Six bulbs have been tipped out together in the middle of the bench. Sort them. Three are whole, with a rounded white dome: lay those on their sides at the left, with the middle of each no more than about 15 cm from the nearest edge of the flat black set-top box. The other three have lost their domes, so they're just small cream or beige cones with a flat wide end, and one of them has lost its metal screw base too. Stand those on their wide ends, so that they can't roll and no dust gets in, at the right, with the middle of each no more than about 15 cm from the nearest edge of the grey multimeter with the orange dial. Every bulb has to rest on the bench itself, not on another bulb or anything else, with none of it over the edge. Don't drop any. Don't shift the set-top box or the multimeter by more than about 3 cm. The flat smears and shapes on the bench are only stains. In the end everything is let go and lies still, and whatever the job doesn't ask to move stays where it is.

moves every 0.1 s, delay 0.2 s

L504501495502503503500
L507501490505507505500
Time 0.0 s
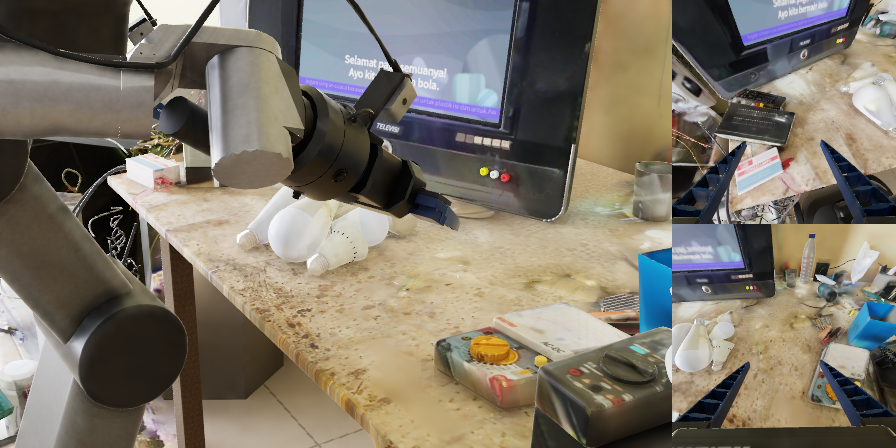C522 R520587458555556562575500434101e418531400 L429593586576560526533499406101e342534514

L516501480510514509500e491494512
L521503473513519513500e491496516
L527504464515525515500
L530504461516528516500
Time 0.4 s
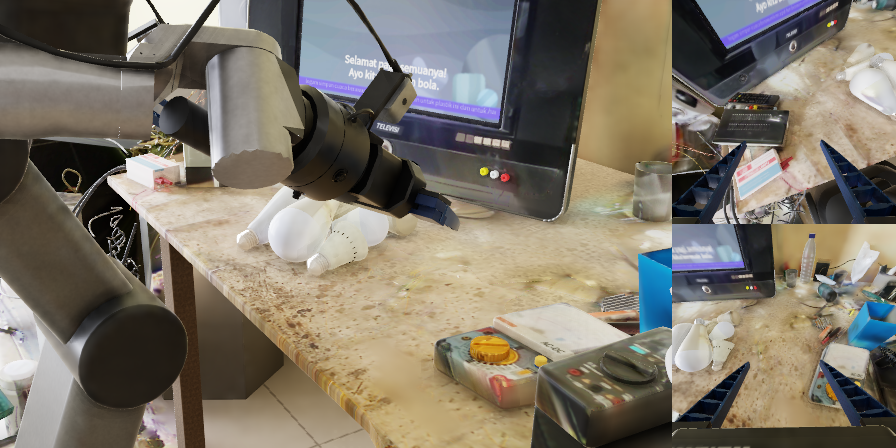C522 R520587458555556562575500434101e418531400 L432594581572565523519513403101e341534517

L533502461516530514500
L533501461515531513500e516520533
L532502461514532513494e522522541
L533501461513534512494
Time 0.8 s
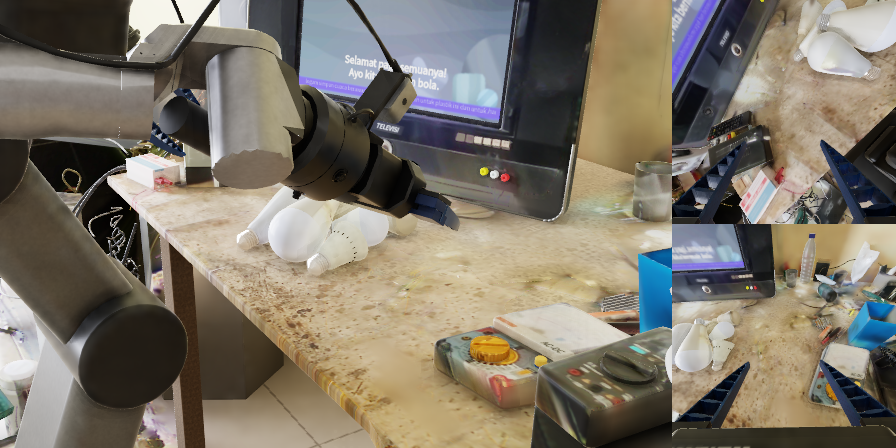C522 R520587458555556562575500434101e418531400 L444597563560579511468536412101e347541526

L533501461512535511495
L533502462511535510500
L532503462510535509500
L532502462509536508500e568495582
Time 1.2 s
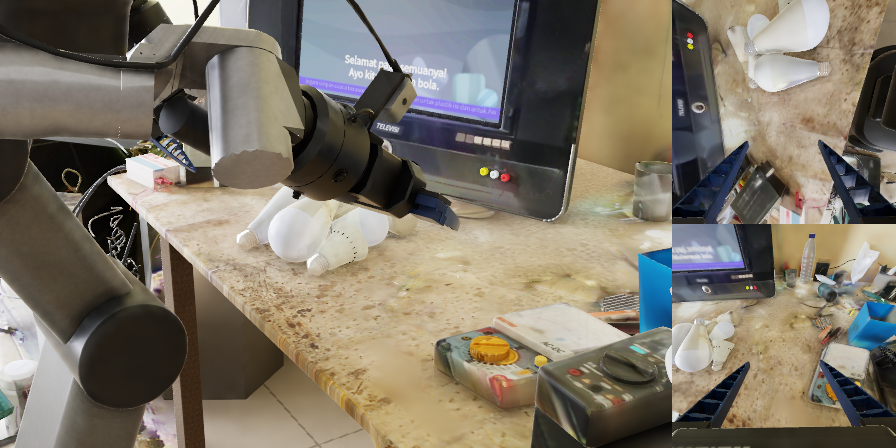C522 R520587458555556562575500434101e418531400 L456599547547588498424539447095e363548545

L532502462507537507500e577479591
L529504470510539507500
L531503466507538505500
L531503464504538504500
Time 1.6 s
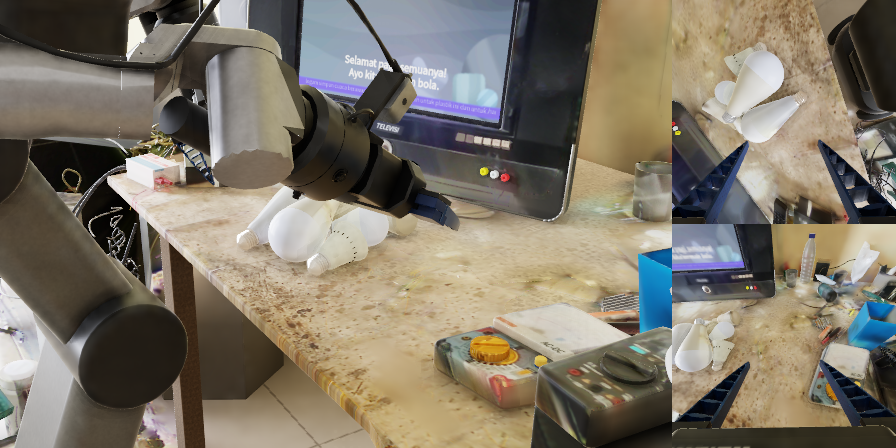C522 R520587458555556562575500434101e418531400 L466601533534593487406533491095e386547567

L527503467502533504500e562479506
L525502471501529503500e557474505
L518501482502521501500
L512501488501513501500
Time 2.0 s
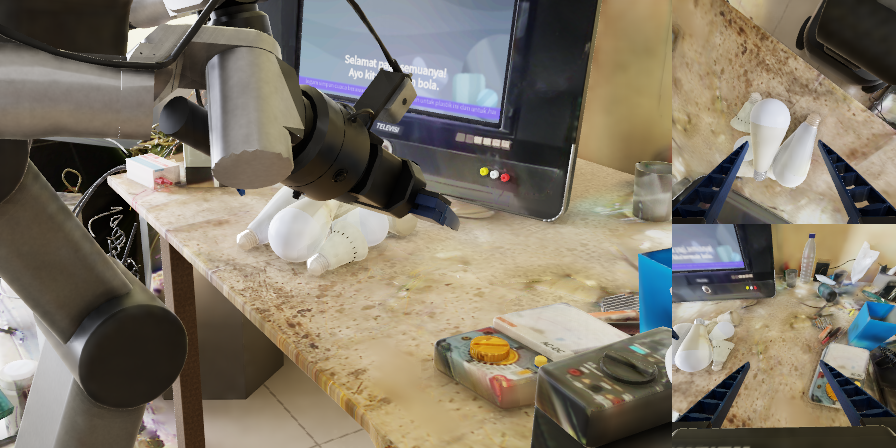C522 R520587458555556562575500434101e418531400 L477602518518596477413526541095e413541571

L504501494500507501500e514489502
L502500498e508491505
L500500502
hold
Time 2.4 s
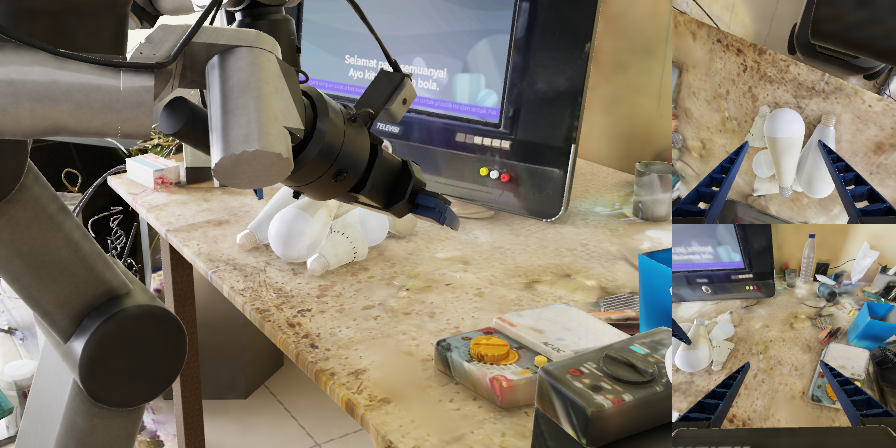C522 R520587458555556562575500434101e418531400 L481602513513596475421525555095e423536571

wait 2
L500504499502499499500
L500508498503499498500
L501515494504500498500e509496498
L502522493506499497500e512495495
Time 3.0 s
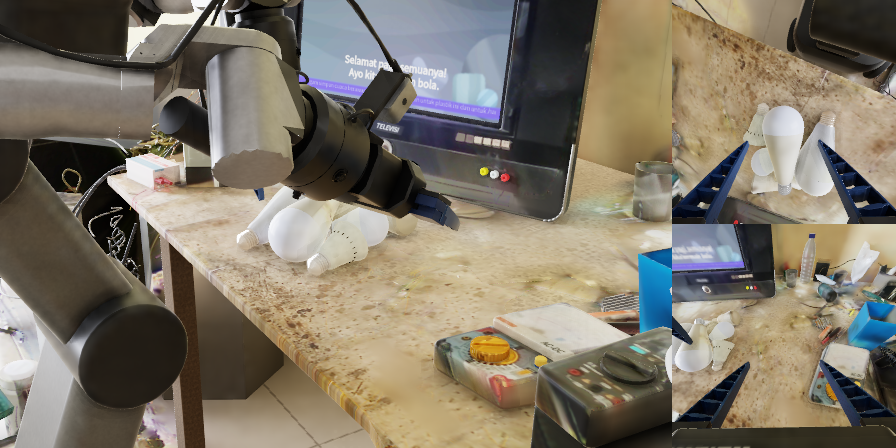C522 R520587458555556562575500434101e418531400 L482604514515596478421525556095e424535571

L504523496506500497500
L503523495
L503520497
L501516497e505499496
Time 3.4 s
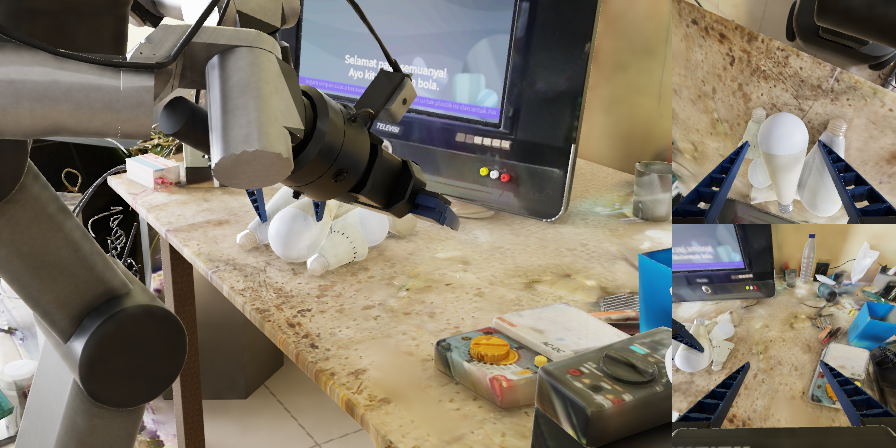C522 R520587458555556562575500434101e418531400 L483613511518597484421524556095e427535569

L500510498e507495499
L501505499
L501502500501500500460
L501501499500500500460
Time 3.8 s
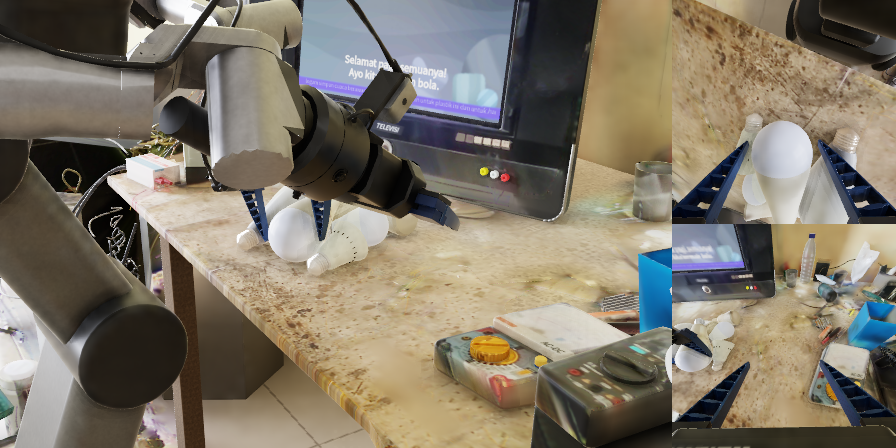C522 R520587458555556562575500434101e418531400 L484617511518597484421524556095e428535567

L501500499500500500460
L500500500500500500460
L500500500500500500460
L500500500500500500460
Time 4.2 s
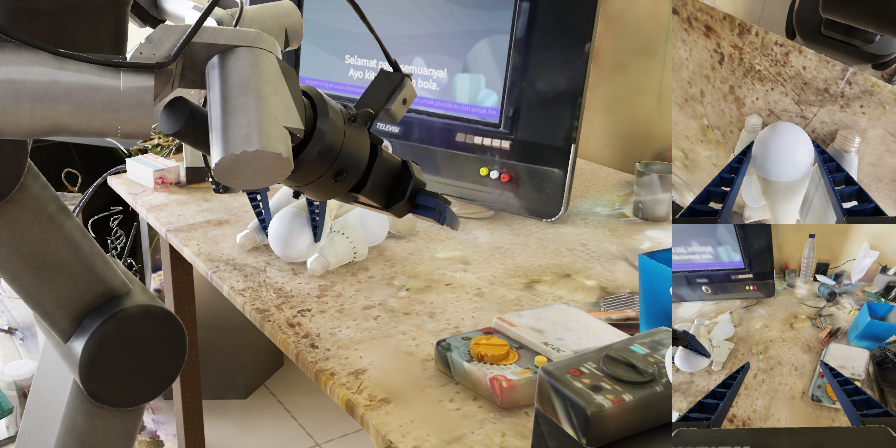C522 R520587458555556562575500434101e418531400 L484618510518597484421524556077e429535567

L500497500
L500495500
L501486500
L502478500
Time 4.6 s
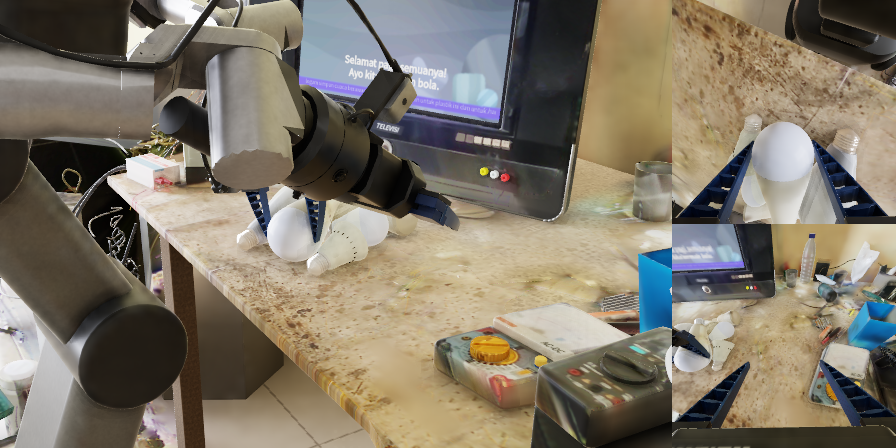C522 R520587458555556562575500434101e418531400 L483617510518597485421523556077e429535567

L503471500e511481511
L502468500e513477512
L502475501
L501484500
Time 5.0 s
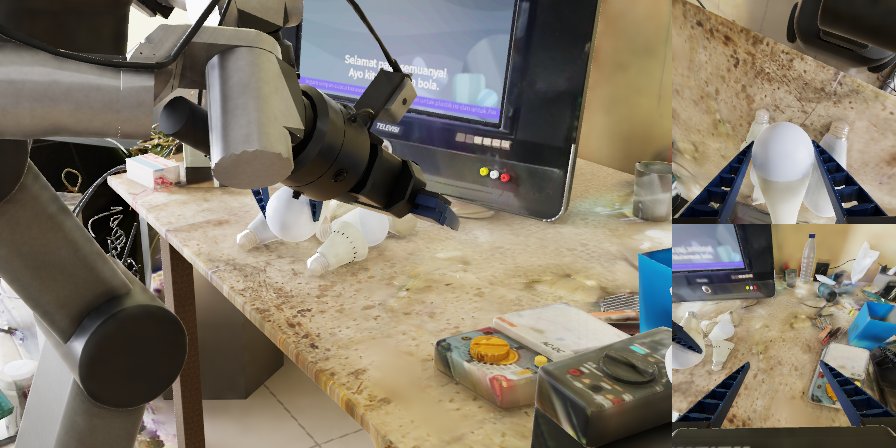C522 R520587458555556562575500434101e418531400 L483608510517597484420523555077e431531570

L501492500
L502496500e505491503
L501498501e504492503
hold
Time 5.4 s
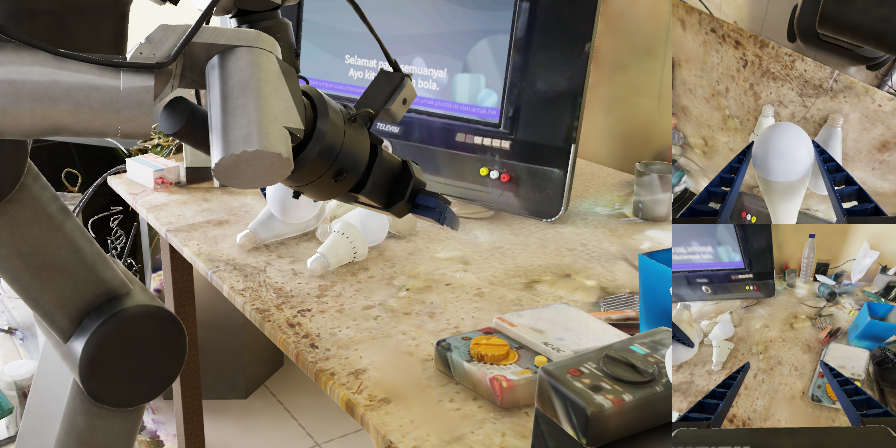C522 R520587458555556562575500434101e418531400 L484603510518597484420524556077e433527572

hold
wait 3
L496498505499495500490
L492496511497491501490
L484493521493482501490
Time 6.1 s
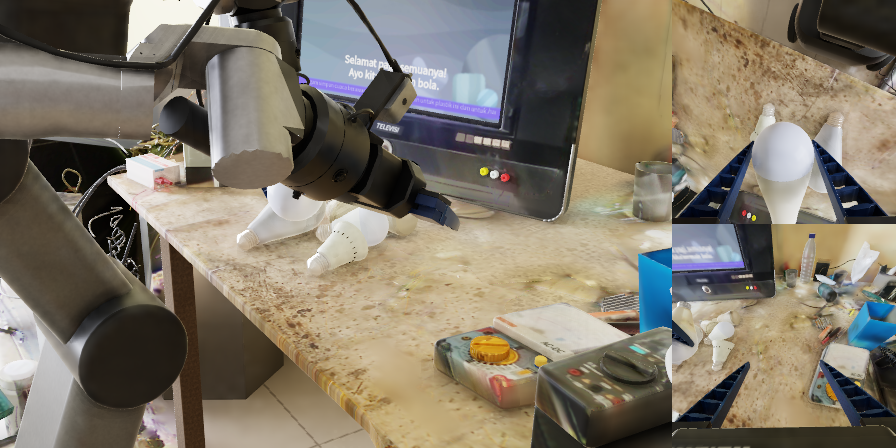C522 R520587458555556562575500434101e418531400 L483602511518597484420524555077e433525573

L478490528490474501490e463493533
L474492533488469503490e453492535
L472493535486466504490
L472497534485465504490
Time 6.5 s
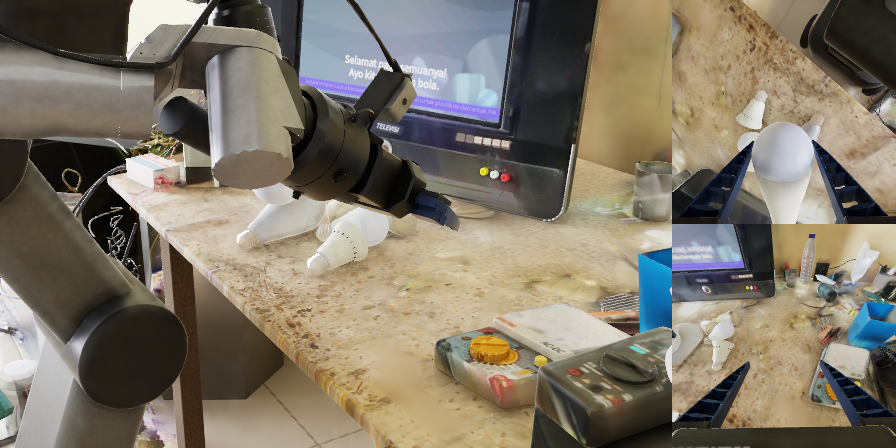C522 R520587458555556562575500434101e418531400 L476599520522595479407527525077e421524583

L473499533485466505490
L472503534484466506490
L471506535484466506490
L471513535485469507490
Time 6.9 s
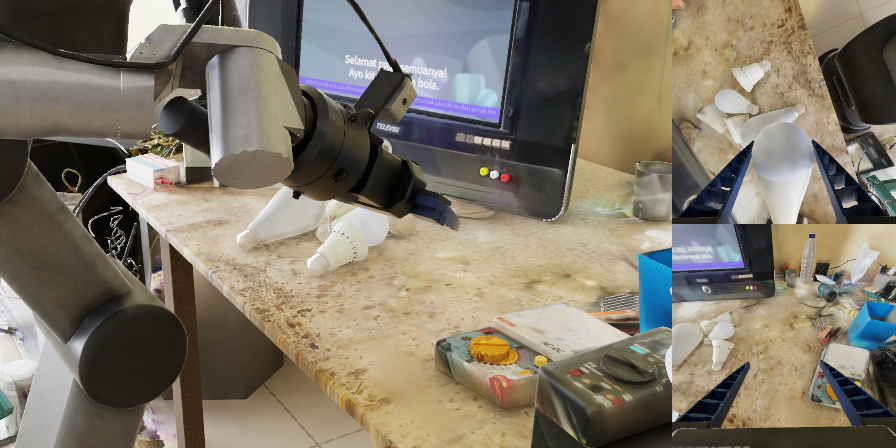C522 R520587458555556562575500434101e418531400 L466598534528591471406520471077e397521592

L473517533485472507490
L480524527490480505490e469499494
L485528519494487504490e481509491
L493527507496493502490
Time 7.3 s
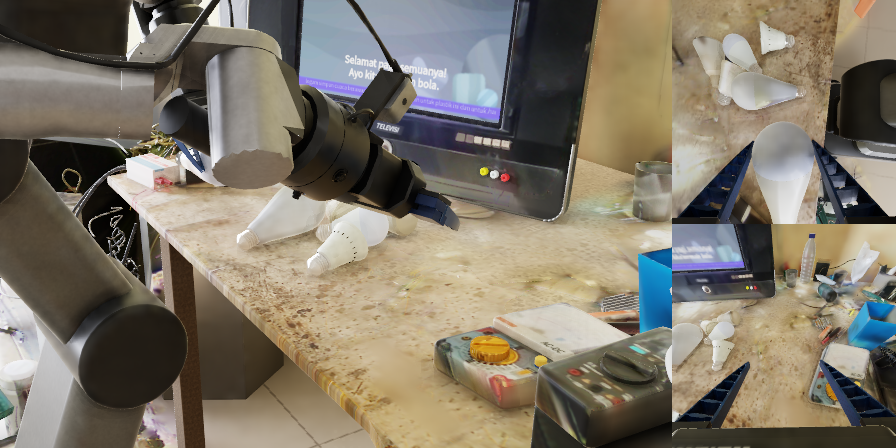C522 R520587458555556562575500434101e418531400 L455603547534587465426501433077e378515594

L498525503
L499518499
L498513499
L500508500
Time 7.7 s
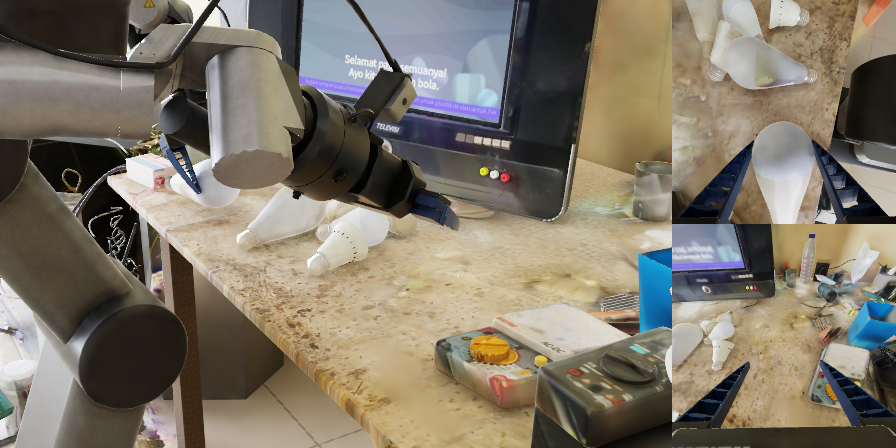C522 R520587458555556562575500434101e418531400 L453614550535586464432497427077e374520591

L499506500
L500503500
hold
hold
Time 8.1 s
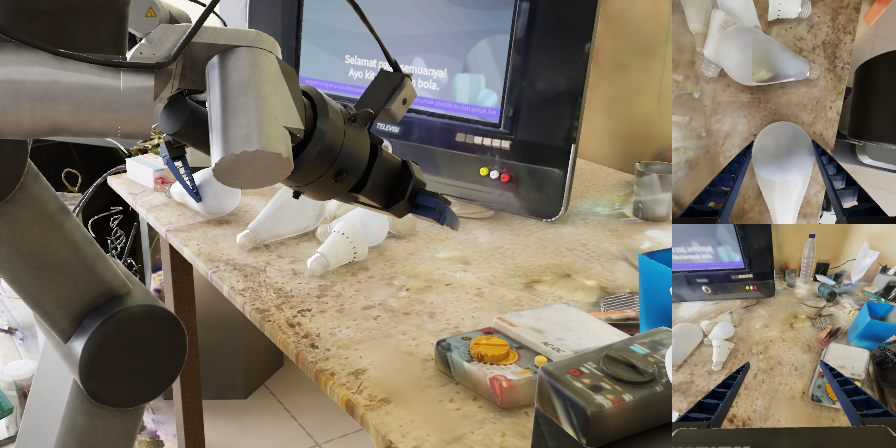C522 R520587458555556562575500434101e418531400 L453616550535586464432497427077e375521590

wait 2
L499501499500500500524
L499500500500500500524
L499500500500499500520
hold
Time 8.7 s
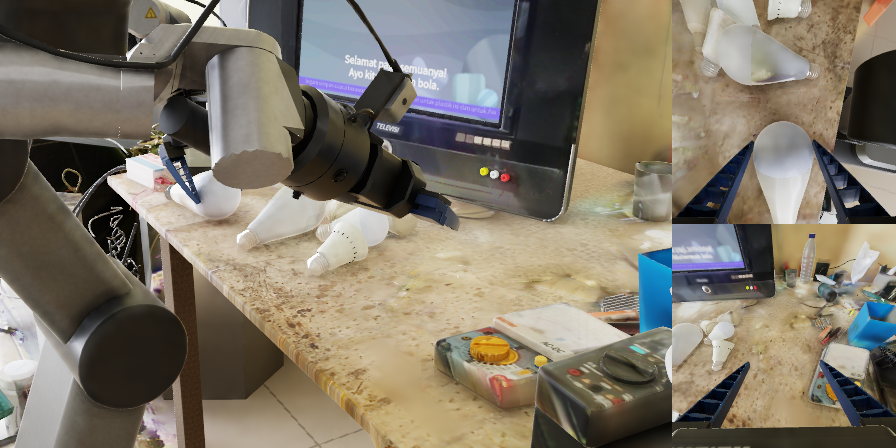C522 R520587458555556562575500434101e418531400 L453616550535586464432497427088e375521590

hold
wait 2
L500494501
L499489502
L498478504
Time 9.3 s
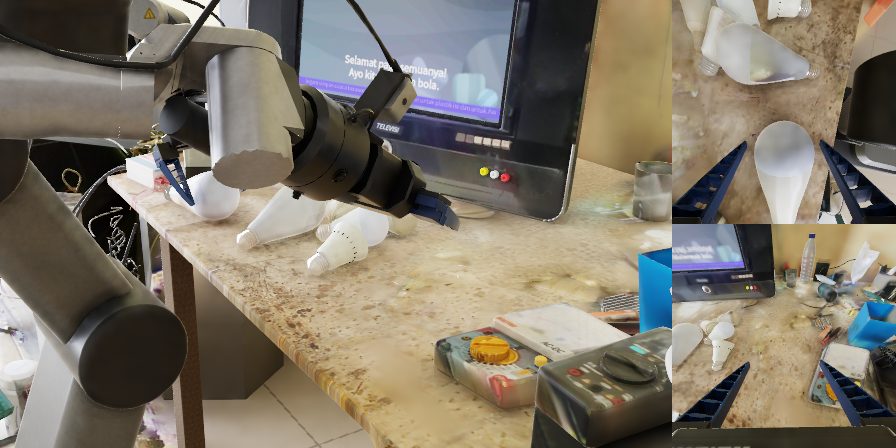C522 R520587458555556562575500434101e418531400 L452615550535586464433497426100e374520591

L497469504
L501466502503506499500
L505466500506511497500
L513472494511518495500
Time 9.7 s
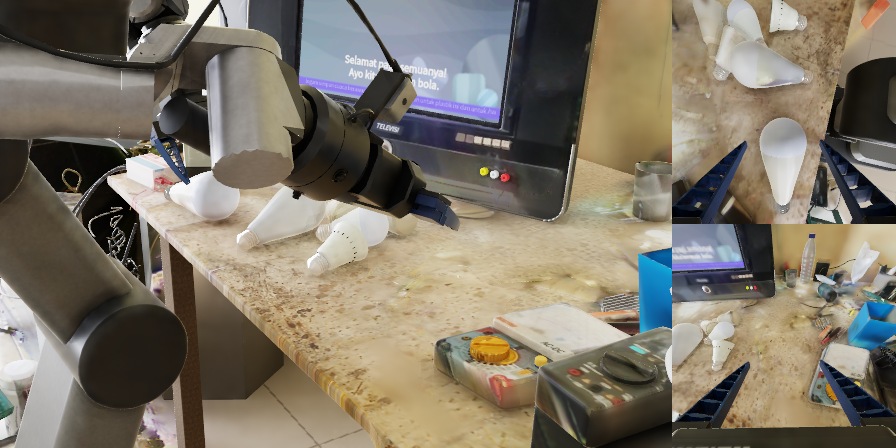C522 R520587458555556562575500434101e418531400 L451605551534587464430498428100e374515593

L517479490515524494500
L521485485517529494494
L522491484518531494494e536518498
L522494483517532495494e539519496
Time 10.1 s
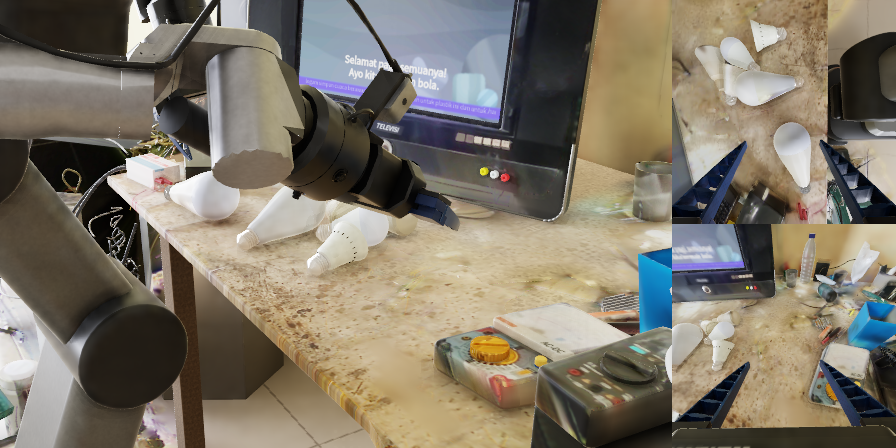C522 R520587458555556562575500434101e418531400 L455596549530591471414513451099e379513595

L520497484516532496500
L520499485516533497500
L520501486516533498500
L521507485515533499500
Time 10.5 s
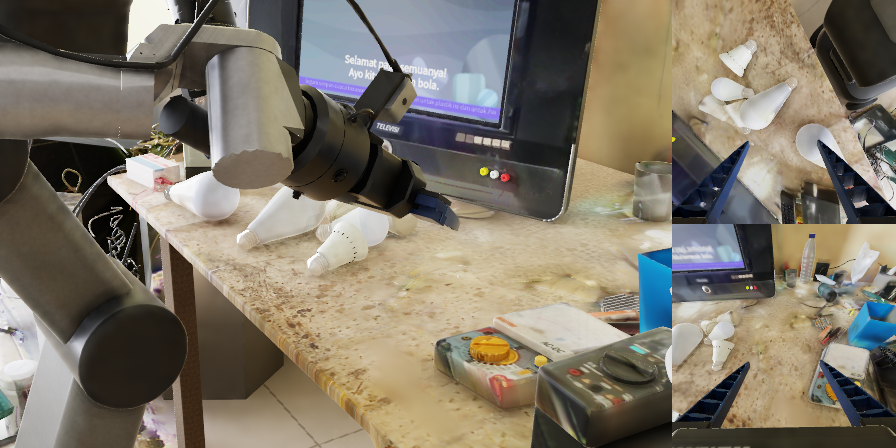C522 R520587458555556562575500434101e418531400 L463595542525595481403525501093e396519593

L521512485515533500500
L520517486513530501500e548494485
L519519487511527501500e544492484
L513515493509519501500
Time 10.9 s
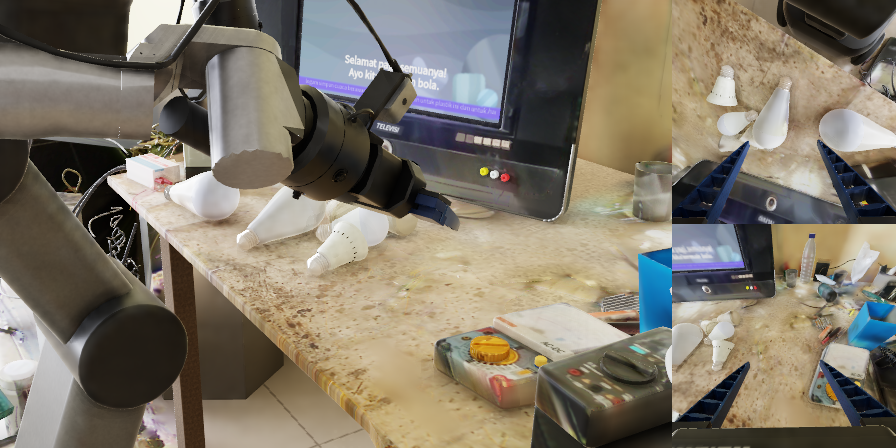C522 R520587458555556562575500434101e418531400 L471599536519598491417521552093e414520589

L509511494506512501500
L505506498503506501500
L502501500e506495499
Le503494501
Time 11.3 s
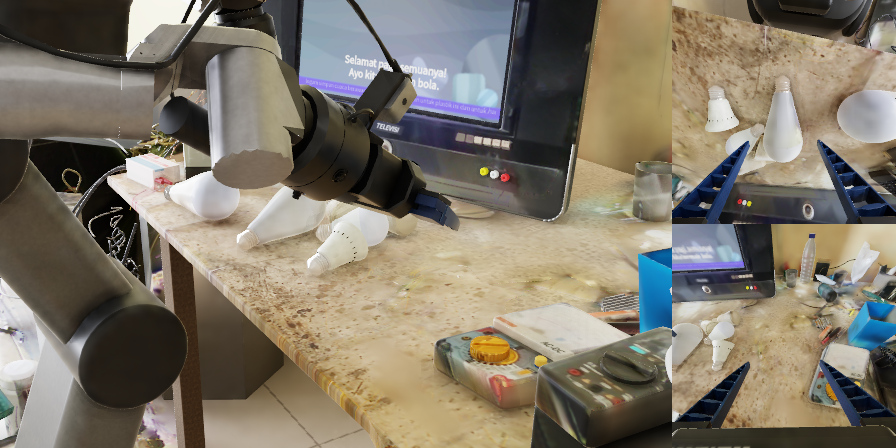C522 R520587458555556562575500434101e418531400 L476604533516599497433513573093e426519584

hold
hold
hold
L501504500
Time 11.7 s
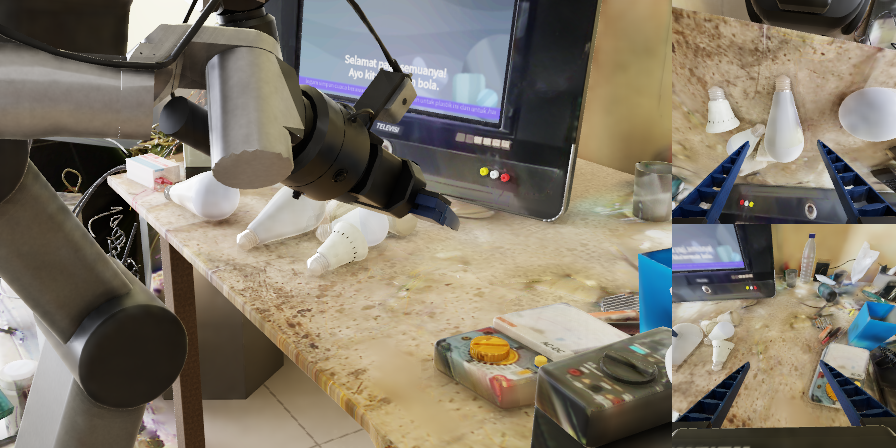C522 R520587458555556562575500434101e418531400 L477604533516599498434513574093e427518583

L502508501500500499500
L503516500
L503523500500501499500e501506496
L503525500e502507494
L503524501
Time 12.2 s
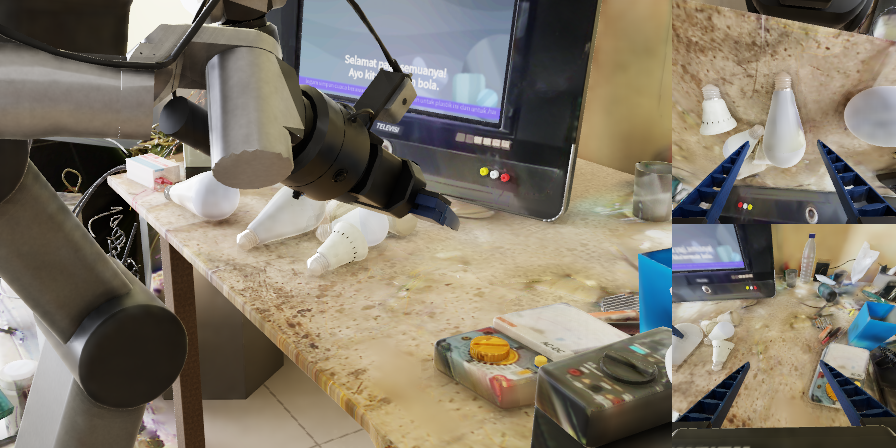C522 R520587458555556562575500434101e418531400 L478609534517598497434514574093e427520582

L502520499
L501516498
L501510499
L500506499
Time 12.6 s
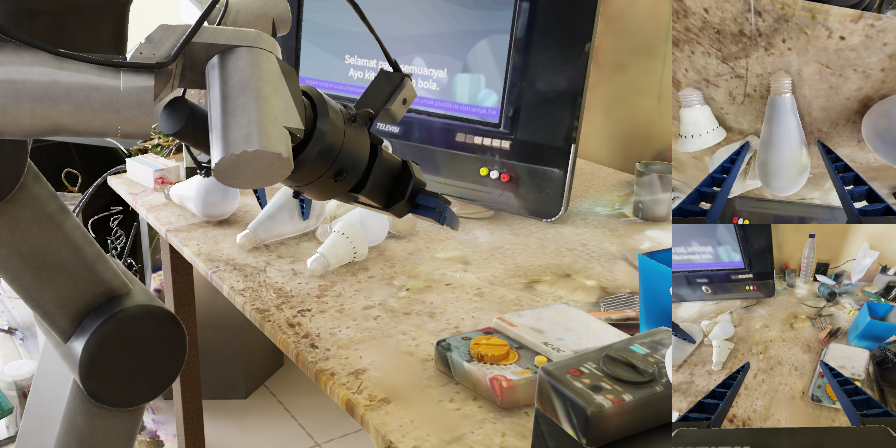C522 R520587458555556562575500434101e418531400 L479617534518598498434514574093e428523580

L500503499500500500460
L500502499499500500460
L500501499499500500460
L499501500500500500460
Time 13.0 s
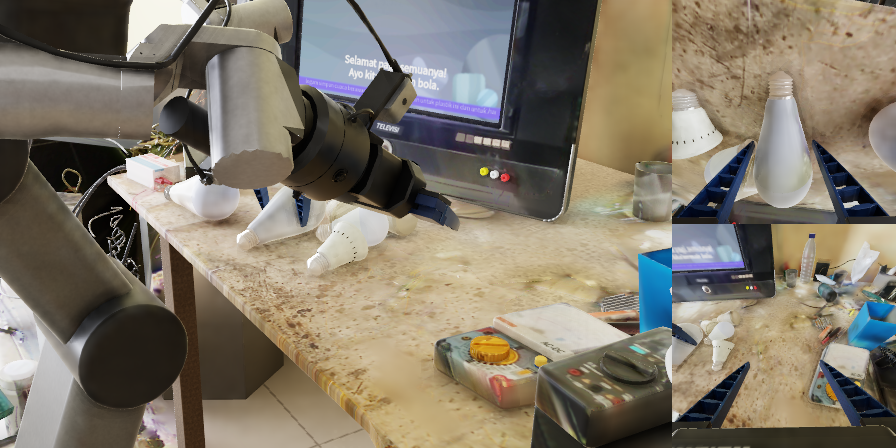C522 R520587458555556562575500434101e418531400 L480620534518598498434514574073e428524579

L499501500500500500460
L499501499500500500460
L499497500
L499493500
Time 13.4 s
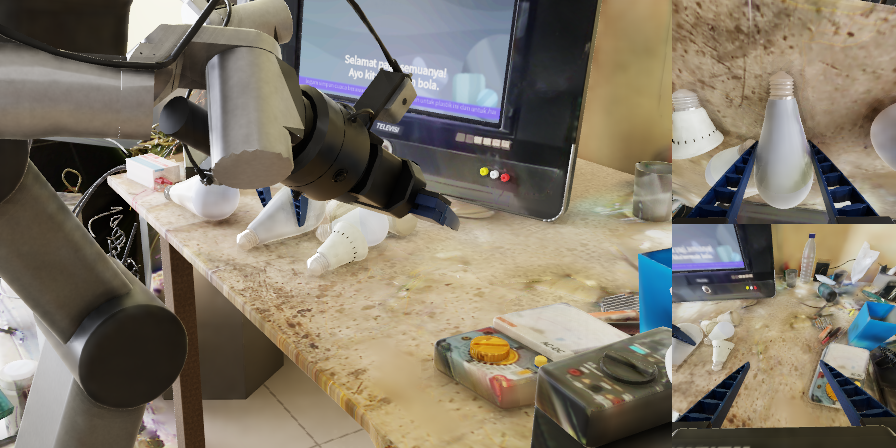C522 R520587458555556562575500434101e418531400 L480620533518598497434514574066e428524579

L500481500
L503471499
L504473499
L503478499
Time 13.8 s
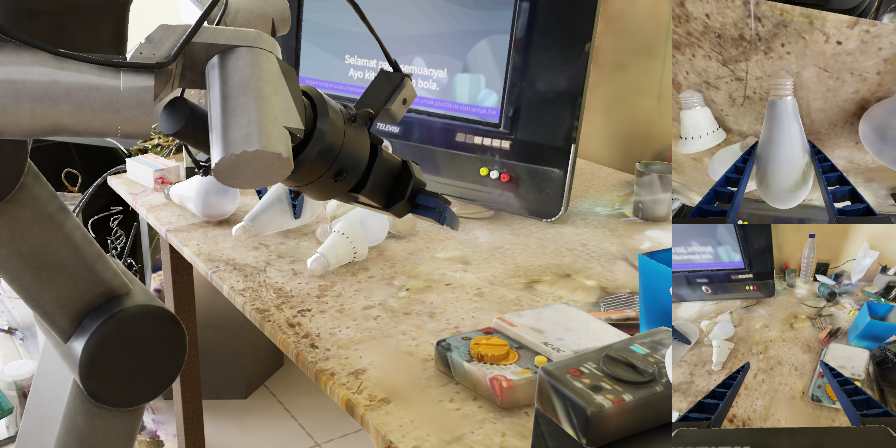C522 R520587458555556562575500434101e418531400 L479613534517599497434513574066e428522581

L502488500
L503495500
hold
L501498500
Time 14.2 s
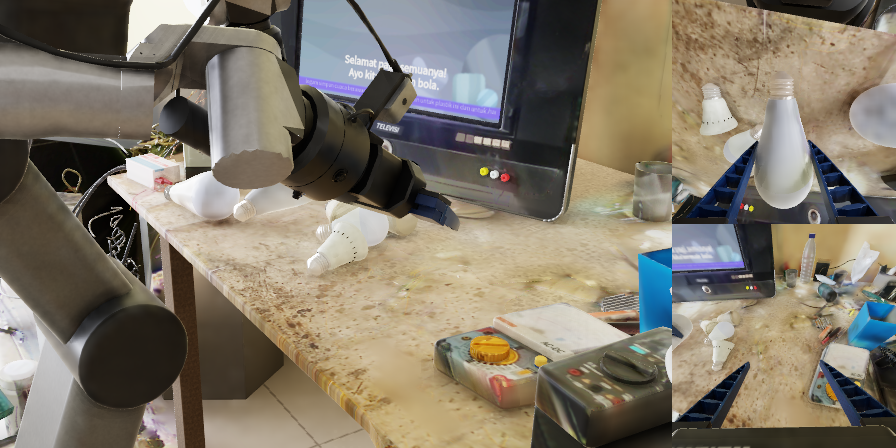C522 R520587458555556562575500434101e418531400 L479608533517598497434514574066e428518582

L501498500
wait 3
L502496506501503500490
L503493513502506500490
L507487528504512500490
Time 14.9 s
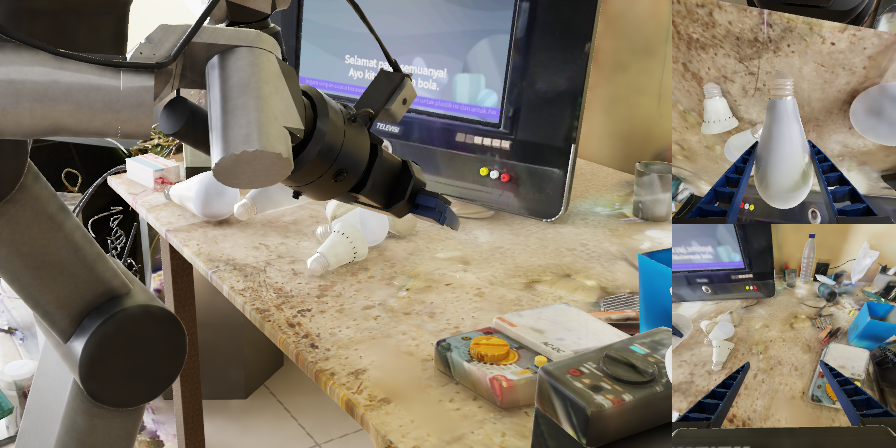C522 R520587458555556562575500434101e418531400 L479608534517598497435514575066e428517583

L509484538506518501490
L513486551509524501490
L514490558510528502490
L514497563511529503490
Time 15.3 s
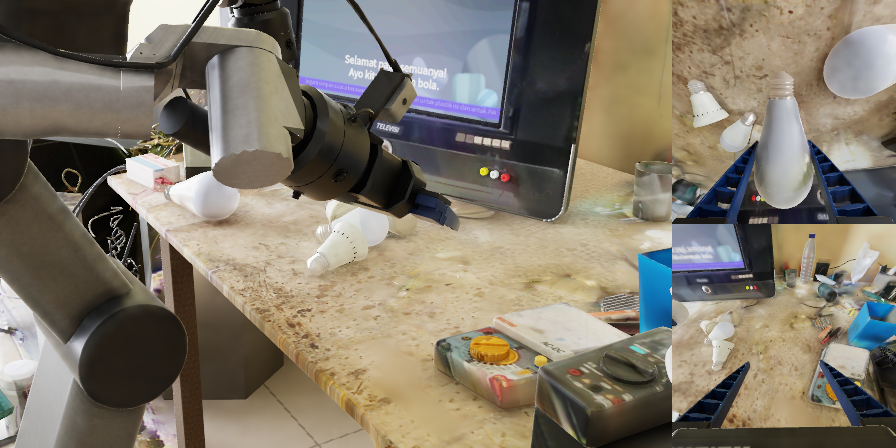C522 R520587458555556562575500434101e418531400 L482602546516599500454508589066e427510587

L515504562511529503490
L512513554509524503490
L509519547507519503490
L505525531504512502490
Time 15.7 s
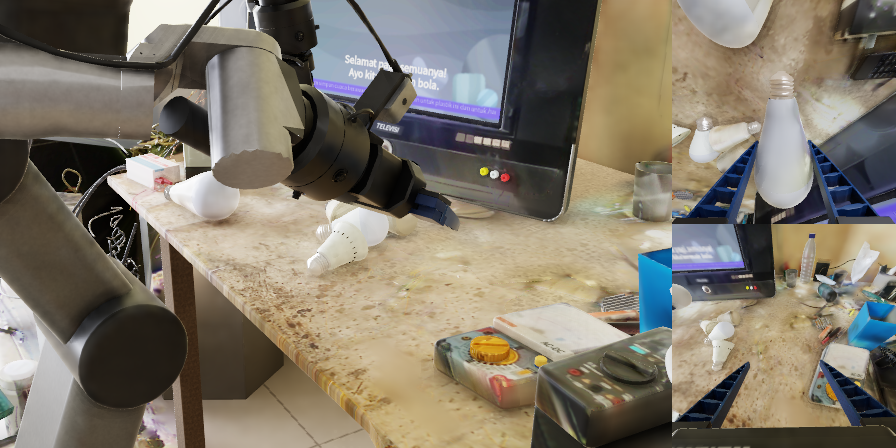C522 R520587458555556562575500434101e418531400 L489602570514599508498492600066e426503590

L501529519502506501490
L498529507501503502490
L497525502
L498518499e499516495
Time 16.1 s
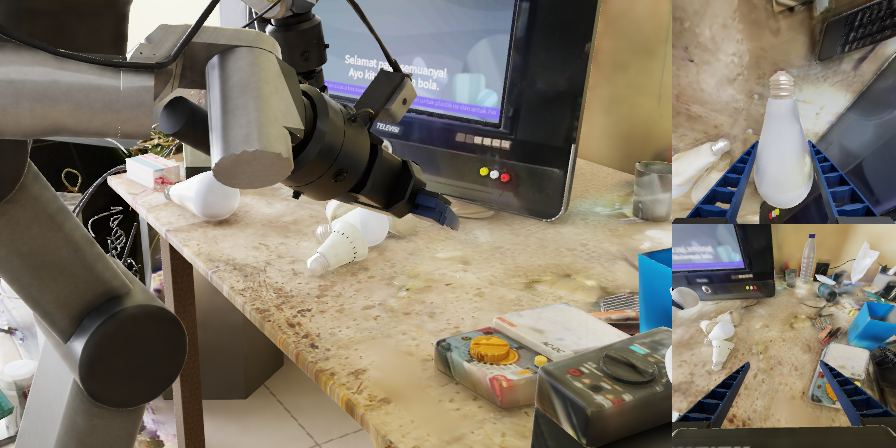C522 R520587458555556562575500434101e418531400 L492611582514598511515487598066e427506588

L497514501e497513497
L498509500
L499505499
L500503500
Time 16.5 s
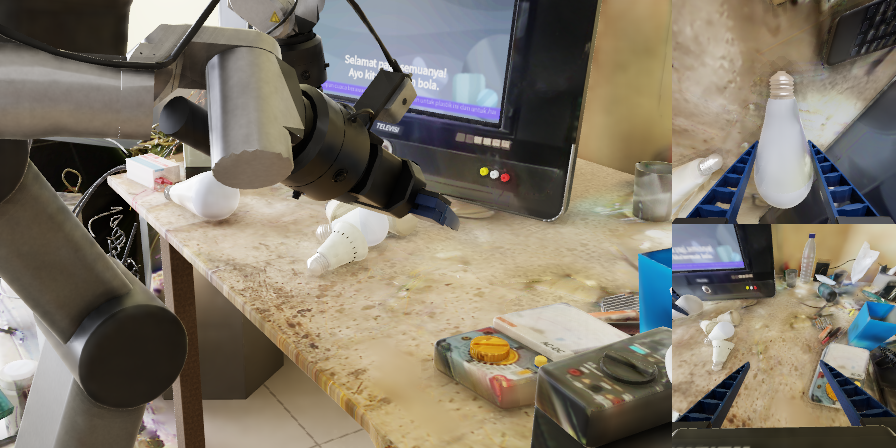C522 R520587458555556562575500434101e418531400 L491618582513598512515487598066e428511586

L500502500
hold
hold
hold
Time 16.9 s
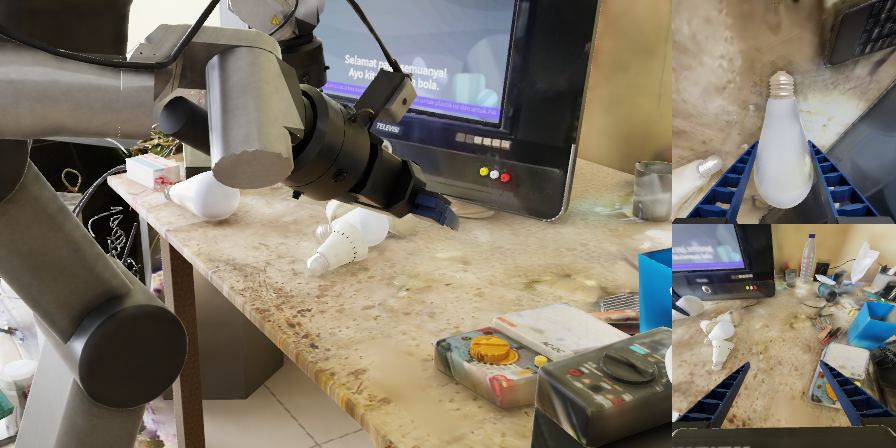C522 R520587458555556562575500434101e418531400 L491618582513598512515487598066e428512586

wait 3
L500501500500500500526
L500500500500500500526
L499500500500500500522
L499500500500500500505
hold
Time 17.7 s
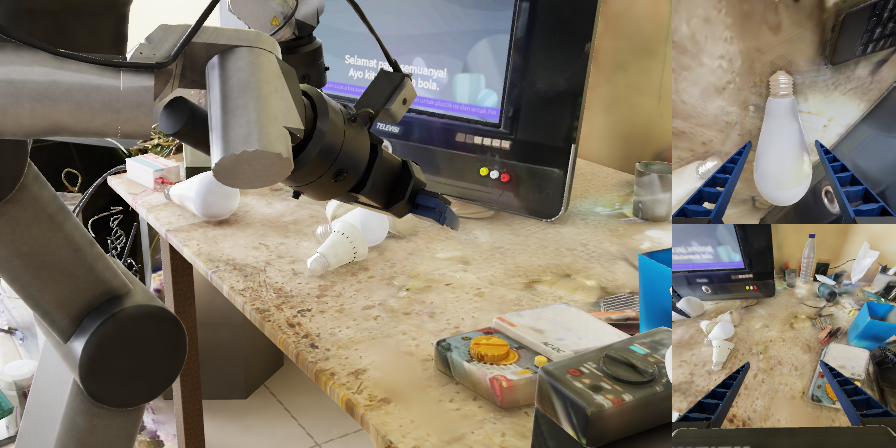C522 R520587458555556562575500434101e418531400 L491619582513598512515487598091e428512586

hold
hold
L499494500
L499488500
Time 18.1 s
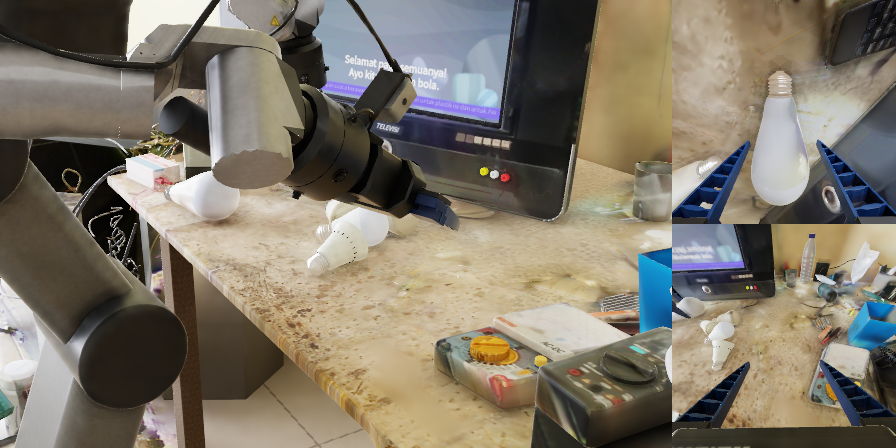C522 R520587458555556562575500434101e418531400 L491619582513598511515487598091e427512586

L501475499
L502465497
L506461487499500498500
L508462476
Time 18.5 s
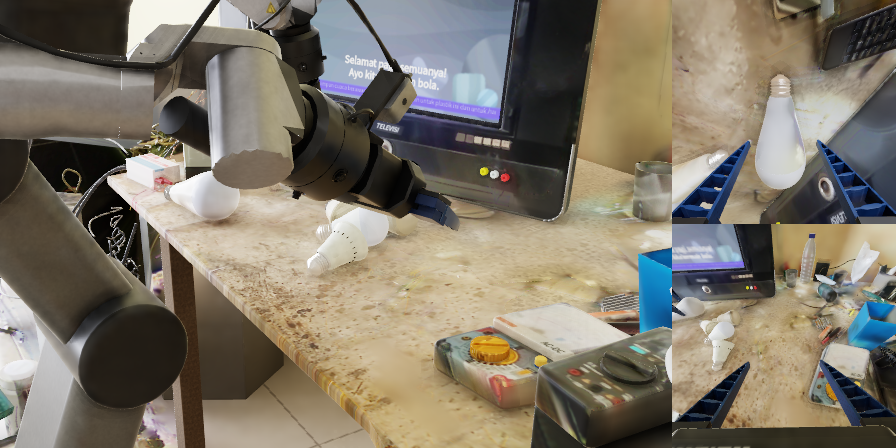C522 R520587458555556562575500434101e418531400 L490610582512599512515487598091e427507588

L513471459498500498494
L517478448498500497494
L519487439497501497491e522510482
L521492436497501497494e524515477
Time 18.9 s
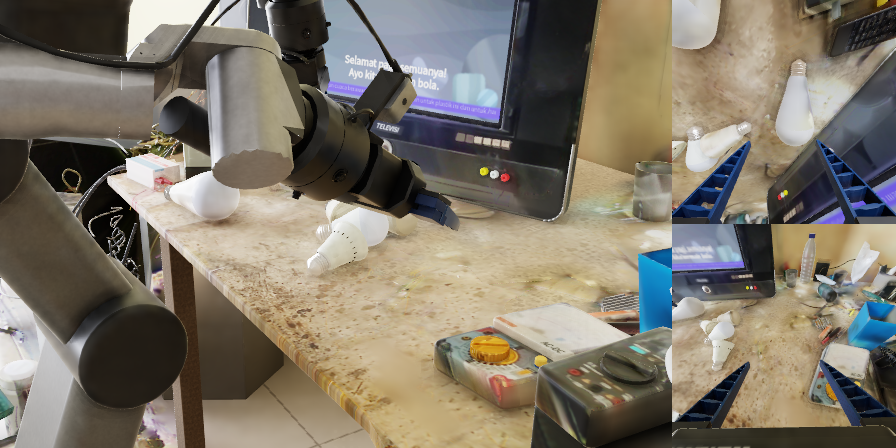C522 R520587458555556562575500434101e418531400 L493599570514598510512488599088e429503588

L519503434497500497494
L518509436497500497500
L516515445497500498500
L513519453498500498500
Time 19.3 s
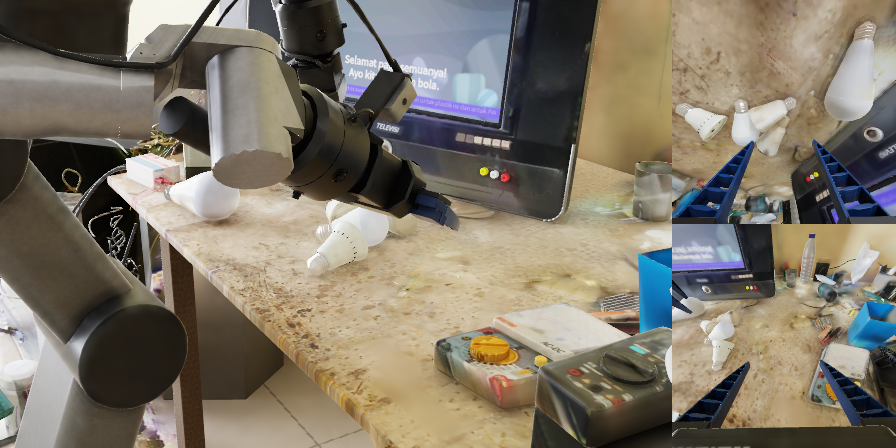C522 R520587458555556562575500434101e418531400 L501598544519598506511492599079e439508579

L508517467
L504513478
L503506491
L501502497
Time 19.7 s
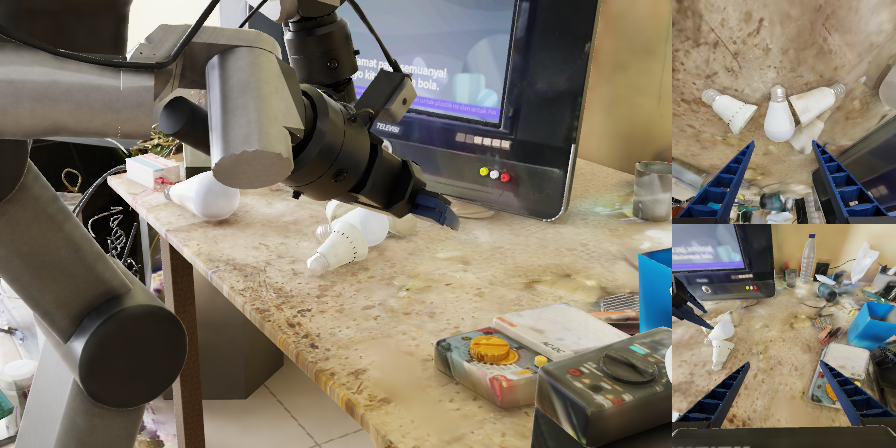C522 R520587458555556562575500434101e418531400 L506604526521598503511494599079e446514567

hold
hold
hold
hold
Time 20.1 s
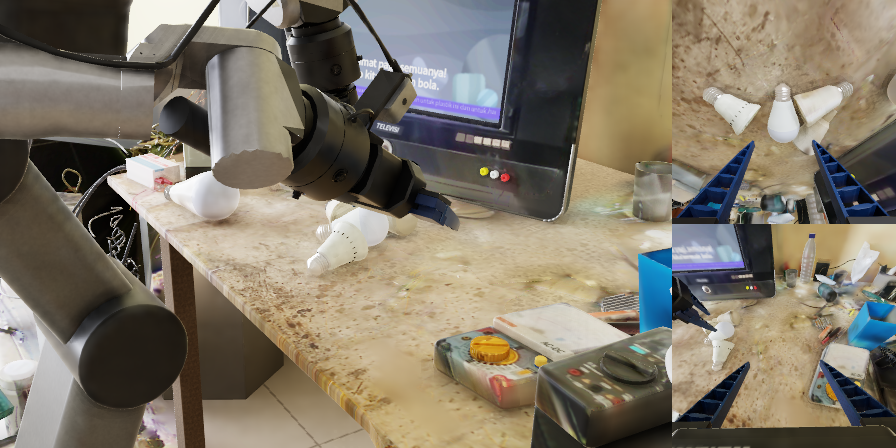C522 R520587458555556562575500434101e418531400 L507605525521598503511494599079e446515565

L501504500498500500500
L502508501497501499500
L503516503496501499492
L504522504495501499492
L504525503497500500494
L504526501498500501500
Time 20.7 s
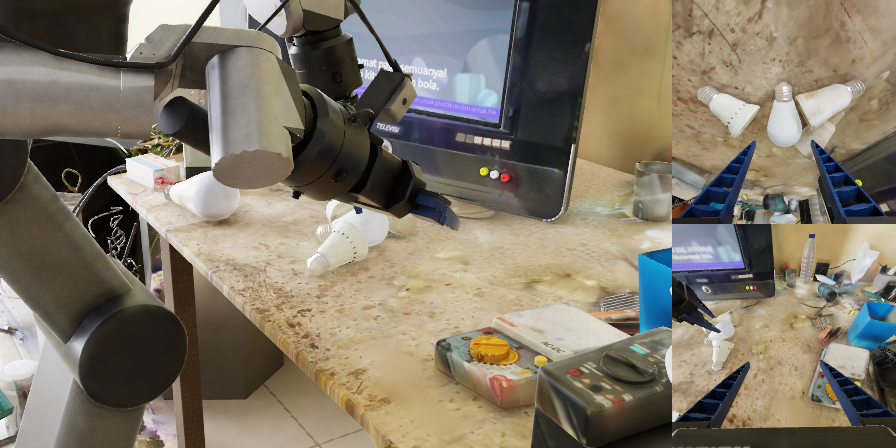C522 R520587458555556562575500434101e418531400 L508610525523597498513499599074e445517565

L503521498
L501517500
L501510499
L500506499
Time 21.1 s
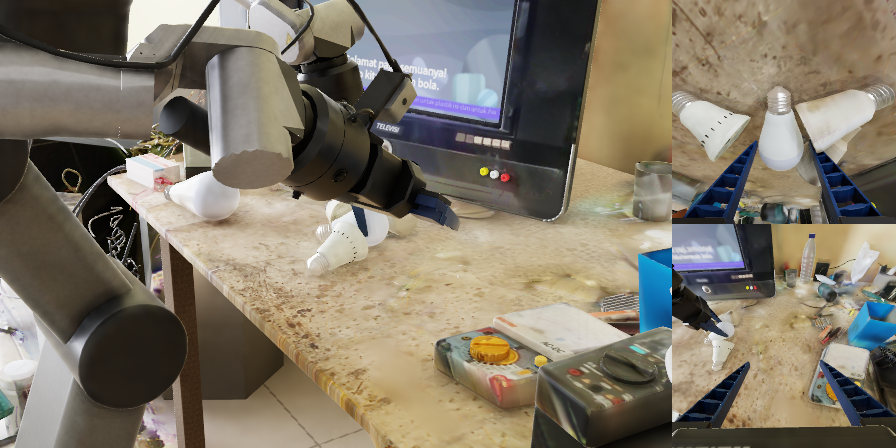C522 R520587458555556562575500434101e418531400 L510619526523597496513501599070e444522562

L500503499500500500460
L499501499500500500460
L499500500500500500460
L499501500500500500460
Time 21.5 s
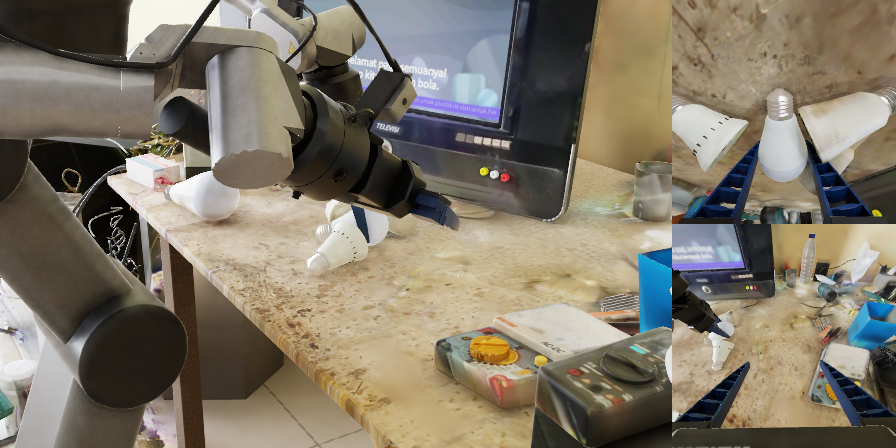C522 R520587458555556562575500434101e418531400 L511621526523597495513502599059e444523561

L500501500500500500460
L500497501
L500493501
L500481500
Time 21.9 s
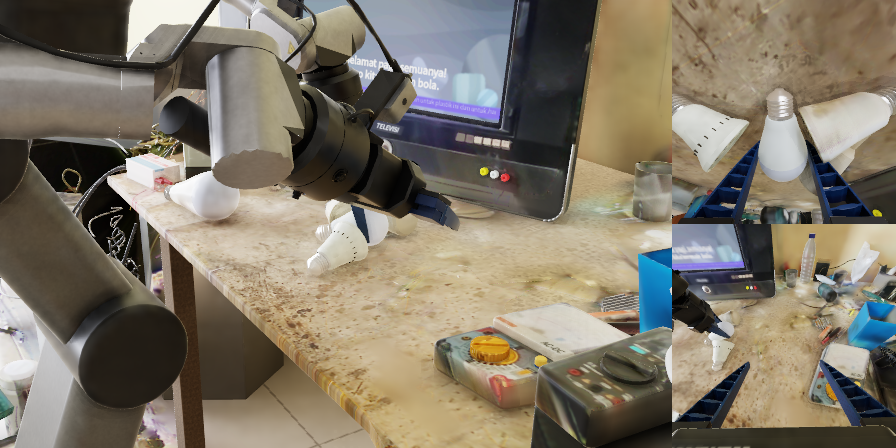C522 R520587458555556562575500434101e418531400 L510621525523597495513502599059e444523561

L502471499
L503473500
L503478500
L502488500
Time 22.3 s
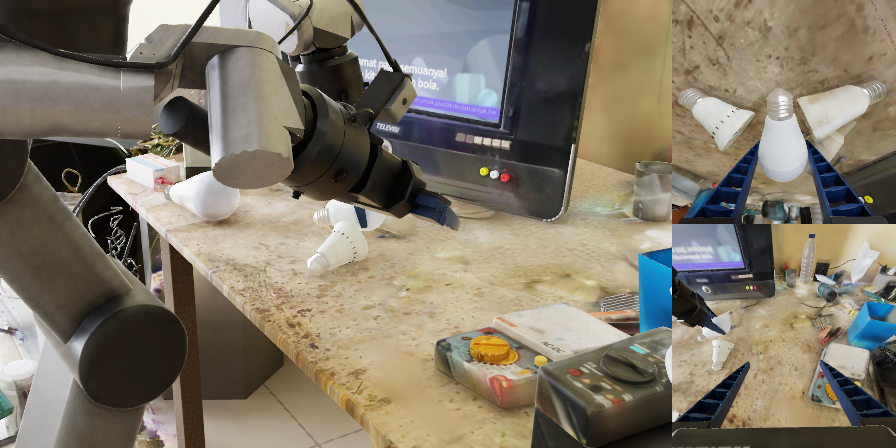C522 R520587458555556562575500434101e418531400 L510613526522597496513501599059e445519564

L502494499
L501498500
L501498500
L501498500
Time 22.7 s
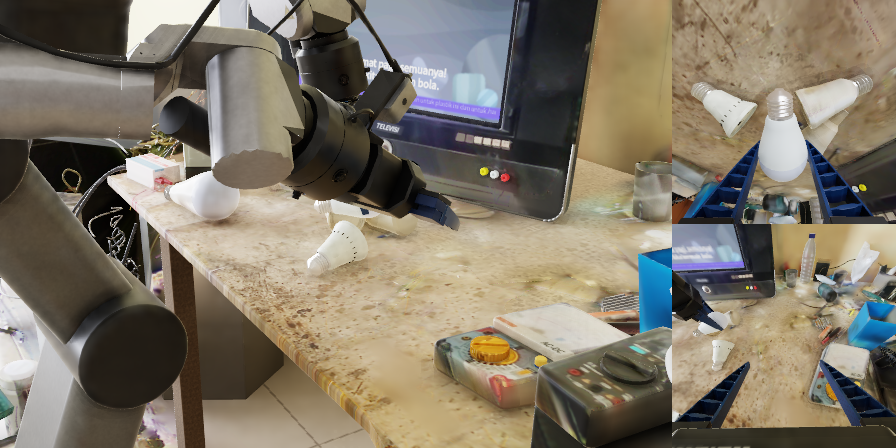C522 R520587458555556562575500434101e418531400 L510610525522597495513502599059e445517566

L501498500
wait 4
L496494504500502500490
L492489507500503500490
L485479516500508500490
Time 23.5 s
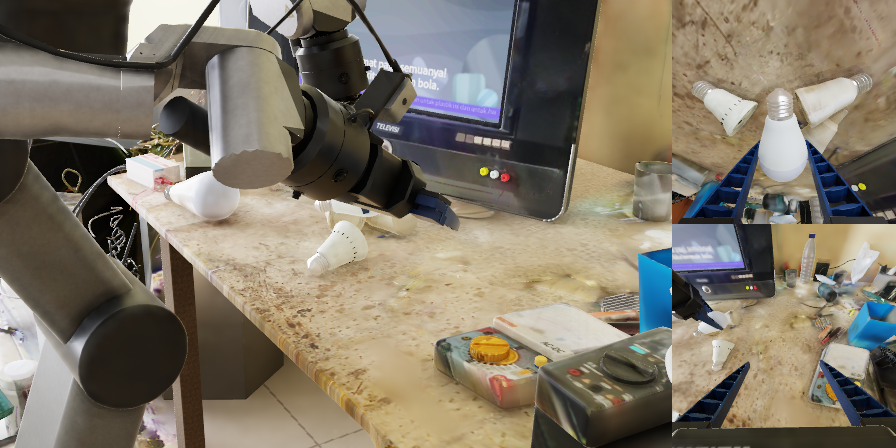C522 R520587458555556562575500434101e418531400 L510609526523597495514502599059e444517567

L477472522499513501490
L470473534499520500490
L463478537499525500490
L459495541499526500490
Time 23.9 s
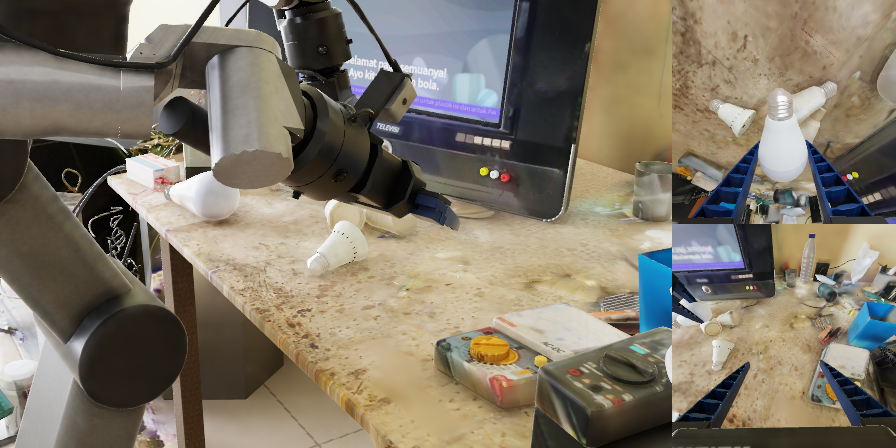C522 R520587458555556562575500434101e418531400 L502600533521597491530503595059e438511578

L457509541498528500490
L459525538498522501490e459508519
L466532531498515500490e466516510
L476536519498508500490
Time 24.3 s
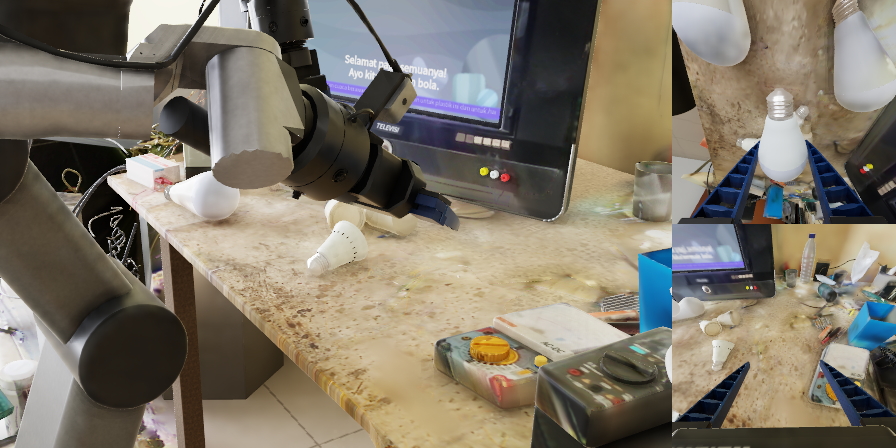C522 R520587458555556562575500434101e418531400 L486599549516597482566503575059e422505592

L485536514499504501490
L491532505
L495527501
L497519498
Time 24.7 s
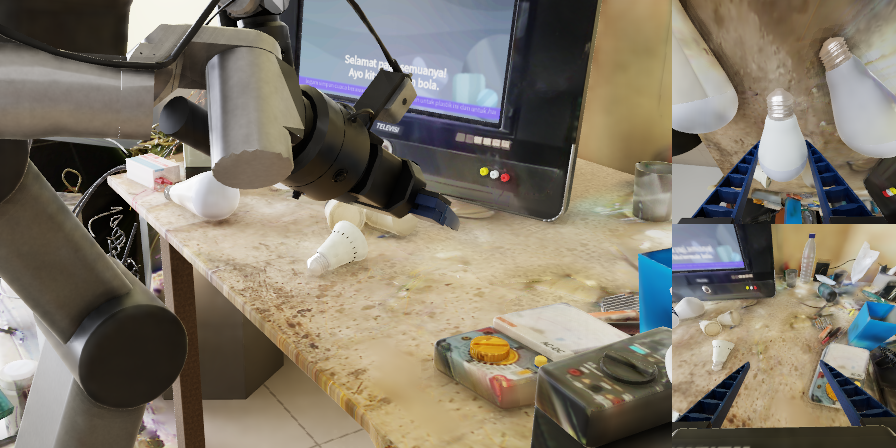C522 R520587458555556562575500434101e418531400 L479612557514597478575504565059e414511593

L497514499
L498510500
L498507500
L498504500
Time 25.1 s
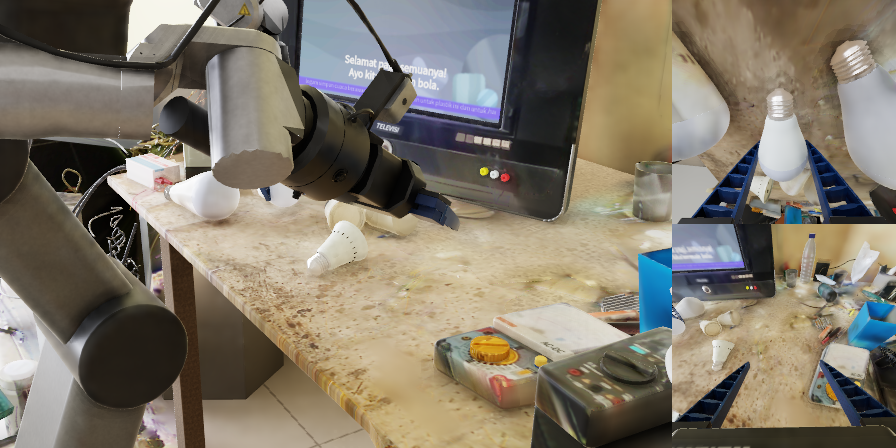C522 R520587458555556562575500434101e418531400 L478619557513596477575505566059e415515591

L498503500
L498503500
L498503499
L498502499
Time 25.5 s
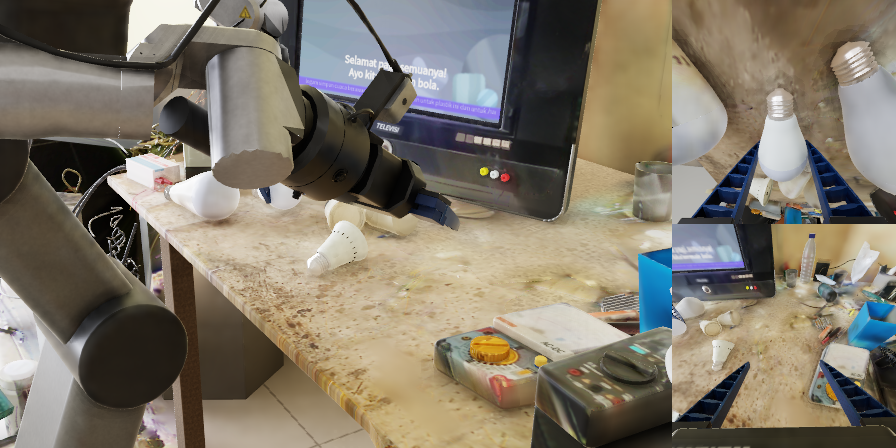C522 R520587458555556562575500434101e418531400 L478619557513597478575505566059e415515591

hold
hold
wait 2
L500500500500500500526
L500500500500500500526
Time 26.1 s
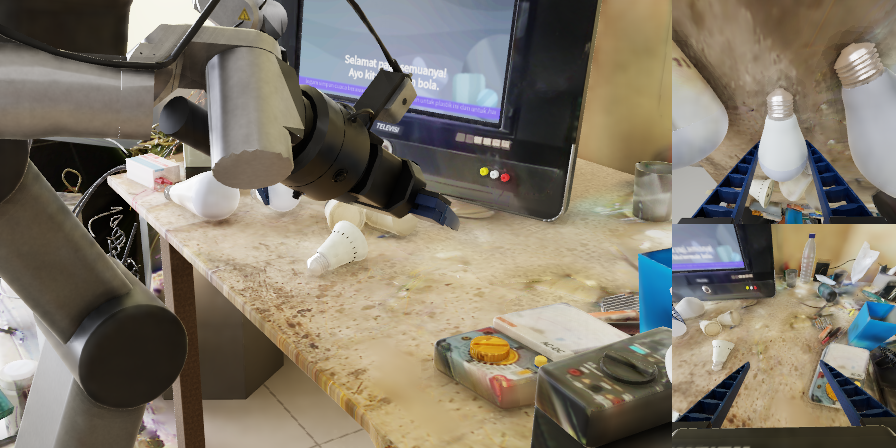C522 R520587458555556562575500434101e418531400 L478620557513597478575505565059e415516591

L500500500500500500522
L500500500500500500505
hold
hold
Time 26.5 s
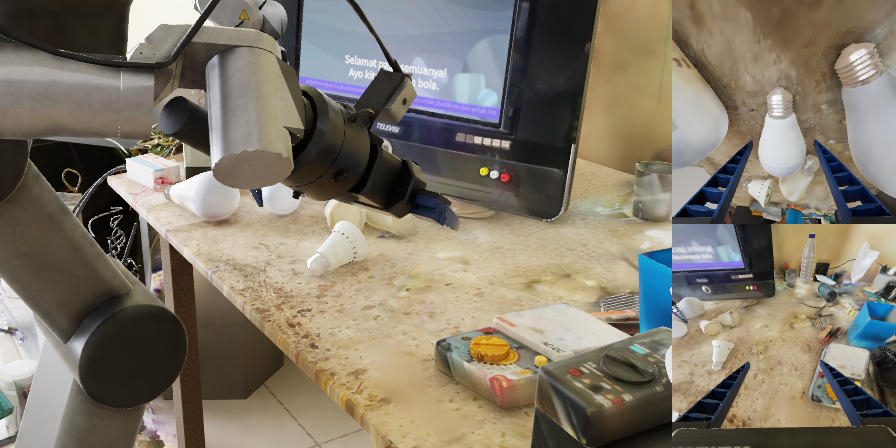C522 R520587458555556562575500434101e419532400 L478620557513597478575505565084e415516591

hold
R499501501503501504500 L500494501
R498501503506501507500 L500489501
R498502504510502514500 L500476503
R497503506515504521500e524498482 L500466504
R497504508517504525500e530499481 L495463512501499497500
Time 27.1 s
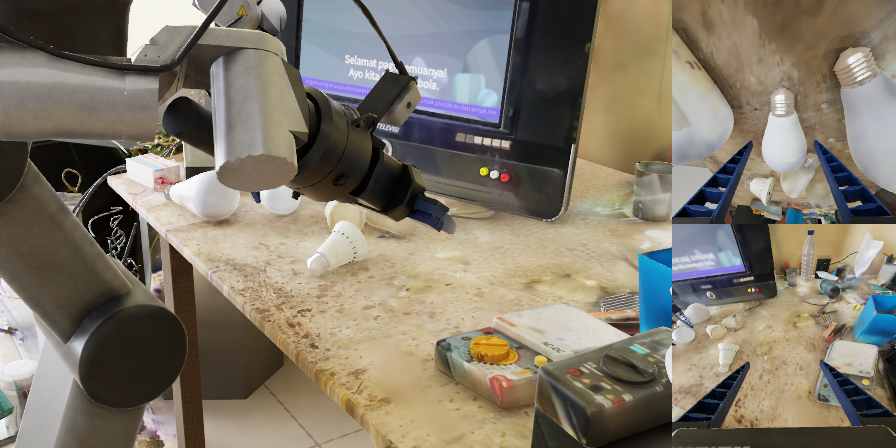C522 R519588459551556565573512432101e421532399 L477617557512597478575506565084e413513592

R494506508517504529500 L488464517501499496500
R496504509516504531494 L477471529502498495500
R497504509515504532494 L470477537502497494500
R497504509513504532494 L460484544503497494500e441477507
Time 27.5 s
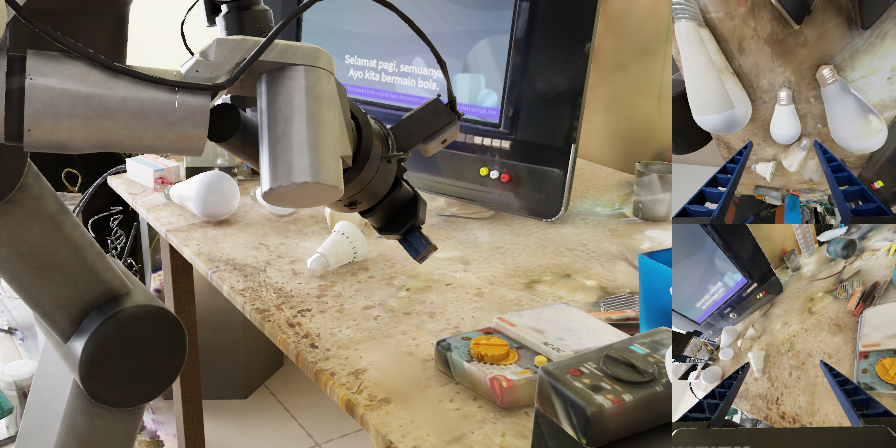C522 R516589462533555577553556437100e432532393 L472603563516596479575502567084e404504597

R495505509511504533500 L458486545503496493500e440476501
R495505510509504534500 L460488541502496494500
R495505510508504534500 L464489537502496495500
R495505511505506533494 L476492526502497496500
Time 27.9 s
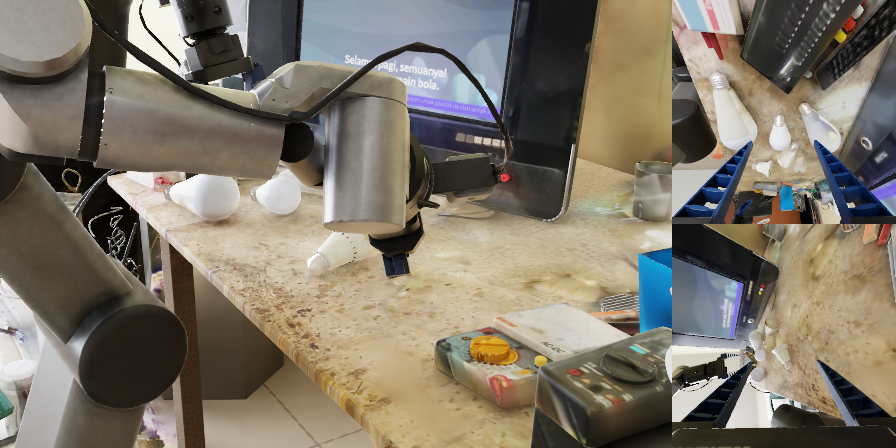C522 R514591466513551585512585448094e445534391 L457596581527595483572492569084e383493600

R495507512502509533494 L483495517501498497500
R493507513499513531494 L493497507
R491507514496516531500 L498499503
R489507515495518530494 L502499501
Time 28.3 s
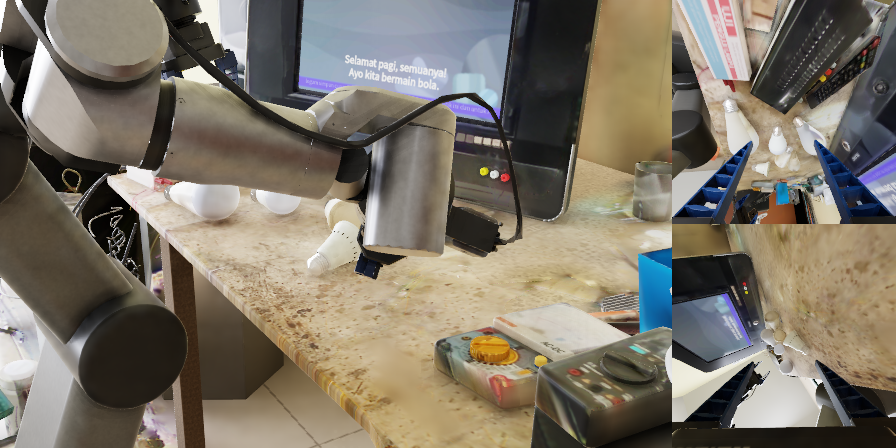C522 R512594471500547588461581456088e455535391 L448594590532594486569487571084e373486598

R489508514495519529495 L502499501
R488508514494520527494
R488508515494521526500
R487508516493524523495
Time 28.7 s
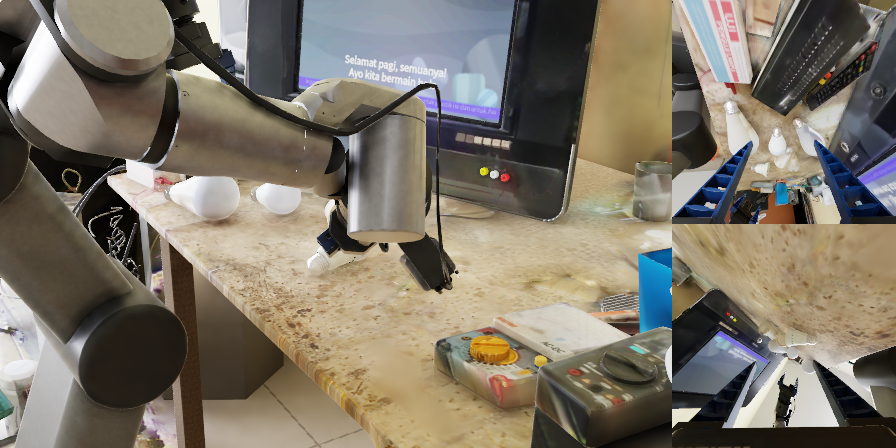C522 R508598478503555584415546474080e460529388 L447594591533594486569486571084e372486598

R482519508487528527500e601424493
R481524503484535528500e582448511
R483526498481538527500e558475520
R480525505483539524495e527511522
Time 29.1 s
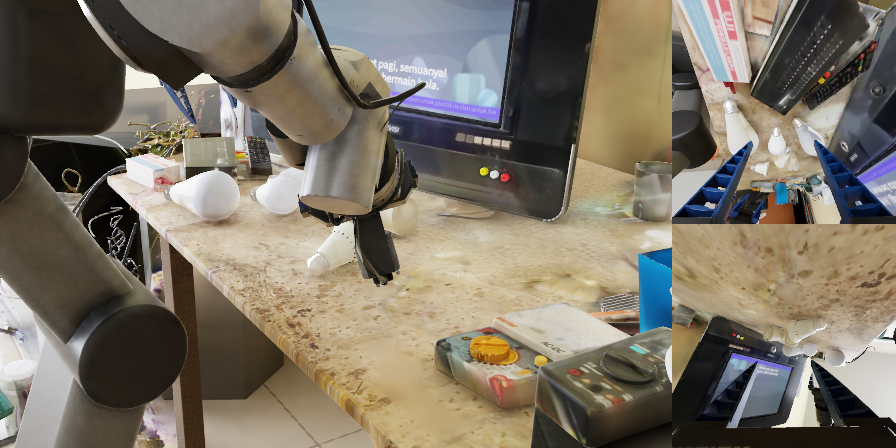C522 R506597487512557582403524497076e477517384 L447593591533593486569486571084e372486598

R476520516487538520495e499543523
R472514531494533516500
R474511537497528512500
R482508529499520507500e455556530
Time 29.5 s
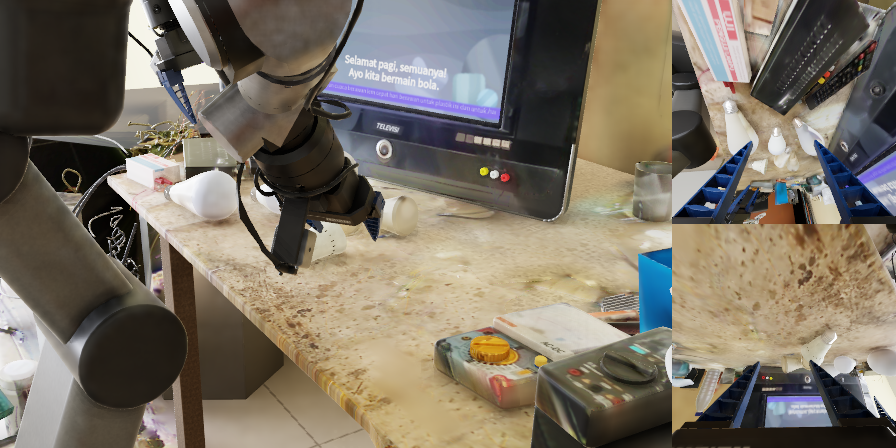C522 R499607491532578554415499552072e484524393 L447593591533593486569486571084e372486598

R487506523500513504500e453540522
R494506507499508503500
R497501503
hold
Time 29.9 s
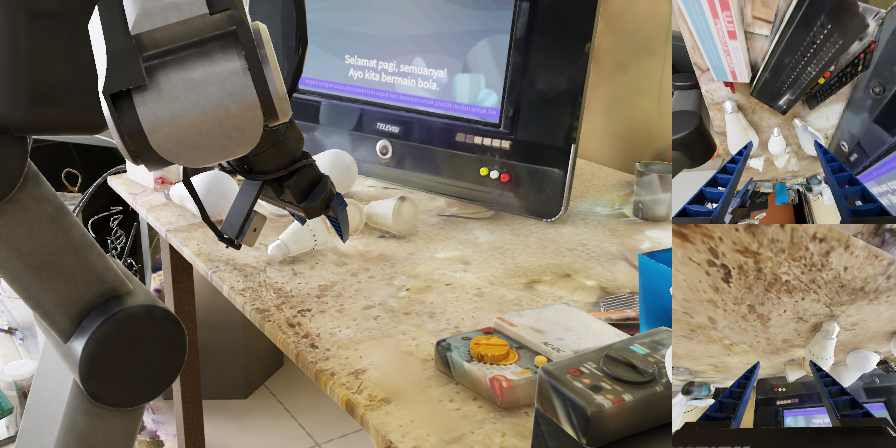C522 R493610500536581545427494568072e472541402 L447593591533593486569486571084e373486598

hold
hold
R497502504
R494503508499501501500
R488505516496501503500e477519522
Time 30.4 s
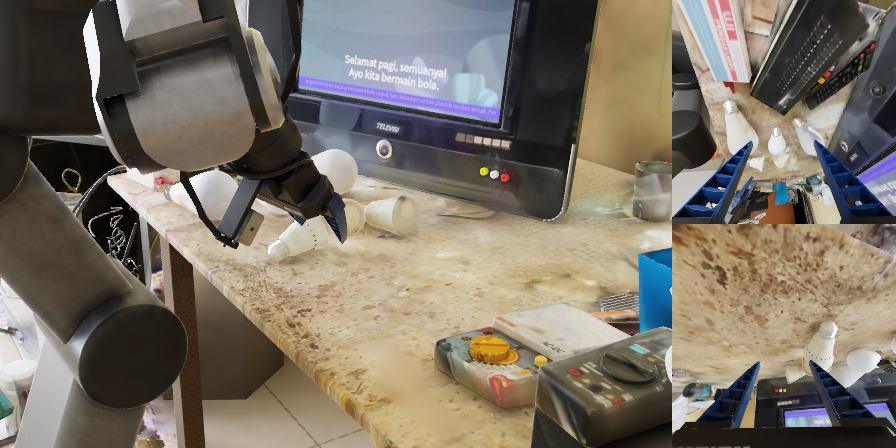C522 R493610500536582545428494569072e470543404 L447593591533593486569486571084e373486598

R483506525496501504500e469525533
R481508527497504506500
R482510526495503505500
R489512525497501503500
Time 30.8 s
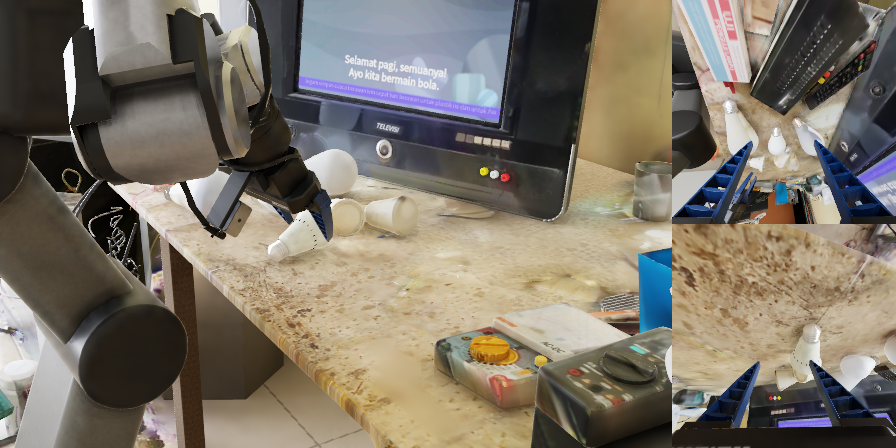C522 R488613507534585540430495571072e462550413 L447593591533593486569486571084e373486598

R495515522499500502500e486509526
R502517514e488505517
R504517509
R504512504
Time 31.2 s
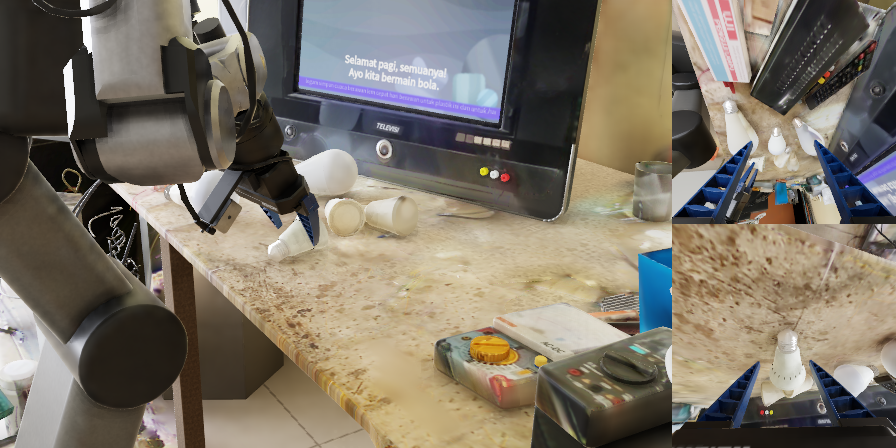C522 R484618516530588536431495572072e458554425 L447593591533593486569486571084e373486598

R503506503
R502502503500500500460
R501500502500501500460
R500499502500501500460
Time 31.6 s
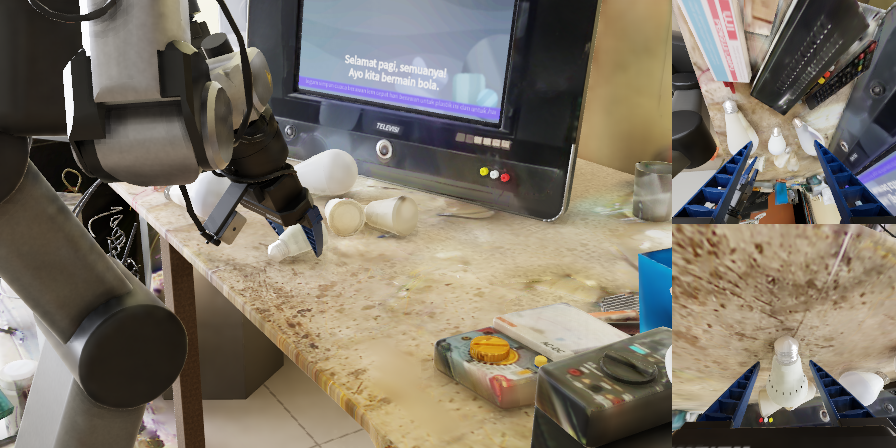C522 R485623517530589535431495572064e457555427 L447593591533593486569486571084e373486598

R500500500500500500460
R500500500500500500460
R501500500500500499460
R501496500
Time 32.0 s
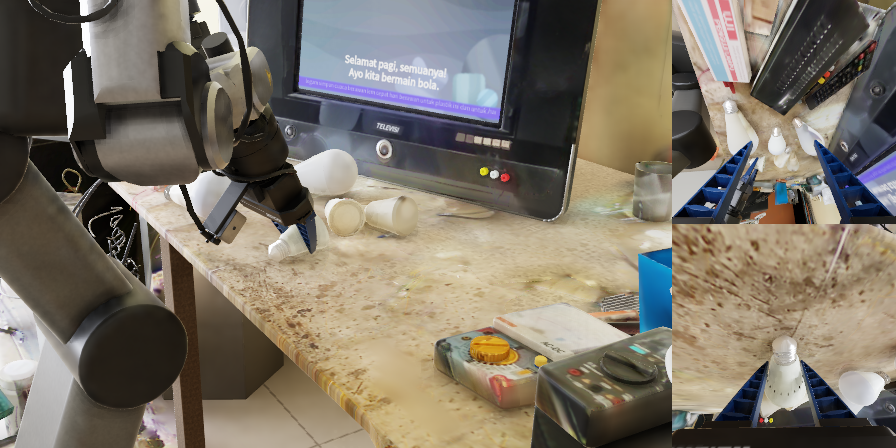C522 R485622518530589535431495573046e457555428 L447593591533593486569486571084e373486598

R499493500
R499481501
R499472501
R500474501
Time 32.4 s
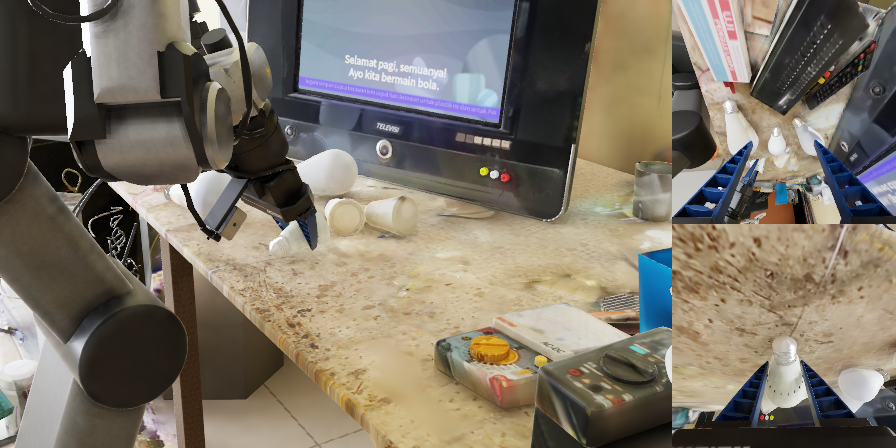C522 R485620518531589534432496573046e457555428 L447593591533593486569486571084e373486598

R501479501
R501489501
R501496501
hold
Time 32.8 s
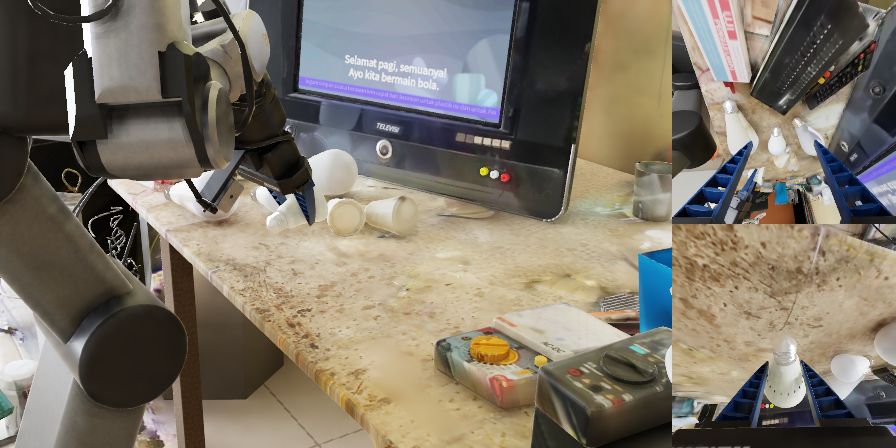C522 R485611518531589534431496573046e458555428 L447593591533593486569486571084e373486598

hold
R506499499498497497490
R512500498497493494490
R525499495493487487490
R534499492489482482490
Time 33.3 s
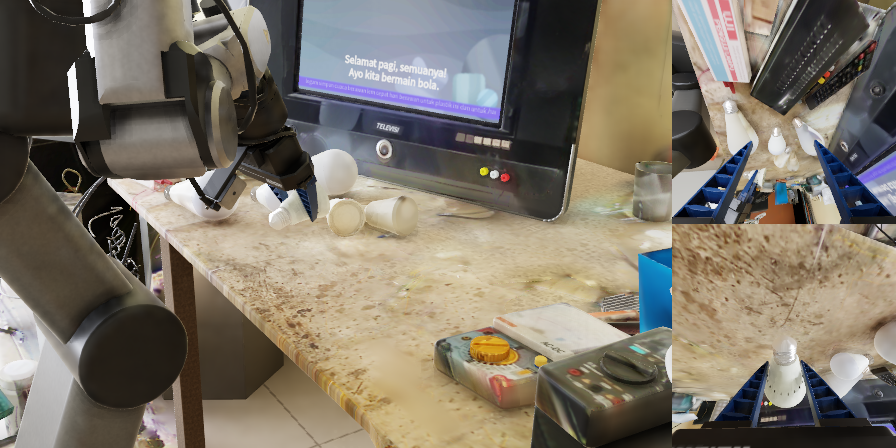C522 R486610518532588535429498571046e459555428 L447593591533593486569486571084e373486598

R543497492486478478490
R547497491483477476490
R547497489481477476490
R544496488480477476490
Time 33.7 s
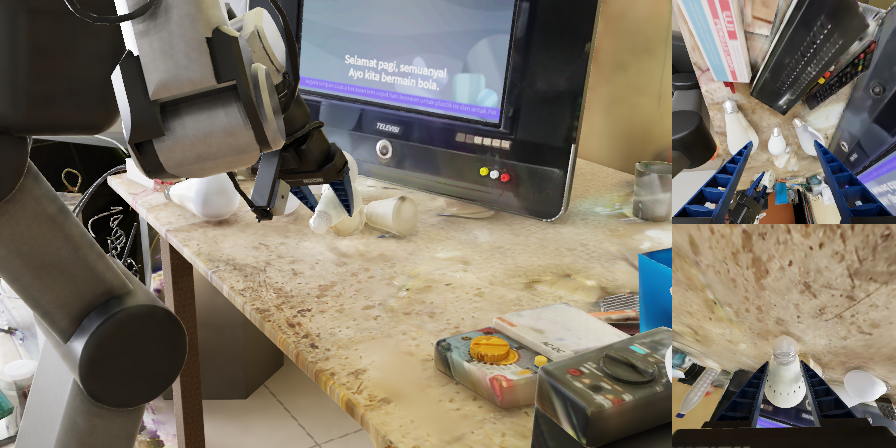C522 R500610515546584531416529546046e470553428 L447593591533593486569486571084e373486598

R542496486478478476490e522490500
R538496484477479477490e518491499
R535497482476481479490
R536497481474482479490
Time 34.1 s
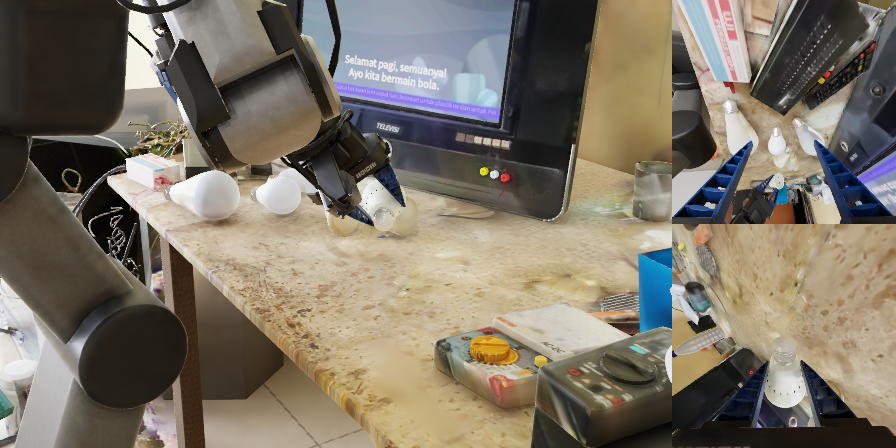C522 R517608511563573525424565503046e482549428 L447593591533593486569486571084e373486598

R535496481473483479490
R534495480472484480490
R532495480471485481490e508496502
R532495480470486481490e504498502
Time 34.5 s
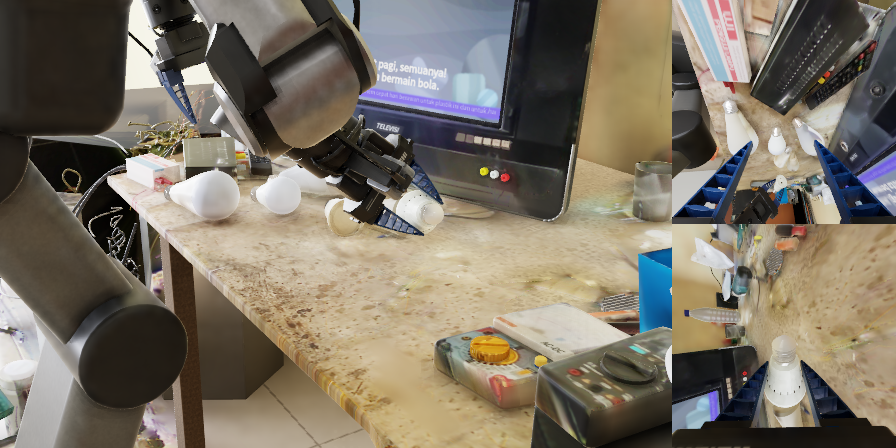C522 R531607503577561518451576457046e490545429 L447593591533593486569486571084e373486598

R527498476469489482490
R525496475468490482490
R522495474467491483490
R520495473466492484490
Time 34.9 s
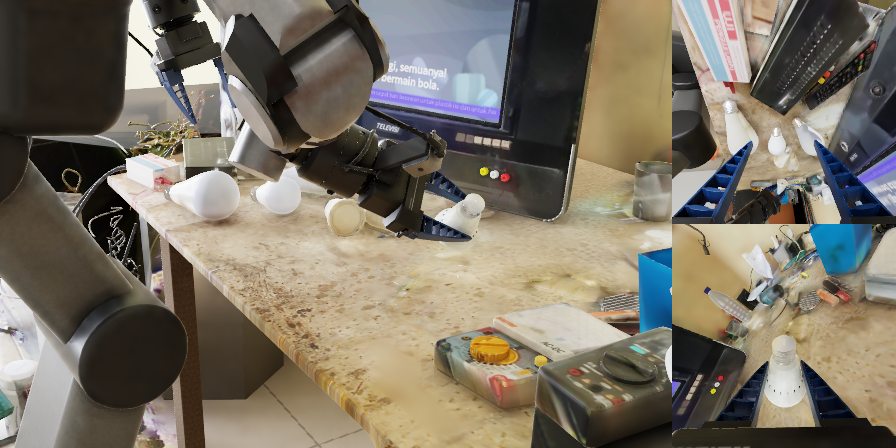C522 R544605494590543510485551415046e492543431 L447593591533593486569486571084e373486598

R517499475469494486490e492505500
R515502478472495488490e488509500
R507515482481498493490
R505521489488499495490
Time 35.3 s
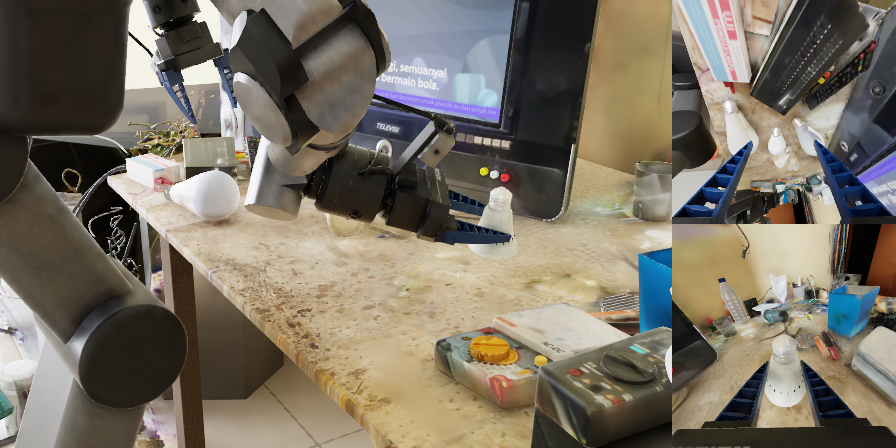C522 R551603485596527503500513401046e492544433 L447593591533593486569486571084e373486598

R501523496493499498490
R499523499
R498518501
R498513501e488507506
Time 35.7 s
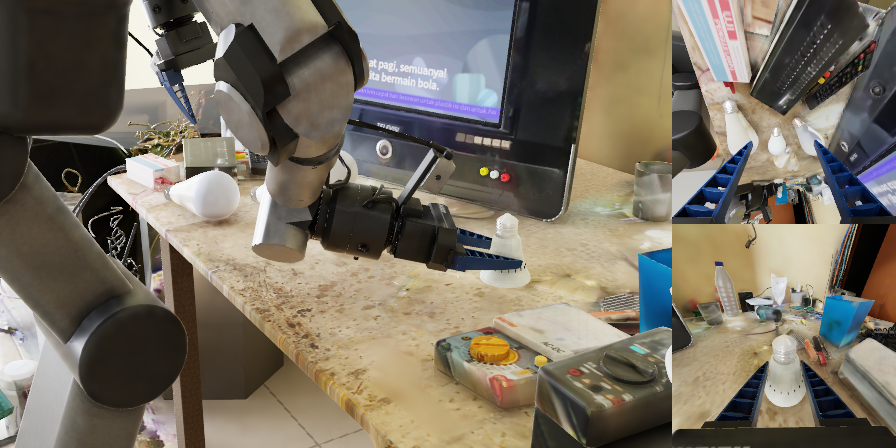C522 R553611481598522501501497400045e488547437 L448593591533593486569486571084e373486598

R499507501e491505503
R498506498
R499503500
hold
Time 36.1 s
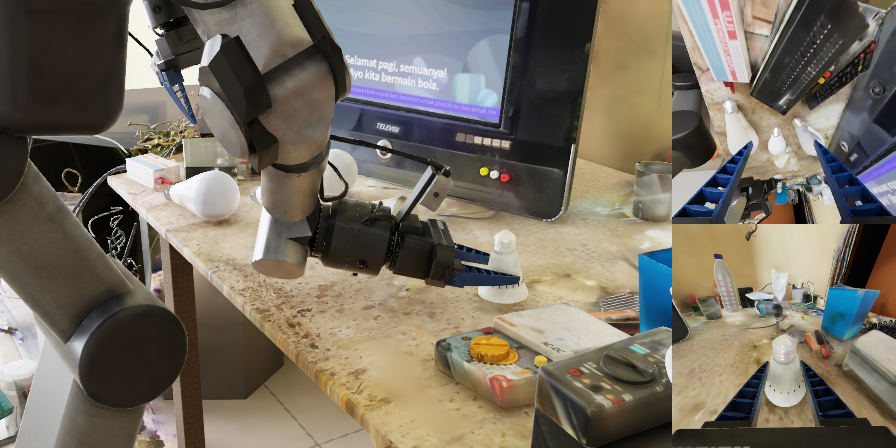C522 R553616481598522501502497400045e484549440 L448593591533593486569486571084e373486598

hold
hold
R499500501501500500526
R500500500501500500526
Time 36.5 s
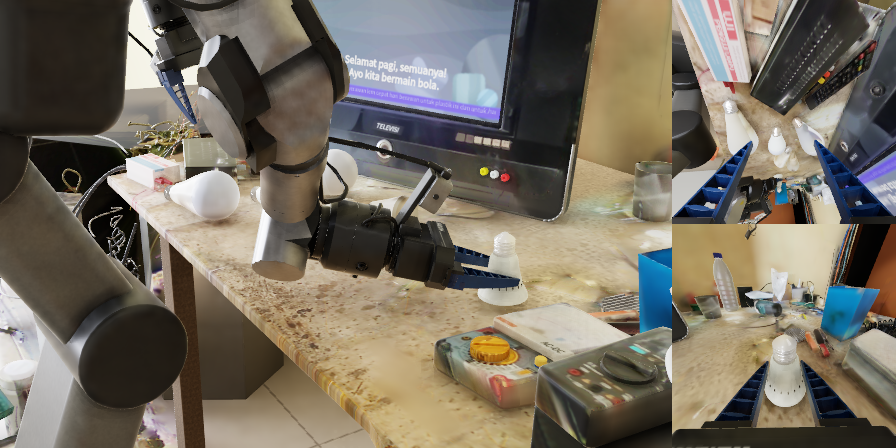C522 R553616481598522501502496400045e483550440 L448593591533593486569486571084e373486598

R500500500500500500522
hold
hold
hold
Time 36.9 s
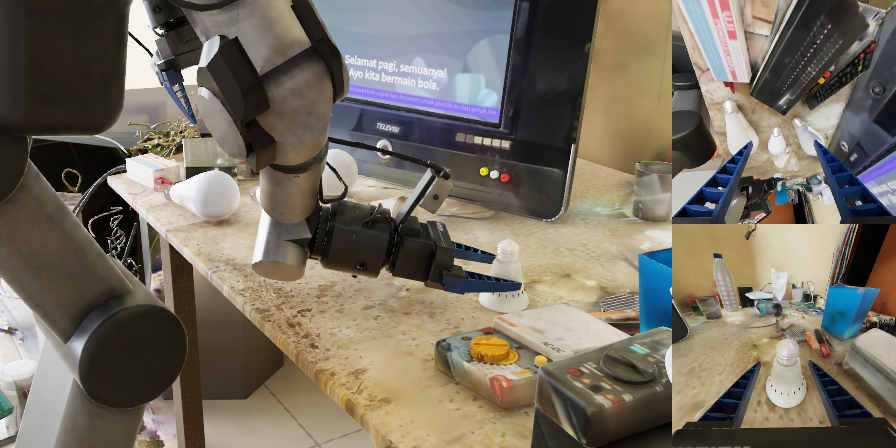C522 R553616481598522501502497400070e483550440 L448593591533593486569486571084e373486598

hold
R497495500
R495489500
R492477497
R490468496
R486468501496499502500
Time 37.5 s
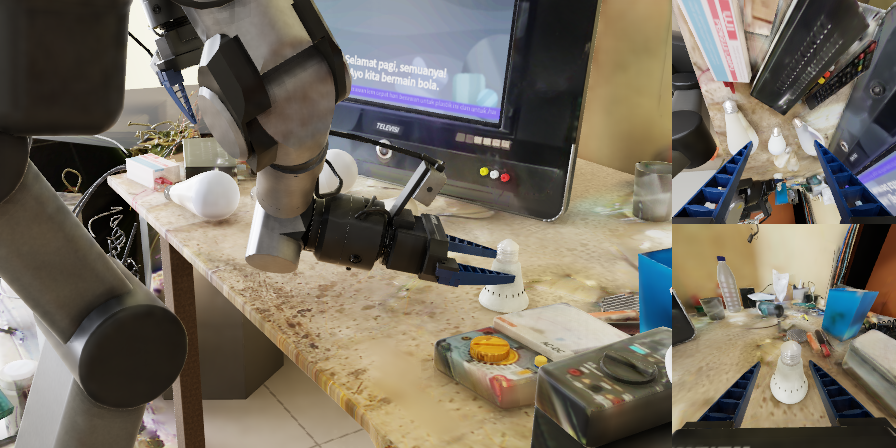C522 R550613482598522501502497400070e484549438 L448593591533593486569486571084e373486598

R485469504492498504500e501496479
R485479512485495507500e498499487
R485490515479494510500
R486497523474490513500
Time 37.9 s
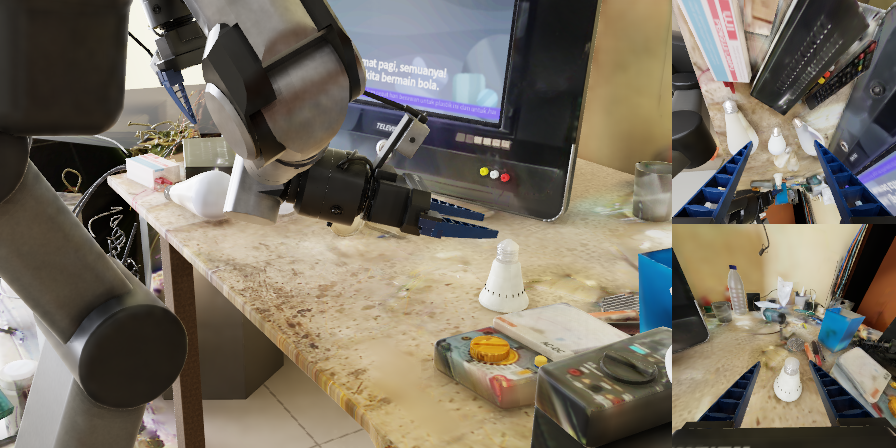C522 R544601484596526502506486401070e487547431 L448593591533593486569486571084e373486598

R488499531471487514500
R487500534471485514500e501502520
R485500536472483514500e497504522
R484504532473483515500
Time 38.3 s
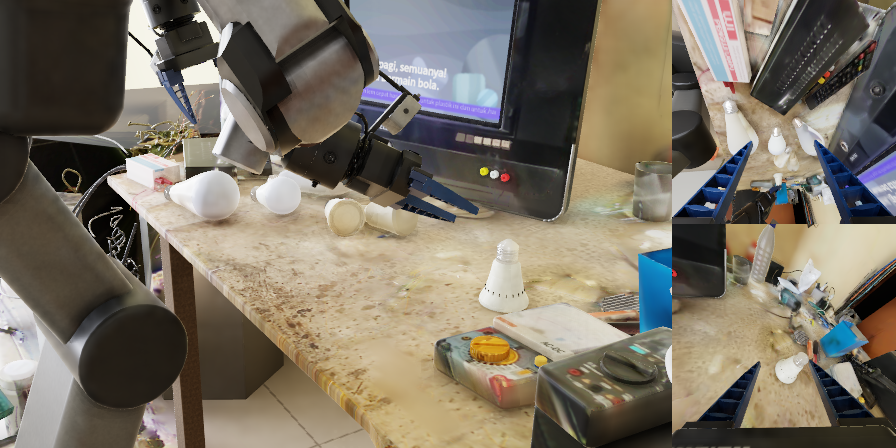C522 R538600494589546501527449418070e490545436 L448593591533593486569486571084e373486598

R486502533474481515500
R487499534476479514500
R487499533476477514500e507492528
R487500533477475514500e506491528
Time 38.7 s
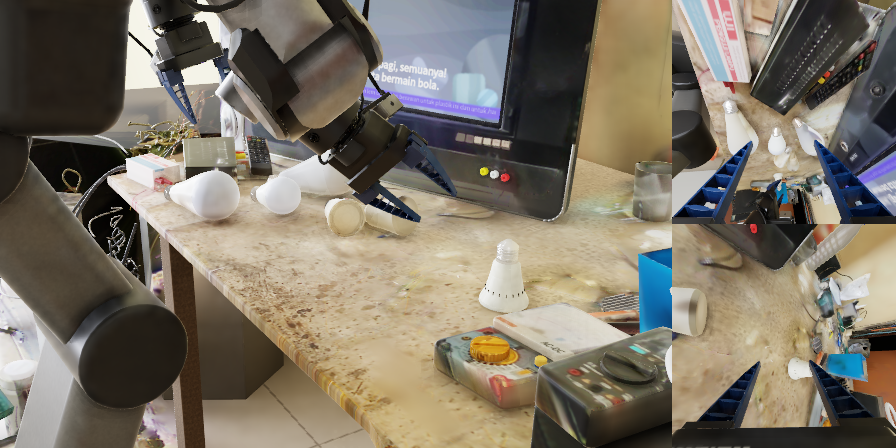C522 R530603507575566501560432457070e492544446 L448593591533593486569486571084e373486598

R486501533480475515500
R488500534481474514500
R488500534482473513500
R488500534484471514500
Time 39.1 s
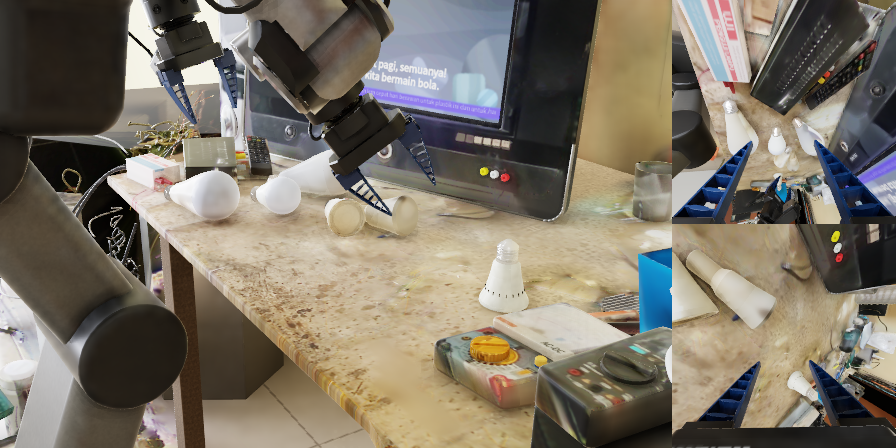C522 R523605519557582501582443508070e495540457 L448593591533593486569486571084e373486598

R487500533485470514500
R490499530488473512500
R490499528491475512500
R494499519494483508500
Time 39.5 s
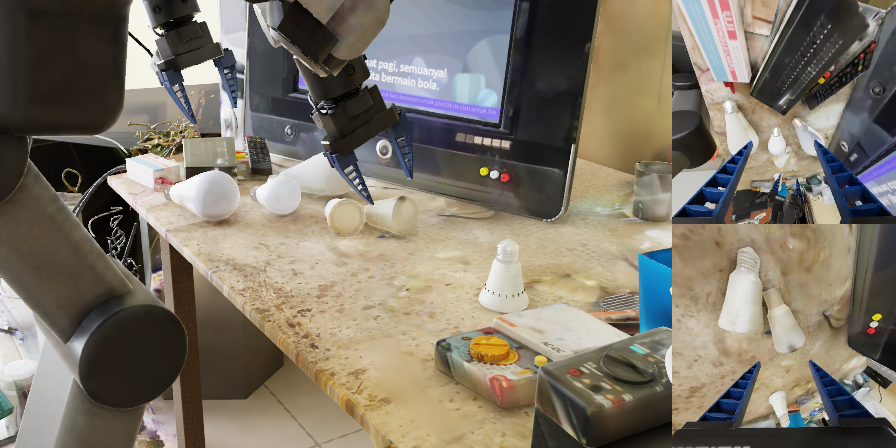C522 R516607532538593500576469556070e498533469 L448593591533593486569486571084e373486598

R497499513497490505500
R498500507498495503500e502491508
R501499503e503494504
R502498500
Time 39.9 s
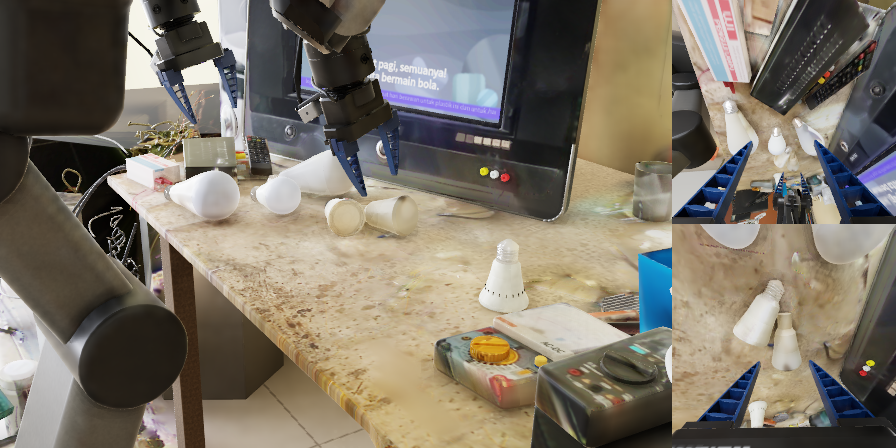C522 R513607539526597500564483575070e498528475 L448593591533593486569486571084e373486598

hold
hold
R502500499
hold
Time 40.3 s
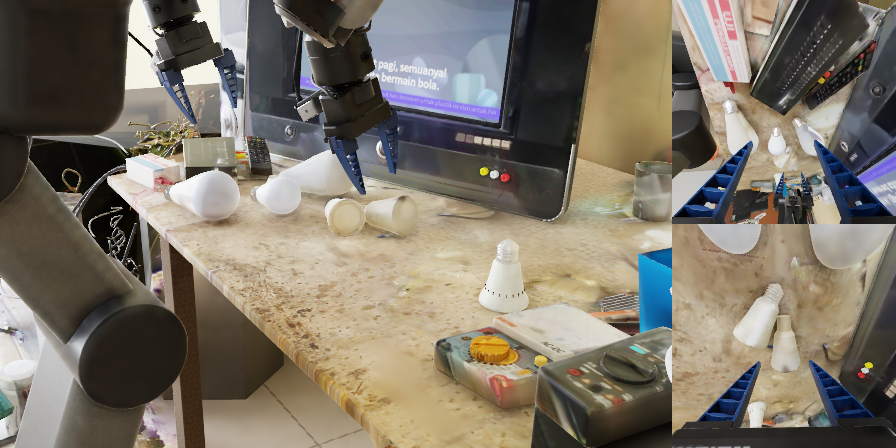C522 R513607540526596500564483575070e498527476 L448593591533593486569486571084e373486598

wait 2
R502504500501500501500
R503508500501499502500
R506516498501499503500
R507522498502500504500
R507525497501500504500
R506525497
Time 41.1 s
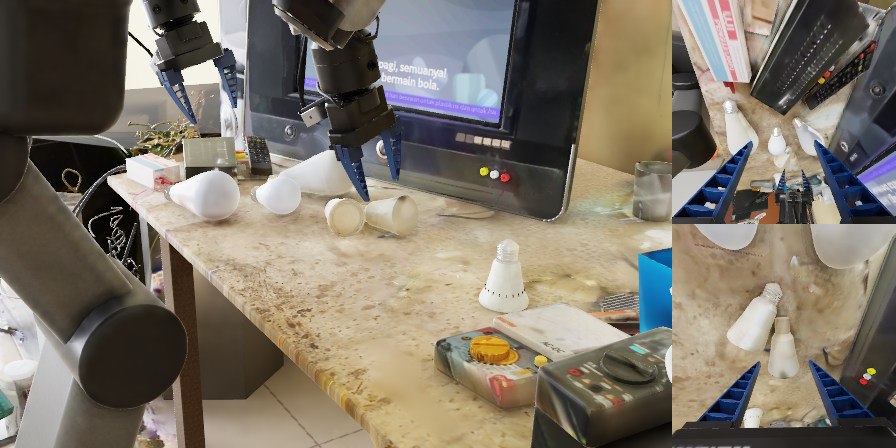C522 R515611540524597502562483576070e498528476 L448593591533593486569486571084e373486598

R502520500
R498516502
R498511502
R497507501e501496503
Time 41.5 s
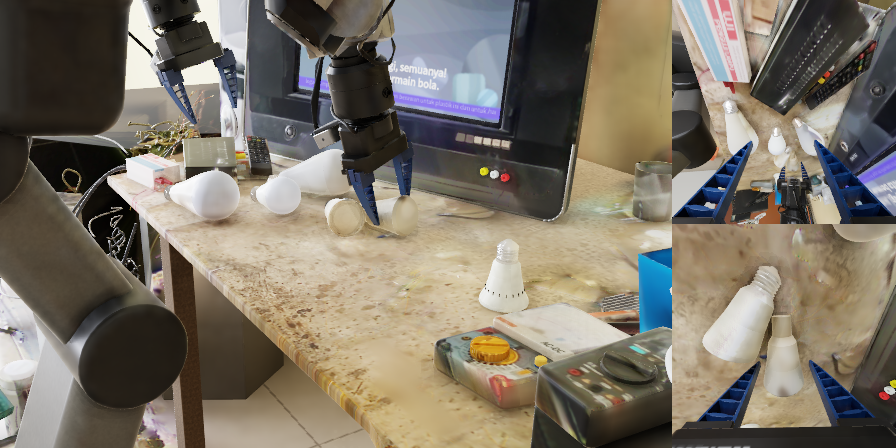C522 R518619539522598503563484576070e496529476 L448593591533593486569486571084e373486598

R496503501501500501460e503495502
R501499501500499500460
R502500500500500500460
R500500501500500500460
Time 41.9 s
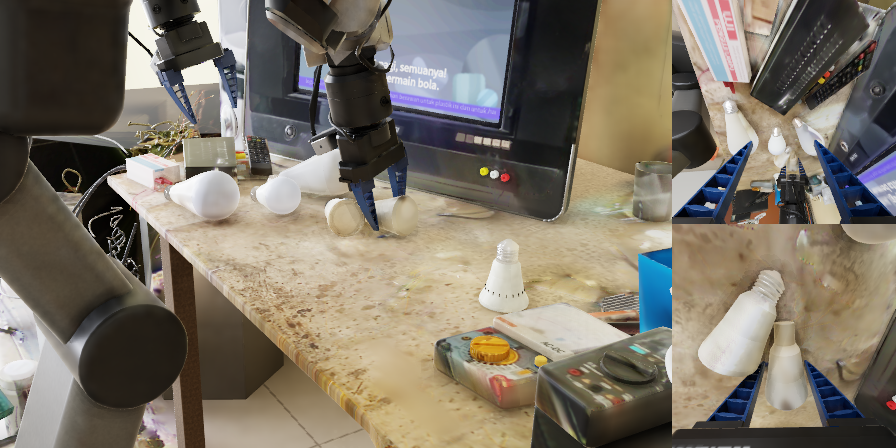C522 R517622540521598503563484576053e495528478 L448593591533593486569486571084e373486598

R499500501500500500460
R499500501500500500460
R499497501
R498494501
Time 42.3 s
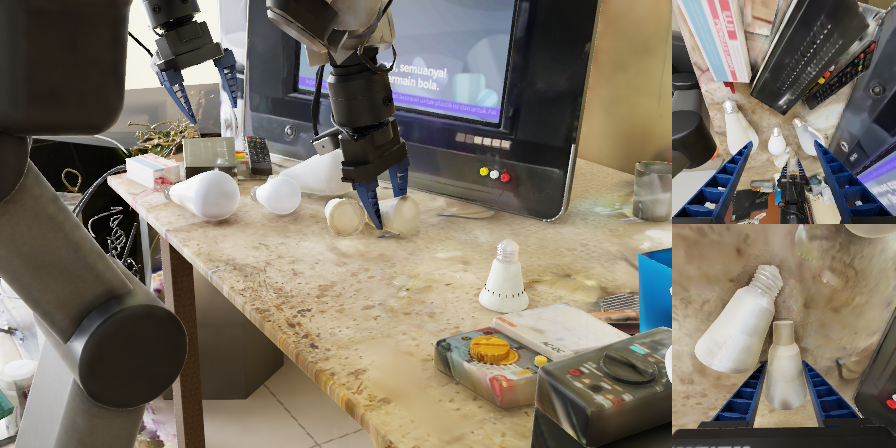C522 R518622539521598503563484576050e496528478 L448593591533593486569486571084e373486598

R499484501
R503475499
R504476500
R503481500
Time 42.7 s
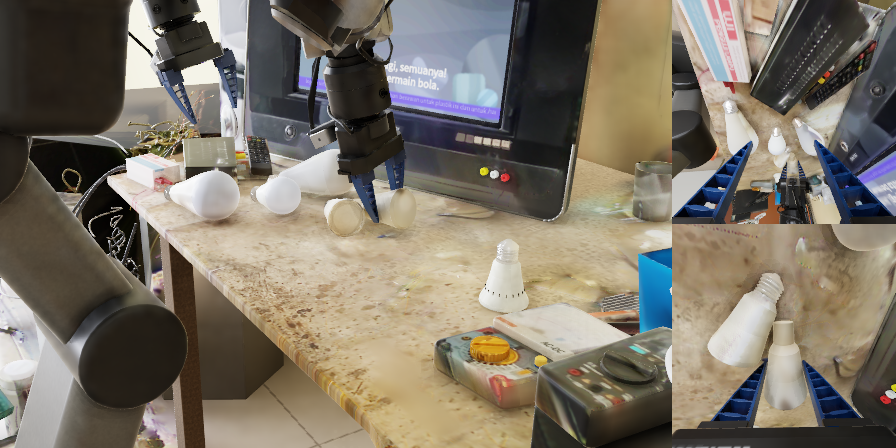C522 R517616540521598502563485576050e497527477 L448593591533593486569486571084e373486598

R503490499
R503496500
R502499498
R502499498
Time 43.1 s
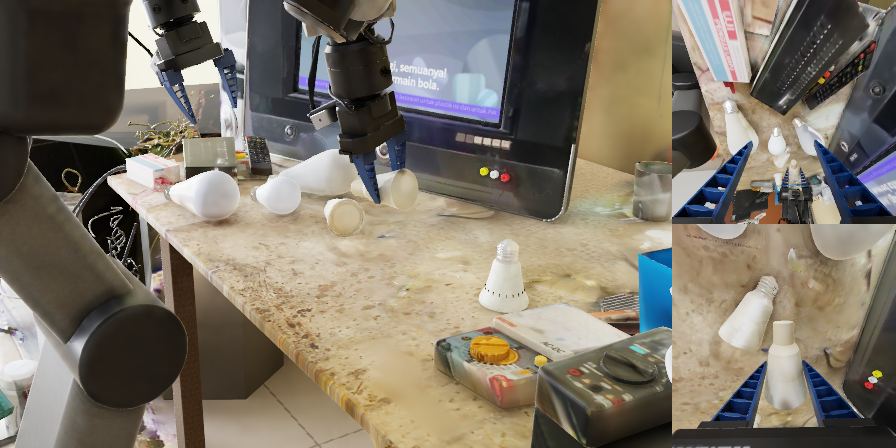C522 R517611540521598503563484576050e500525475 L448593591533593486569486571084e373486598

R502500498
R502500498
R502500499
hold
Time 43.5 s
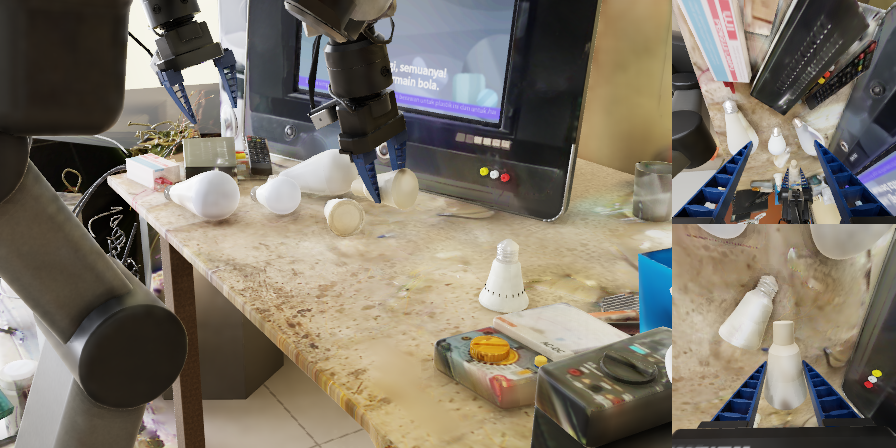C522 R517611540521598503563484576050e500525475 L448593591533593486569486571084e373486598

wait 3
R501499496502503498490
R502499492504507496490
R503499482507514493490
R504498475510519490490
R504499468514522488490
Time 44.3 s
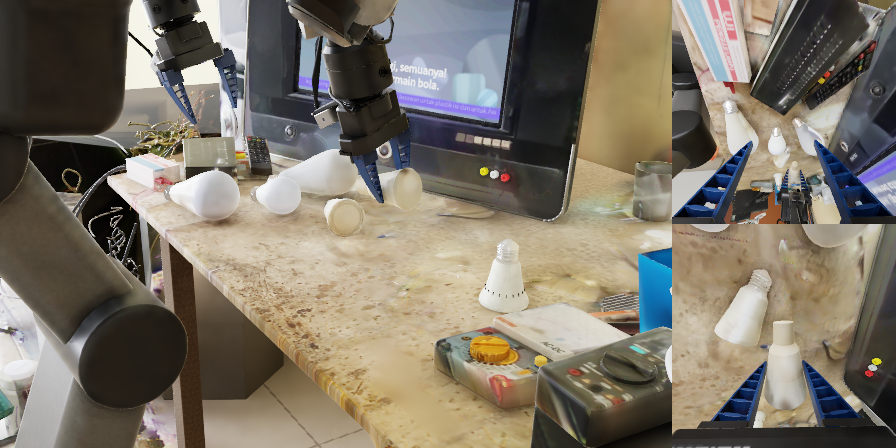C522 R519610538526596506569477568050e502527471 L448593591533593486569486571084e373486598

R504499465517525487490
R503500462518525488490
R503499462520524489490
R503499461522523489490
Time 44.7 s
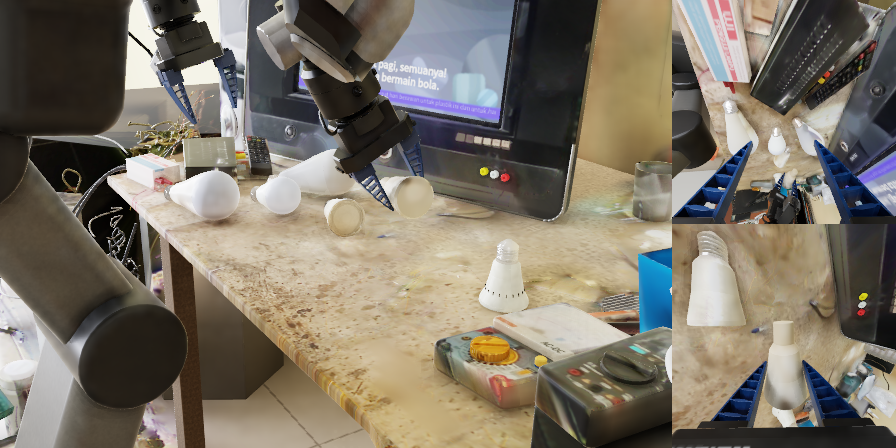C522 R523608526548587514581450531050e503533455 L448593591533593486569486571084e373486598

R503500461523522490490
R502501461525520491490
R504500461526519491490
R503500461527517492490e470511456
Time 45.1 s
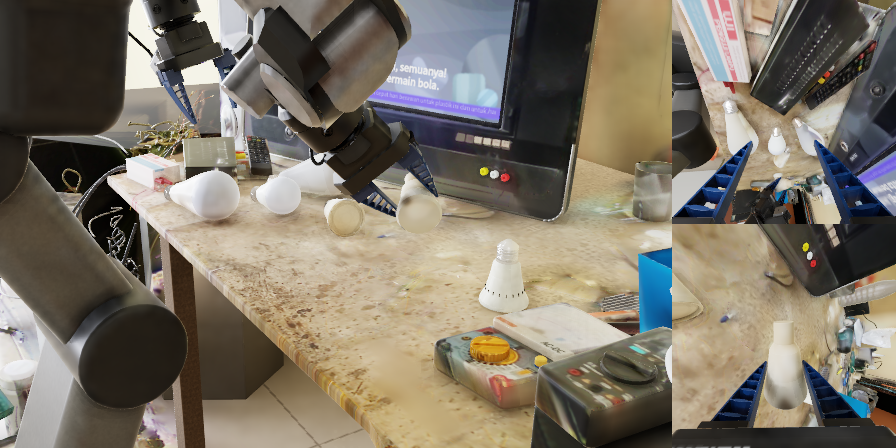C522 R527605511569569522573434481050e497540437 L448593591533593486569486571084e373486598

R503500462528516492490e468509459
R503501459529515493490
R504501460530513492490
R506500460531511492490
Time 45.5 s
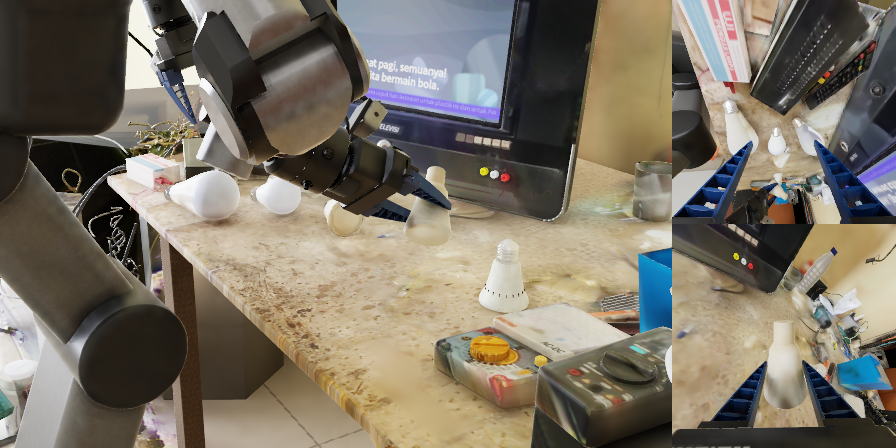C522 R530603497583547529553445436050e486544420 L448593591533593486569486571084e373486598

R505500461531509493490
R505504465526506494490
R505508470522504495490
R502516480515503496490
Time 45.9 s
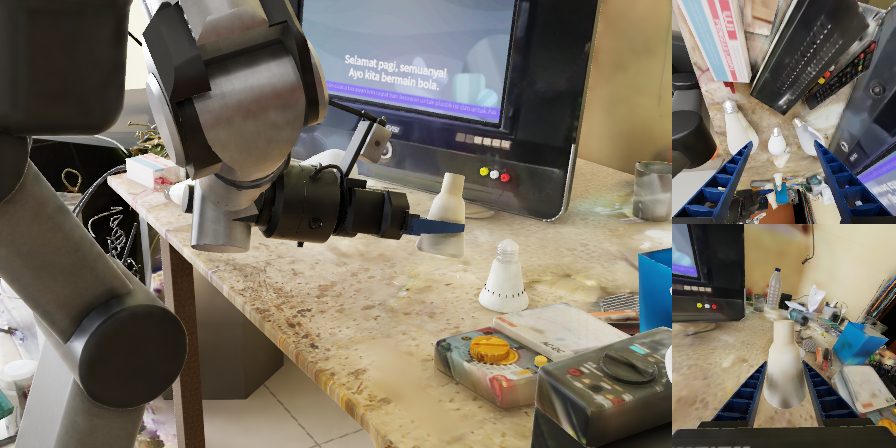C522 R533601482592522532536479409050e478544411 L448593591533593486569486571084e373486598

R498522490509502498490e482513513
R497523499505500499490e484513515
R498523500
R497517502
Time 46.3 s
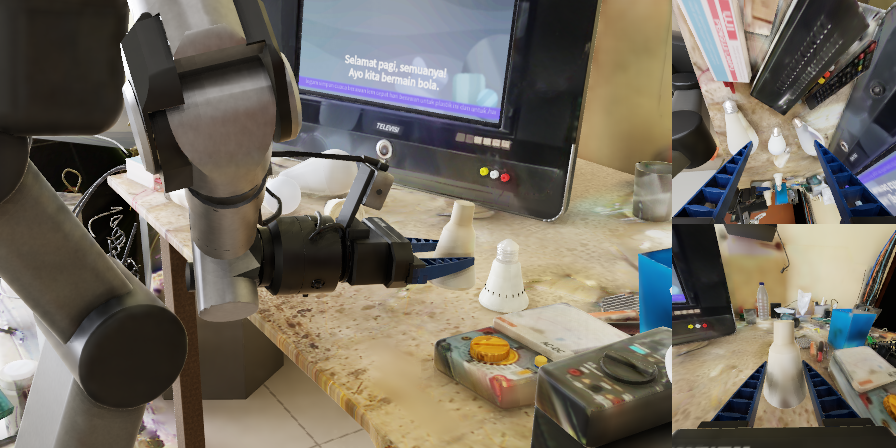C522 R535607474594510532532496405050e473547413 L448593591533593486569486571084e373486598

R498511505
R497507505
R497505505
R497503505
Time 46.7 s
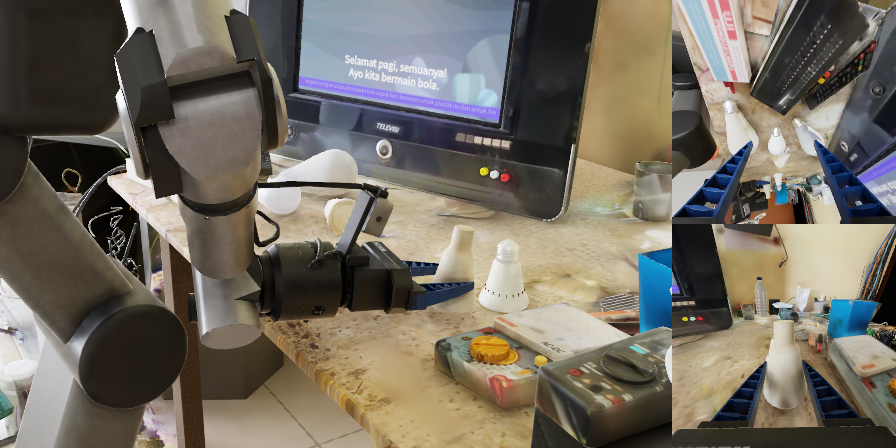C522 R535614473594510531532496405050e470550418 L448593591533593486569486571084e373486598

R497501505
R497500505
R497500505
R497501505
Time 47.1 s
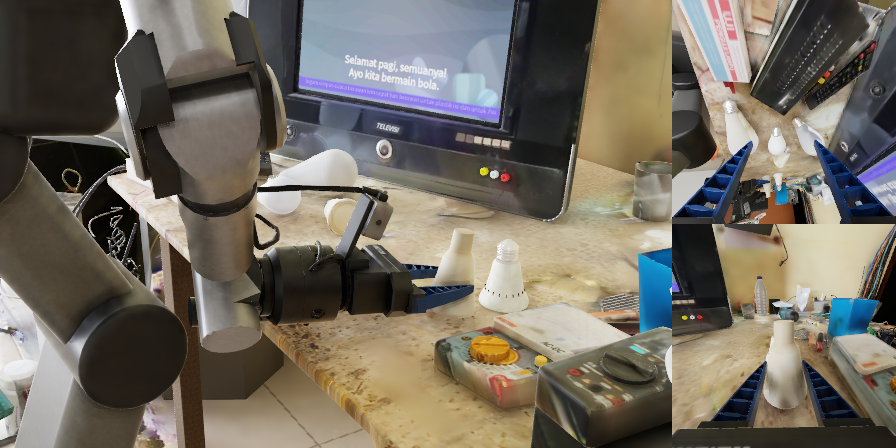C522 R535614473594510531532496405050e470551418 L448593591533593486569486571084e373486598

R497501504
R498500503
R499500502
hold
hold
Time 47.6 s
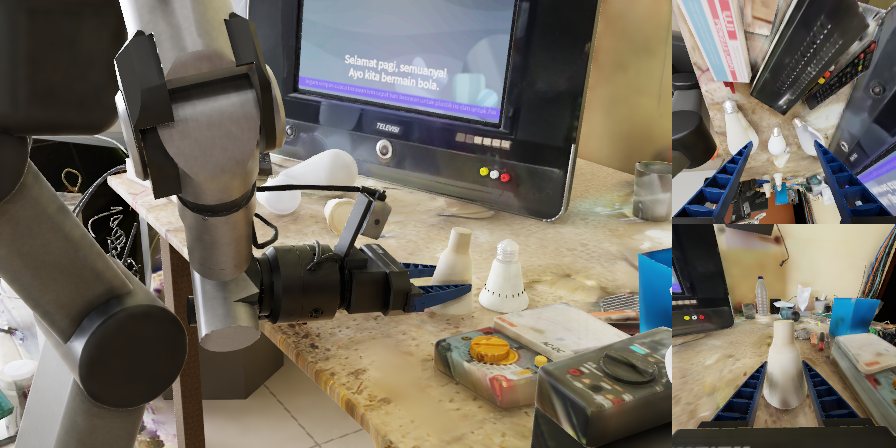C522 R535614473594510532532497405050e470551419 L448593591533593486569486571084e373486598

hold
hold
R500500500500500500526
R500500500500500500526
R500500500500500500521
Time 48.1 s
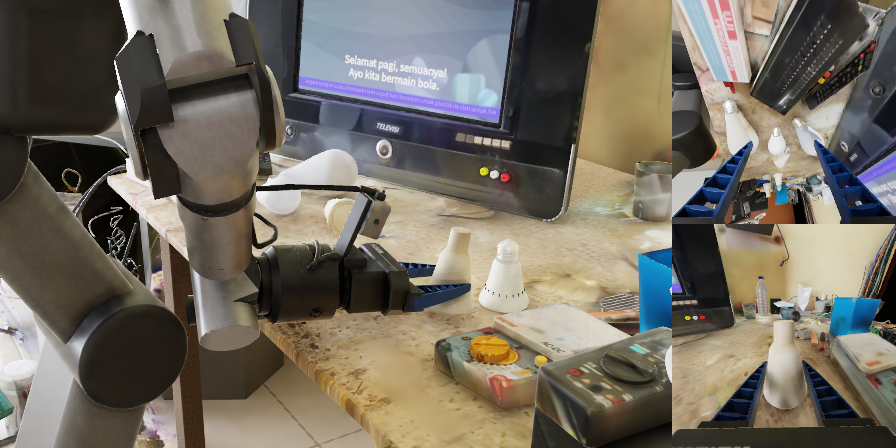C522 R534614474594510532532497405052e470551419 L448593591533593486569486571084e373486598

hold
hold
hold
hold
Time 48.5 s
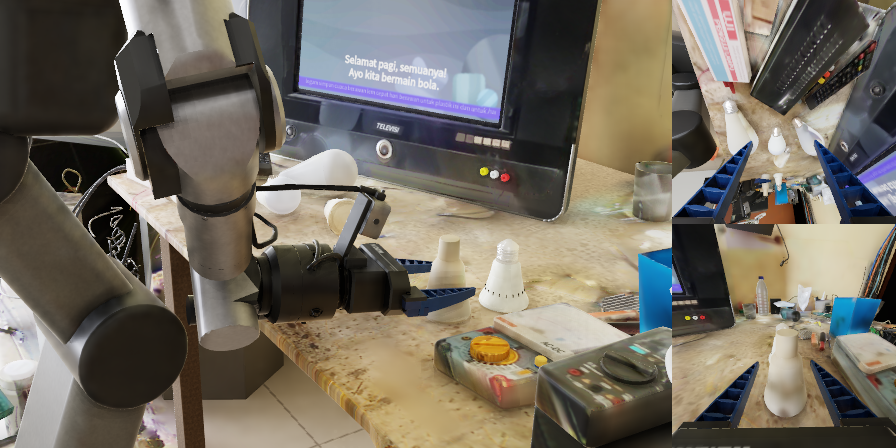C522 R534614474594510532532497405074e470550418 L448593591533593486569486571084e373486598

R498495499
R496489499
R493478493
R490470490
R487466493498500501500
R486465496496498502500
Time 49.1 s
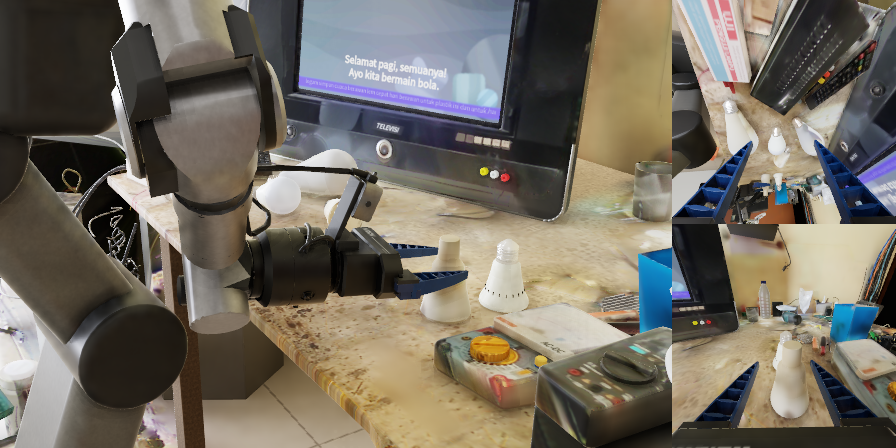C522 R531608475594510533533497406074e470548413 L448593591533593486569486571084e373486598

R485472508492492505500
R483481517487488508500e508478473
R482490531482482511496e513478479
R483496539478477512500
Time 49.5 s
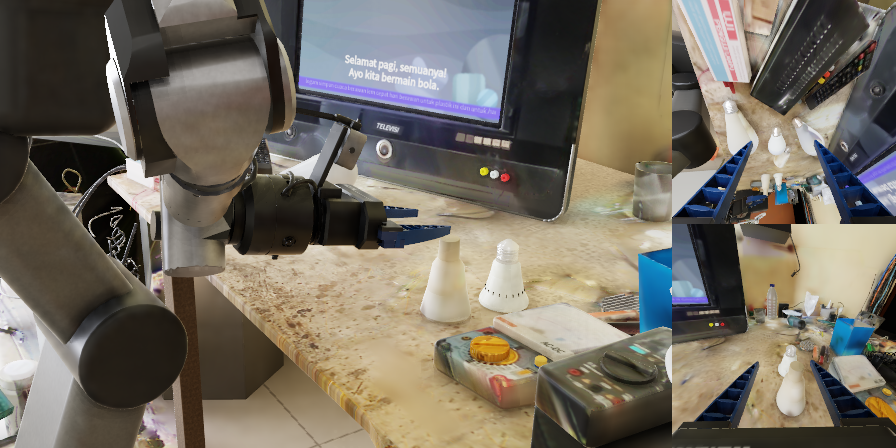C522 R525596477590519539541489409074e474541403 L448593591533593486569486571084e373486598

R483495547478475511494
R483494551479474510500
R482494556479474510495
R482493558478474509500
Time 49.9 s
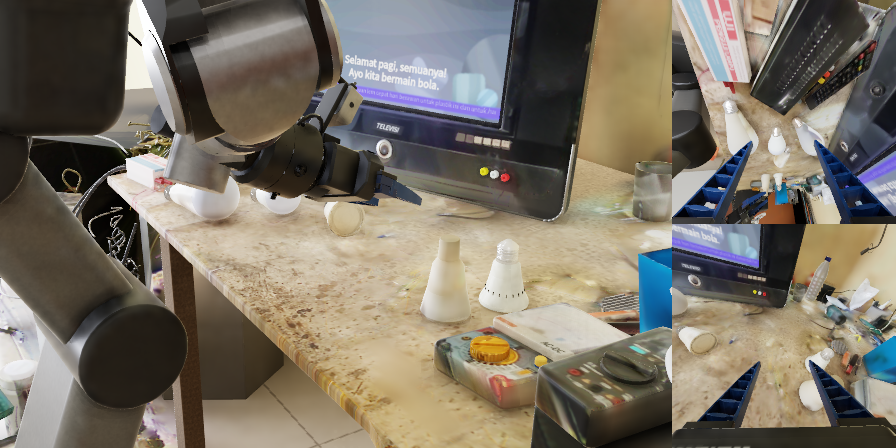C522 R515596494568550554571473436069e484534401 L448593591533593486569486571084e373486598

R481493562477475508495
R479494566476474507500
R480501567474474506500e526498595
R482507566474476504500e510495602
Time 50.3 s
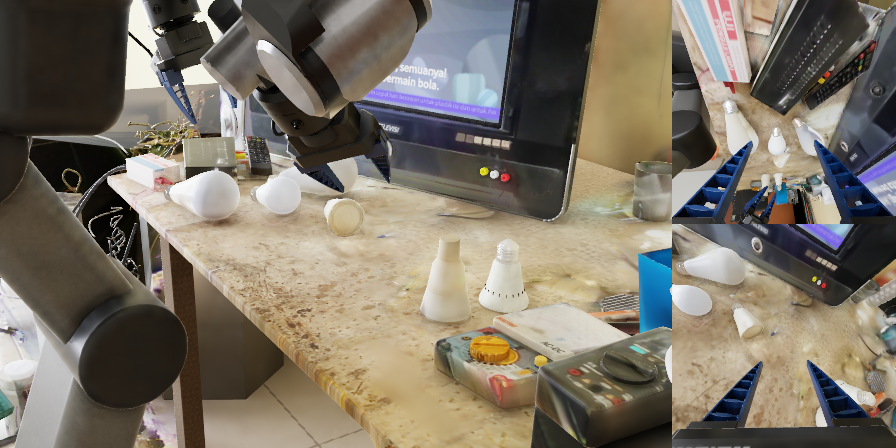C522 R506598515538578550593470477063e501531422 L448593591533593486569486571084e373486598

R484512558478480504500
R487516548479482503500
R492514532484488502500
R495508522490493502500
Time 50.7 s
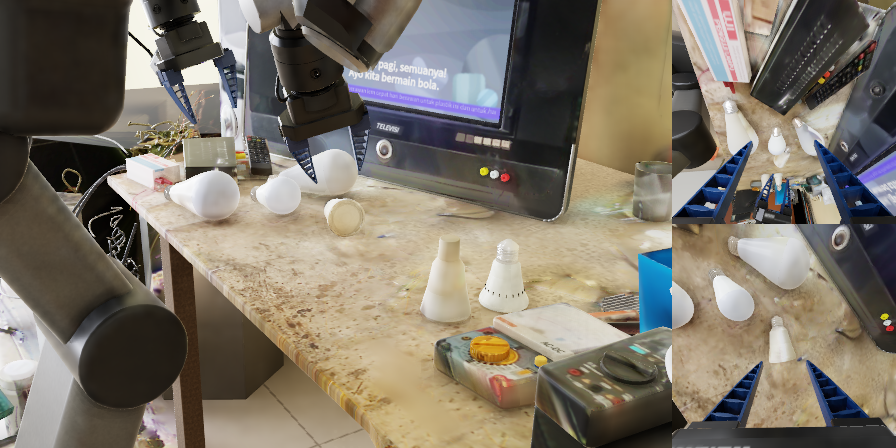C522 R497604539516595526595478521063e505529458 L448593591533593486569486571084e373486598

R499505509495497501500
R500501504
R500500500
hold
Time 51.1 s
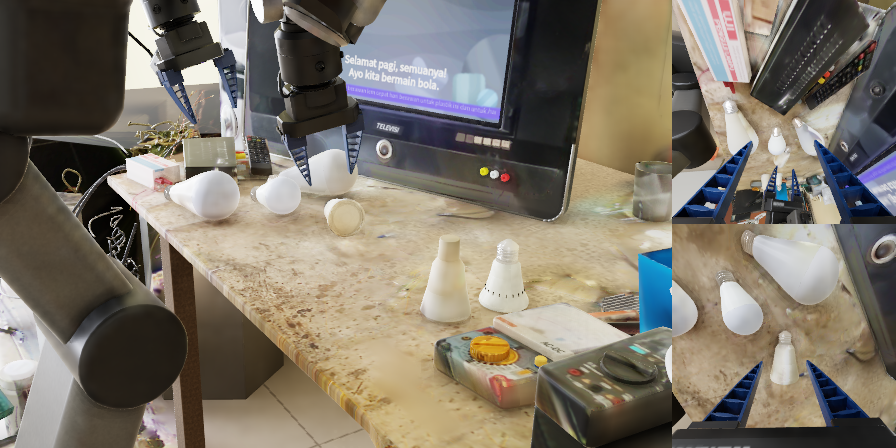C522 R495607547512598515593483533063e500526474 L448593591533593486569486571084e373486598

hold
R502504498499501501500
R503508497499501503500
R505515497498502505509
R506521495497504505509
R505523496498504504508
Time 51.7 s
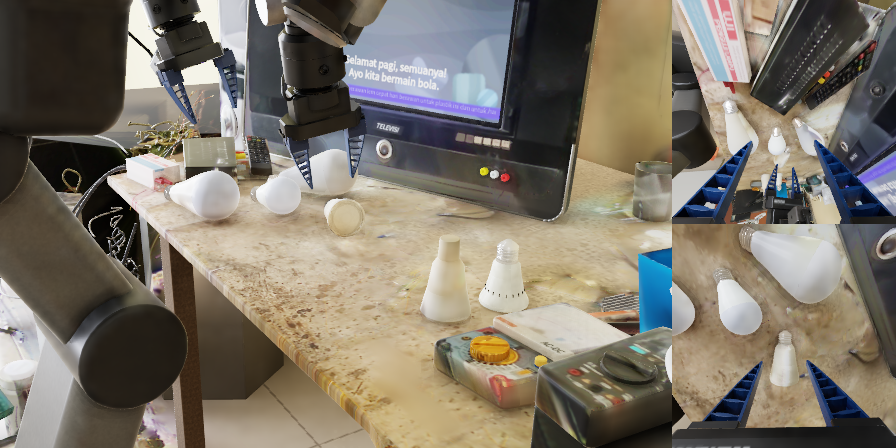C522 R496609546510599514593486533064e500527475 L448593591533593486569486571084e373486598

R502524498499502503500
R501520499
R500516500
R500511500
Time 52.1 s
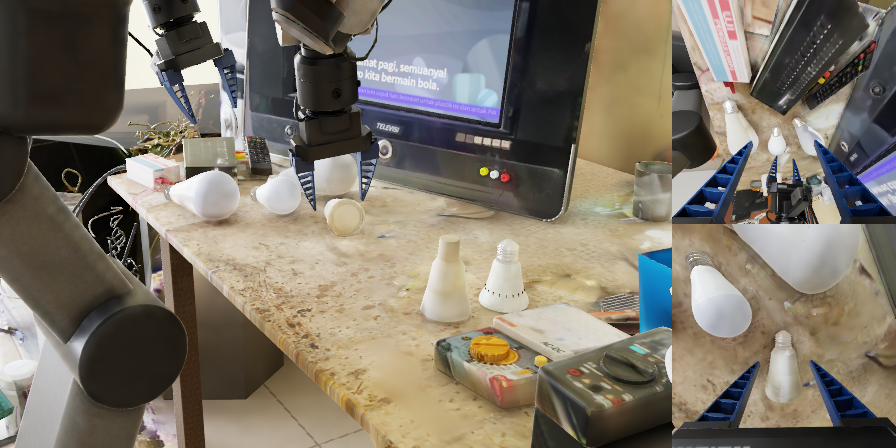C522 R498618546506599512595491530073e497529476 L448593591533593486569486571084e373486598

R499507499
R499503499500500500460
R499502499500500500460
R500501499500500501460
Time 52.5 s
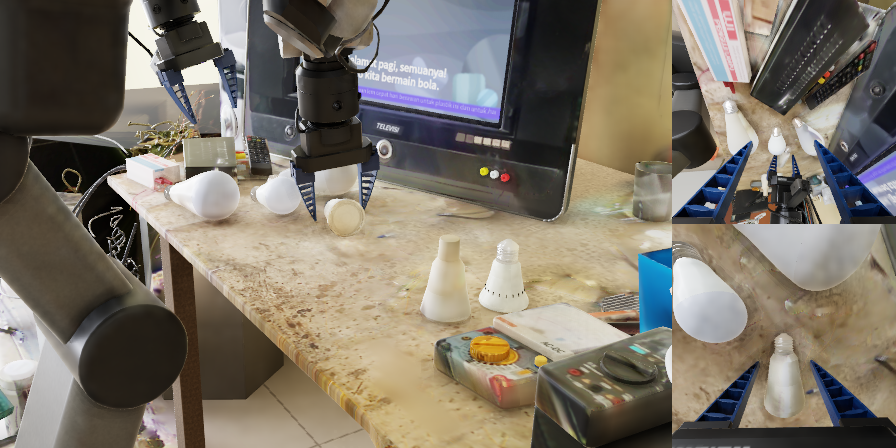C522 R498622546505599512595491529066e495530477 L448593591533593486569486571084e373486598

R500501499500500501460
R500501499500501500460
R500501499500501500460
R500498499
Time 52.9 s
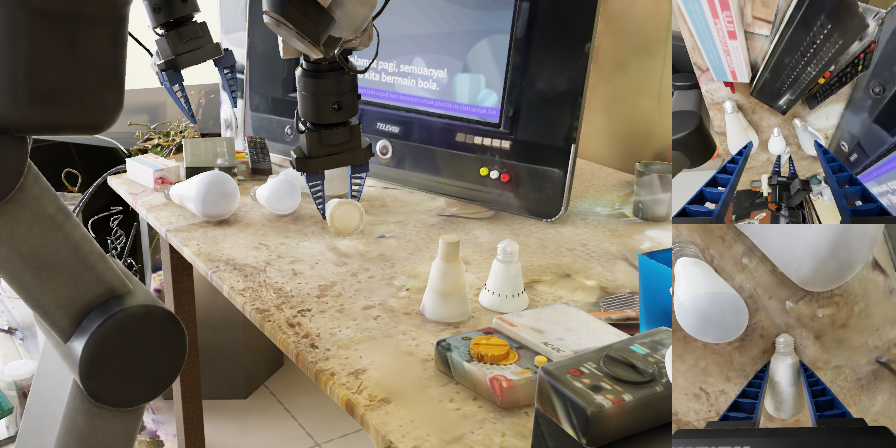C522 R498622546505599512595492530041e495530477 L448593591533593486569486571084e373486598

R500495499
R501487499e509491499
R504479499e513488498
R506479500
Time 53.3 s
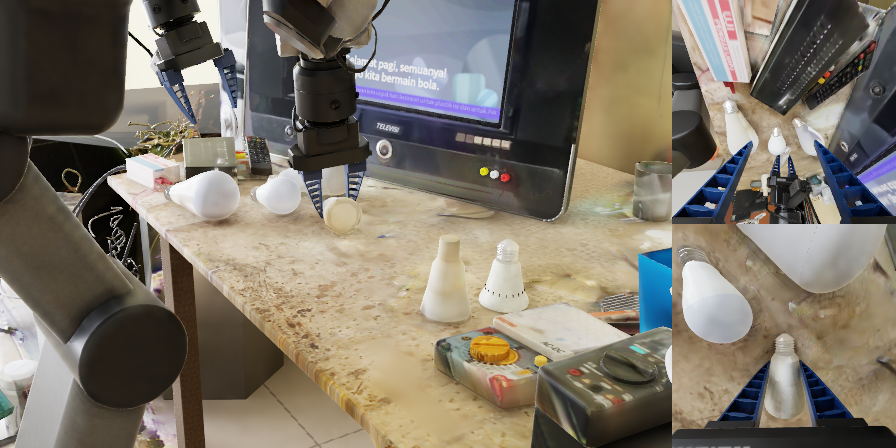C522 R496620546504599512595492529041e495529477 L448593591533593486569486571084e373486598

R504484500
R504491500
R504496500
R504498499
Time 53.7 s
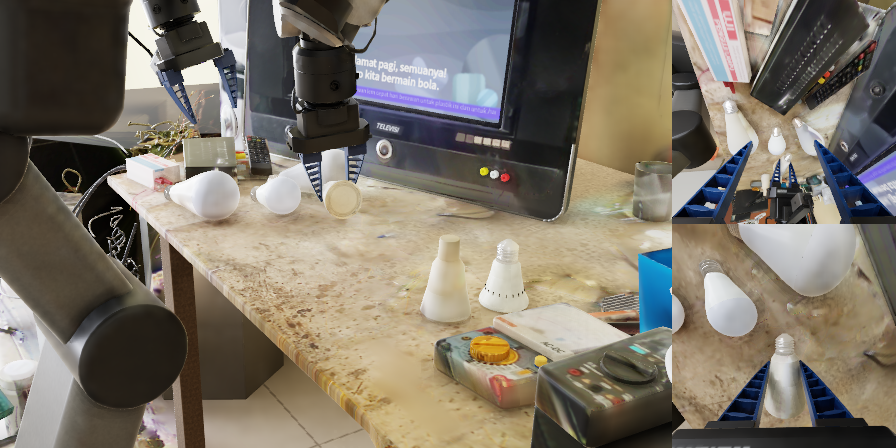C522 R497614546505599512595492530041e499526476 L448593591533593486569486571084e373486598

R503498499
R503499499
R504499500
R503499500
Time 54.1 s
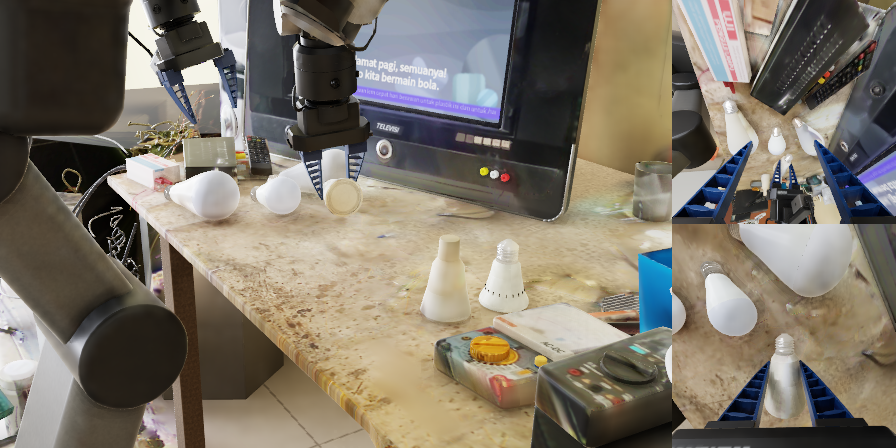C522 R497614546505599512595492530041e499526476 L448593591533593486569486571084e373486598

hold
hold
hold
hold
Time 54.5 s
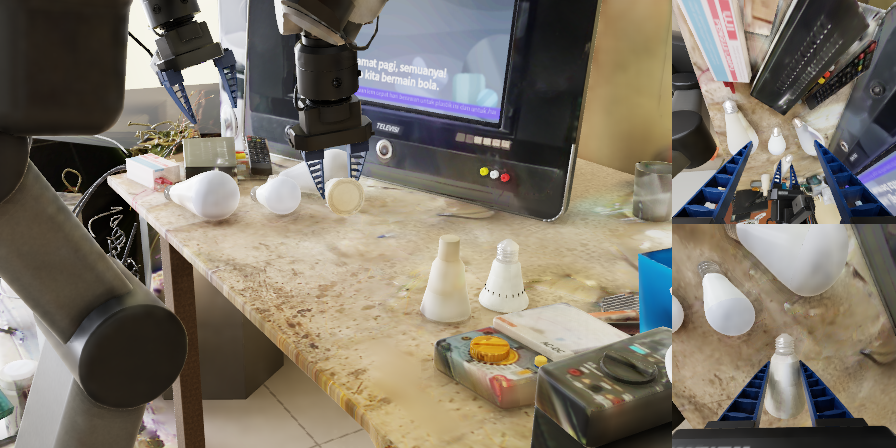C522 R498613546505599512595492529041e500526474 L448593591533593486569486571084e373486598

R504499494502503497490
R509498489505506495490
R515497475510511491490
R521495466515516487490
R520495454519518486490
R519495447522520486490
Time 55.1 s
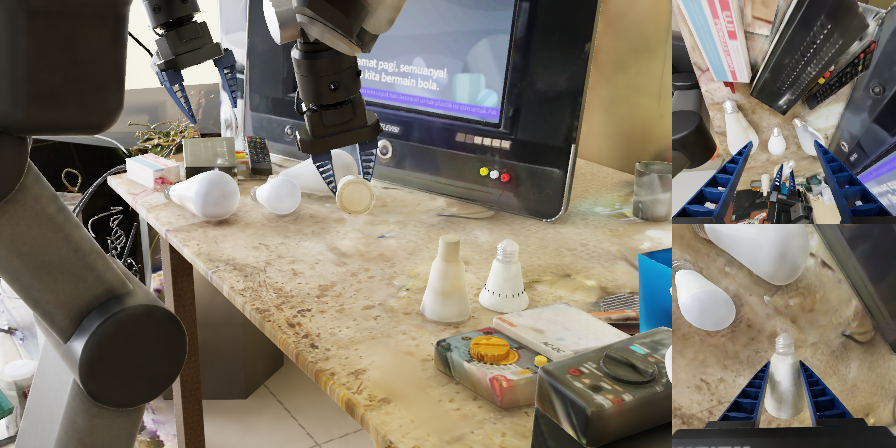C522 R504611540519596522597477513041e504528463 L448593591533593486569486571084e373486598

R514496439524519487490
R509496436526518488490e471518415
R504499436525516490490e461513419
R497503455515509496490
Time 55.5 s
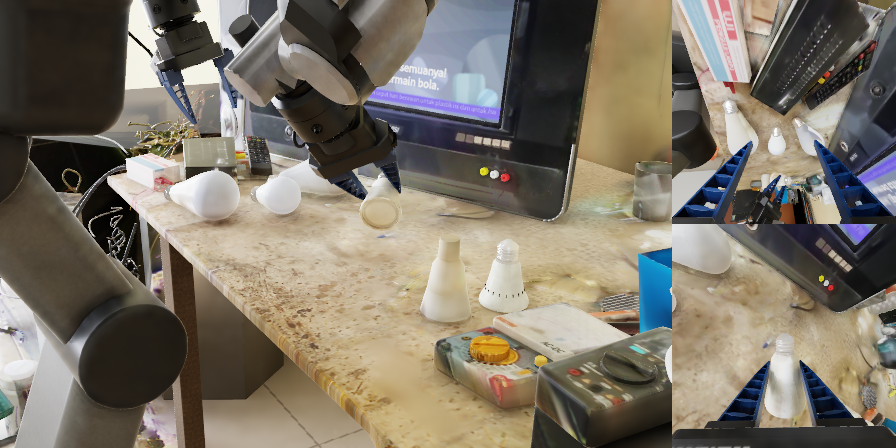C522 R515605521550574544587458472041e503534434 L448593591533593486569486571084e373486598

R498503455515509496490
R501496472514507495490
R497505456513507496490
R499497471513505496490
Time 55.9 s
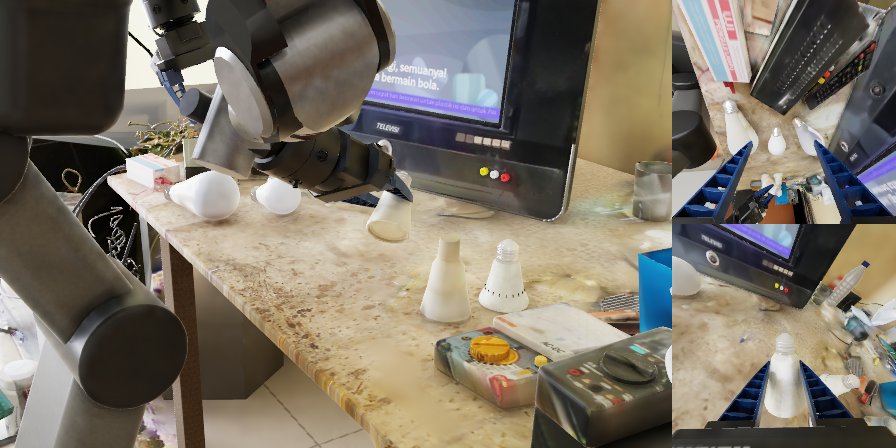C522 R517602503565553554576462447041e491536411 L448593591533593486569486571084e373486598

R497504455513506495490
R499497472514505496490
R494505454514504496490e475498481
R493492445526505492490e469502483
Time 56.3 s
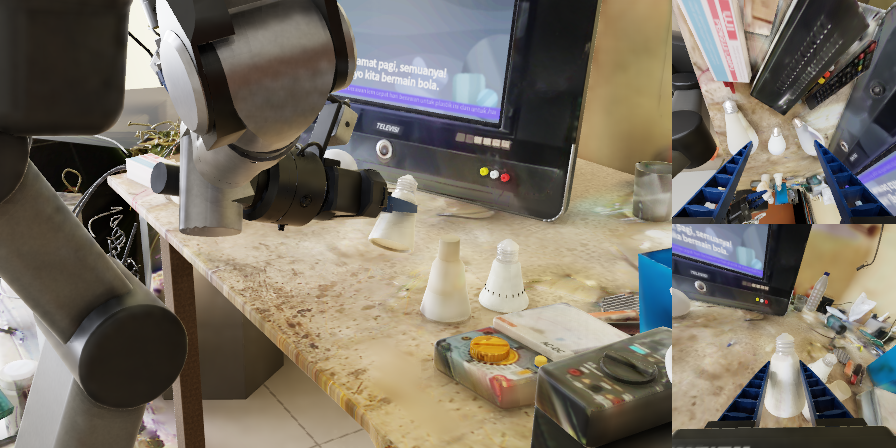C522 R518601487574535558567471431041e481535401 L448593591533593486569486571084e373486598

R489504435522506493490
R486508447520504495490
R489515466514502496490
R492523479507500497490
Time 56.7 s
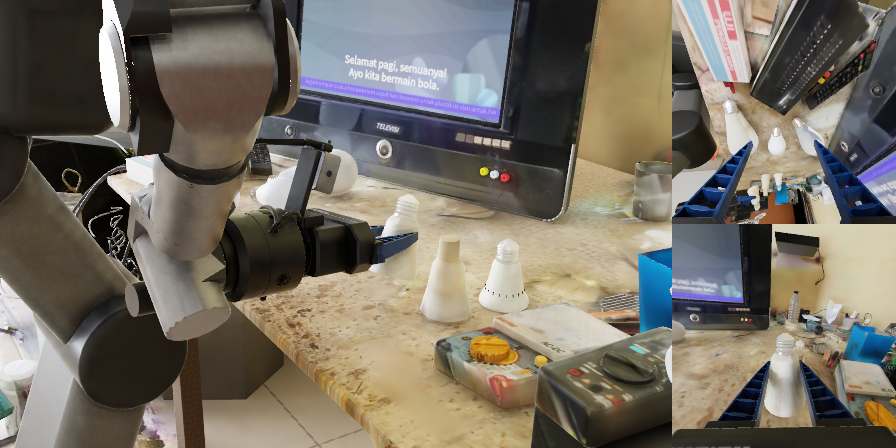C522 R517598468580507560560491421041e473536397 L448593591533593486569486571084e373486598

R495524492504500499490
R497524500
R497517504
R497512504
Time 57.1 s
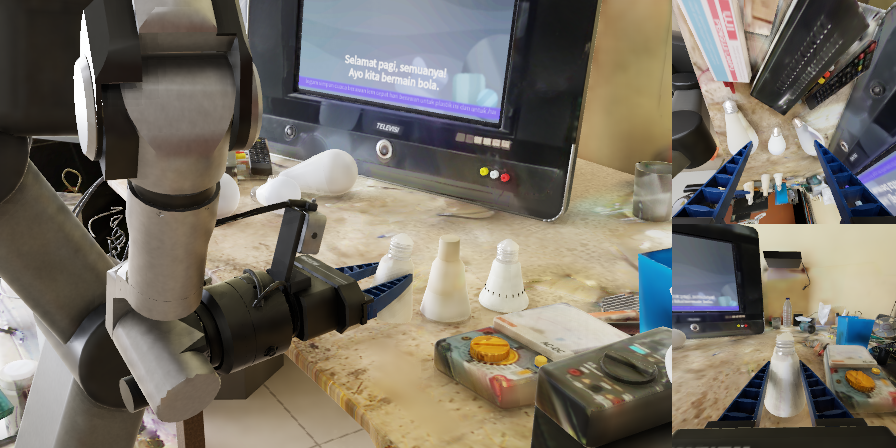C522 R515607459581498559559498419041e465544404 L448593591533593486569486571084e373486598

R497508503
R497505504
R497502504e493502502
R497501503e493501500
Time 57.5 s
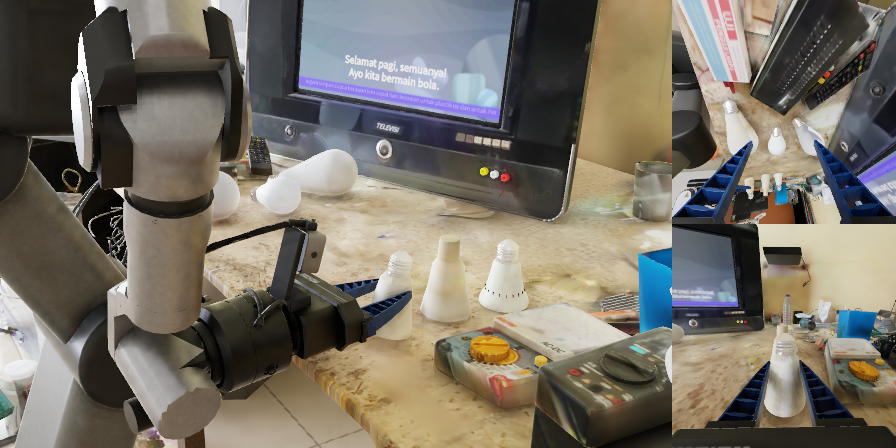C522 R515610459581498559559497419041e463548409 L448593591533593486569486571084e373486598

R497502500
R497502502
R497502502
R498501501
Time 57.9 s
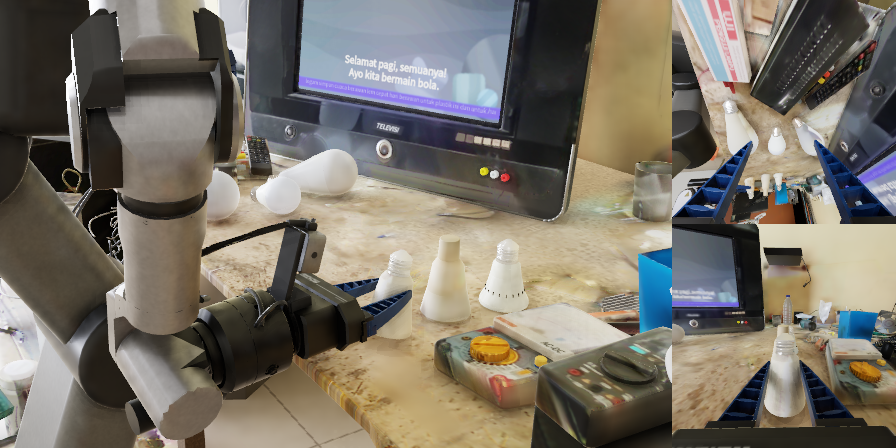C522 R515610460581497559559497419041e462548409 L448593591533593486569486571084e373486598

hold
hold
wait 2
R500500500500500500526
R500500500500500500526
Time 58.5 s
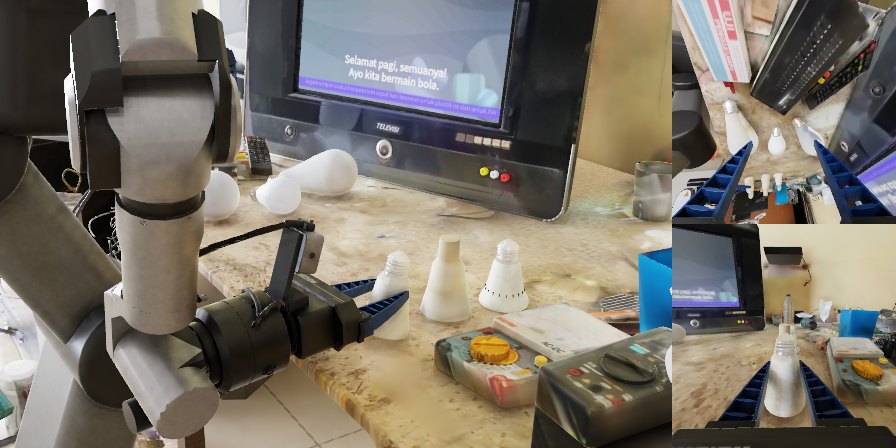C522 R514611460581498559559498419041e462548409 L448593591533593486569486571084e373486598

R500500500500500500522
hold
hold
hold
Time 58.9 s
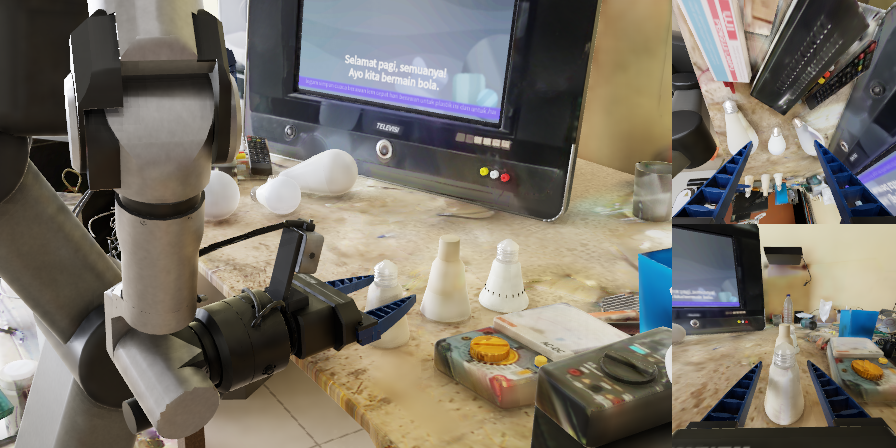C522 R514611460581498559559498419065e461548409 L448593591533593486569486571084e373486598

hold
R498496499
R496491497
R493481491
R490473488
R487467487
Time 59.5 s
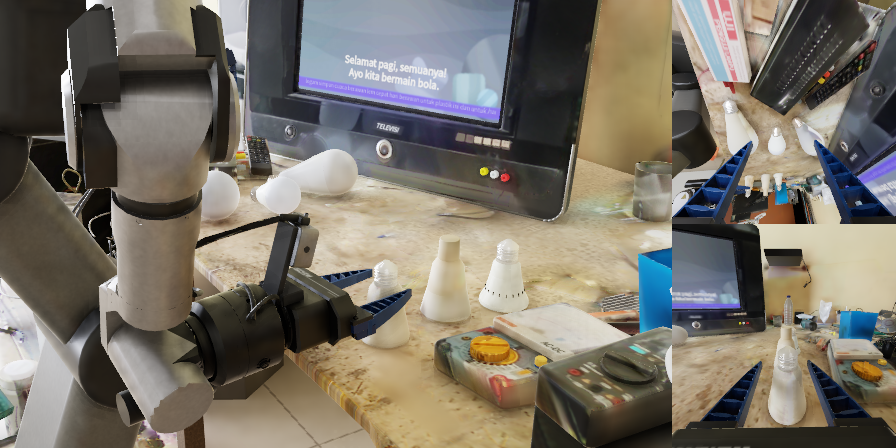C522 R512608460581497559559498419066e462546406 L448593591533593486569486571084e373486598

R485465486
R485467486e496473471
R487469487e494474474
R492478488
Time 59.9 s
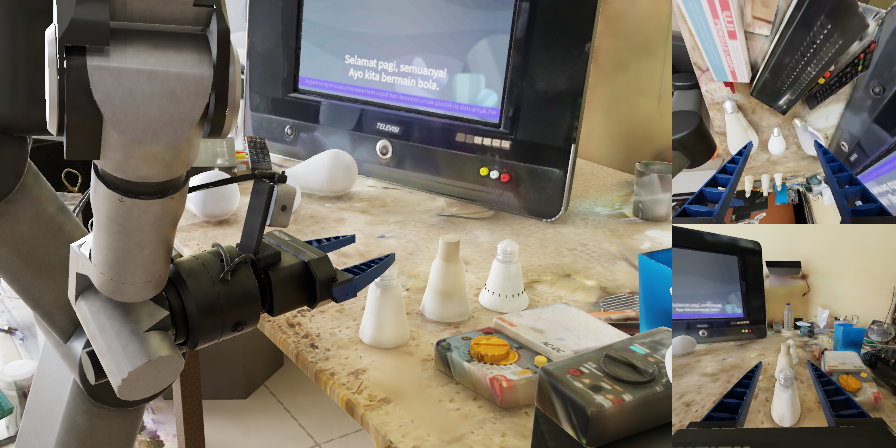C522 R507595456581497559559498419066e463537394 L448593591533593486569486571084e373486598

R495486492
R498492496
R500497497
R501499498
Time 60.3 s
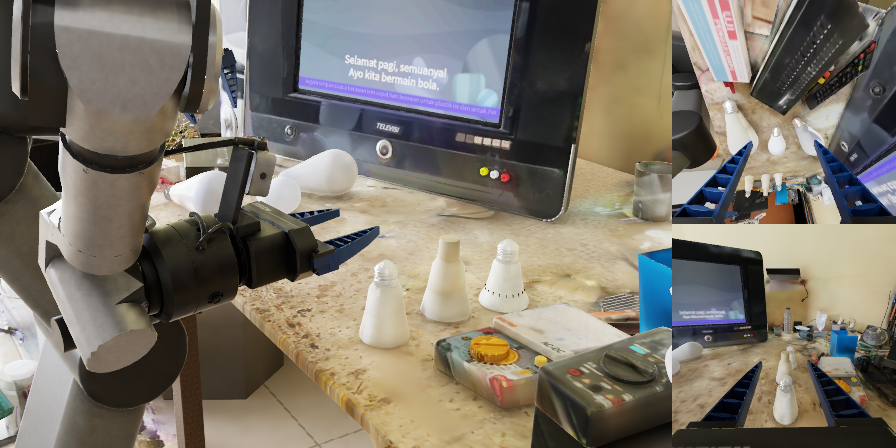C522 R503587453581498559559498419066e461530388 L448593591533593486569486571084e373486598

R501499498
R501499498
R501499498
hold
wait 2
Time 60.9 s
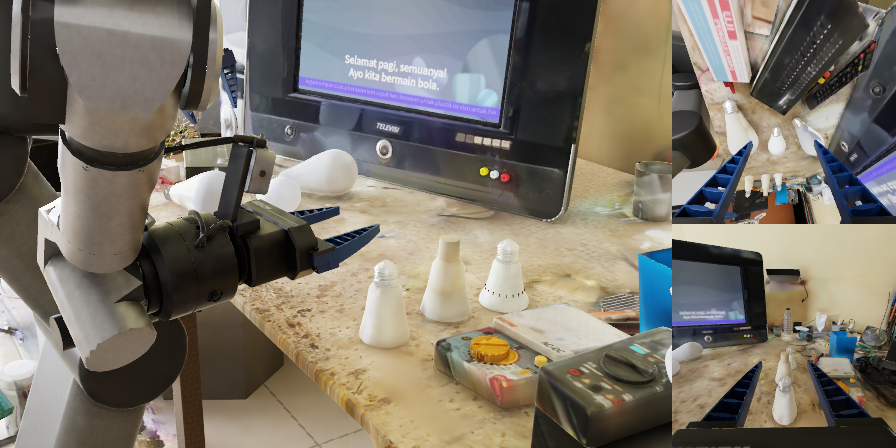C522 R503586452581498559559498419066e462530387 L448593591533593486569486571084e373486598

hold
hold
hold
hold
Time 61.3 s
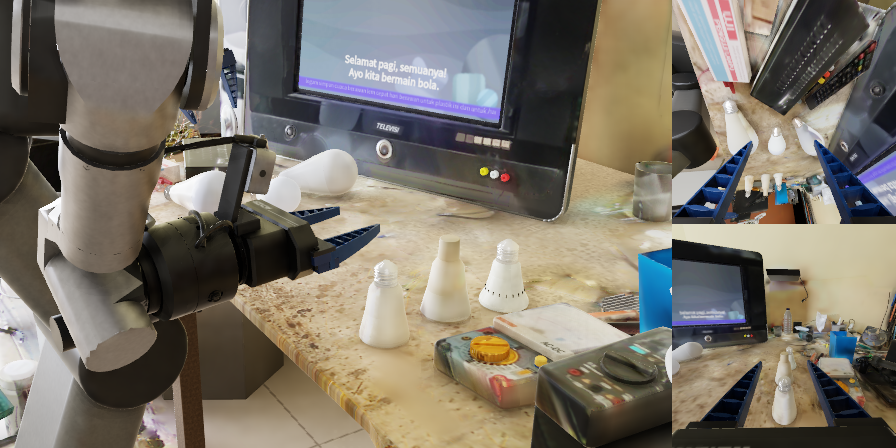C522 R503586452581498559559498419066e462530387 L448593591533593486569486571084e373486598

hold
hold
hold
hold
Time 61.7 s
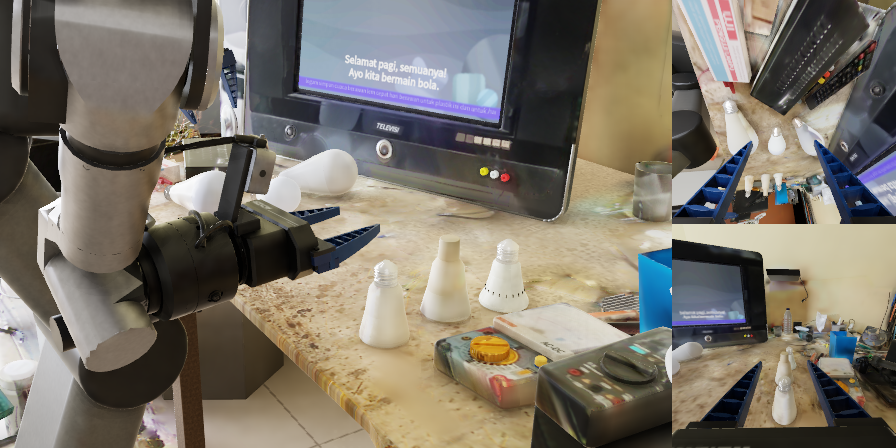C522 R503586452581498559559498419066e462530387 L448593591533593486569486571084e373486598

hold
hold
hold
hold
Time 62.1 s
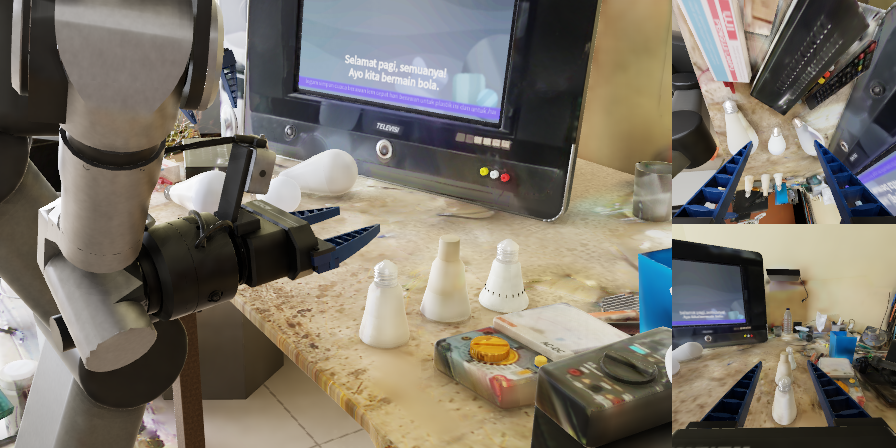C522 R503586452581498559559498419066e462530387 L448593591533593486569486571084e373486598

done
